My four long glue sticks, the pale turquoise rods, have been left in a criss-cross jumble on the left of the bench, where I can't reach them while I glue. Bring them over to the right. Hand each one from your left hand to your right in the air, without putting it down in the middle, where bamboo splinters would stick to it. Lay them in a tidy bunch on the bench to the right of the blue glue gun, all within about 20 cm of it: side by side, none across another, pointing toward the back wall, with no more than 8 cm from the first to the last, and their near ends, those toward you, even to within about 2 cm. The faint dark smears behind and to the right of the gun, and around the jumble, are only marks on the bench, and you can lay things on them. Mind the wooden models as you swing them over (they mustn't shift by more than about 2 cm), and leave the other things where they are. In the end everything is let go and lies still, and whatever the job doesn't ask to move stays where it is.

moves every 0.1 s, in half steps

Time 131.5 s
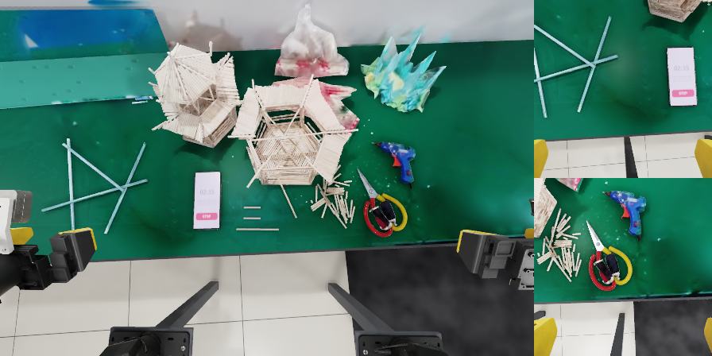C578 R589610250500588548600498504094 L413609250502588548600498500094

L485522515498494500493
L471542531494488500493
L460560542492484500500
L454566544488476497493
L452564542486468497493
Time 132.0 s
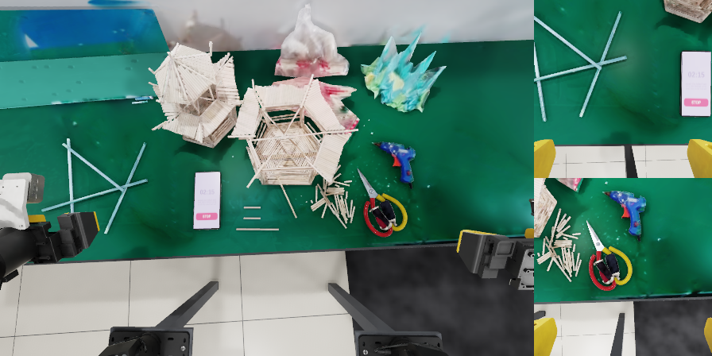C578 R589610250500588548600498504094 L408619257499590543600498507083

L456552536488468497500
L454552536490466498493
L452554538490464496493
L454552534490466496500
L454556536488464495494
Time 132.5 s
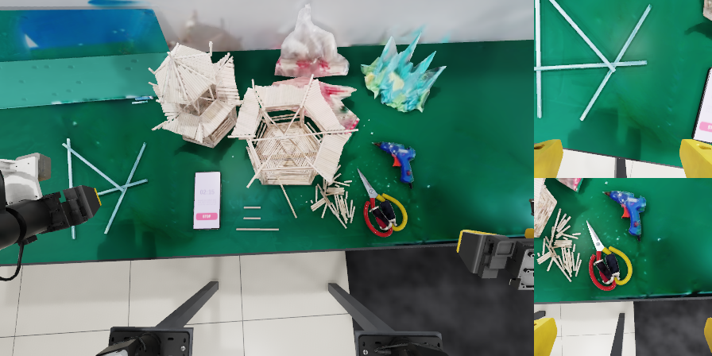C578 R589610250500588548600498504094 L402629264495594535597496524075

L452554540488462495494
L454548540490464496500
L450540546494464498493
L448532552500462498493
L450526552500466498500
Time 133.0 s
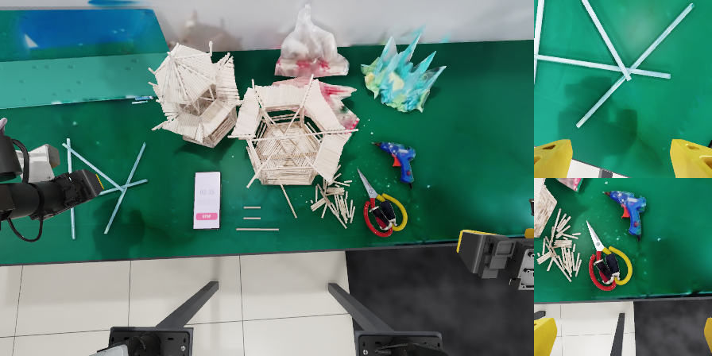C578 R589610250500588548600498504094 L394645272493597521589497545062

L450532550498464496494
L448536554498462496494
L456526542500468498500
L456530542498468496493
L452530548498466496493
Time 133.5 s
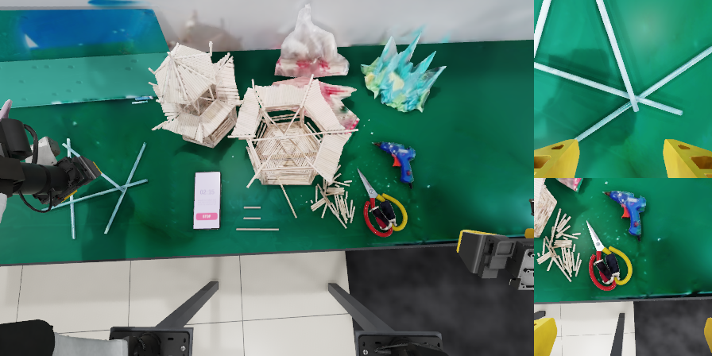C578 R589610250500588548600498504094 L387655280494599515579496562052

L452532548498466496500
L452542544496466494493
L454538542498468494493
L456534542500470494500
L464528534500472494500
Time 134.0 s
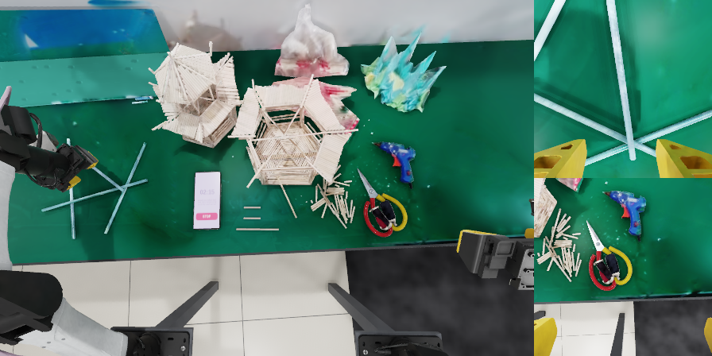C578 R589610250500588548600498504094 L379664288495599509567497574044

L475512525502480496500
L479508523502486498495
L479506523504490498495
L479510523504492498500
L481512517502492498500
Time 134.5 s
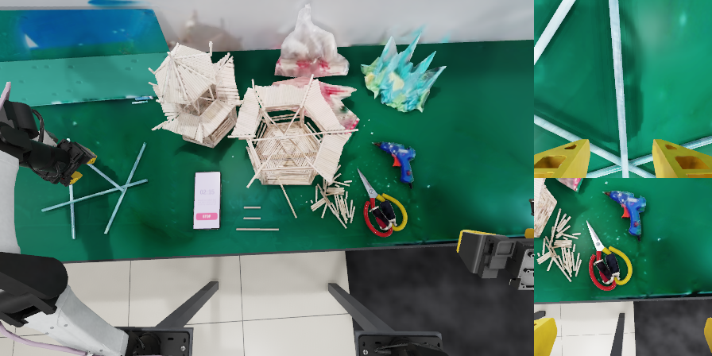C578 R589610250500588548600498504094 L376669291496600507561497579039

L481508517502492498500
L483506517504494498500
L481506517504494498500
L483506517504494498500
L485502513504494498500
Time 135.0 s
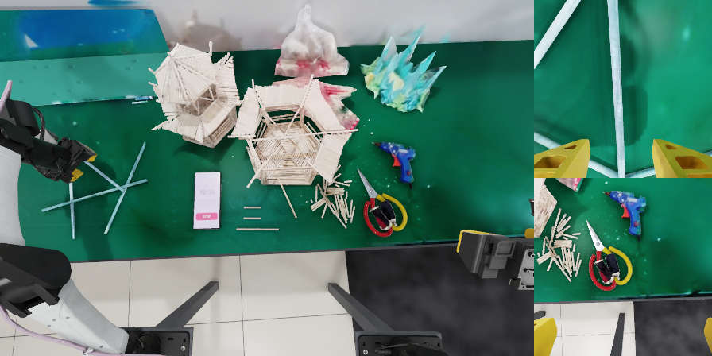C578 R589610250500588548600498504094 L374671294496600507559497580039

L490500510504496498500
L492496508
L492494508
L492494506
L492494508
L492496506
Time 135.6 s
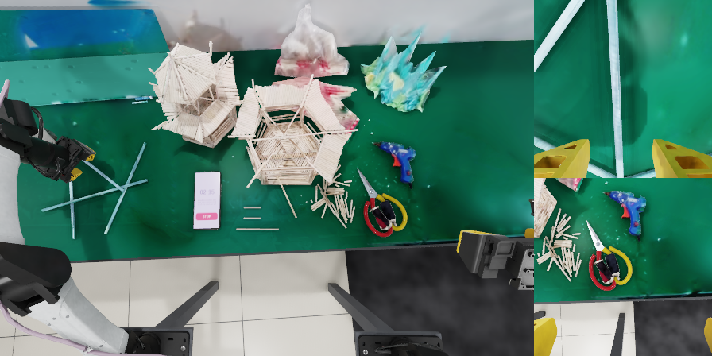C578 R589610250500588548600498504094 L373671294497600508559495581039

L496500504
hold
hold
hold
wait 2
L500504498496500500500
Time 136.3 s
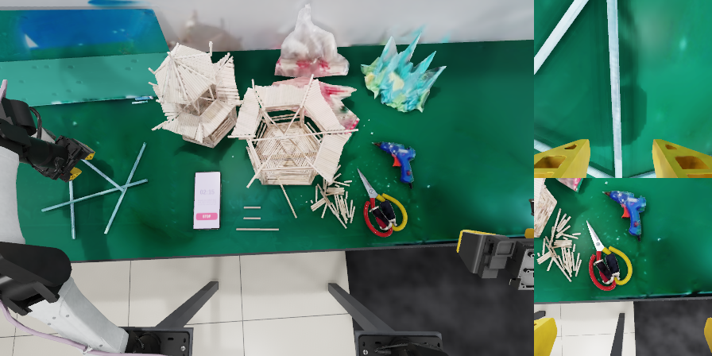C578 R589610250500588548600498504094 L373671295497600508558495581039

L500512498494500498500
L498518500494500498500
L498520498492500498500
L498518498492500498500
L498516500494500498500
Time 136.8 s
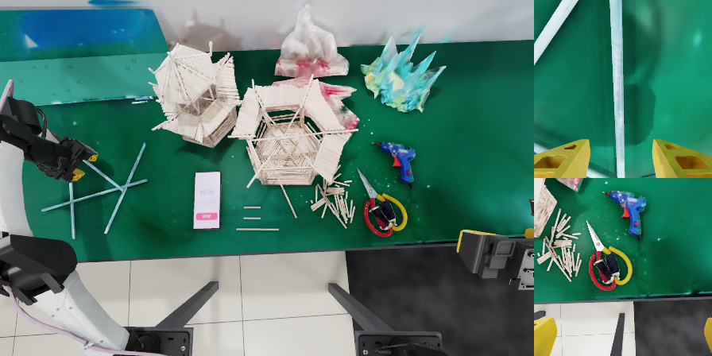C578 R589610250500588548600498504094 L373675294500600503558498582039

L496512500
L496512500496500500500
L496514498494500498500
L496518498494500498500
L496520498
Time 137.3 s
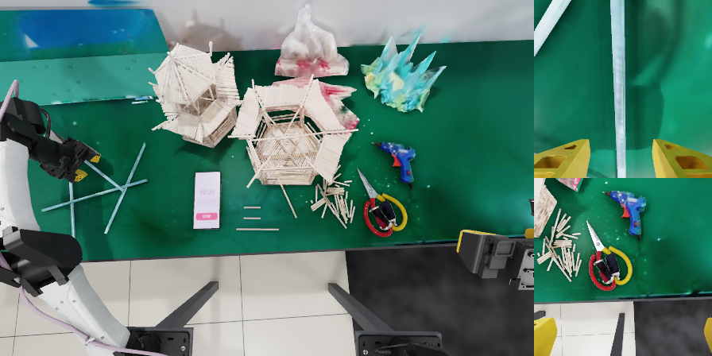C578 R589610250500588548600498504094 L373678294501600499558500582039

L498518498
L498516500
L500522496
L500528494
L502528490
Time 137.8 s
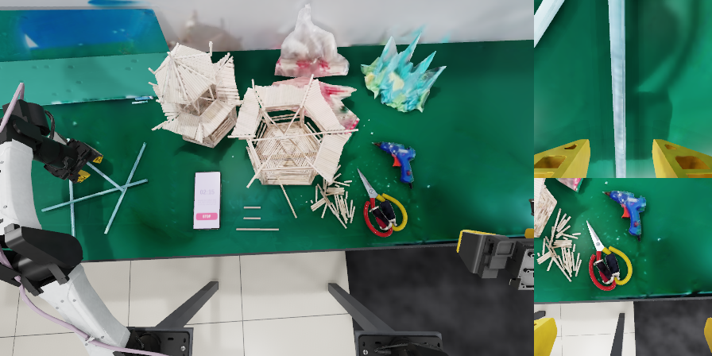C578 R589610250500588548600498504094 L372681294501600499558500582039

L502520492
L502522492
L502520494
L502518494
L502520492
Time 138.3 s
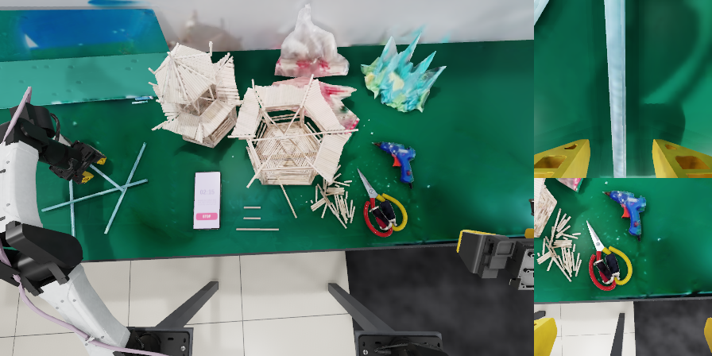C578 R589610250500588548600498504094 L372685294502600499558500582039

L502520492
L502518492
L502518492
L500500500500500500500
hold
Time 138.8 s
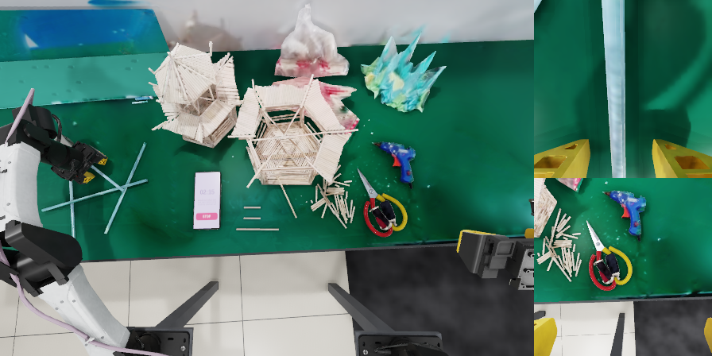C578 R589610250500588548600498504094 L372686295501600499557500582039

hold
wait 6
L500504502
L500506500
L500506500500500500461
L500506498500500500461
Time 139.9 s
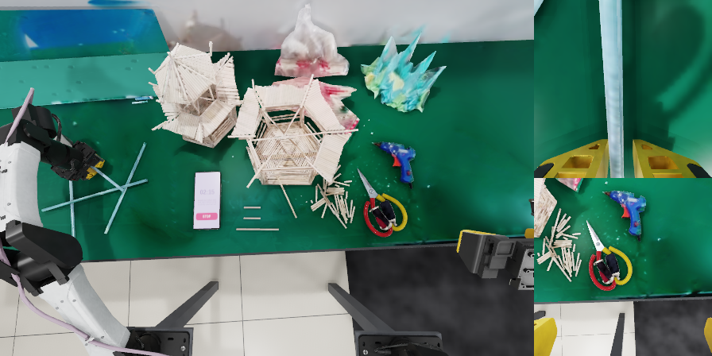C578 R589610250500588548600498504094 L372686295501600500557499582014

L500506498500500500487
L502506496500500500495
L502506496498500500495
L502506494498500500495
R488502501 L502492496
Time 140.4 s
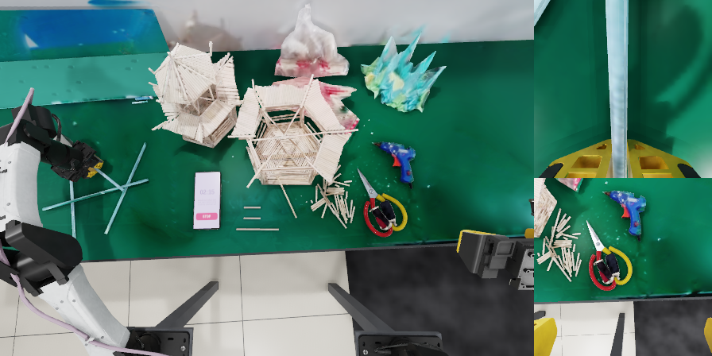C578 R589610250500588548600498504094 L372686295501600500557499582006

R476502503 L502480496
R466504506498502506500 L506450494502500500495
R462502508500504510500 L506422496506500502495
R474502507500506508500 L504426502508500502495
R476502507500506510500 L516406499514504503495
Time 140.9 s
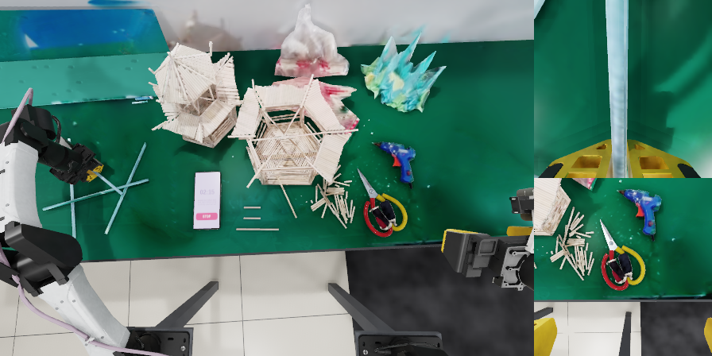C578 R583610251496588547600501506094 L374684292503600495557502582006

R476504507497506512500 L528392493520508501495
R470504509497504514500 L543380478520510499495
R476504507497504512500 L535400488520510499495
R472502507497504516494 L541416482520514495495
R468500507497502518494 L553428472518518491495
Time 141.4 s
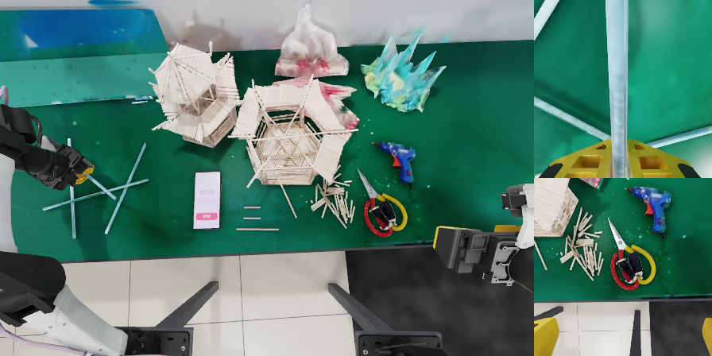C578 R579611252493589545600506504090 L379669286506600503559494581006

R462500508497502520500 L564422463521522487495
R468498507499502516500 L551424478520520491495
R468496507499502516500 L555422478524522491495
R466496506499502518500 L561428471523524489495
R462498508499502520500 L570426461523526485495
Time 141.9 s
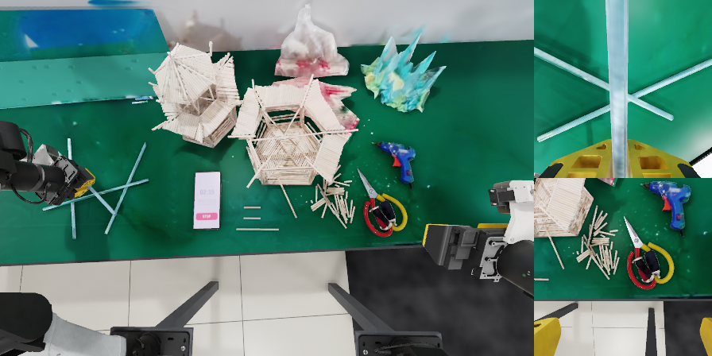C578 R574612253486589543599513504089 L386661279514599509564484575006

R468498507499502518500 L557432476523522489495
R468498509499500518500 L559432477525524489495
R466500508497500518500 L563434469523524487495
R462502510497500520500 L572428461523526483495
R468500509499500516500 L561434471523522487495
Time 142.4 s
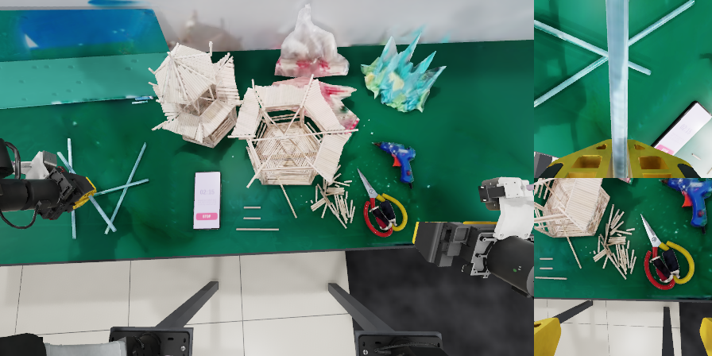C578 R569612253478588542597523503089 L396649272524595519570469565006

R466500508499500518495 L563434469521524487495
R464500506497500518495 L570438459519524483495
R460502508497500520500 L576432453521526481495
R450502510495500526500 L584428456523528481495
R442504509493500530500 L588430458523528479495
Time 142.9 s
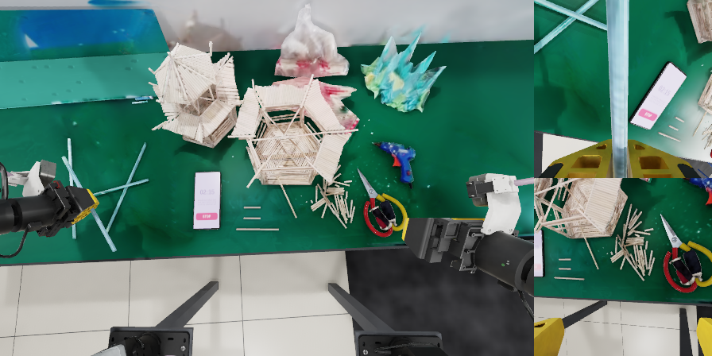C578 R563613255469586540595532504085 L407639264536590524572457554006

R434504509493500534500 L592434458523528479495
R448502506495500528500 L571452469519522483495
R448502506493500528494 L575454471519522483495
R442502507493500530494 L583456470517524481495
R434504509493498534500 L598452464517526479495
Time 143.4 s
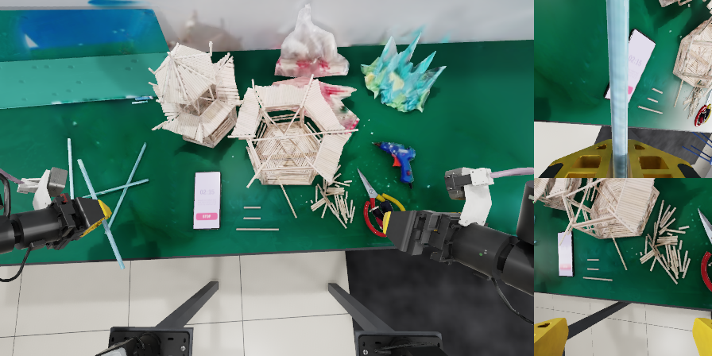C578 R553614257456581539589546504079 L419632259548583527572445542006

R446502504491500530500 L581456470517522481495
R444502502491500530500 L583460472515522481495
R438500505491498532500 L591466474515522479495
R432502503490496536500 L605466473515524475495
R446500502491498530500 L585466476513518479495
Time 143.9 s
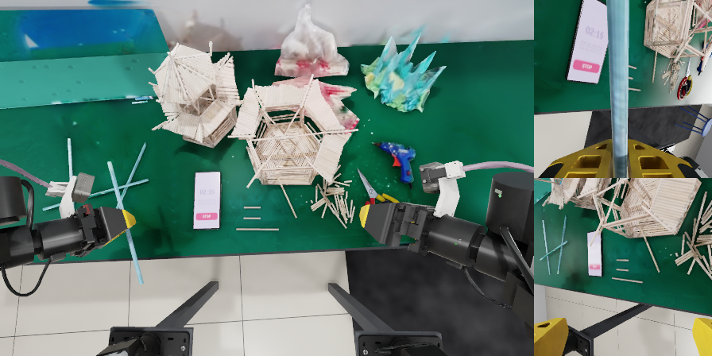C578 R544615259443573536580560504079 L434628255560576525570435529006

R446502500489498530494 L585468482511516476495
R440500501491496532494 L591474486511516476495
R432502501488496536500 L603476483511520472495
R446502496487496529500 L583476480507516476495
R446502496487496529500 L583478480505516476495
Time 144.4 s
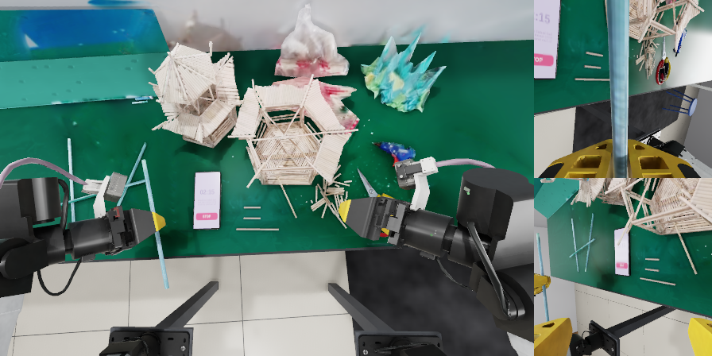C578 R534616261431564534568573504074 L449626255571567522564426519006

R442500499489496530500 L591480482507516474495
R436502499489494532500 L599480480505518472495
R436506497485494533494 L601478474501518470495
R436508497485494533494 L601478476499520470495
R436510495483494533500 L601480472499520470495
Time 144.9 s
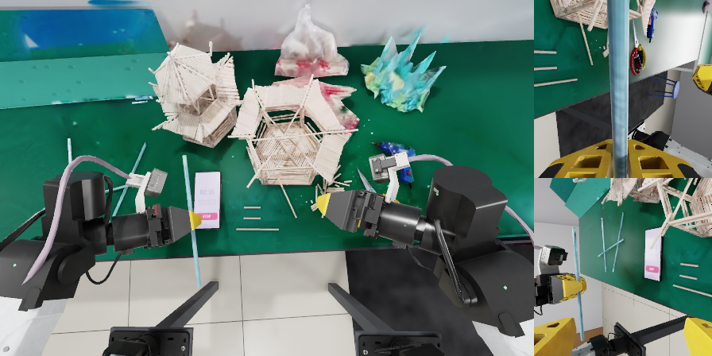C578 R524617263420551532555583506069 L466626256581556518556417508006

R450508492483494525500 L577480473497516476495
R452510494483494519500 L575486471493514478495
R448508498487496515500 L583486478495514478495
R440510501489496514500 L595490474493518478495
R454512498488498509500 L573494473489514483495
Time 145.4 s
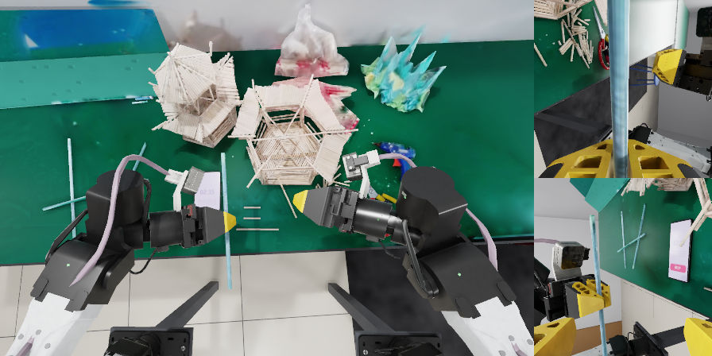C578 R512618264413540528543590505069 L484623255590543511543410499006

R458516502488500505494 L569502475486510489495
R458514506492502504494 L571500479490508492495
R460514508 L569502481490506494495
R466514510 L557508484490502500495
R473512513 L547508488492500502495
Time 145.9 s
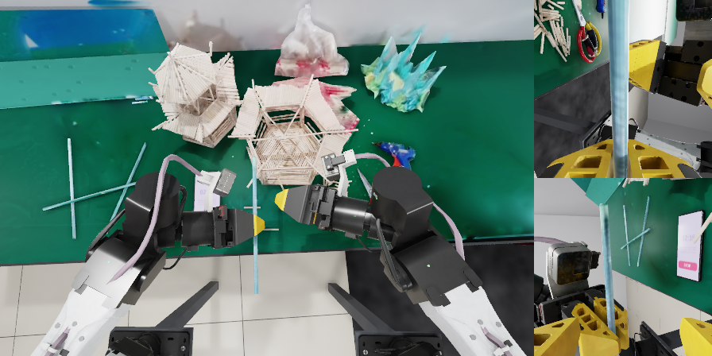C578 R505621265412540525541591502063 L496623253592538506538408500006

R475508513 L540506490
R477504511 L536500492
R482498509 L530496493
R484496509 L528494493
R484494509 L526492495
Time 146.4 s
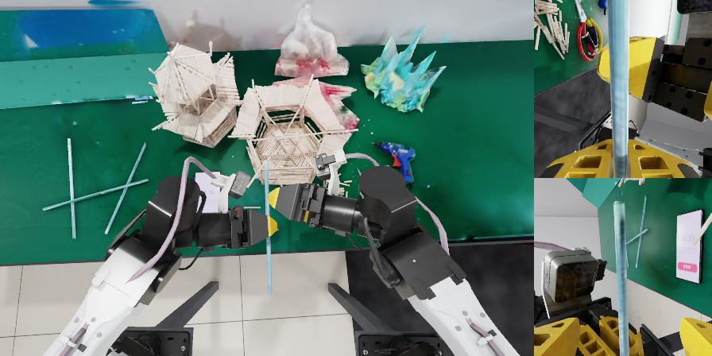C578 R502624266412541525542591500063 L502626253592540505540408504006

R481494511 L526488495
R481494511 L528484495
R486490509 L524482495
R490486510 L518480497506502496495
R490482510 L514476499506502496495
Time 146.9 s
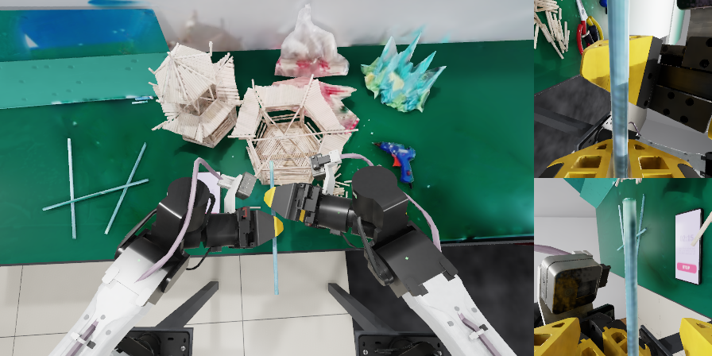C578 R500625266412541525542591499063 L504627253591540505540409506006

R492482508 L512476497506502496495
R492482508 L512478495506504496495
R492482508 L512478495508504496495
R492484508 L510478496508502496495
R494486508 L506480498506502498495
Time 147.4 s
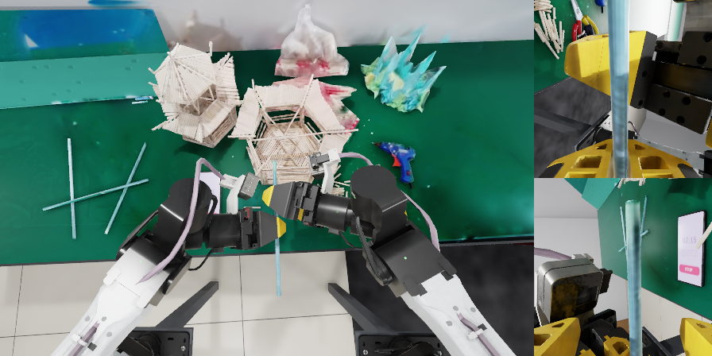C578 R499624266412540526542591500063 L506625252592539505539408504006

R498490504 L502486498
R500494502 L500490498
hold
hold
hold
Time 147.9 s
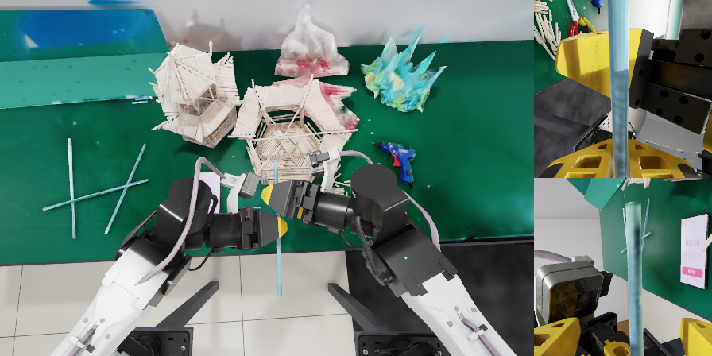C578 R499623267412540526541591501063 L506624252592539505539408503006

hold
hold
hold
R500500500500500500460
R500500500500500500460
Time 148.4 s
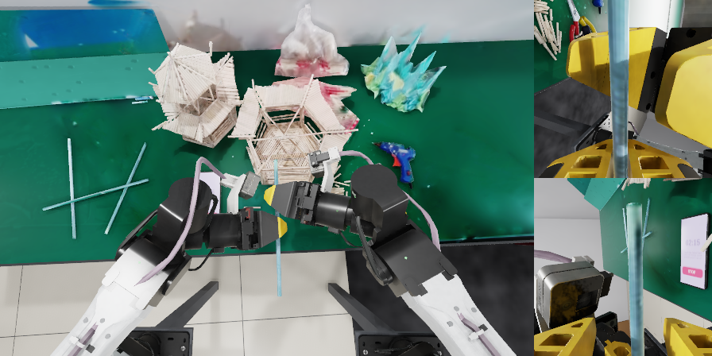C578 R499623267412540526541591501033 L506624252592539505539408503006

R500500500500500500460
R500500500500500500476
R498498498500498500492
R500498498500498500494 L502504498
R500498500500500500494 L502504498
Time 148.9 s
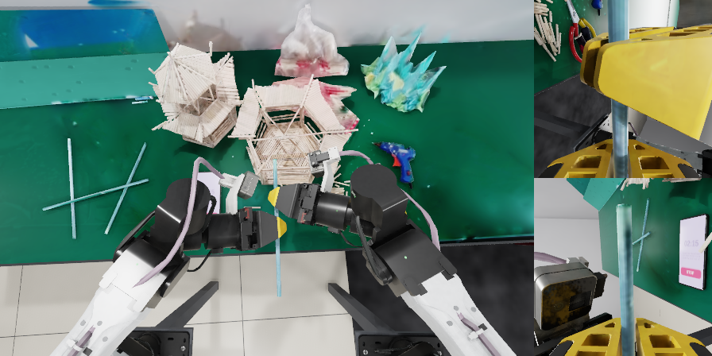C578 R499623267412540526542591501007 L506624252592539506539408503006

R500498498500500502494 L502504500
R500498498 L502504498
L502504498
L502504498500502500533
L502504498500502500533
L502504500500500500521
L500504502
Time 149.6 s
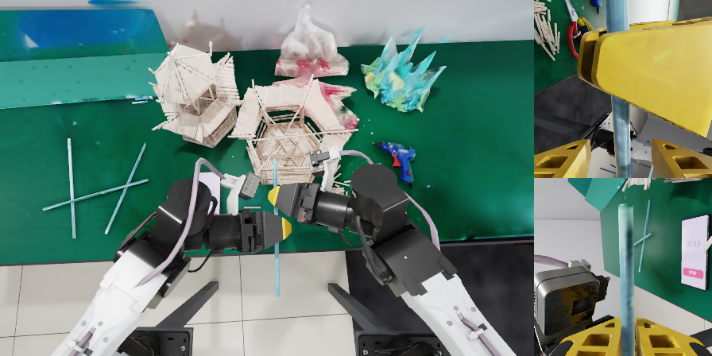C578 R499623267412540527541591500006 L506623252592539505539408501038

L498504502
L498506502
R530502497 L470496501
R560502499 L442486499
R584502498 L420476498
R594502496502498494494 L410472504508506498500
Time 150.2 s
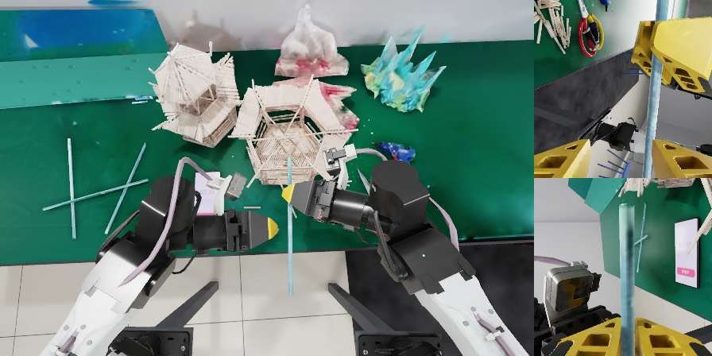C578 R506623268412540527541591498006 L500624251591541504541409506038

R592502492502494492494 L410476508514512499500
R590500492506492490494 L411474512522518497500
R564490495512492495494 L437470515526518495500
R562474501519492489494 L441480517534522498500
R568470499517490483494 L433492519538526502500
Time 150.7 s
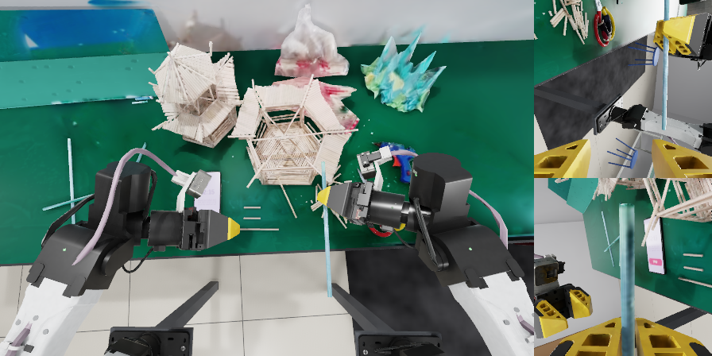C578 R524626267416549524548587491006 L482622251590544498544410502038

R584470506519492479494 L419498526548528504500
R588476512523492477494 L416498532560532505500
R581488514521490475494 L421500531566532507500
R577500515519490475494 L425502531570530509500
R577506517517492473494 L425508527565526515500
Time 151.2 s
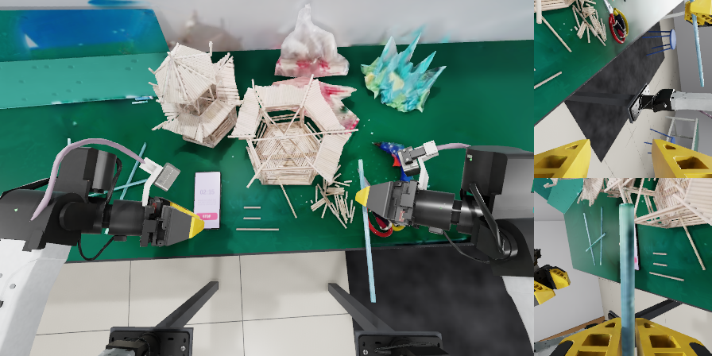C578 R539621266422558524558581495006 L467622254587549495546415476038

R579508516513494471494 L423510525561522521500
R579510516513494471494 L419514524555520526500
R581514518511494470494 L417516522551518530500
R581520518509494470494 L417520522545516534500
R581524518509494470494 L415520518540514538500
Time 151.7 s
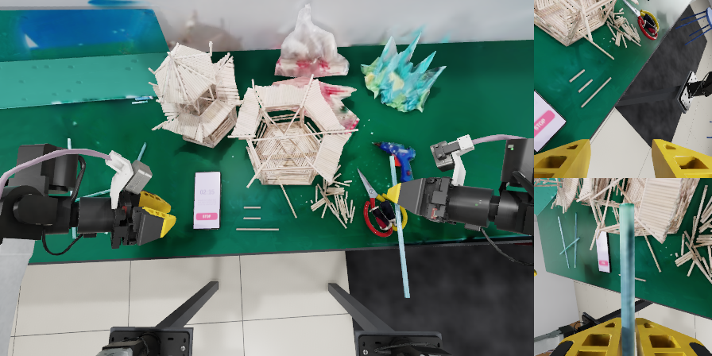C578 R555622268432569526571570499006 L452624258578562506553438442038

R581528518507494470494 L415520518534510542500
R581530518505494470494 L413520516528508543500
R585536520503494468494 L407520514524508549500
R587542522503494466494 L401520516522508553500
R587550524501494466494 L397524515518510555500
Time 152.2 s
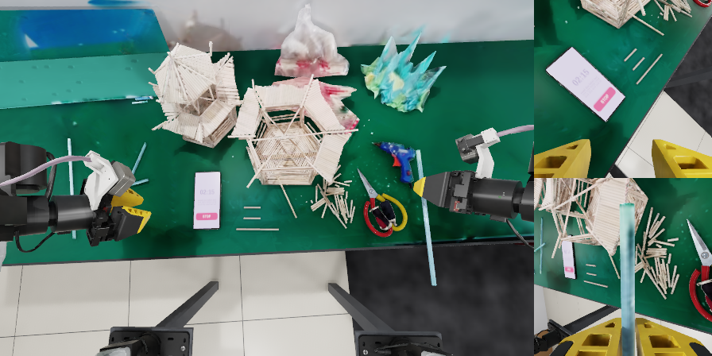C578 R570627273444578528582558502006 L437628261559579514563465430038

R587554522500494466494 L395530515514510555500
R583560524500494466494 L395536515508510554500
R581564526500494466494 L395540517502510554500
R579566531501494466494 L393544519498512552500
R577570531500496464494 L391544519494514550500
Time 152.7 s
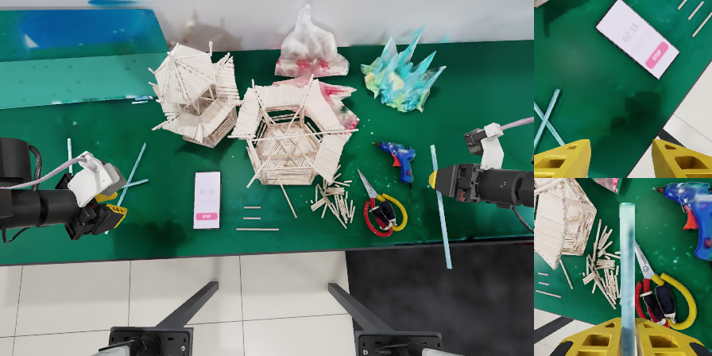C578 R584637279459587529591541504006 L420635264534593513564488424038

R561558523497496472494 L411536514494512540500
R557562519495498472494 L413536512492514536500
R561570523495498472494 L411536512491516534500
R565580523495498470494 L403544514487518533500
R567592517489500470494 L401550514485520531500
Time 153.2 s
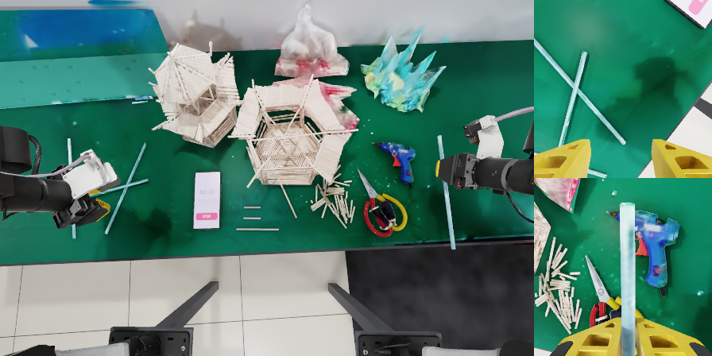C578 R593646287475591533597525507006 L406643267515599505557495418038

R565598513487500467494 L403550512485524525500
R565602513487500467494 L403550512485526521500
R566602511487500467494 L403550510487528519500
R552586498487498473494 L424538505489524516500
R548588496487500477494 L426538507493524512500
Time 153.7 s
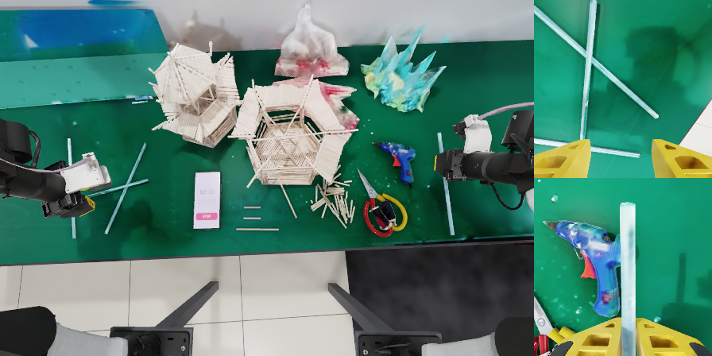C578 R602659293491594534600507507006 L392653270506600496543494410038

R548594500487500481494 L419538512500524510500
R548602500487500483494 L413546512500524508500
R540596490485500485494 L428542503498520506500
R529586483484500489494 L438534503498516506500
R521572485486500493494 L448528504500510504500
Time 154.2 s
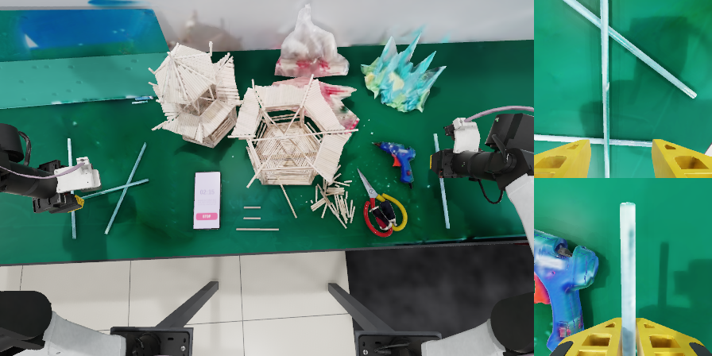C578 R607671297498594534600500507006 L380660272502600497532497405038

R517570483488500495494 L450526504500506504500
R515568481488500497494 L454524500
R513562479486500497494 L458520500
R513556479486500497494 L462518500
R513554479488500497494 L464516500498500504500
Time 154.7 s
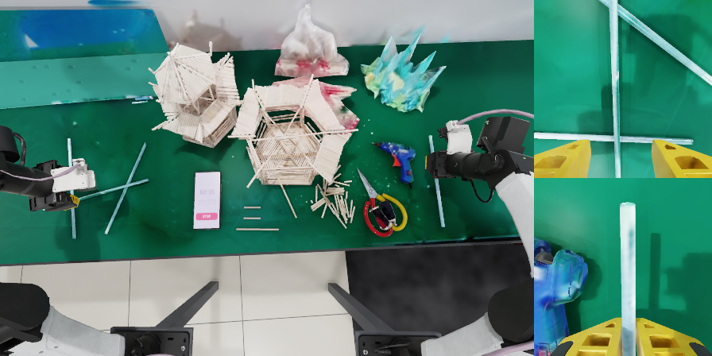C578 R608677298498594534600499507006 L375664274502600498529497404038

R513552481490500498494 L466516499
R511554478488500497494 L464516498
R511552476486500497494 L466516499500498504500
R511546474486500497494 L470514497
R511540476488500497494 L476512493
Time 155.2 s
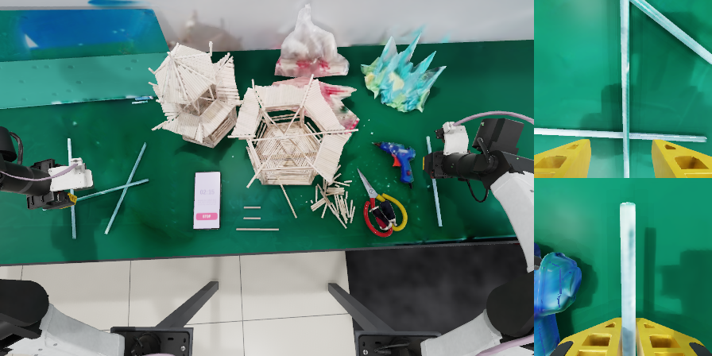C578 R608680299498594533600499508006 L373665275501600500527500404038

R511536476490500498494 L480512489
R511536476488500497494 L482512489494496502500
R511536474488500497494 L482512489494496502500
R509530478490500498494 L482512489496496502500
R507520484492500498494 L484508491
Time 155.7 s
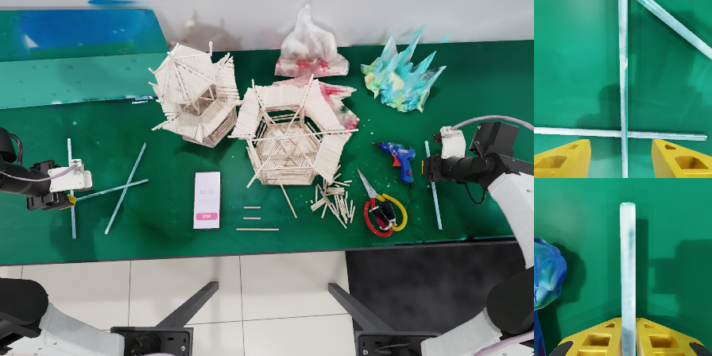C578 R609684297499595530600498508006 L371666274500600499528499404038

R502508494 L490504494
R500502498 L496504498
hold
hold
hold
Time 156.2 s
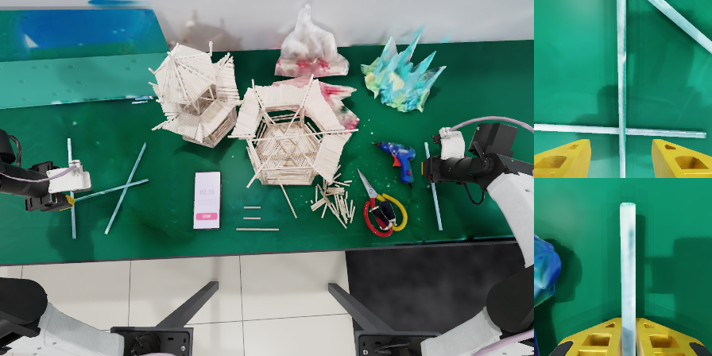C578 R610684296500596529600498508006 L370667274500600498529498404038

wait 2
R502500500500502500514 L500530502
R504500500500502500508 L500554502
R506500500500502500505 L506572490494500496500
R506500500 L511562482490500494500
R504500500 L511554484492500496500
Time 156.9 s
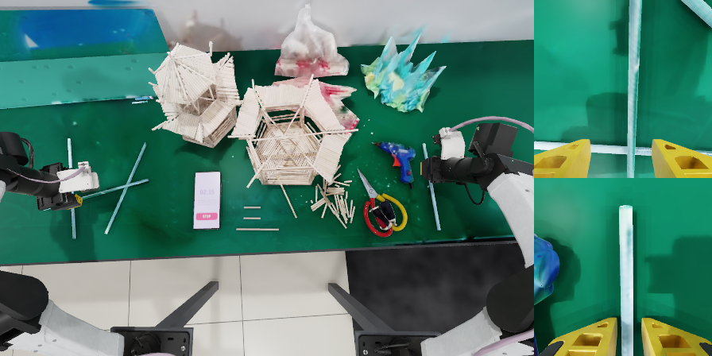C578 R610684296500596529600498508015 L369675275499600500529500404038

R506500500 L509544488
R506500500 L509542488
R506500500 L509540486494500496500
R506500500 L509536486494500496500
R506500500 L511532486494500496500
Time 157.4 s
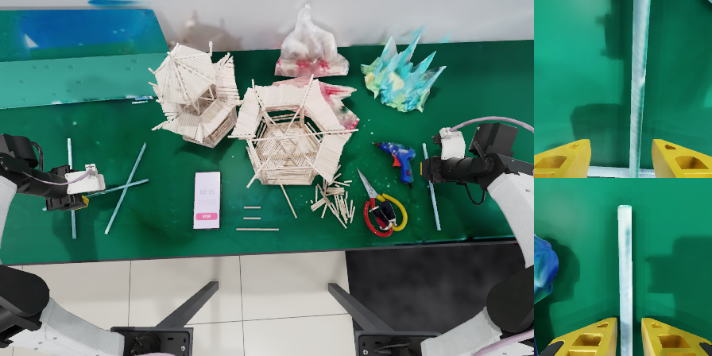C578 R610684296500596529600498508015 L369681275499600500529500404038

R504500502 L511530488496500496500
L509530488
R500500504 L511530486494500496500
L511526486494500496500
L511520486494500496500
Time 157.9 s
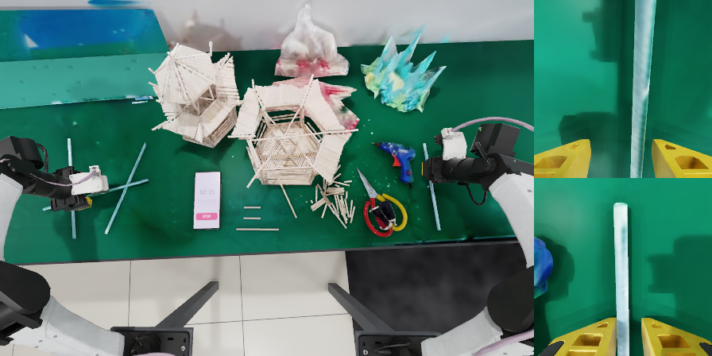C578 R611684296500596529600498507014 L369684275499600499529500404038

L509514488
L509512488
L509512488
L509512488
L508510490
L506506494
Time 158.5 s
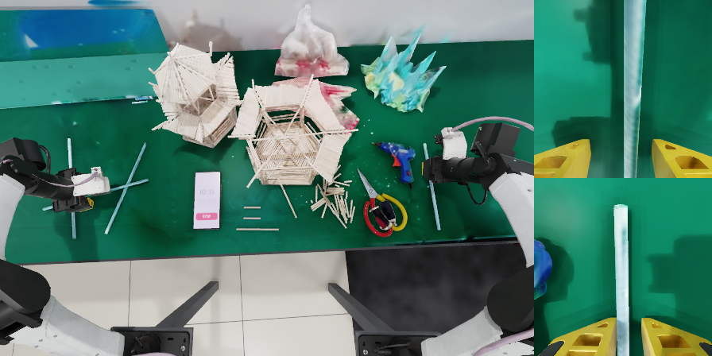C578 R611684296500596529600498507014 L370686274500600498529498404038

L504504496
L504504496
R498500500500498500505 L504504496500500498462
R498500500500498500505 L504504496500500498462
L506504494498500498487
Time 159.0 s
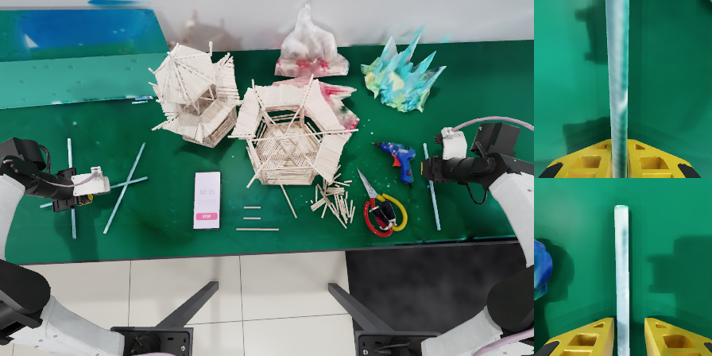C578 R611684296500596529600498507018 L370686275500600499529499404006

L506504494498500498495
L504504494498500498495
L504504494498500498495
R500490500 L504490496
R500480500 L504478496
R500458500 L508448494
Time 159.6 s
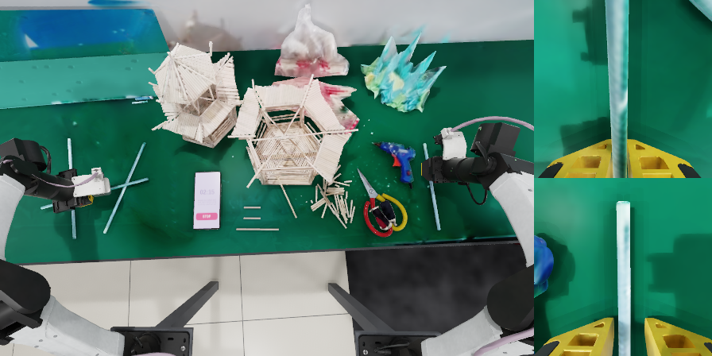C578 R610684295499596527600499508019 L371686273501600495529495404006

R500434504 L508420500
R486398497508502502505 L526384503504492502495
R470368489510502504505 L544354506506486506495
R449344476513502515510 L564340503508474506495
R460360496519504513508 L549374518514478511495
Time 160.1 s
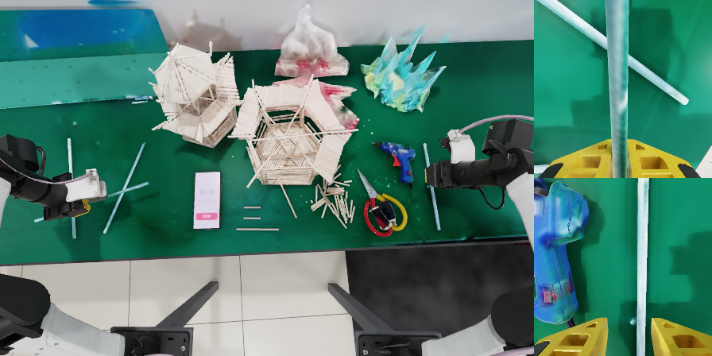C578 R608675288496598519600503507027 L378673265507598484533483407006

R444360496521504521500 L556384510512470509495
R425366477515504533509 L570388495516462503495
R408356458512504543509 L591374486524456499495
R429374483519504531512 L572394495526466499495
R427370483521504533508 L579402485527466489495
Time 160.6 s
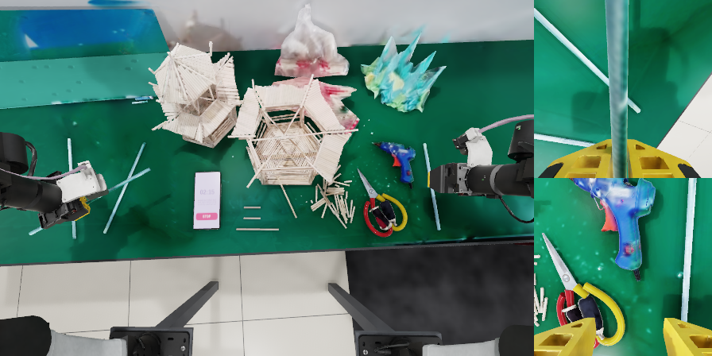C578 R597655282479595521598521505044 L392653263508599493552490415006

R415368468514504539500 L587412476527466481495
R410372460512504541509 L591414474527470477495
R413372472518504539509 L587410484531474475495
R415380472516504537500 L579422487527478475495
R433406479513504529500 L562446491519484479495
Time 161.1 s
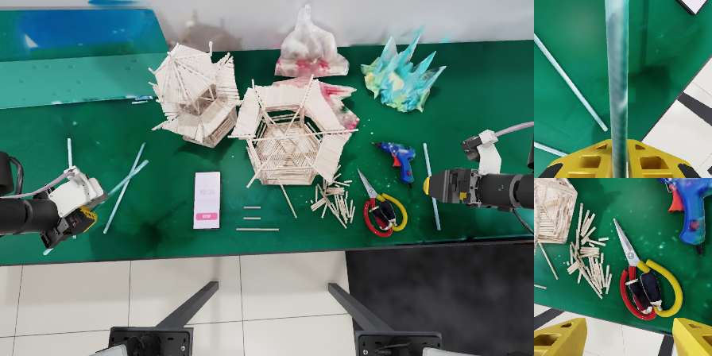C578 R585640274459589521591541502054 L405641258520598507564493424006

R429412479513504527506 L566446491519488475495
R423412475511502529506 L575442487519488469495
R421412471511502529500 L577438487521490467495
R419416470511502530500 L587434488520492461495
R417422470509504530500 L595436486518492455495
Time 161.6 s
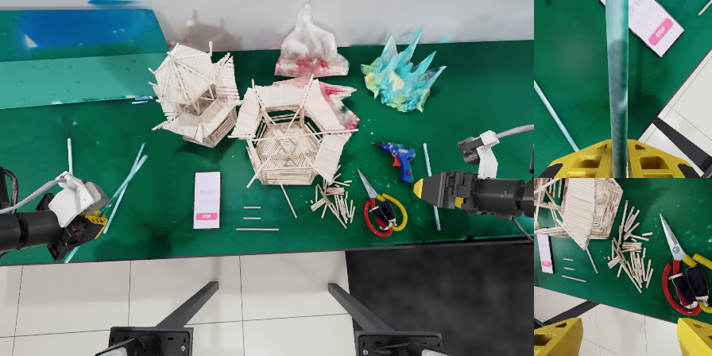C578 R574630271448582523585553503060 L416635255536592516568486428006

R411432468507504532500 L603440487512494446495
R409440466503504532500 L607438487509496442495
R413448470503504532500 L607442489505498442495
R417452470501504530500 L603446489500498444495
R419456470501504530500 L601448488494498446495
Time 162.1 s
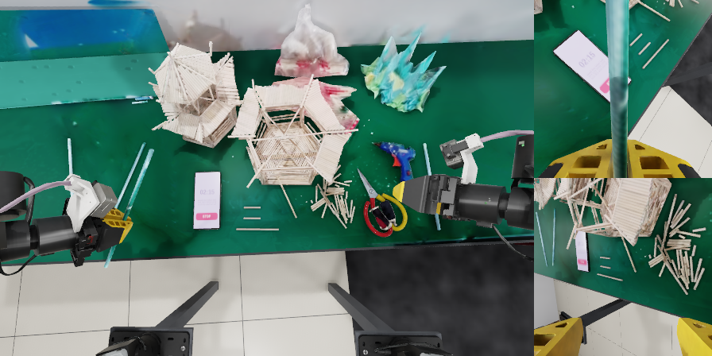C578 R561625269438574525577564503060 L431630254560578517563467430006

R419458470501502530500 L599450488488498447495
R421462471499502530500 L597454488482496449495
R421464471497502530500 L595460490476496451495
R423466471497502530500 L592466492468494455495
R423468471497502530500 L592472496464494456495
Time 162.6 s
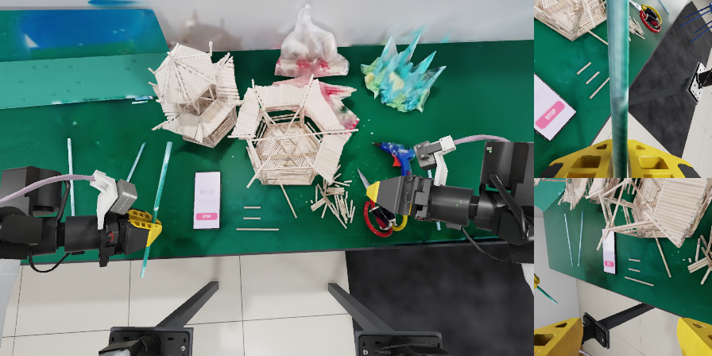C578 R546623269428564526567574504060 L449626252581559507550439439006

R423468469495502530500 L590474498460490460495
R425470467493502528500 L588474500458488464495
R427472465493502528500 L586474496453486468495
R429472467493502528500 L584474494451486470495
R425474465491500530500 L589474490447482474495
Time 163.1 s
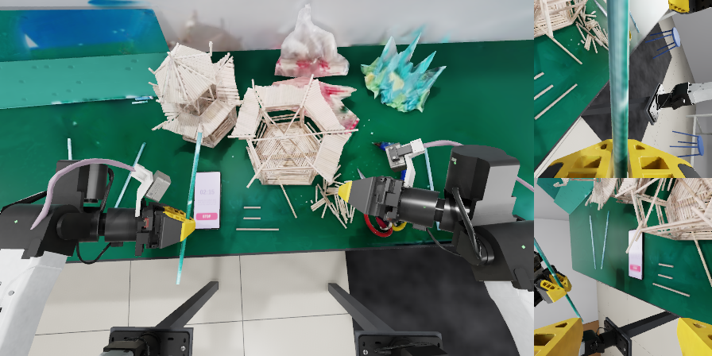C578 R533622269420553528556583505060 L465627254589545501541419458006

R421474465491500530500 L593472488445480476495
R419478464489500528500 L595466480443478479495
R421480465487500525500 L595460474441476483495
R433482467487500519500 L581462474444478488495
R437486471487502513500 L579470475448480496495
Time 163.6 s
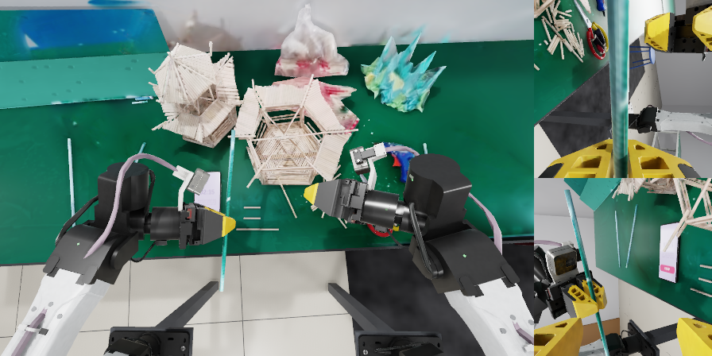C578 R517621267413542526544590505060 L483626254593536501536408482006

R437490479492504508500 L577478483458482502495
R441498483492504506500 L575478487468486505495
R448508488492504504500 L562480491476486505495
R470512493490506502500 L540482498486488503495
R476512493492504500500 L536482504492492502495
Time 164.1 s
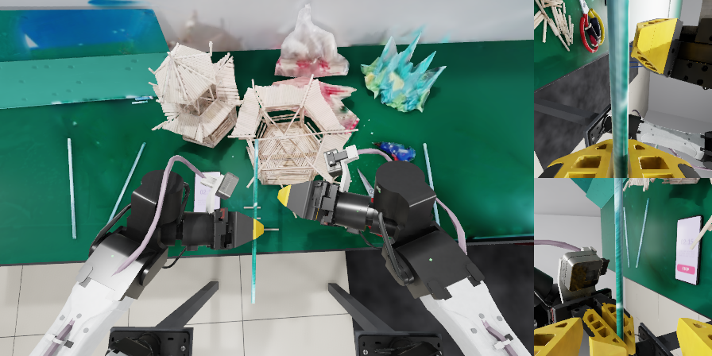C578 R506621267412540525542591503060 L496626252592539500539408501006

R478508495496504500500 L536480504
R474506495 L538478504
R478502495 L536470504506498496495
R482498495 L532466505508498496495
R482496495 L530466503506498496495
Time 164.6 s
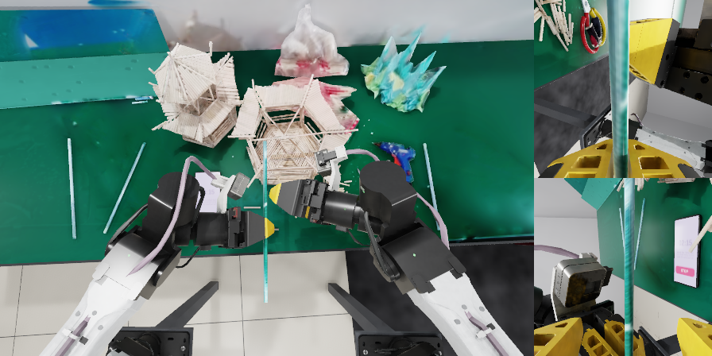C578 R502624268413541526543590501060 L500628252592540500540409505006

R482494493 L530468503506500496495
R482492493 L530464503508500496495
R484488493 L528462503508500496495
R488488493 L524458505510500494495
R490484494 L518456507510500494495
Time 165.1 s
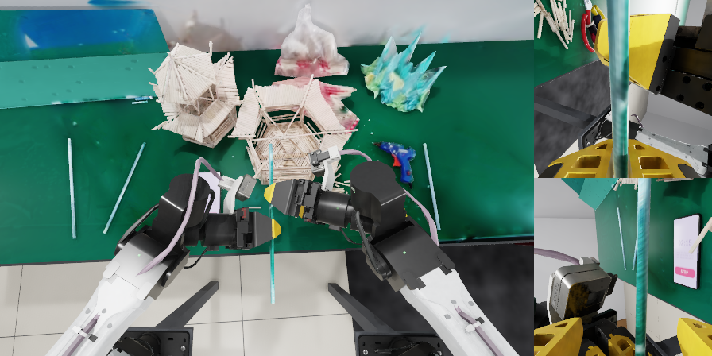C578 R500626268413542526543590500060 L503629251591541500541409507006

R492480494 L516458507510500494495
R492480492 L514456505512500495495
R494480492 L514458505510500494495
R494478492 L514458505510502494495
R496482492 L512464503510502494495
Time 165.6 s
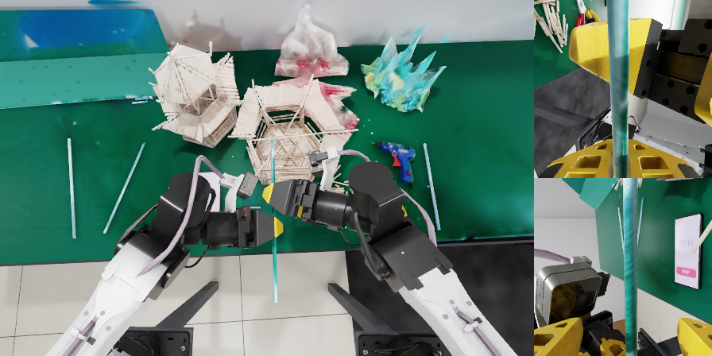C578 R499626268413541525543590500060 L504626252592540501540408504006

R498482494 L506476500506500496495
R500482494 L502490498
R502484496 L500490498
R502486496 L500492500
R502490498 L500490498
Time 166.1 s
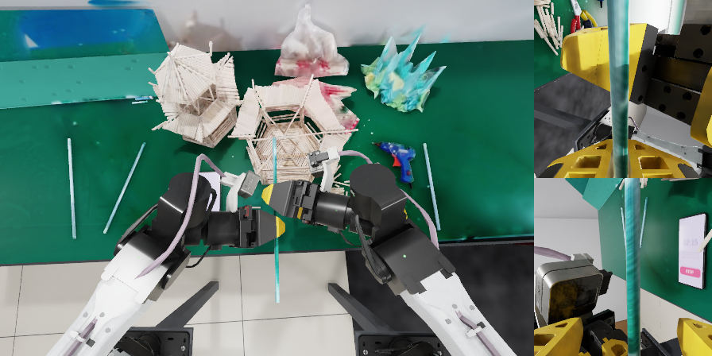C578 R499624267412540526542591501060 L505625252592540502540408504006

L500490498
L500492498
L498492498
L498494500
hold
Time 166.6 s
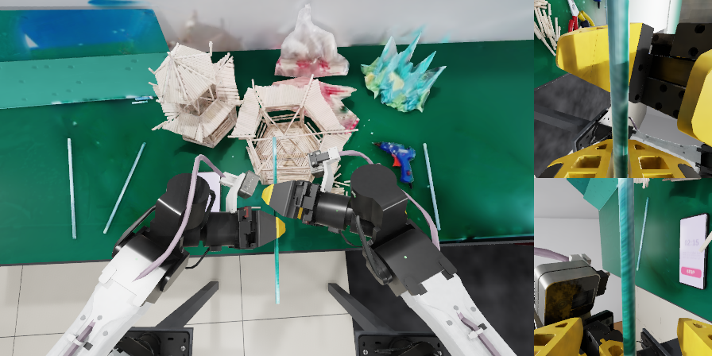C578 R499623267412540526542591501060 L505624252592539502539408503006

hold
hold
hold
R500500500500500500460
R500500500500500500460
R500500500500500500461
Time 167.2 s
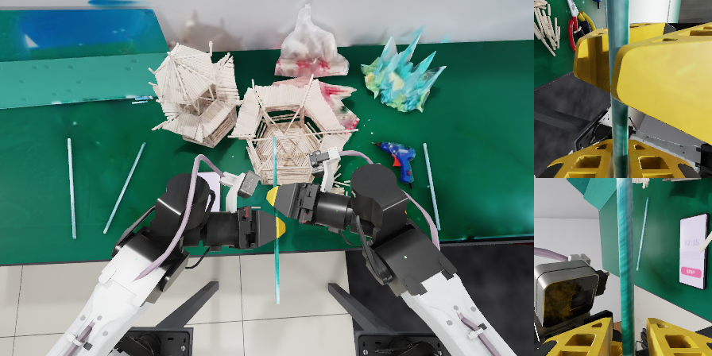C578 R499623267412540526542591501014 L505624252592539502539408503006

R500500500500500500479
R500500500500500500494
R500500500500500500494
R500500500500500500494
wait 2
L500500500500502500533
L500502500500502500533
L500502498500502500521
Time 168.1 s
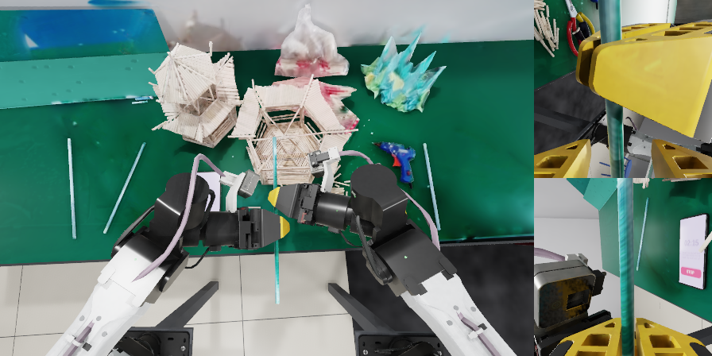C578 R499623267412540526542591501007 L505623252592539502539408502038

L500506498
L500506498
L500504498
R528500501 L472496499
R558500503 L444488500
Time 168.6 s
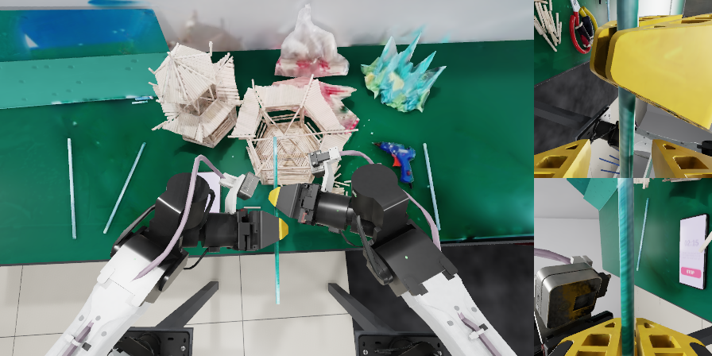C578 R501623267412540527542591501007 L503624251592540500540409505038

R580500500 L422472505
R566504495 L436464505510500496500
R562508491500492498494 L436472507512500499500
R567516487498490494494 L430482507510502504500
R578512491500492492494 L417490512512500507500
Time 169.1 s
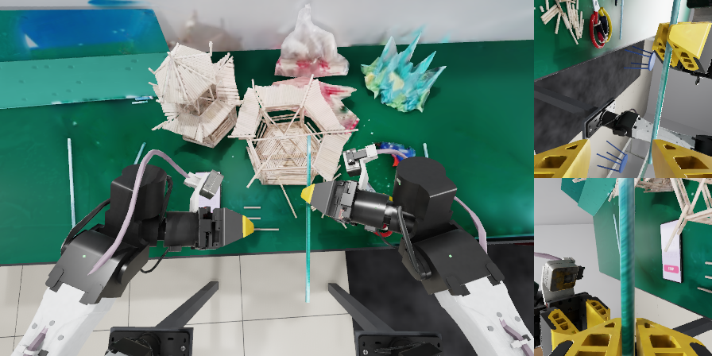C578 R517624268414544527544589495007 L487622252590544501543410510038

R560498495508492496494 L439486515518502503500
R556486496512490493494 L439494517518504509500
R562482497513488487494 L431502515511504515500
R576480503515490483494 L419510526511502519500
R558480511521490487494 L437518527513502517500
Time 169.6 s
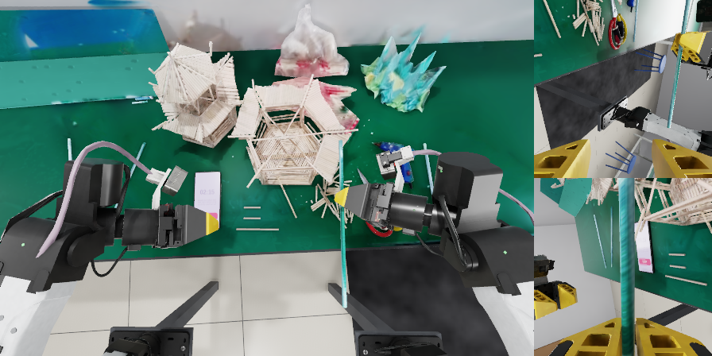C578 R532623267419553526553585493007 L473620253586550502550414509038

R558490513519488485494 L435522529515502519500
R566500511511488480494 L425526525511500523500
R567504515511490480494 L423526527509498522500
R571508521513492479494 L421530527509500524500
R575510517511492474494 L417530524507500526500
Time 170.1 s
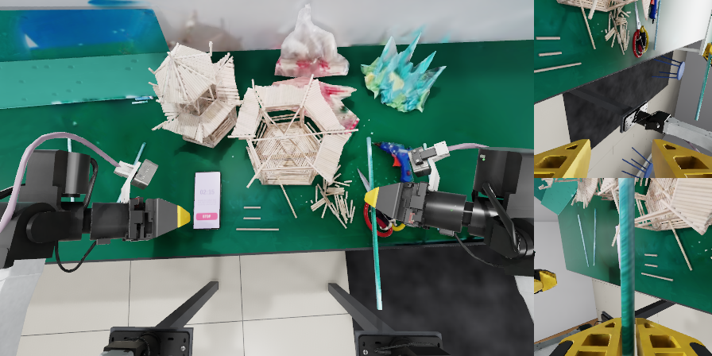C578 R545621266425561525562578497007 L459621256580560505559420507038

R583516522509492472494 L409532526509498526500
R587522524511492472494 L405534526511498529500
R589526526509492470494 L405536524511498529500
R567524519507492476494 L427532519507500522500
R565528523507492476494 L427534517505500524500
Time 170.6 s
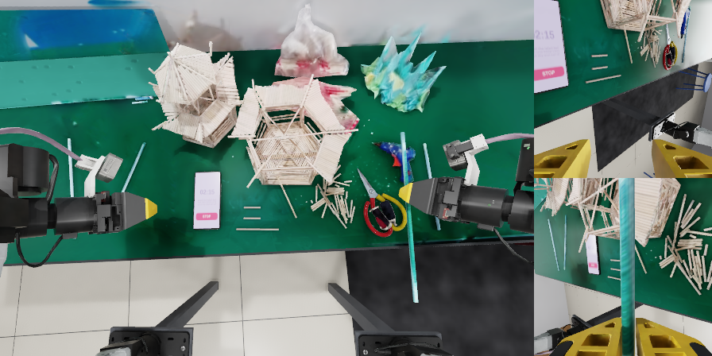C578 R560622269436572527574567500007 L443624260571570512570428503038

R571536523503492476494 L421536517505498526500
R583542526501494474494 L407540520505496528500
R567538521501494478494 L423536515503496524500
R563542523501494478494 L425540515499496524500
R565546525499494476494 L419542514495496526500
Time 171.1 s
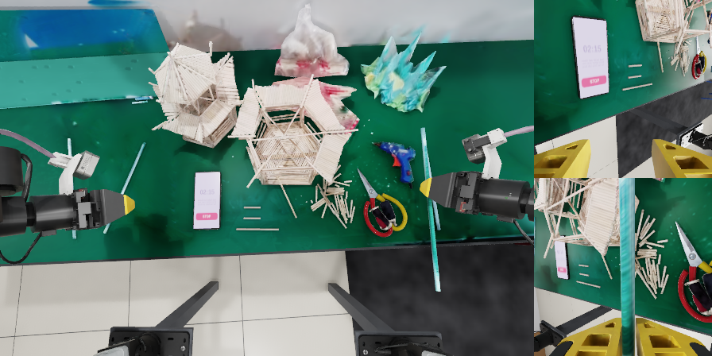C578 R572626272445579528583556503007 L430628263561577517578438502038

R575556529497494474494 L407546518495494530500
R561552523497496480494 L423542513493496526500
R559554525497496480494 L425542511491496526500
R559558531499496478494 L419546514489494526500
R566568539499496474494 L407552516487492527500
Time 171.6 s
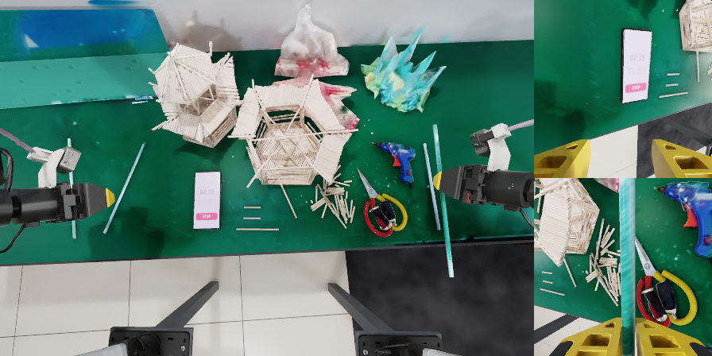C578 R584635278458586529590543504007 L415634266547586518587451507038

R555560528497496478494 L423548511487494523500
R555560528497496478494 L425548511485494523500
R557564533497496476494 L419550514485494525500
R564574537497498474494 L409558516483492527500
R553564526495498480494 L424552509483494521500
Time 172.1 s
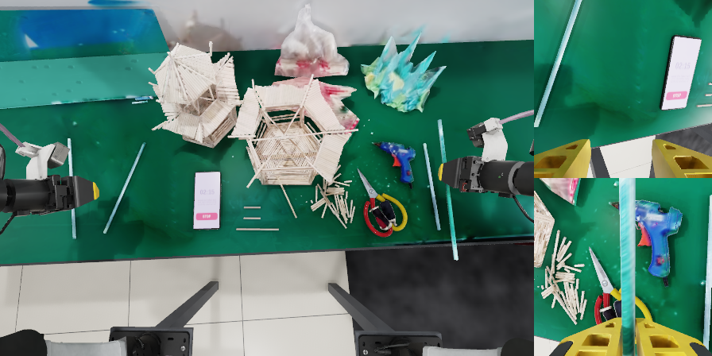C578 R593644284472591530596528505007 L401641270535593513592464513038

R553566524495498480494 L424552509485494521500
R555570526495498478494 L417552512485494523500
R561582531495498476494 L407558514485494525500
R549574518491498480494 L423552511485494521500
R549578514491498480494 L424552509487494523500
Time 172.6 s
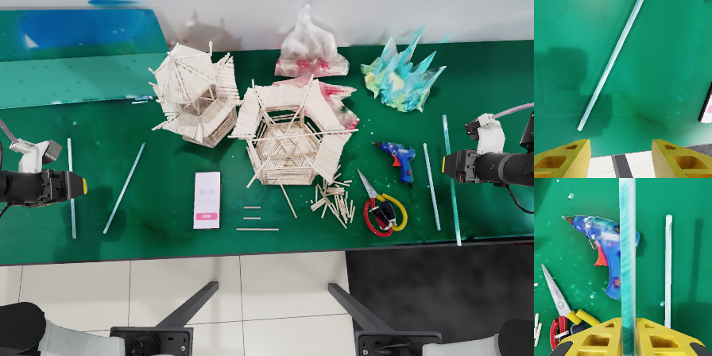C578 R602653291485593532599514506007 L388648273524597508595475517038

R551584518491498480494 L417550512489494526500
R555598520491498478494 L407556514489494528500
R544592506487498483494 L422552507487494523500
R538596500487498485494 L422554505487494521500
R536600502486498489494 L418552508489494522500
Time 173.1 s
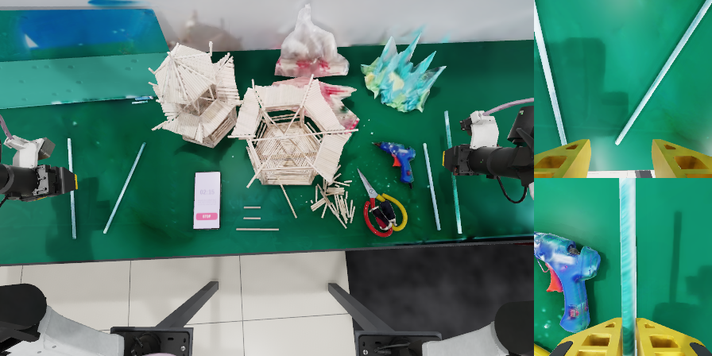C578 R609661297496594535600502507007 L377655276512599505597487520038

R536608502486500491494 L411554510491494522500
R530606495484500493494 L422554505489494520500
R521596489484500497494 L434548503491496516500
R513584487486498499494 L444540502491498512500
R507578484488498501494 L450536502494498508500
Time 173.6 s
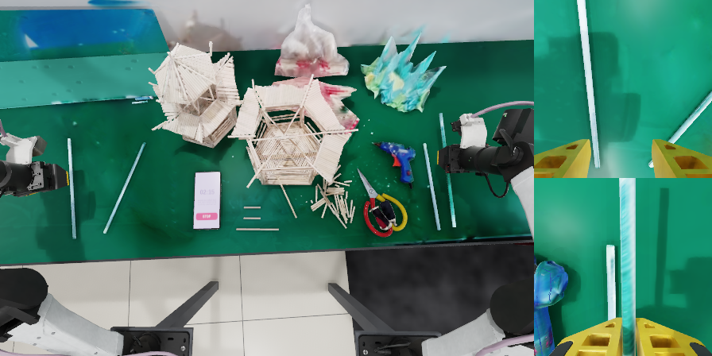C578 R614673301500594534600497507007 L365661279503600504598497521038

R505574482488498501494 L454534498494498506500
R505570480486500501494 L462534494492496504500
R505568480486500501494 L468532495492496504500
R505568480488500501494 L470532495492498504500
R503566480488500503494 L472532491490498504500
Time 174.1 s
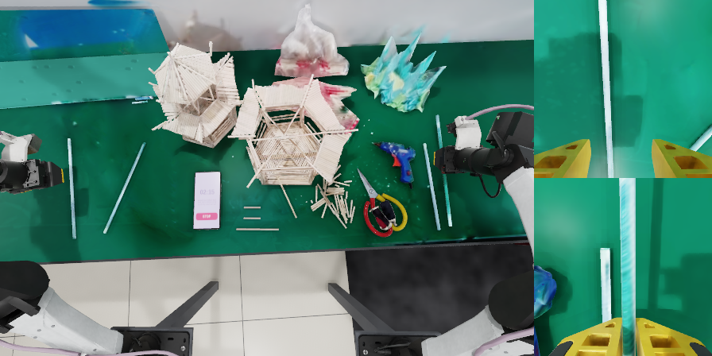C578 R614677301501594535600496507007 L360663281501600505598498521038

R503566478486500503494 L470532491490496504500
R503562480486500503494 L474532489490496504500
R503556480488500503494 L478528489492496502500
R503550480490500502494 L483526487492496502500
R503546480490500502494 L485524487492496502500
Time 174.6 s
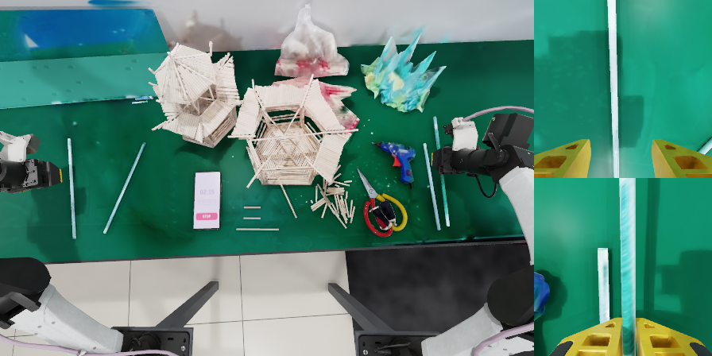C578 R614679301501594534600497507007 L358664281500600505598499521038

R503546478488500503494 L487524487492496502500
R503544480488500503494 L487524487492496502500
R503540480490500502494 L488522489492498502500
R501528484492498502494 L492516492494498500500
R500512492 L496508496
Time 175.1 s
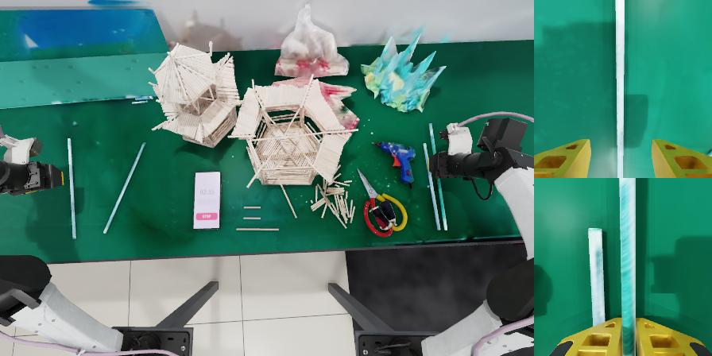C578 R614684299500595530600498507007 L356668280500600501597499522038

R500506498
R500506498 L500496500
R500506498 L500496502
R500506498 L502496502
R500506498 L500496502
R500504498 L502496502
R500504498 L502496502
R500504500 L500496500
R500504500
R500504500
R500504500
R500504500
R500504500
hold
R500504500
hold
R500504500
R502504500500500500514 L500526500498502500500
R504504500500502500508 L500552500
R504504498498502500505 L502570496494502498500
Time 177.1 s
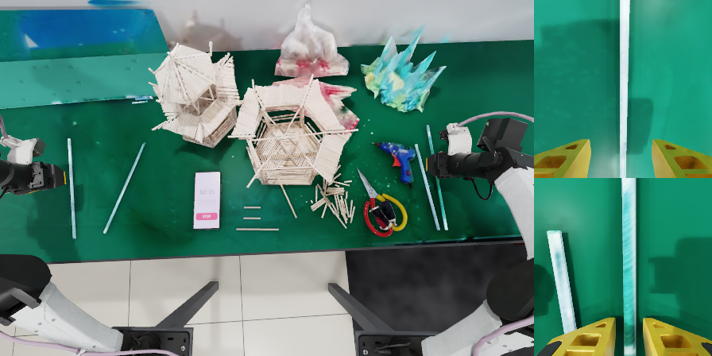C578 R614684299499595530600498508016 L355670281499600502597500522038

R506504498 L507568488492502496500
R506504500 L504558492494504496500
R506504498 L506556490492504496500
R506504498 L506554490492504496500
R506504498 L507556488492502496500
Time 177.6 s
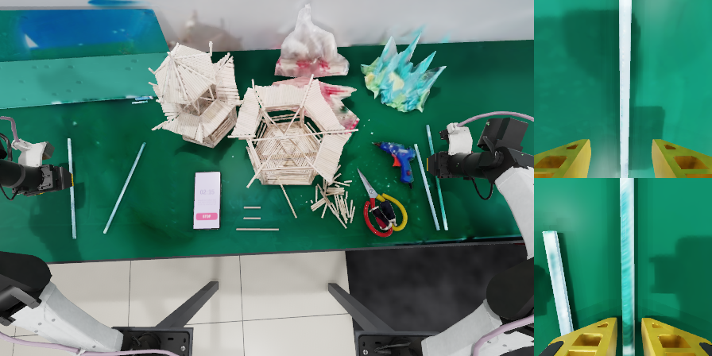C578 R614684299499596530600499508015 L355677281499600502598500522038

R506504498 L509556486492502494500
R506504498 L509556486492502494500
R508504498 L507554488492502494500
R508504498 L507554486490502494500
R508504498 L507554486490502496500
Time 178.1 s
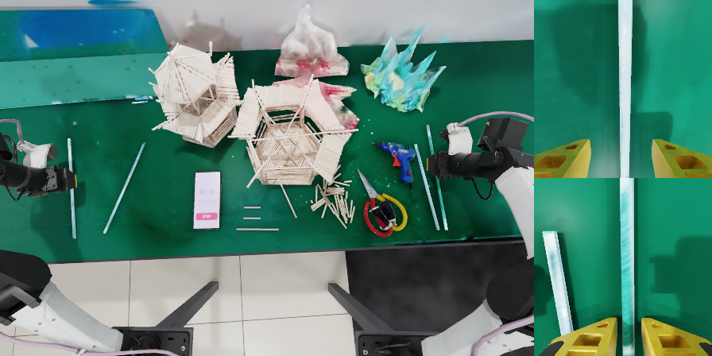C578 R614684299499596530600499508015 L355680281499600502598500521038

R508504500 L507550486492502496500
R508504498 L509544486492502494500
R508504498 L509540484492502494500
R506504498 L509536486492502496500
R506504498 L509536486492502496500
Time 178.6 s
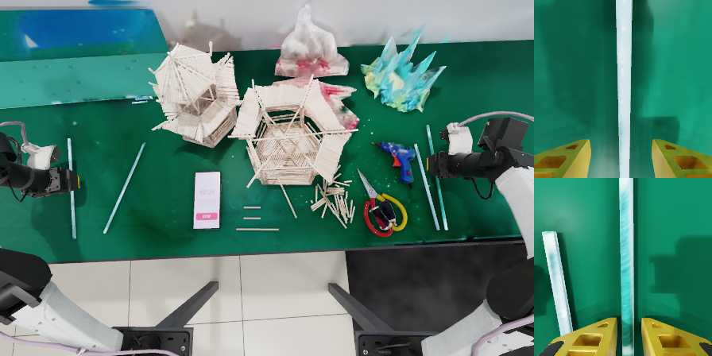C578 R614684299499596530600499508015 L356683280500600501598500521038

R506504498 L506530490492500496500
R506504498 L504522494494500496500
R506504498 L502512496
R506504498 L502508498
R506504498 L500508498
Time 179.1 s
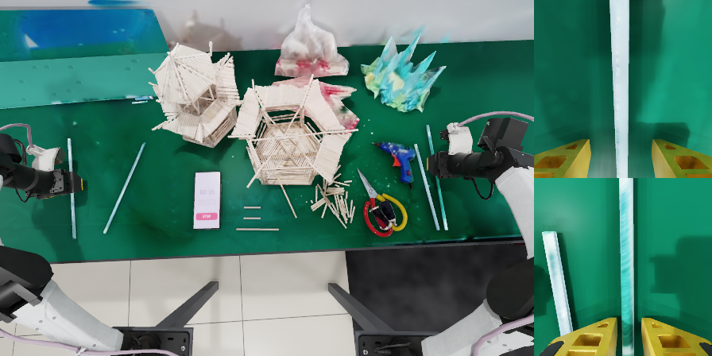C578 R614684299499596530600499508015 L356686280501600499598499521038

R508504498500500498505 L500508498498500498462
R506504498500500498505 L500508498498500500462
R508504498 L502508498498500498487
R508504498 L502508498498500498495
R508504498 L502508498498500498495
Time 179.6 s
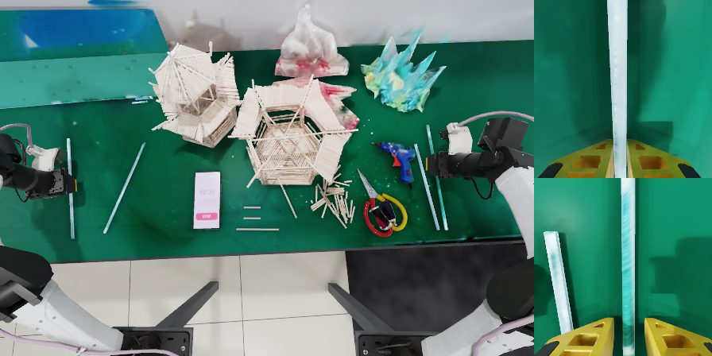C578 R614684299499595530600499508018 L356686279501600499598499521006

R508504498 L502508498498500498495
R508494498 L502494498
R508484498 L502482498
R508462498 L506452498
R508438502 L508424500
R490400498506502500505 L532396495508502498495
R470368495512502503505 L554374494514502497495
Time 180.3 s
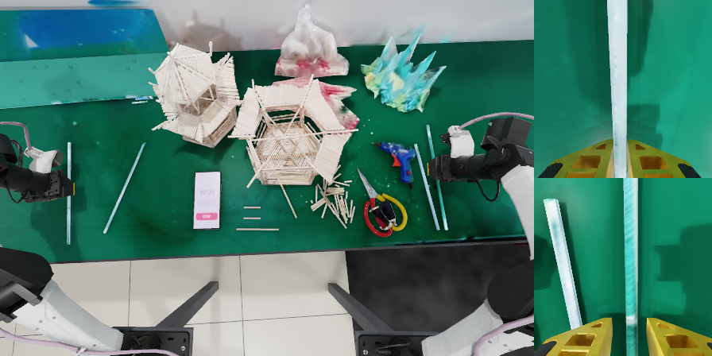C578 R614683293496598520600502508022 L359680275506600492598496521006

R449340486516502511510 L585358484519504487495
R462348504524502507508 L568380495519502489495
R444344504527502517500 L584390496519504483495
R423350487521504529509 L603402485519506475495
R432374491519502525509 L587420488517504479495
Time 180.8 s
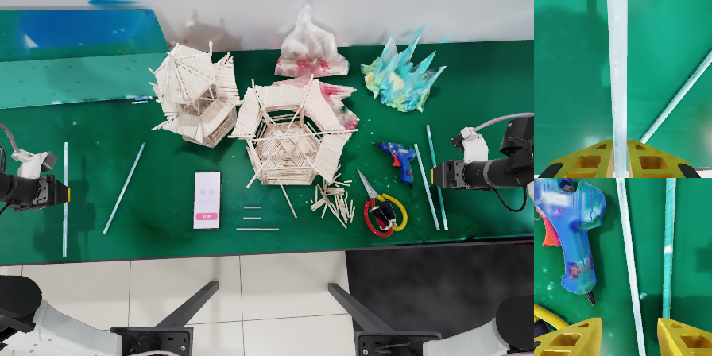C578 R607668286488598517599512505035 L370665270515599496597486520006

R426362495525504527500 L593402490523504479495
R415354482523504533508 L607396483529506477495
R427372487521504527508 L591414486525506481495
R421364484525504531505 L597404486531508479495
R411360474520504535509 L605404481533510475495
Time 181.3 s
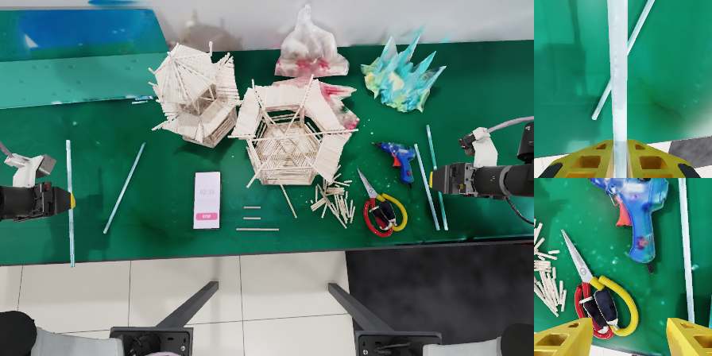C578 R597653280472594519596528503046 L384652266526596506595473516006

R425380479519502529508 L587422484527510479495
R417370480523502531500 L595412484531510479495
R415378478521502531506 L591424484529510479495
R407376472519502533506 L591428482527510477495
R421390480521502527500 L575436489525508481495
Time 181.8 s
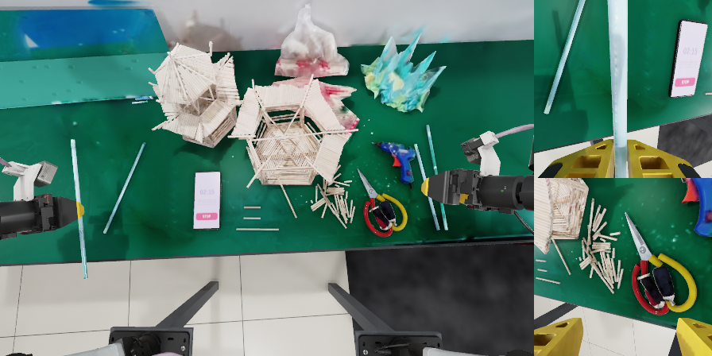C578 R583638273454587519588547501059 L399640261539590518591459508006

R425402483519502525500 L581440488523510479495
R423412481517502525500 L593438484523512475495
R417416474513502527500 L603432481525514473495
R429426473511502525500 L587436484523510477495
R427434473509502524500 L589440484517510475495
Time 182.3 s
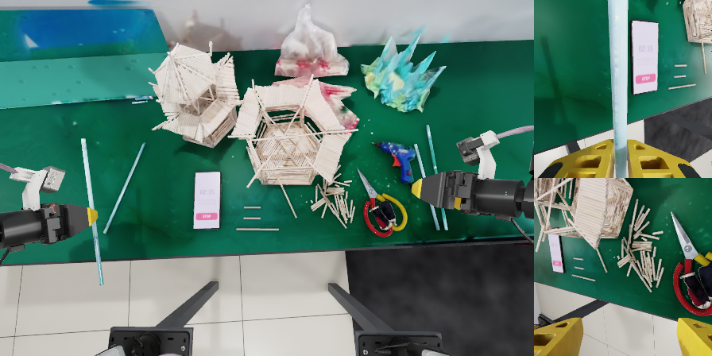C578 R572629271444580523582557501059 L411633258550583524586449499006

R421438471507502526500 L597446484513510469495
R411436470507502528500 L609446481512512464495
R427438477511502525500 L591448484511508470495
R427440477511502525500 L591450484505506470495
R421446476509502526500 L599454484499506470495
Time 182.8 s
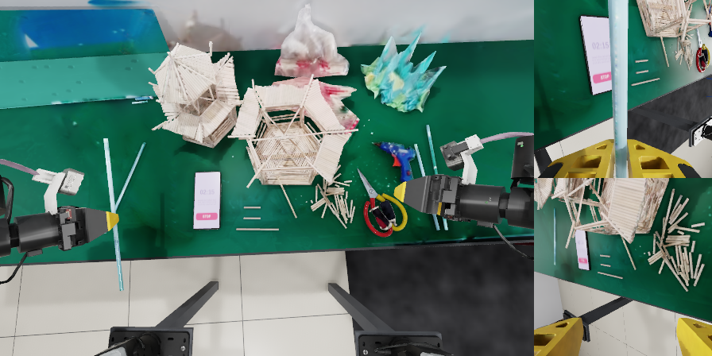C578 R562626269436574523576565500059 L424629257562575522578437493006

R409446474507502528500 L611456481494508466495
R425446473505502526500 L591458482495504472495
R427448473505502526500 L589460484491502474495
R425452477507502528500 L595462484485502473495
R413454474505500530500 L607464483481504473495
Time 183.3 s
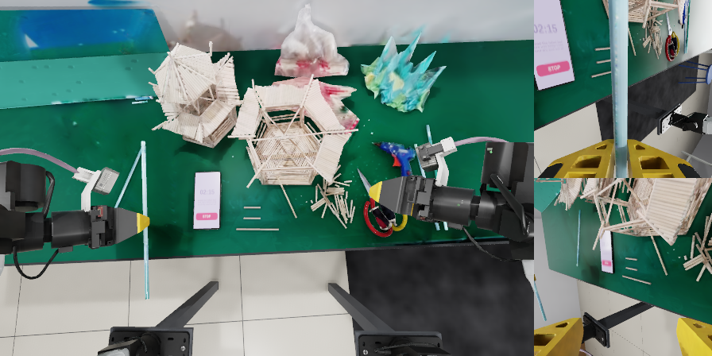C578 R549625269429565525568573501059 L441627255573567512568427496006

R429454471501500526500 L585468486485500475495
R429454469499500526500 L583472488487500475495
R425454473503500528500 L589474488489500475495
R415454468503500530500 L603472485489502473495
R433456465499500526500 L583468480489500475495
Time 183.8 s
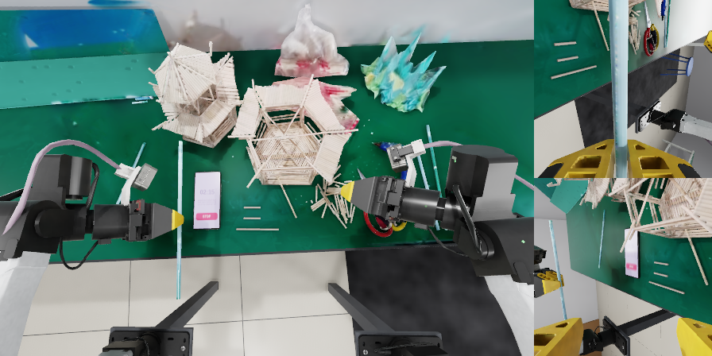C578 R534624268420555526557582502059 L458628256580559504559419500006

R435456465495500524500 L583462476489498473495
R431458471499500524500 L589460478495500472495
R421458469499498526500 L601460472493502470495
R439462465497498522500 L579462469489502473495
R441464469495500518500 L576464467487500477495
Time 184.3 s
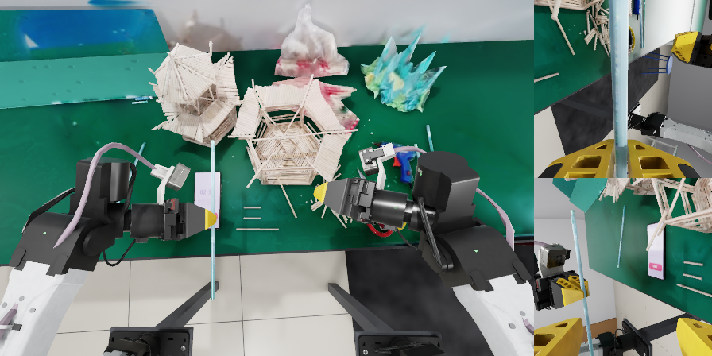C578 R523624268415547526548587501059 L473627256586550504550413499006

R437462473499500516500 L583464472491502478495
R427464475501500514500 L596464466491504478495
R445470478500502510500 L572468463487502481495
R451480484498504506500 L564472465483500487495
R454486490500504504500 L561470471488500491495
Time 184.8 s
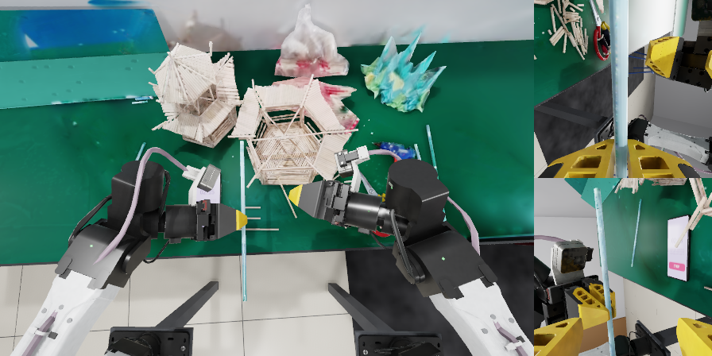C578 R511622266413541525543590501059 L487626256591542504542409500006

R452490492 L563470473492502494495
R464490492 L547478476492500496495
R470486495 L537482482494500496495
R474480497506502506500 L533486483
R474478495506500506500 L533490483
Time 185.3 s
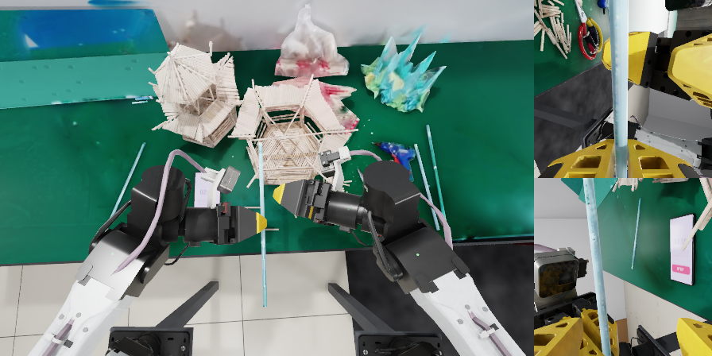C578 R504625267413542525543590499059 L497623254592539503539408501006

R478478493504500504500 L531492483
R478478491 L527494485
R478474493506500504500 L527492485
R478470493508498506500 L527490485
R478466495510498506500 L527488485
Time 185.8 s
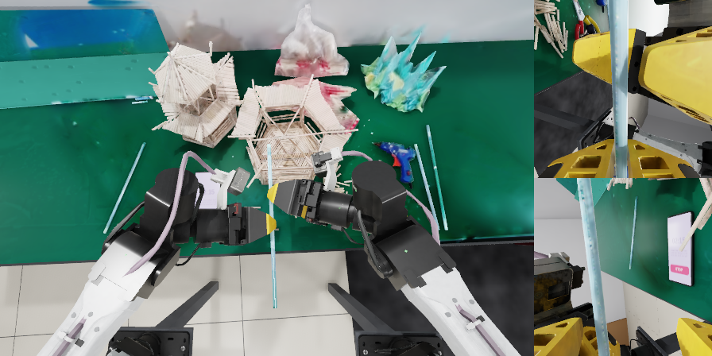C578 R502628268413543525544590497059 L501624254592540503540408502006

R482464493508500506500 L521488487
R484460493508500506500 L515486489
R486458493510500506500 L511484488
R488456493510498508500 L511482486
R488456493510498508500 L511480486
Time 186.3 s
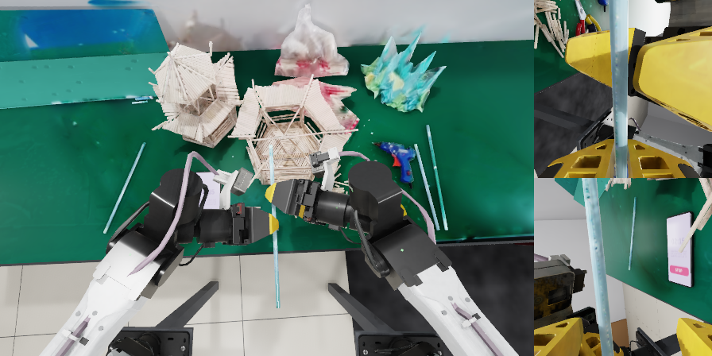C578 R501628268414543525544590497059 L502625253591540502540409504006

R488458491510498506500 L511480486
R490462492508498506500 L509482488
R494462494508498506500 L504482492
R500464498508500504500 L502484494
R500470496508500504500 L500484496
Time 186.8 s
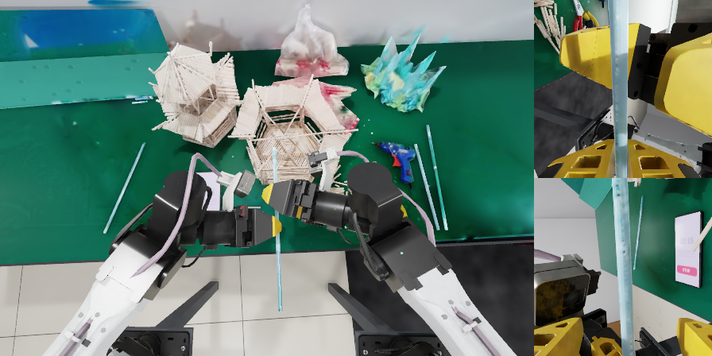C578 R499625267412541525542591499059 L503625252592540501540408504006

R500480496506500502500 L500484496
R500494498 L500486498
L500488498
R500504500 L500492498
R500504500 L500494500
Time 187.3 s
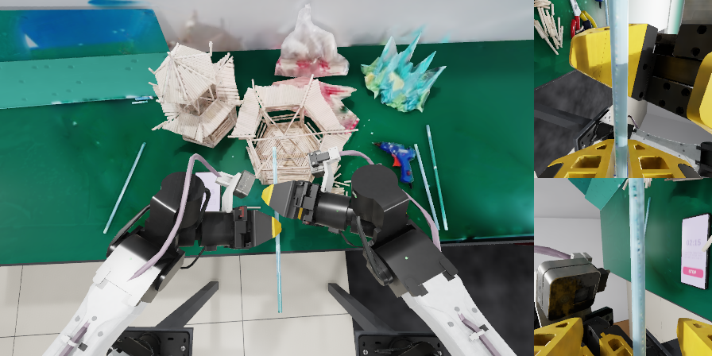C578 R499623267412540526541591501059 L503624252592539502539408503006

R500504500 L502494500
R500504500 L502496500
R500504500
hold
hold
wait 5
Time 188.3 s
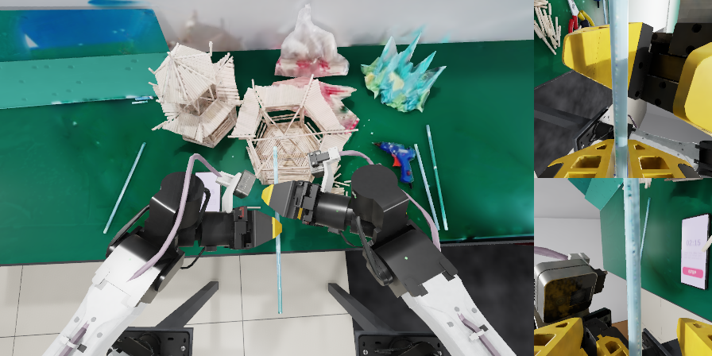C578 R499623267412540526541591501059 L503623252592539501539408502006

R500502500498500500460
R500502500498500500460
R500502502500500500461
R500502502500500500480
R498498500500498502494
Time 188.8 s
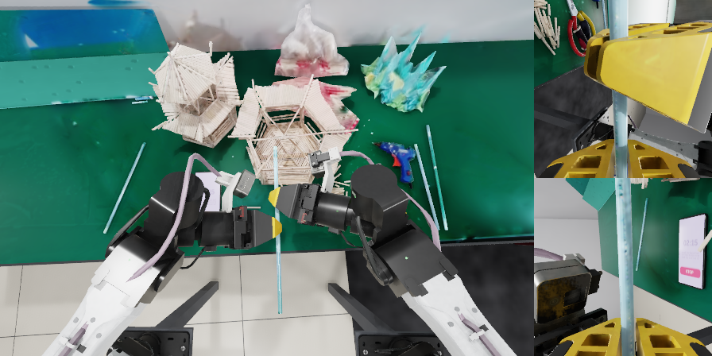C578 R500623267413541526542591501007 L503622252592539502539408503006

R498498500500498502494
R498498500500500502494
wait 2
L500504500500500502533
L500504500500500502533
L500504500500500502521
R500504498 L498504502
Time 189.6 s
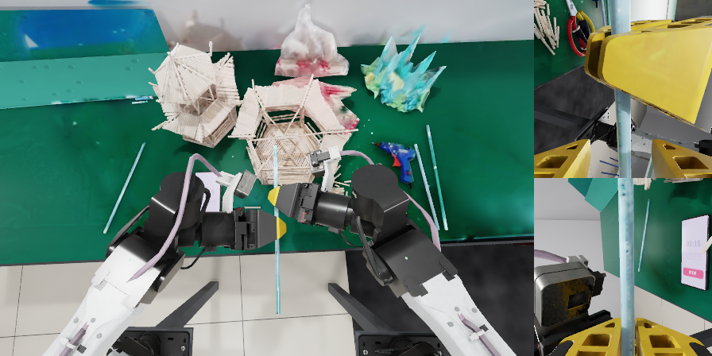C578 R499623267412540527541591500006 L504622252592539501539408502038

R500504498 L498504502
R500504498
R530504499 L476494503
R560504501 L454484502
R584504500 L438474503
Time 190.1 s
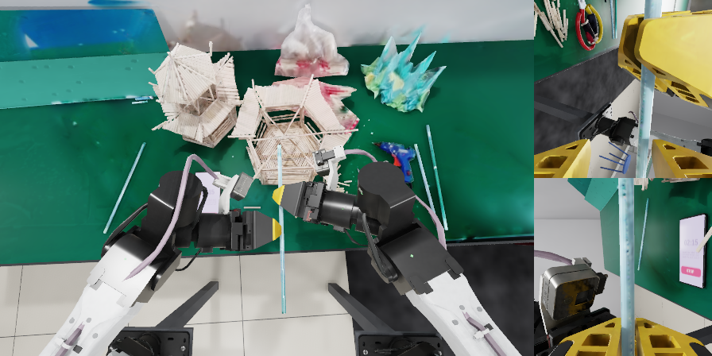C578 R503623268412540526541591499006 L500624251591542500542409506038

R598502496502498496494 L428468509508500496500
R597500490504494494494 L426468507512502499500
R591498490506492492494 L428474507512506499500
R588492494511492488494 L427482511514508505500
R586480498517492485494 L427486515516510509500
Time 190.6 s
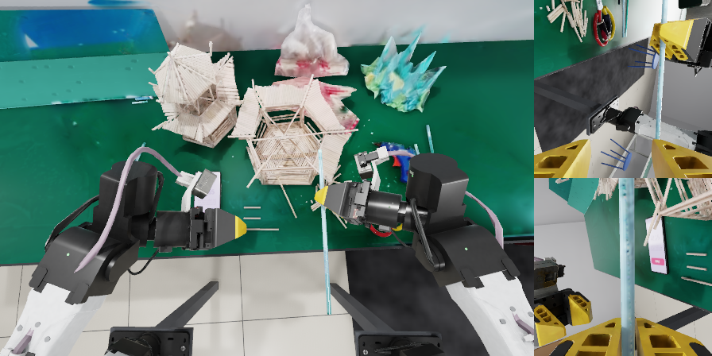C578 R523626267416548524547588490006 L485620251589546499546412508038

R588470504523492481494 L429498521517512513500
R566472507525492485494 L447508522516510509500
R566480509523490483494 L447514524518510511500
R574490507517490479494 L439516521515510517500
R587496514515492475494 L427520527519510519500
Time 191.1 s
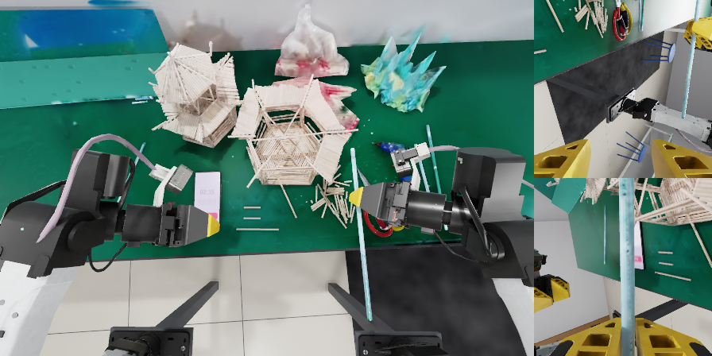C578 R538622266421556523557582494006 L473619252584554495554416503038

R593502518517492473494 L423524531525510519500
R595506518517492469494 L421526529525510521500
R575508515517494475494 L437522523519508517500
R575514517515494473494 L437524521521506517500
R581520516509494472494 L431526521523506519500
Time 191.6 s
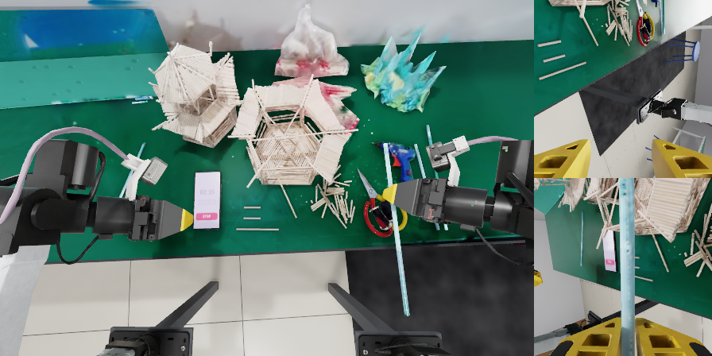C578 R552622268428565525567574499006 L462621256579562499562422490038

R595524520507494468494 L419526520525504521500
R579522518507494474494 L435522515519504519500
R577528517507494472494 L435524513517504521500
R579532520505494472494 L431524515517504525500
R589536522503496470494 L421526517517502527500
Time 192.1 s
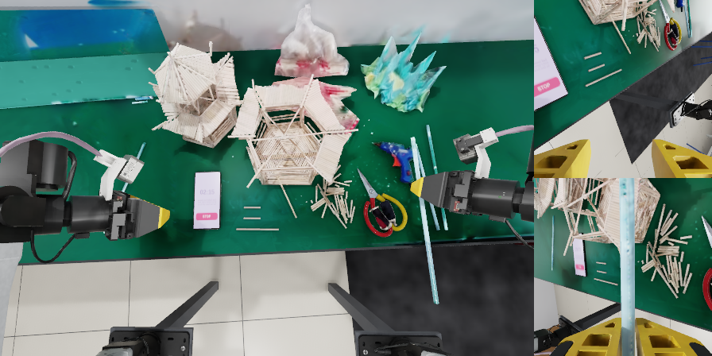C578 R568625272439575527578563502006 L448624259569572508571434477038

R591546524501496468494 L419530516513500531500
R589550526501496466494 L417534516509500532500
R587554526501494466494 L417536518506500534500
R569542519499496474494 L431534515503500528500
R569546523501496474494 L433540513497500528500
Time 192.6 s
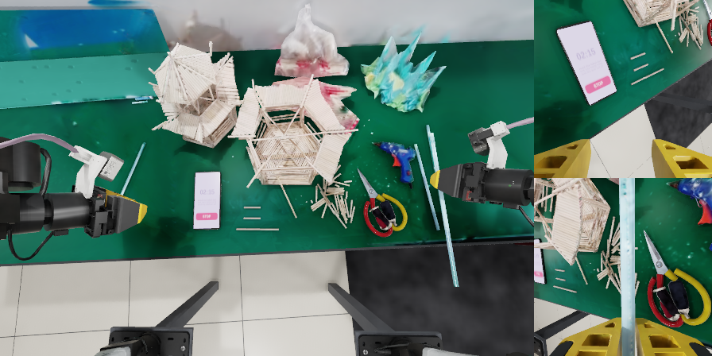C578 R582633277452584526587549503006 L435627262555582513582450471038

R571550531501496472494 L429544515495498530500
R579560535501496470494 L421548519495498532500
R565552527499498474494 L433542513493496528500
R565552525499498474494 L433544515491498528500
R567552529499498472494 L431548519489498528500
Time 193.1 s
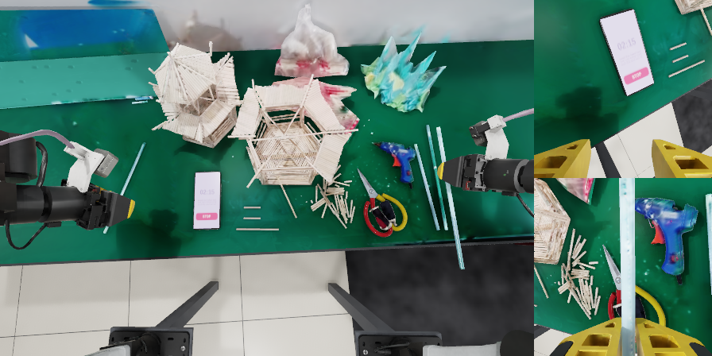C578 R592642284464589528593536505006 L425633265541591511589464471038

R577562535499498470494 L423554521487498529500
R565554523497500474494 L435548515489498526500
R565556521497500474494 L437548513489500526500
R569554525497498472494 L437552517487500525500
R575568529495498470494 L429560523485500527500
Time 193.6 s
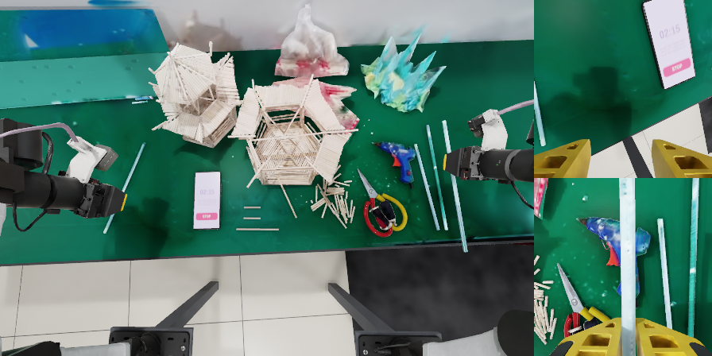C578 R600650291477592530597522506006 L417640268528596505592474471038

R565560521495500474494 L439554517487498523500
R563560519495500474494 L439554515489500524500
R565560521497500474494 L439554517493500524500
R571574523495500472494 L435564521491502526500
R561566513493500478494 L445556514491500522500
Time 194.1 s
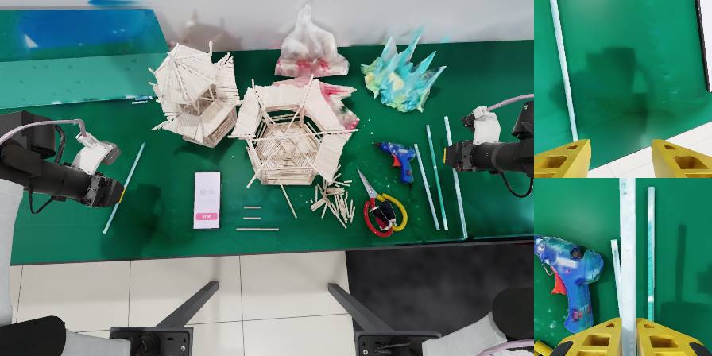C578 R610663299492594532600507507006 L408651273513599499594487470038

R554570508491500482494 L443558512491500520500
R550570510495500486494 L443554512495500518500
R546572512495500488494 L444558510495498516500
R542568504492500490494 L450560502493498514500
R534556498492500492494 L460554492490498510500
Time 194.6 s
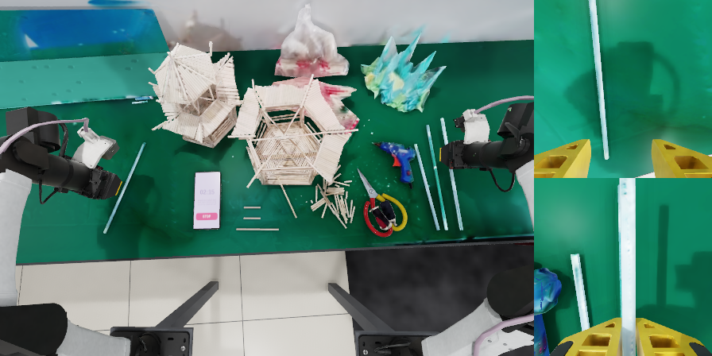C578 R615673303497595532600501507006 L401656278504600503595497467038

R528548495494500494494 L467554487488498507500
R524542493494500496494 L469554487488496505500
R521546489492502496494 L471552487488496503500
R517550485490502498494 L473550485488496501500
R517550483490502498494 L475548485488496501500
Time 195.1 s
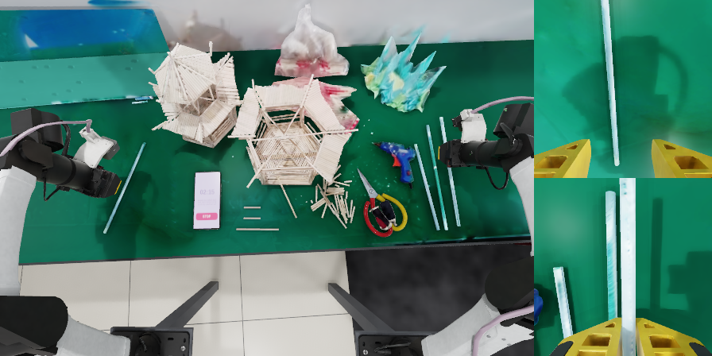C578 R617677305498594534600499508006 L398660280501600502594499466038

R515550481490502498494 L475546487490496502500
R513554479488502497494 L475546487490496502500
R511554474486502499494 L477544485490494502500
R511550474486502499494 L481540481488494501500
R511542474488500499494 L483538481488494499500
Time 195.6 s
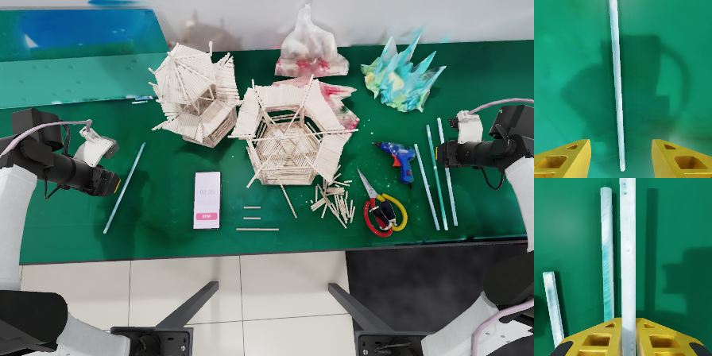C578 R618680306499594533600499508006 L396662280501600502594500466038

R511536476490500498494 L485536481488494499500
R511536476490502498494 L485534481490494500500
R511534474490502498494 L485532481490496500500
R513526481490502498494 L485530481490496500500
R511518488494500498494 L489528483492496502500
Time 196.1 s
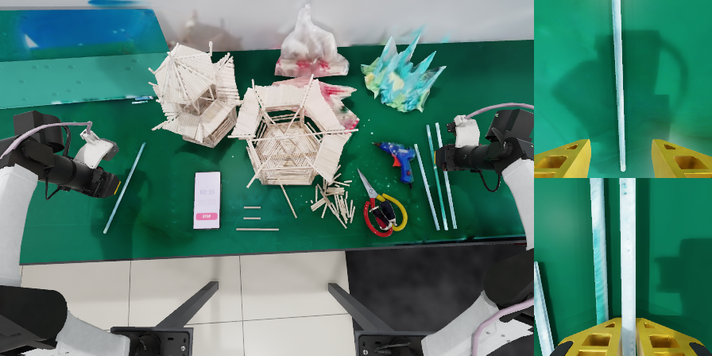C578 R618683304499595530600499507006 L395664279501600500594499467038

R506510494 L495520488494498502500
L498508494
hold
hold
hold
R502500498500500500514
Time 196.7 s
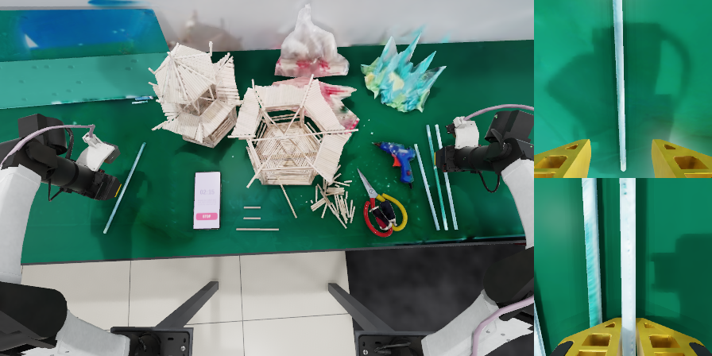C578 R619684303500596529600498508007 L394667278500600498595499468038

R504500498500500500508
R506500498500500500505
hold
R500500500500500502505
R500500500500500502505
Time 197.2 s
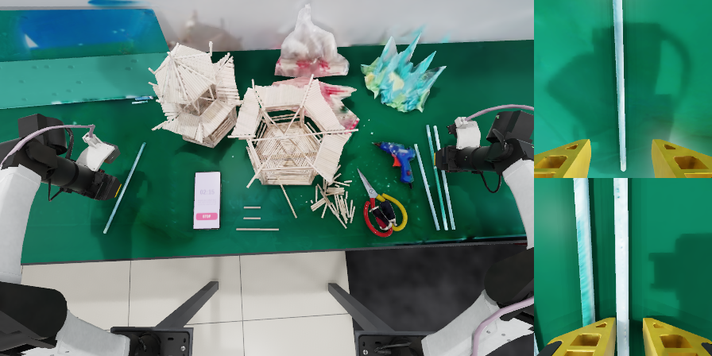C578 R620684303501596529600497507016 L394667278500600498595499468038

hold
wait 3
R498490502
R498482502
R498462504
R500444506
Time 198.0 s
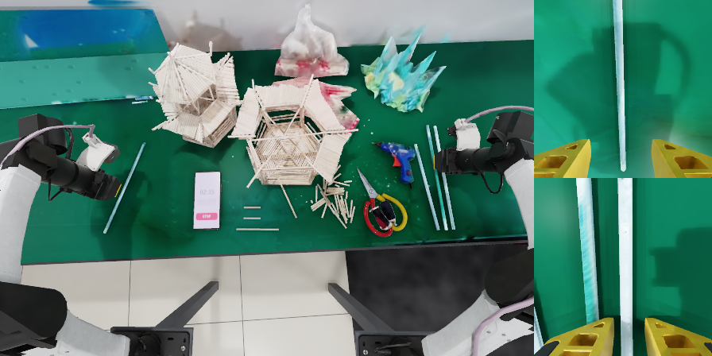C578 R619684300499597525600499507019 L394667278500600498595499468038

R486436489508496498508
R473432471510494498508
R458428450512490499500
R465434466512490497500
R463450466514490499500
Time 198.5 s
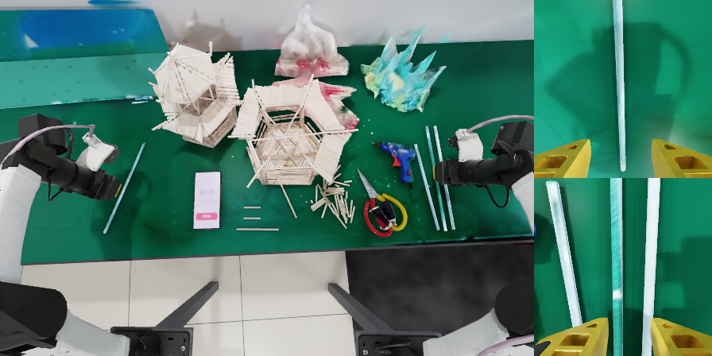C578 R616679292498597523600499509026 L394667278500600498595499468038

R456466460512488499500
R448474454510488500500
R455482470512488501500
R465490484512490499500
R470496491510492500500
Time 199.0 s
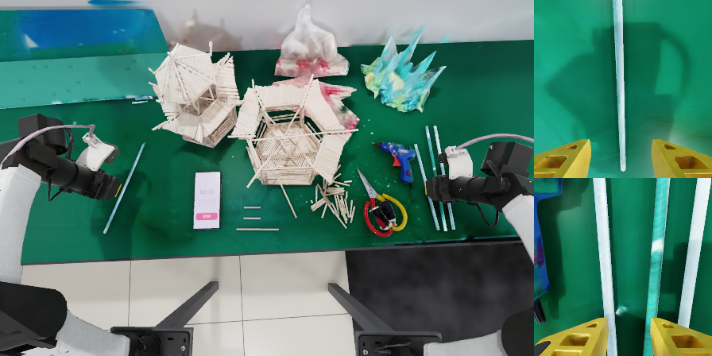C578 R610682282498597524599499514026 L394667278500600498595499468038

R472496493510492500500
R480482503512494501500
R484484505510496500500
R486488509510496500500
R486494509510496500500
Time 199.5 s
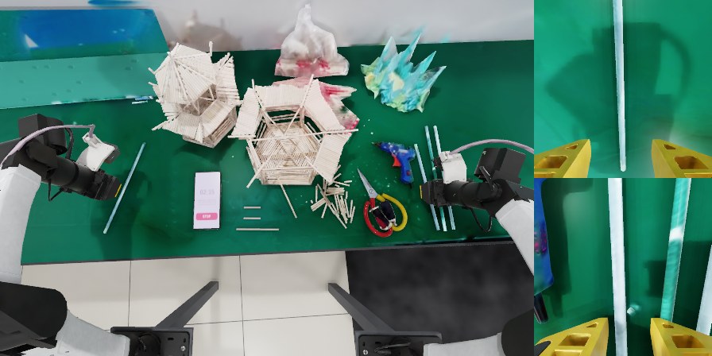C578 R609684280497597525599499515026 L394667278500600498595499468038

R488498507508496500500
R488504507508496500500
R488508507506496500500
R488508505504496500500
R488506505
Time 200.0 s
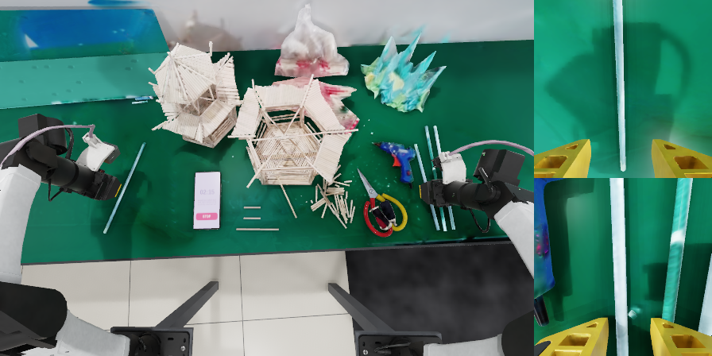C578 R608684281497596527599498516026 L394667278500600498595499468038

R490506506
R490506506
R490506506
R488506505
R488506505
R490506506
R490506506
R492506504
R492506502
R492504502
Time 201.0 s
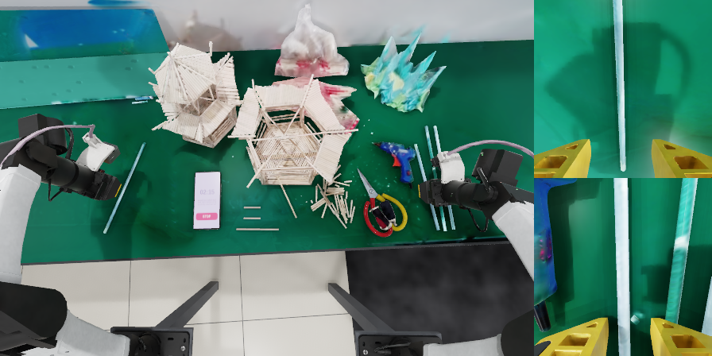C578 R608684281498596528599498516026 L394667278500600498595499468038

R494504500
R494504500
R496502498
R496502498
R496502498
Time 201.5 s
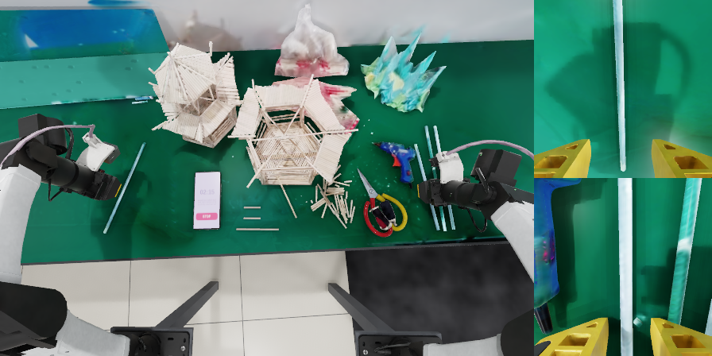C578 R607684282497596529599498517026 L394667278500600498595499468038

R498502498
hold
hold
R498502498500500500474
R498502498500500500474
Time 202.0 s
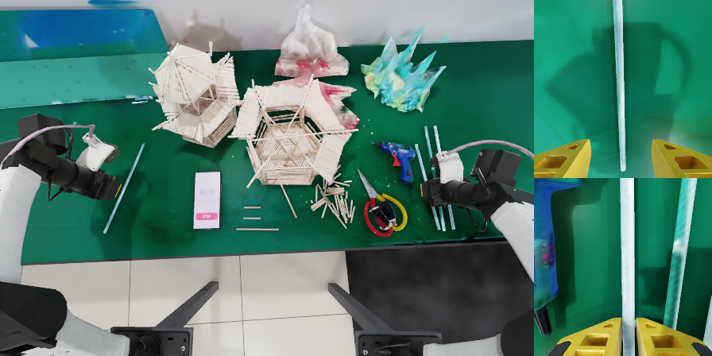C578 R607684282498596529598497517008 L394667278500600498595499468038

R496502496500500502492
R496502496498500502495
R496502496498500502495
R496502496498500502495
R496492496
R496484496
R502476496500506502495
R510468498500512500495
R514472497500518500495
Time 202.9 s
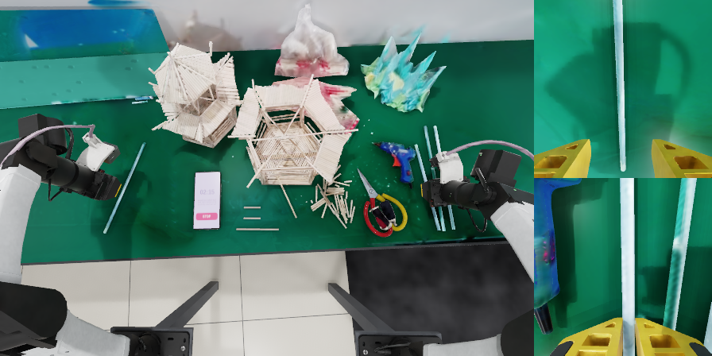C578 R607684282497596529599498517006 L394667278500600498595499468038

R520474499502522500495
R522478501502520498495
R518484501502516496495
R516490499502512496495
R516494499500510496495
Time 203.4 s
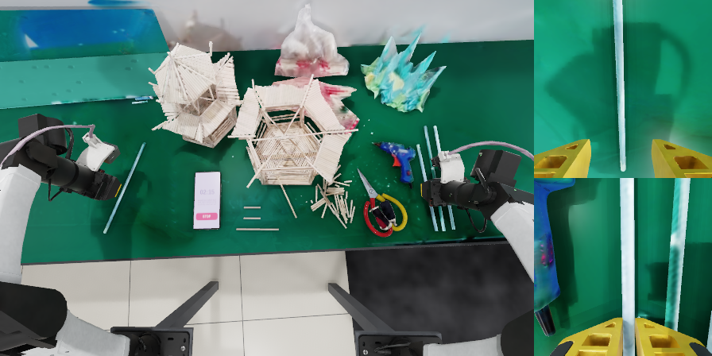C578 R607684281497596529599500511006 L394667278500600498595499468038

R516494497500510496495
R516494497500508496495
R516494497500508496495
R516494497500508496495
R516494497500508496495
R516494497500508496495
R516494497500508496495
R516494497500508496495
R514484497500508496495
R512474497500508496495
R512474499500508496495
R514474499500508496495
R516474501502508494495
R516474501502508494495
R516474501502508494495
R516474499502508496495
R514474503502508496495
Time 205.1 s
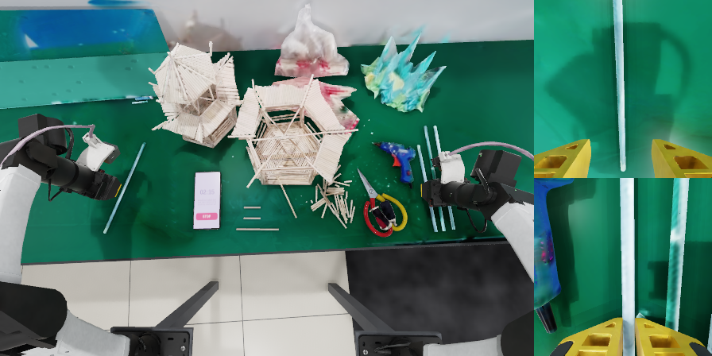C578 R607684281497596528600500510006 L394667278500600498595499468038

R514476505504506494495
R514478511506504494495
R510482510506502496495
R506484510
R504488510
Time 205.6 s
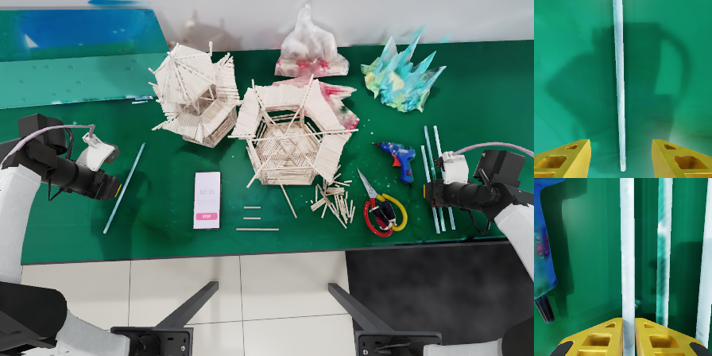C578 R608682280500596527600498507006 L394667278500600498595499468038

R502490510
R502494508
R500496506
R500496504
R500498504
R500498504
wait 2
R500506502
R500512500
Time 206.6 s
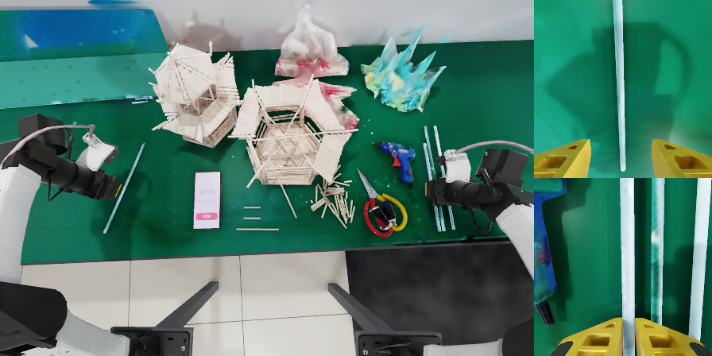C578 R609681281500595530600497507006 L394667278500600498595499468038

R500518498
R496520494
R496522490
R495522486494500502495
R495522486494500502495
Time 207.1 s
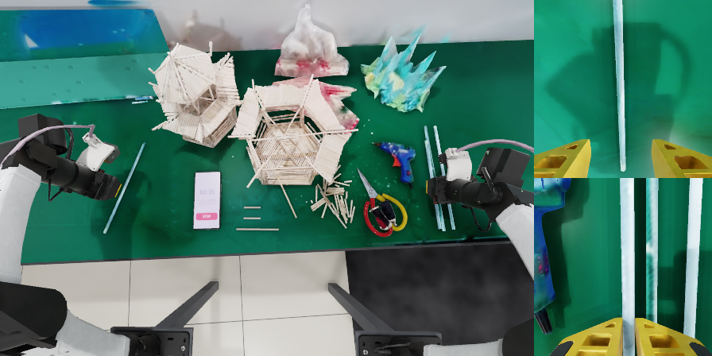C578 R609681283501595532600496507006 L394667278500600498595499468038

R495522486492500504495
R495522484492500504495
R495522486492500504495
R495522486492500502495
R495522486494500502495
R495522486494500502495
R496518490494500502495
R498510496
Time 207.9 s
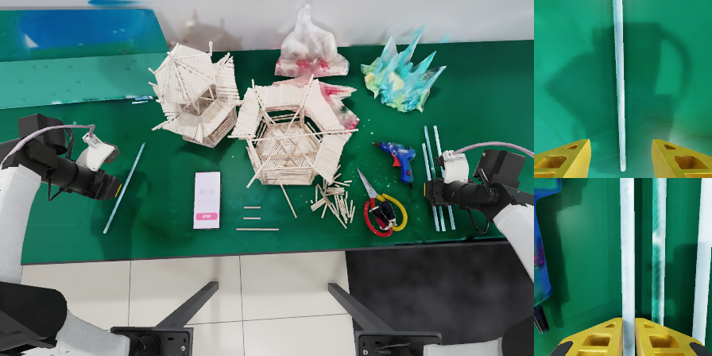C578 R609683281500595530600497507006 L394667278500600498595499468038

hold
hold
hold
R498500500500500500514 L498530500
R498500500500500500508 L498556502
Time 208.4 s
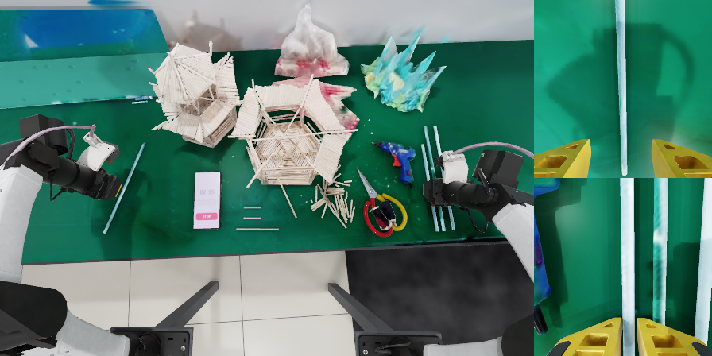C578 R609683281500596529600498507012 L394669279500600499595500468038

R496500500500500500505 L500568496
R496500500 L500564494
R496498500 L500556492
R496500500 L500546494496498498500
R496500500 L500538496
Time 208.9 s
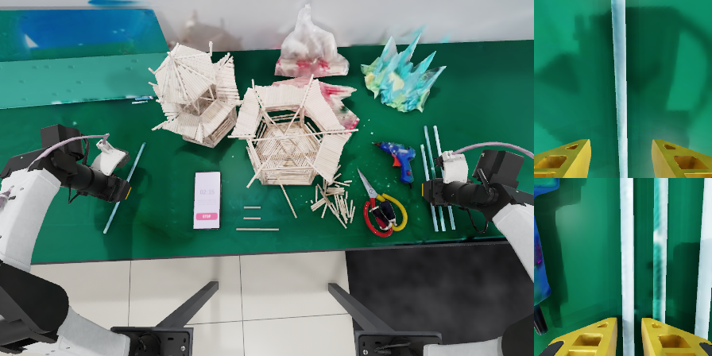C578 R609683281500596529600498507015 L394679278500600498595500468038

L498532498
L498530496
L500528496
R496498500 L500526496
R496498500 L498526496
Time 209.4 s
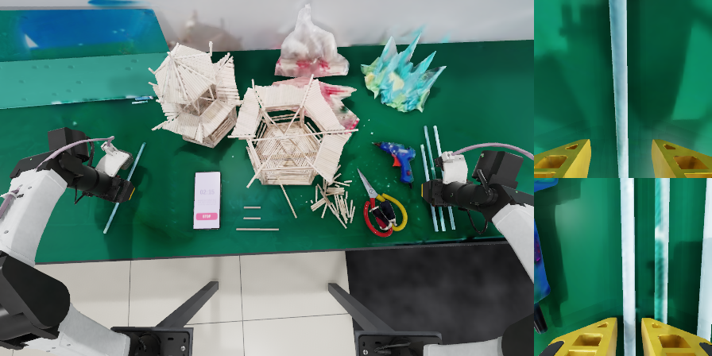C578 R609684281500596529600498507015 L394683278500600498595500468038

R498496502 L498524496
R498494504 L500518496
R498494504 L500514496
R498494504 L498510498
R500494504 L498510498
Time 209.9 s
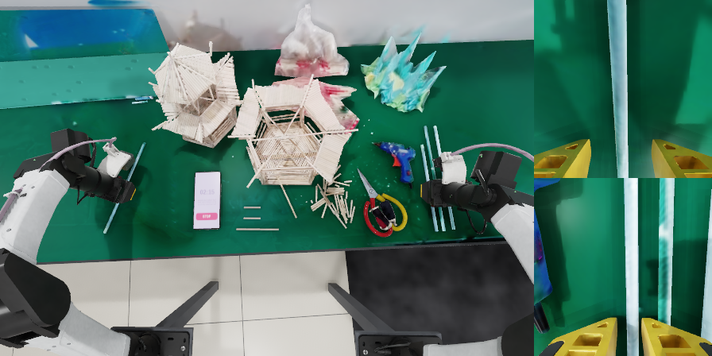C578 R608684280500596528600498507015 L394685278500600498595499468038

R502494504 L498510498
R502494504 L498510498
R502494502 L498508498
R502494502 L498504498
R502496502 L500504498
R502496502 L498504498
R502496502 L498504498
R502496502 L498504498
R502496502 L498504498
R502496502 L498504498
R502496502 L498504498
R500496502 L498504498
R500496502 L498504498
R500496502 L498504498
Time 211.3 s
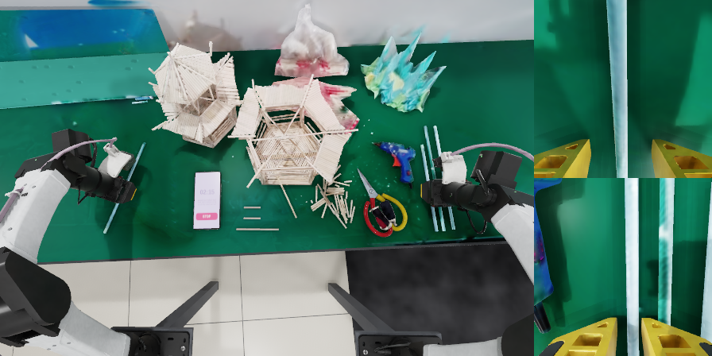C578 R608684281500596529600498507015 L394686278500600498595499468038

L498504498
L498504498
L498504498
R500500502500500500505 L498504498500498500462
R500500502500500500505 L498504498500498500462
L500504496498500498487
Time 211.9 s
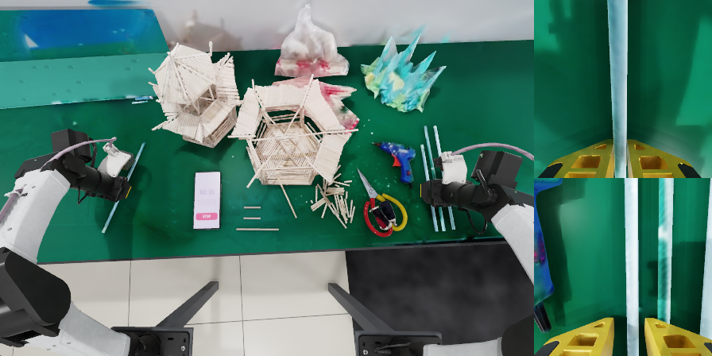C578 R608684281500596529600498507019 L394686279500600498595499468006

L500504496498500500495
L500504496498500500495
L500504496498500500495
R500490502 L500492496
R500480502 L500480496
R500458502 L502450494
R502436504 L504420496
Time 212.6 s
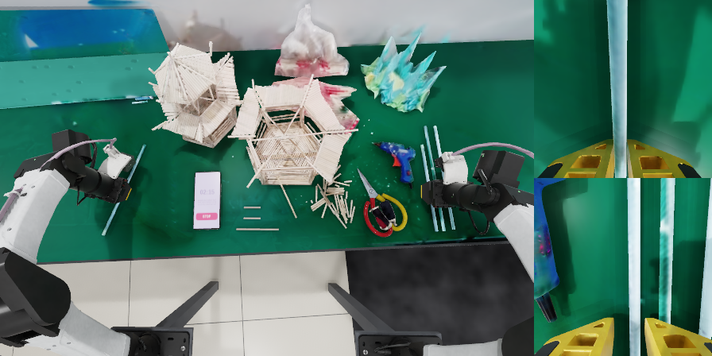C578 R608681280499596527600499507019 L395685276502600494595496469006

R486404503504500502505 L518384491504498494495
R470384497504500506505 L530352491511496488495
R448374490505500518510 L545332488515492479495
R435372487505502530508 L555332484519488471495
R421378482504504542512 L565342477525488467495
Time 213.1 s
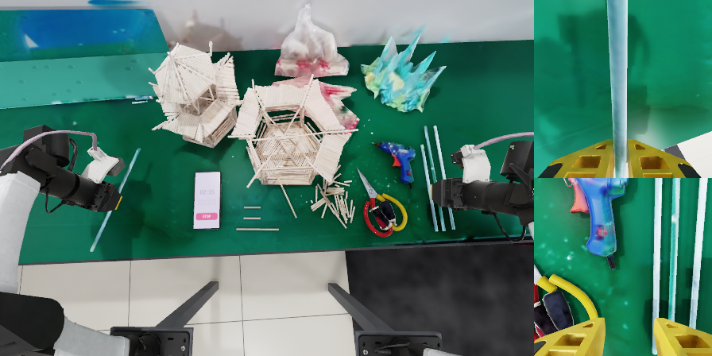C578 R602661276494597525600505507030 L401665268513598487595484473006

R413382482504504550509 L569350469532488463495
R405384482504502554512 L574356467540490462495
R401382482506502554508 L580366457542492460495
R393388483506502554512 L588384454536494456495
R387394483504502554508 L594398456532498453495
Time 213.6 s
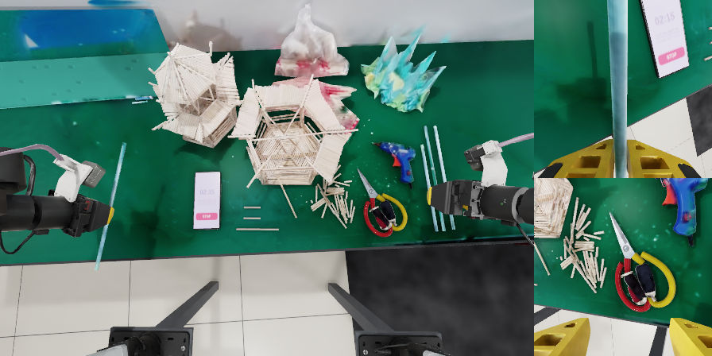C578 R584636269465590525593535504052 L415639259538592509590466474006

R393414485502502550510 L596414466524500453495
R400430488500504546506 L595424470518500453495
R414444488498504540500 L587436476514502459495
R414452488496504540500 L593442478508502458495
R412458488496502538500 L603444479502504458495
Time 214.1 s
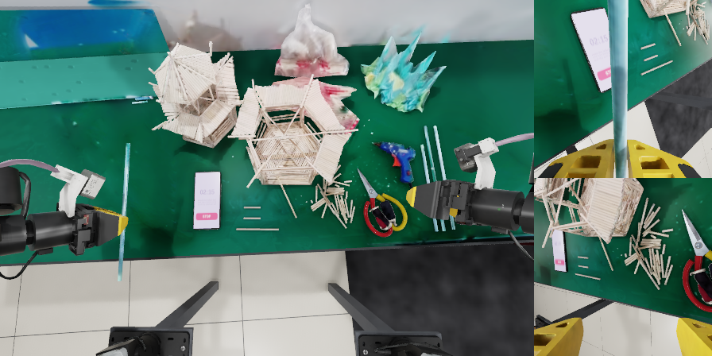C578 R568625267447581526584554504059 L428631255557580516581448472006

R420466488496502536500 L597450478498504460495
R419478486492502536500 L597454478492502462495
R417488484488502536500 L601458480484502461495
R429496485487502531500 L585462482485500469495
R427498485487502531500 L585466486481498471495
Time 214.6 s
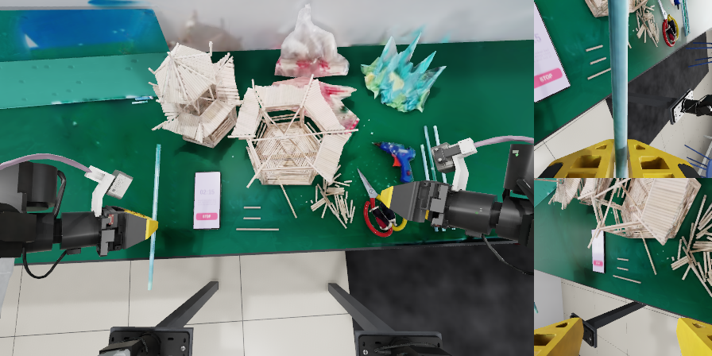C578 R552619267434569529573568506059 L446626253574567508566429478006

R423500487487502533500 L589474488473496473495
R433502485487500529500 L578476491477498477495
R431504481483500531500 L580480492475496477495
R425506485485500531500 L586484494475494479495
R413506482483500533500 L599484490473494477495
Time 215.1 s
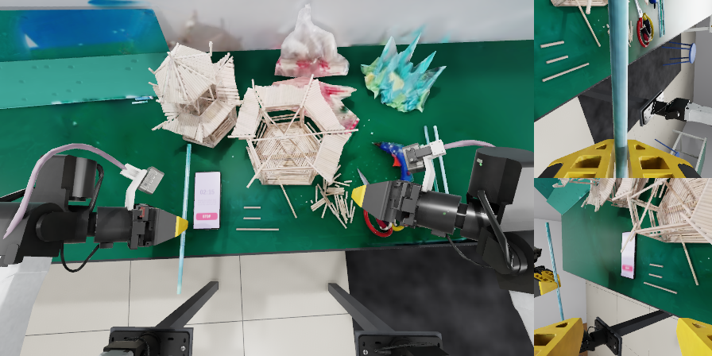C578 R539618267424558530563577508059 L460625253581559502559420487006

R433508479481500527500 L577482485475492481495
R437512479477500527500 L575480483477492477495
R431514485481500527500 L581476484483492475495
R431516483481500525500 L581470478487494473495
R429522481477500521500 L583464470485494477495
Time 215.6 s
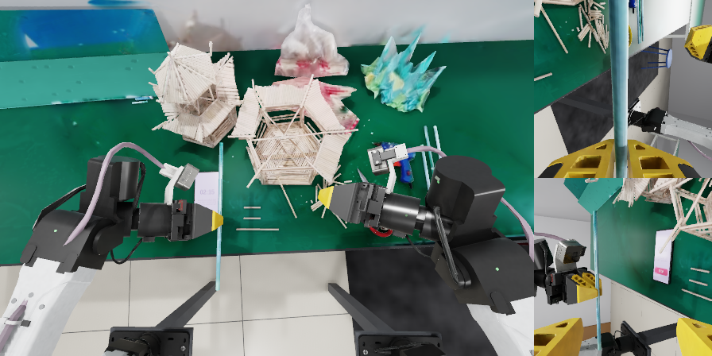C578 R522617266415543529547588509059 L477627255588548502548412496006

R429524485477500515500 L585464472487494479495
R424526489479502511500 L589470472485496481495
R444532496482504505500 L567476471483496485495
R456546506480506499500 L555480474484496493495
R463554514482506497500 L549478480490496498495
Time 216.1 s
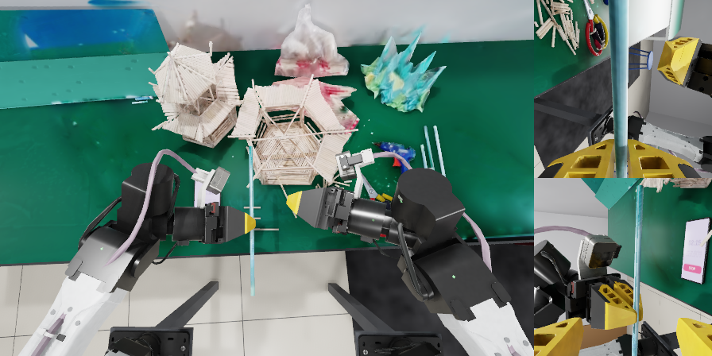C578 R509615264411536527539592508059 L492625254592539501539408501006

R463558516484504495500 L547476484
R469554515486504495500 L539480488
R475550513488504493500 L532484491
R479546513490504494500 L528486493
R481544513490502496500 L526488495
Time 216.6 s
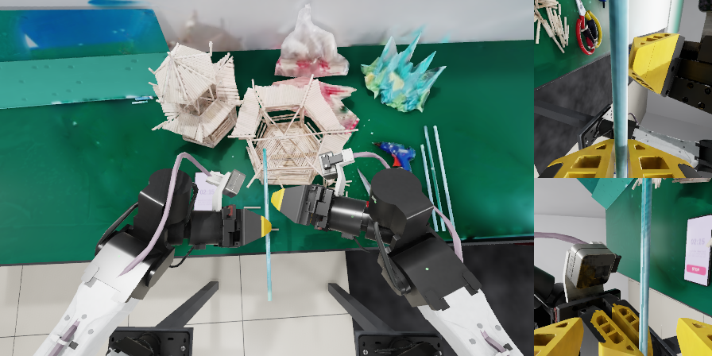C578 R503618265411537527540592505059 L499624252592539501539408504006

R483540515492502496500 L524488497
R483538513492502496500 L524488497
R481536513492502496500 L526486497
R483532511494502496500 L522482497506500498495
R489530512494502496500 L516480497506500498495
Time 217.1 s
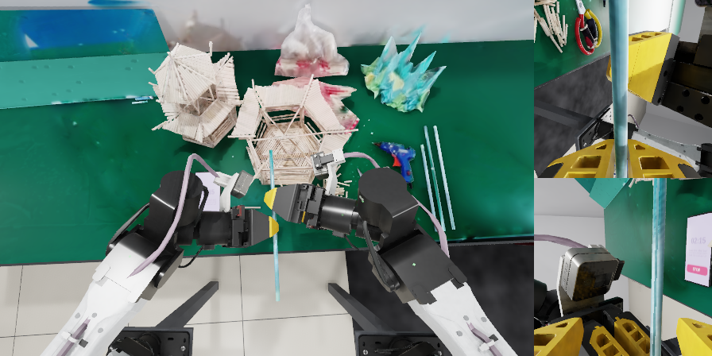C578 R500620265411538526540592503059 L502625252592540501540408505006

R493526512496502496500 L510480498506500498495
R495524512 L510482496506502498495
R495524512 L510480496508502498495
R495524512 L510480496508502498495
R496520510 L508480498508502498495
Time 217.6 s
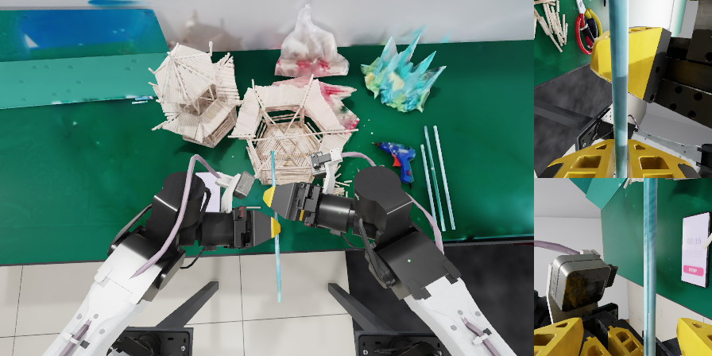C578 R500623266412540526541591501059 L503625252591540501540409505006

R498508506 L506480500506502496495
L504480502506500496495
R498496502 L502484500
R498496500 L500490498
L500490500
L500492500
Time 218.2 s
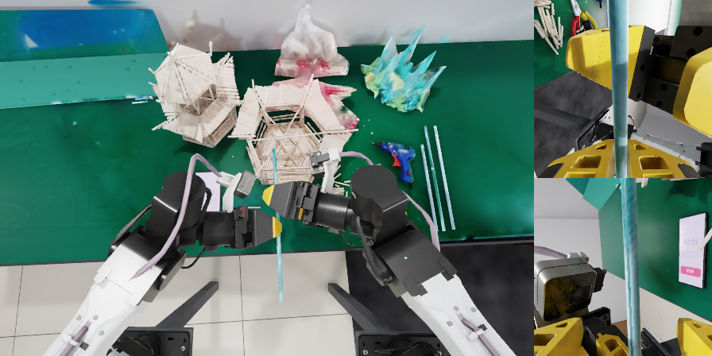C578 R499624267412540526542591500059 L504624252592539502539408503006

L500492498
L498496498
L498496498
hold
hold
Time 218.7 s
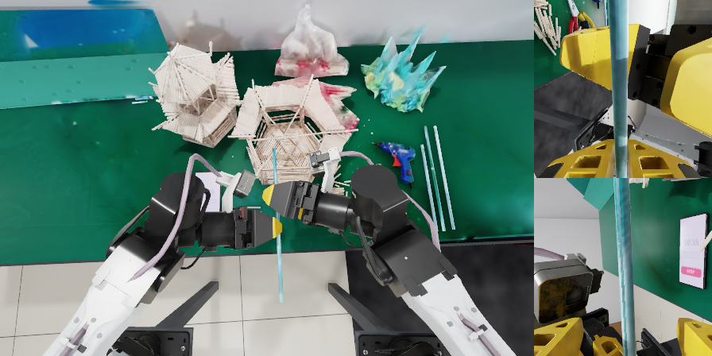C578 R499623267412540526542591501059 L504623252592539502539408503006

hold
hold
hold
R500500500500500500460
R500500500500500500460
R500500500500500500462
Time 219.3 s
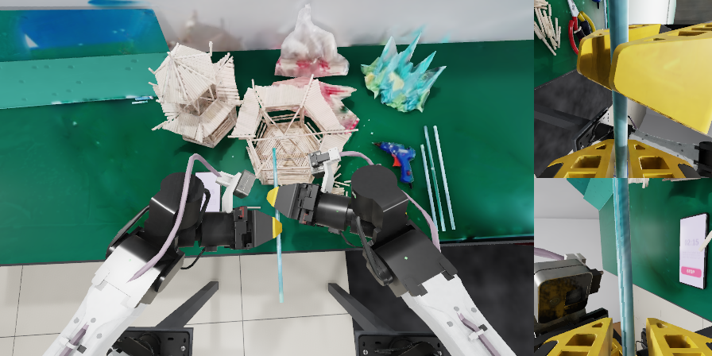C578 R499623267412540526542591501020 L504623252592539502539408503006

R500500500500500500480
R500500500498500500494
R500500500498500502494
R500498500498500502494
R500500500
hold
L500504500500502500533
L500502500502502500533
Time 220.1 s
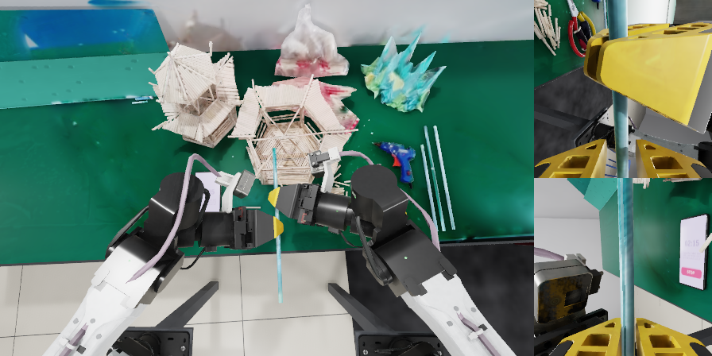C578 R499623267412540526541591501007 L504622252592539502539408503027

L500502500500502500521
hold
hold
hold
R532500499 L488498499
R562500501 L476494499
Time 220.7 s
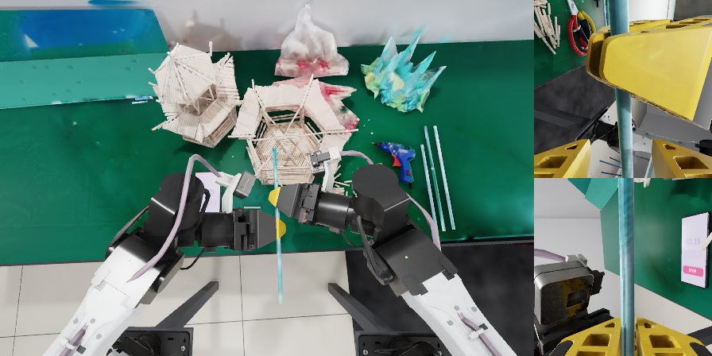C578 R501623268412540526541591499007 L503623251592539501539408503038

R584500500 L470488499
R592496492504498496494 L462478502
R591494482506494494494 L460470502506500498500
R589494480508492492494 L460466502508500498500
R565492483510492494494 L470468503510500496500
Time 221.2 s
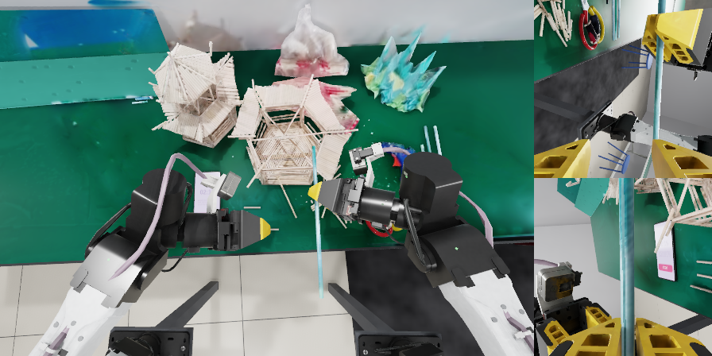C578 R518625269414544526544590493007 L497623251591541500541409506038

R565482487515490489494 L470470503510500498500
R571474487517490485494 L464476502508498504500
R584470496521492481494 L458476504508496506500
R564476501523492483494 L468474507512496505500
R564484501521490481494 L468476507514496509500
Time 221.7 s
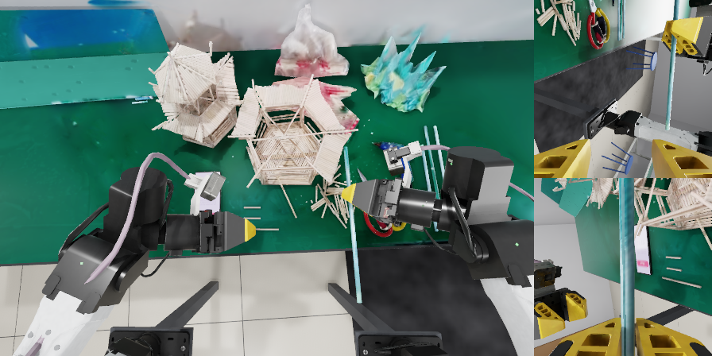C578 R534623268419553525553584494007 L490620250590544501544410506038

R572494501515490477494 L462480506513494513500
R564500505513492481494 L466484510513492513500
R570504509517492477494 L463486512515492515500
R576508505513492473494 L460488510513490519500
R590510508511494470494 L453488512513490521500
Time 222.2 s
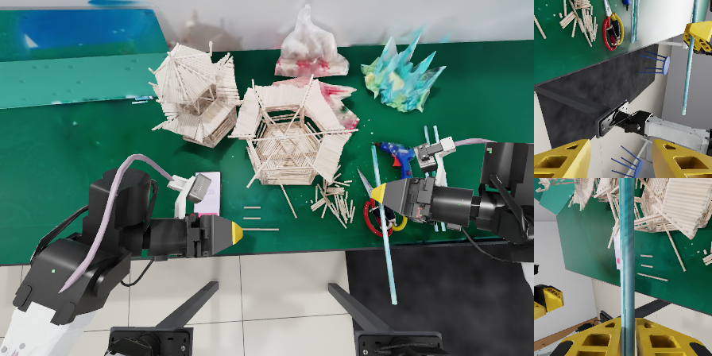C578 R547622268424561524562579496006 L484619249586551504551414505038

R572510507513494475494 L461488512515490517500
R572516507511492472494 L461488512515492519500
R578520507509492472494 L456492508513490521500
R590524512507494468494 L451492512515490523500
R572522507507494474494 L459492512513492519500
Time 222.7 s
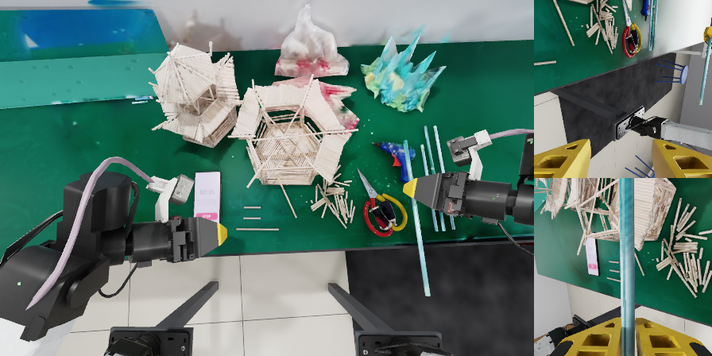C578 R562623271434570526572569499006 L477618249579560509560420504038

R570526507505492472494 L459492512513492519500
R574532509503492472494 L456494510513492521500
R585538514503494468494 L450494508513490523500
R570536507501494474494 L458492508513492519500
R566538507499494474494 L458492508513492521500
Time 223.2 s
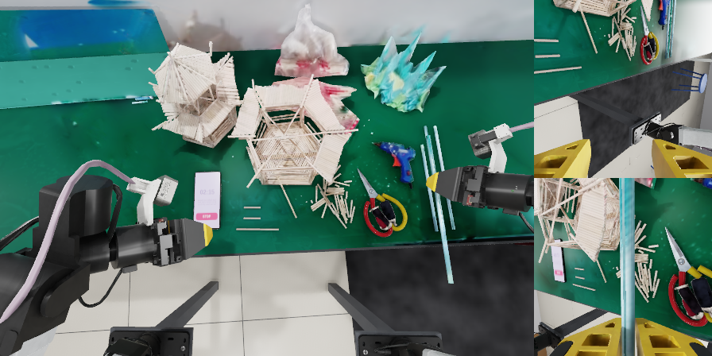C578 R577629275446579528583556502006 L470618250571568515569428502038

R567542513499494472494 L454494508511492523500
R577550517499494470494 L448494508513490525500
R564542511499496476494 L456494510513492521500
R563544515499496474494 L456492508511492521500
R563546521501496472494 L452494506511492523500
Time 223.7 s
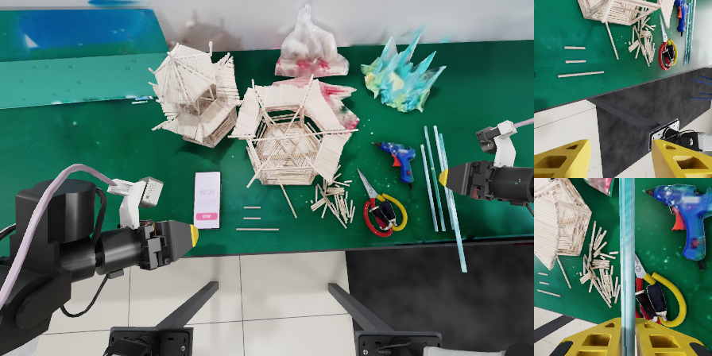C578 R589637280457586528590544503006 L463618250563575520577436501038

R571556525501496470494 L446496506511490525500
R559548515497496476494 L456494506511492521500
R561548513497496474494 L454494506511492521500
R565550521499496472494 L452494506511492523500
R563548521499496472494 L450494504511492523500
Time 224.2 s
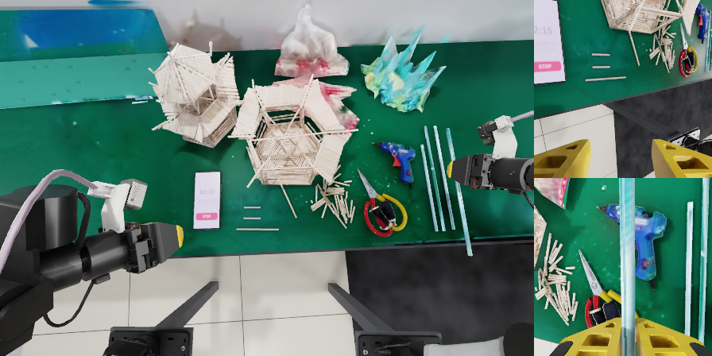C578 R599646286470591529595530505006 L456618250553581525583445501038

R565556517497496472494 L450494504513492523500
R569556519497496470494 L446494504513492525500
R573560521497498470494 L444496504511492527500
R560550511495498476494 L452496504509492522500
R558552511495498476494 L452496504509494522500
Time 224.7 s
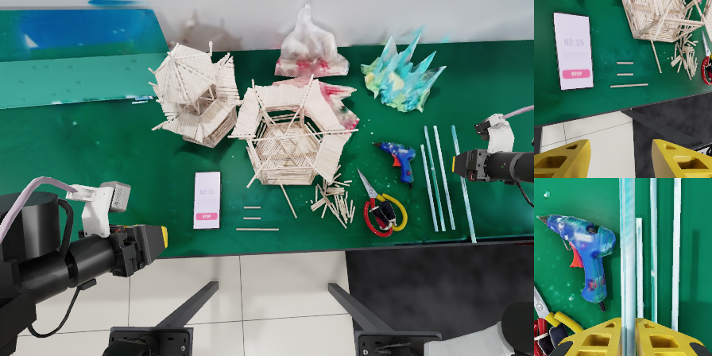C578 R610657292484594530599515506006 L449618250543585531589455500038

R561554515497498474494 L450494502509494522500
R567566519495498472494 L444494502511492525500
R554558506493498478494 L454492502511494523500
R548564504493498482494 L452494500509494520500
R542562506495498486494 L450496500507494520500
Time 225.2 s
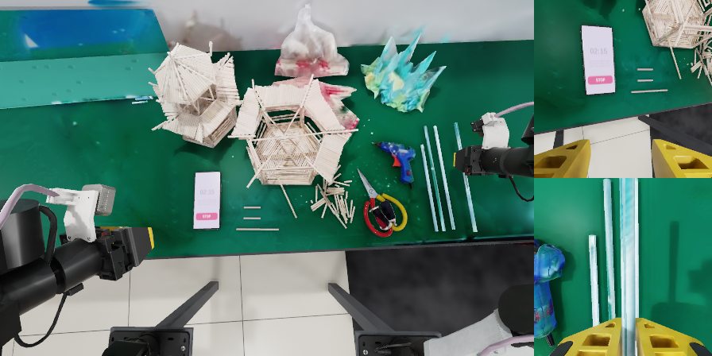C578 R619666298495594533600503507006 L442617250533587536593464499038

R536568502492498490494 L450498500505494518500
R530570493490500492494 L456498500505494516500
R524554491490500492494 L464498498505494514500
R517546487490500494494 L470498499503496512500
R511548482490498496494 L472500499502496510500
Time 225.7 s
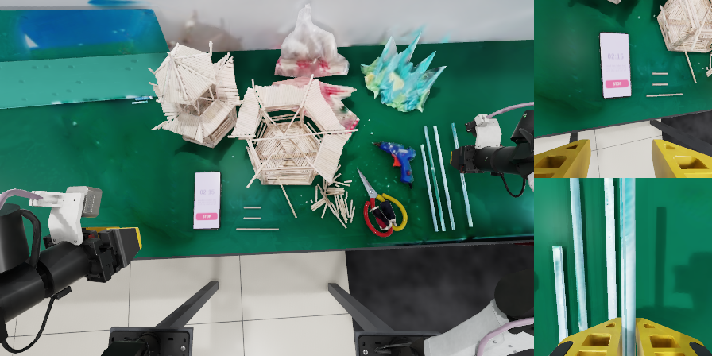C578 R623675301499594533600499507006 L437616250528588540596470499038

R509548482492498498494 L474502499500496508500
R505548478490500498494 L476502499500496506500
R503550474488500499494 L478502499500496506500
R503550474486500499494 L478502499500496506500
R503550474488500499494 L480502497500496504500
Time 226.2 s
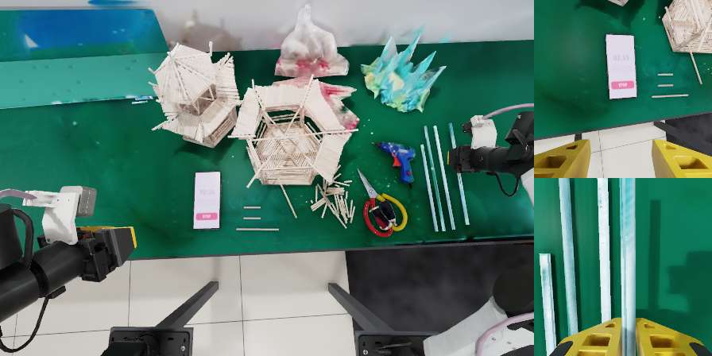C578 R624678302500594534600498507006 L435616250526588540596472498038

R503546474488500499494 L480500497500494504500
R503540474488500499494 L484502497498496504500
R503534472488500499494 L488502495
R503532474488500499494 L488500497
R503530474490500500494 L488500497
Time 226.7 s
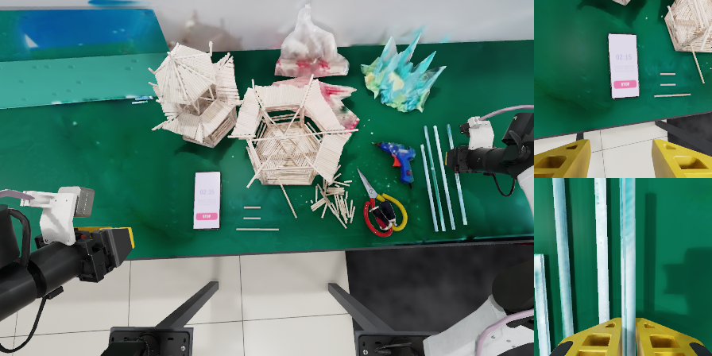C578 R624680302499594533600498507006 L434617250526588540596473498038

R503528474490500500494 L488500499
R503526476490500500494 L490500500
R503514486494500498494 L494498500
R502506492 L496498500
R498502496
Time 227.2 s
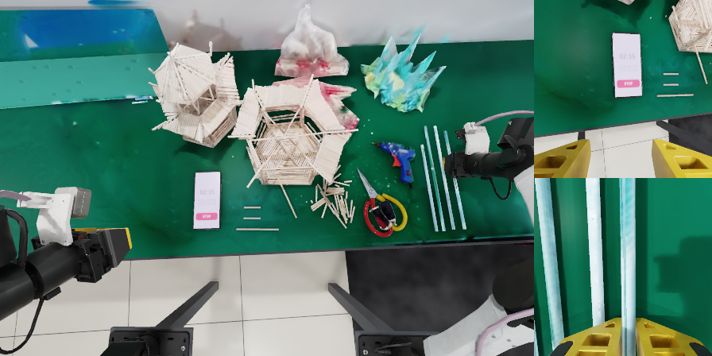C578 R624684299500596529600498507006 L433617250524588540596474500038

R498500500
hold
hold
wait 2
R502498500500500500514
R504498500500500500508
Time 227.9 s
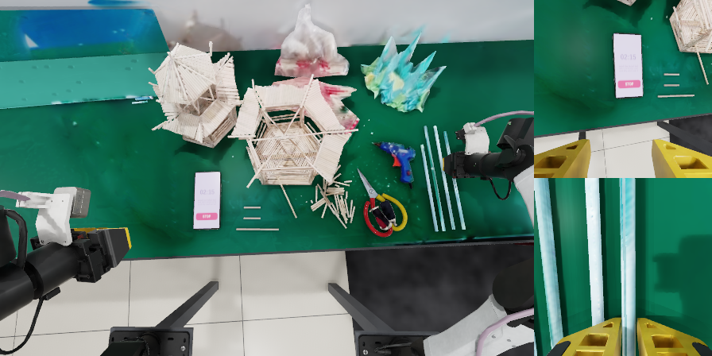C578 R624684299500596529600498507012 L433616250524589540597474500038

R506498502500500500505
R506498502
R506496502
R506496502
R506496502500500500504
R506496502
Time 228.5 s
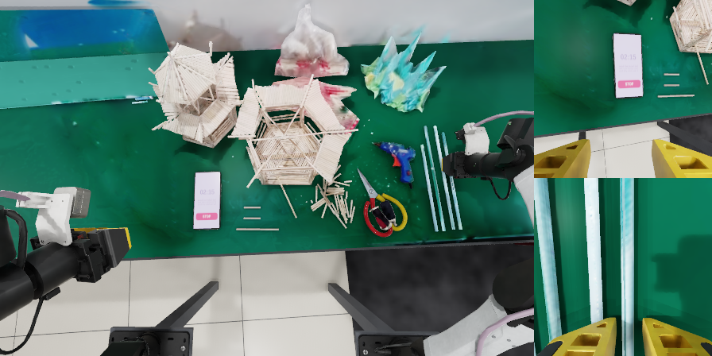C578 R624684299500596529600498507016 L433616250524589540597474500038

R506496502
R504496502
R504496504
R504496506
R504488506
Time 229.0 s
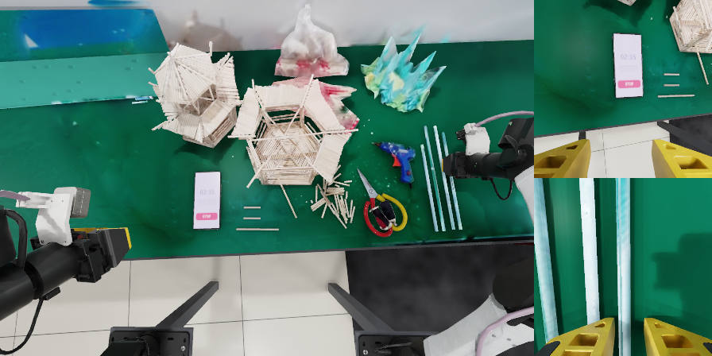C578 R625684298500596528600498507018 L433616250524589540597474500038

R502478504
R502460504
R502446504
R504412502508500498500
R504382500512500499500
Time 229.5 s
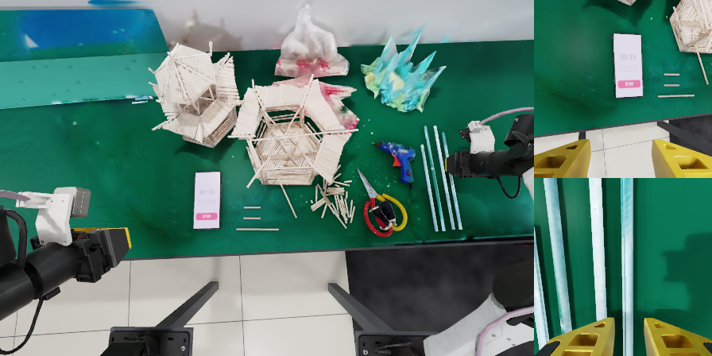C578 R624680297498597523600500507018 L433616250524589540597474500038

R505352482524500497500
R507324472536500496500
R499358474532500497500
R492384458528498501500
R483412437522496505500
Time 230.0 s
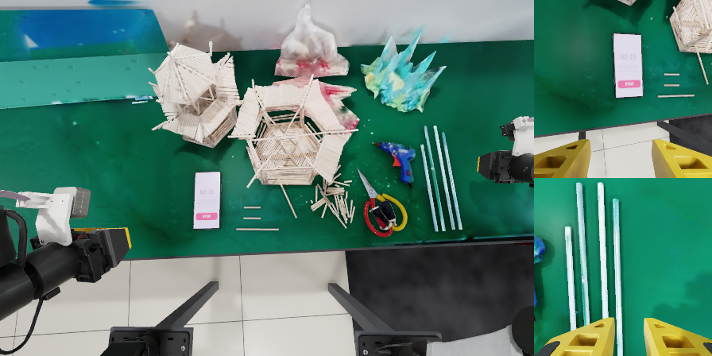C578 R627656290501593537600497505018 L433616250524589540597474500038

R483424433518496505500
R488418447520496503500
R483438471516496503500
R481468483510494504500
R478488489504496504500
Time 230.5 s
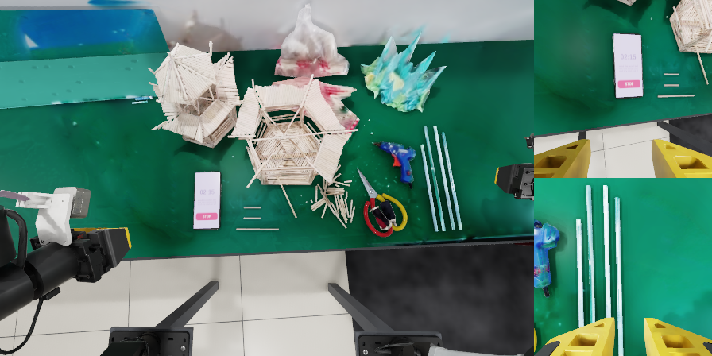C578 R628646284501590544600496505018 L433616250524589540597474500038

R480492489504496504500
R482490489504498504500
R482488489504498504500
R486484493506498502500
R490482498
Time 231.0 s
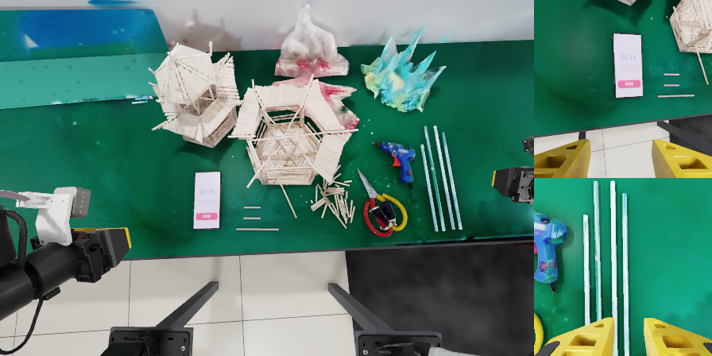C578 R626645282499590544600498506018 L433616250524589540597474500038

R494490500
hold
R500504502
hold
hold
hold
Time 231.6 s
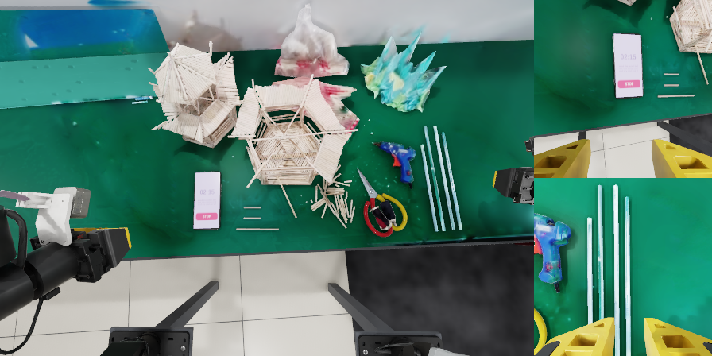C578 R625644282499589545600498507018 L433616250524589540597474500038

hold
hold
hold
hold
hold
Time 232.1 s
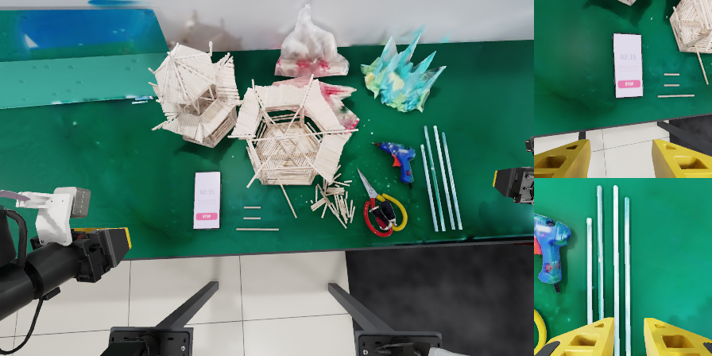C578 R625644282499589545600498507018 L433616250524589540597474500038

hold
hold
hold
hold
hold
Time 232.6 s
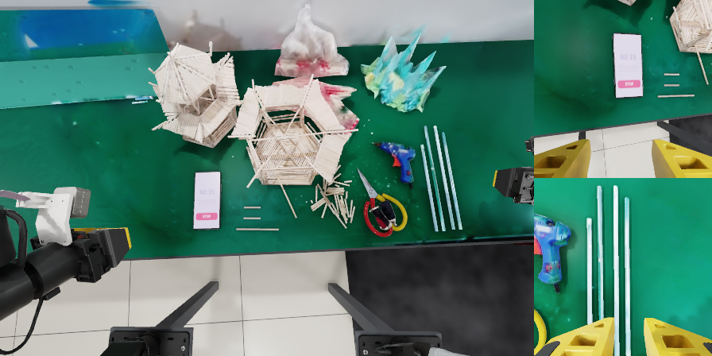C578 R625644282499589546600498507018 L433616250524589540597474500038

hold
hold
hold
hold
hold
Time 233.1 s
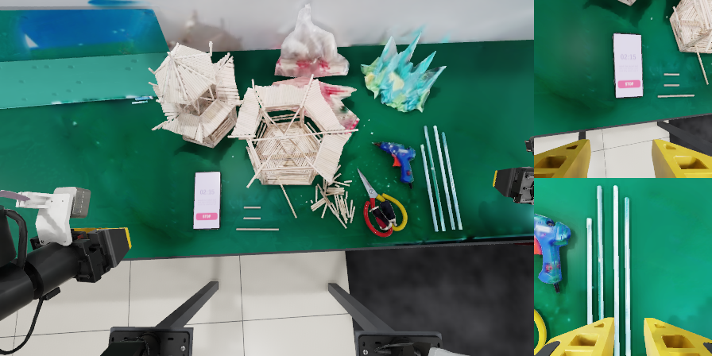C578 R625644282499589546600498507018 L433616250524589540597474500038

done
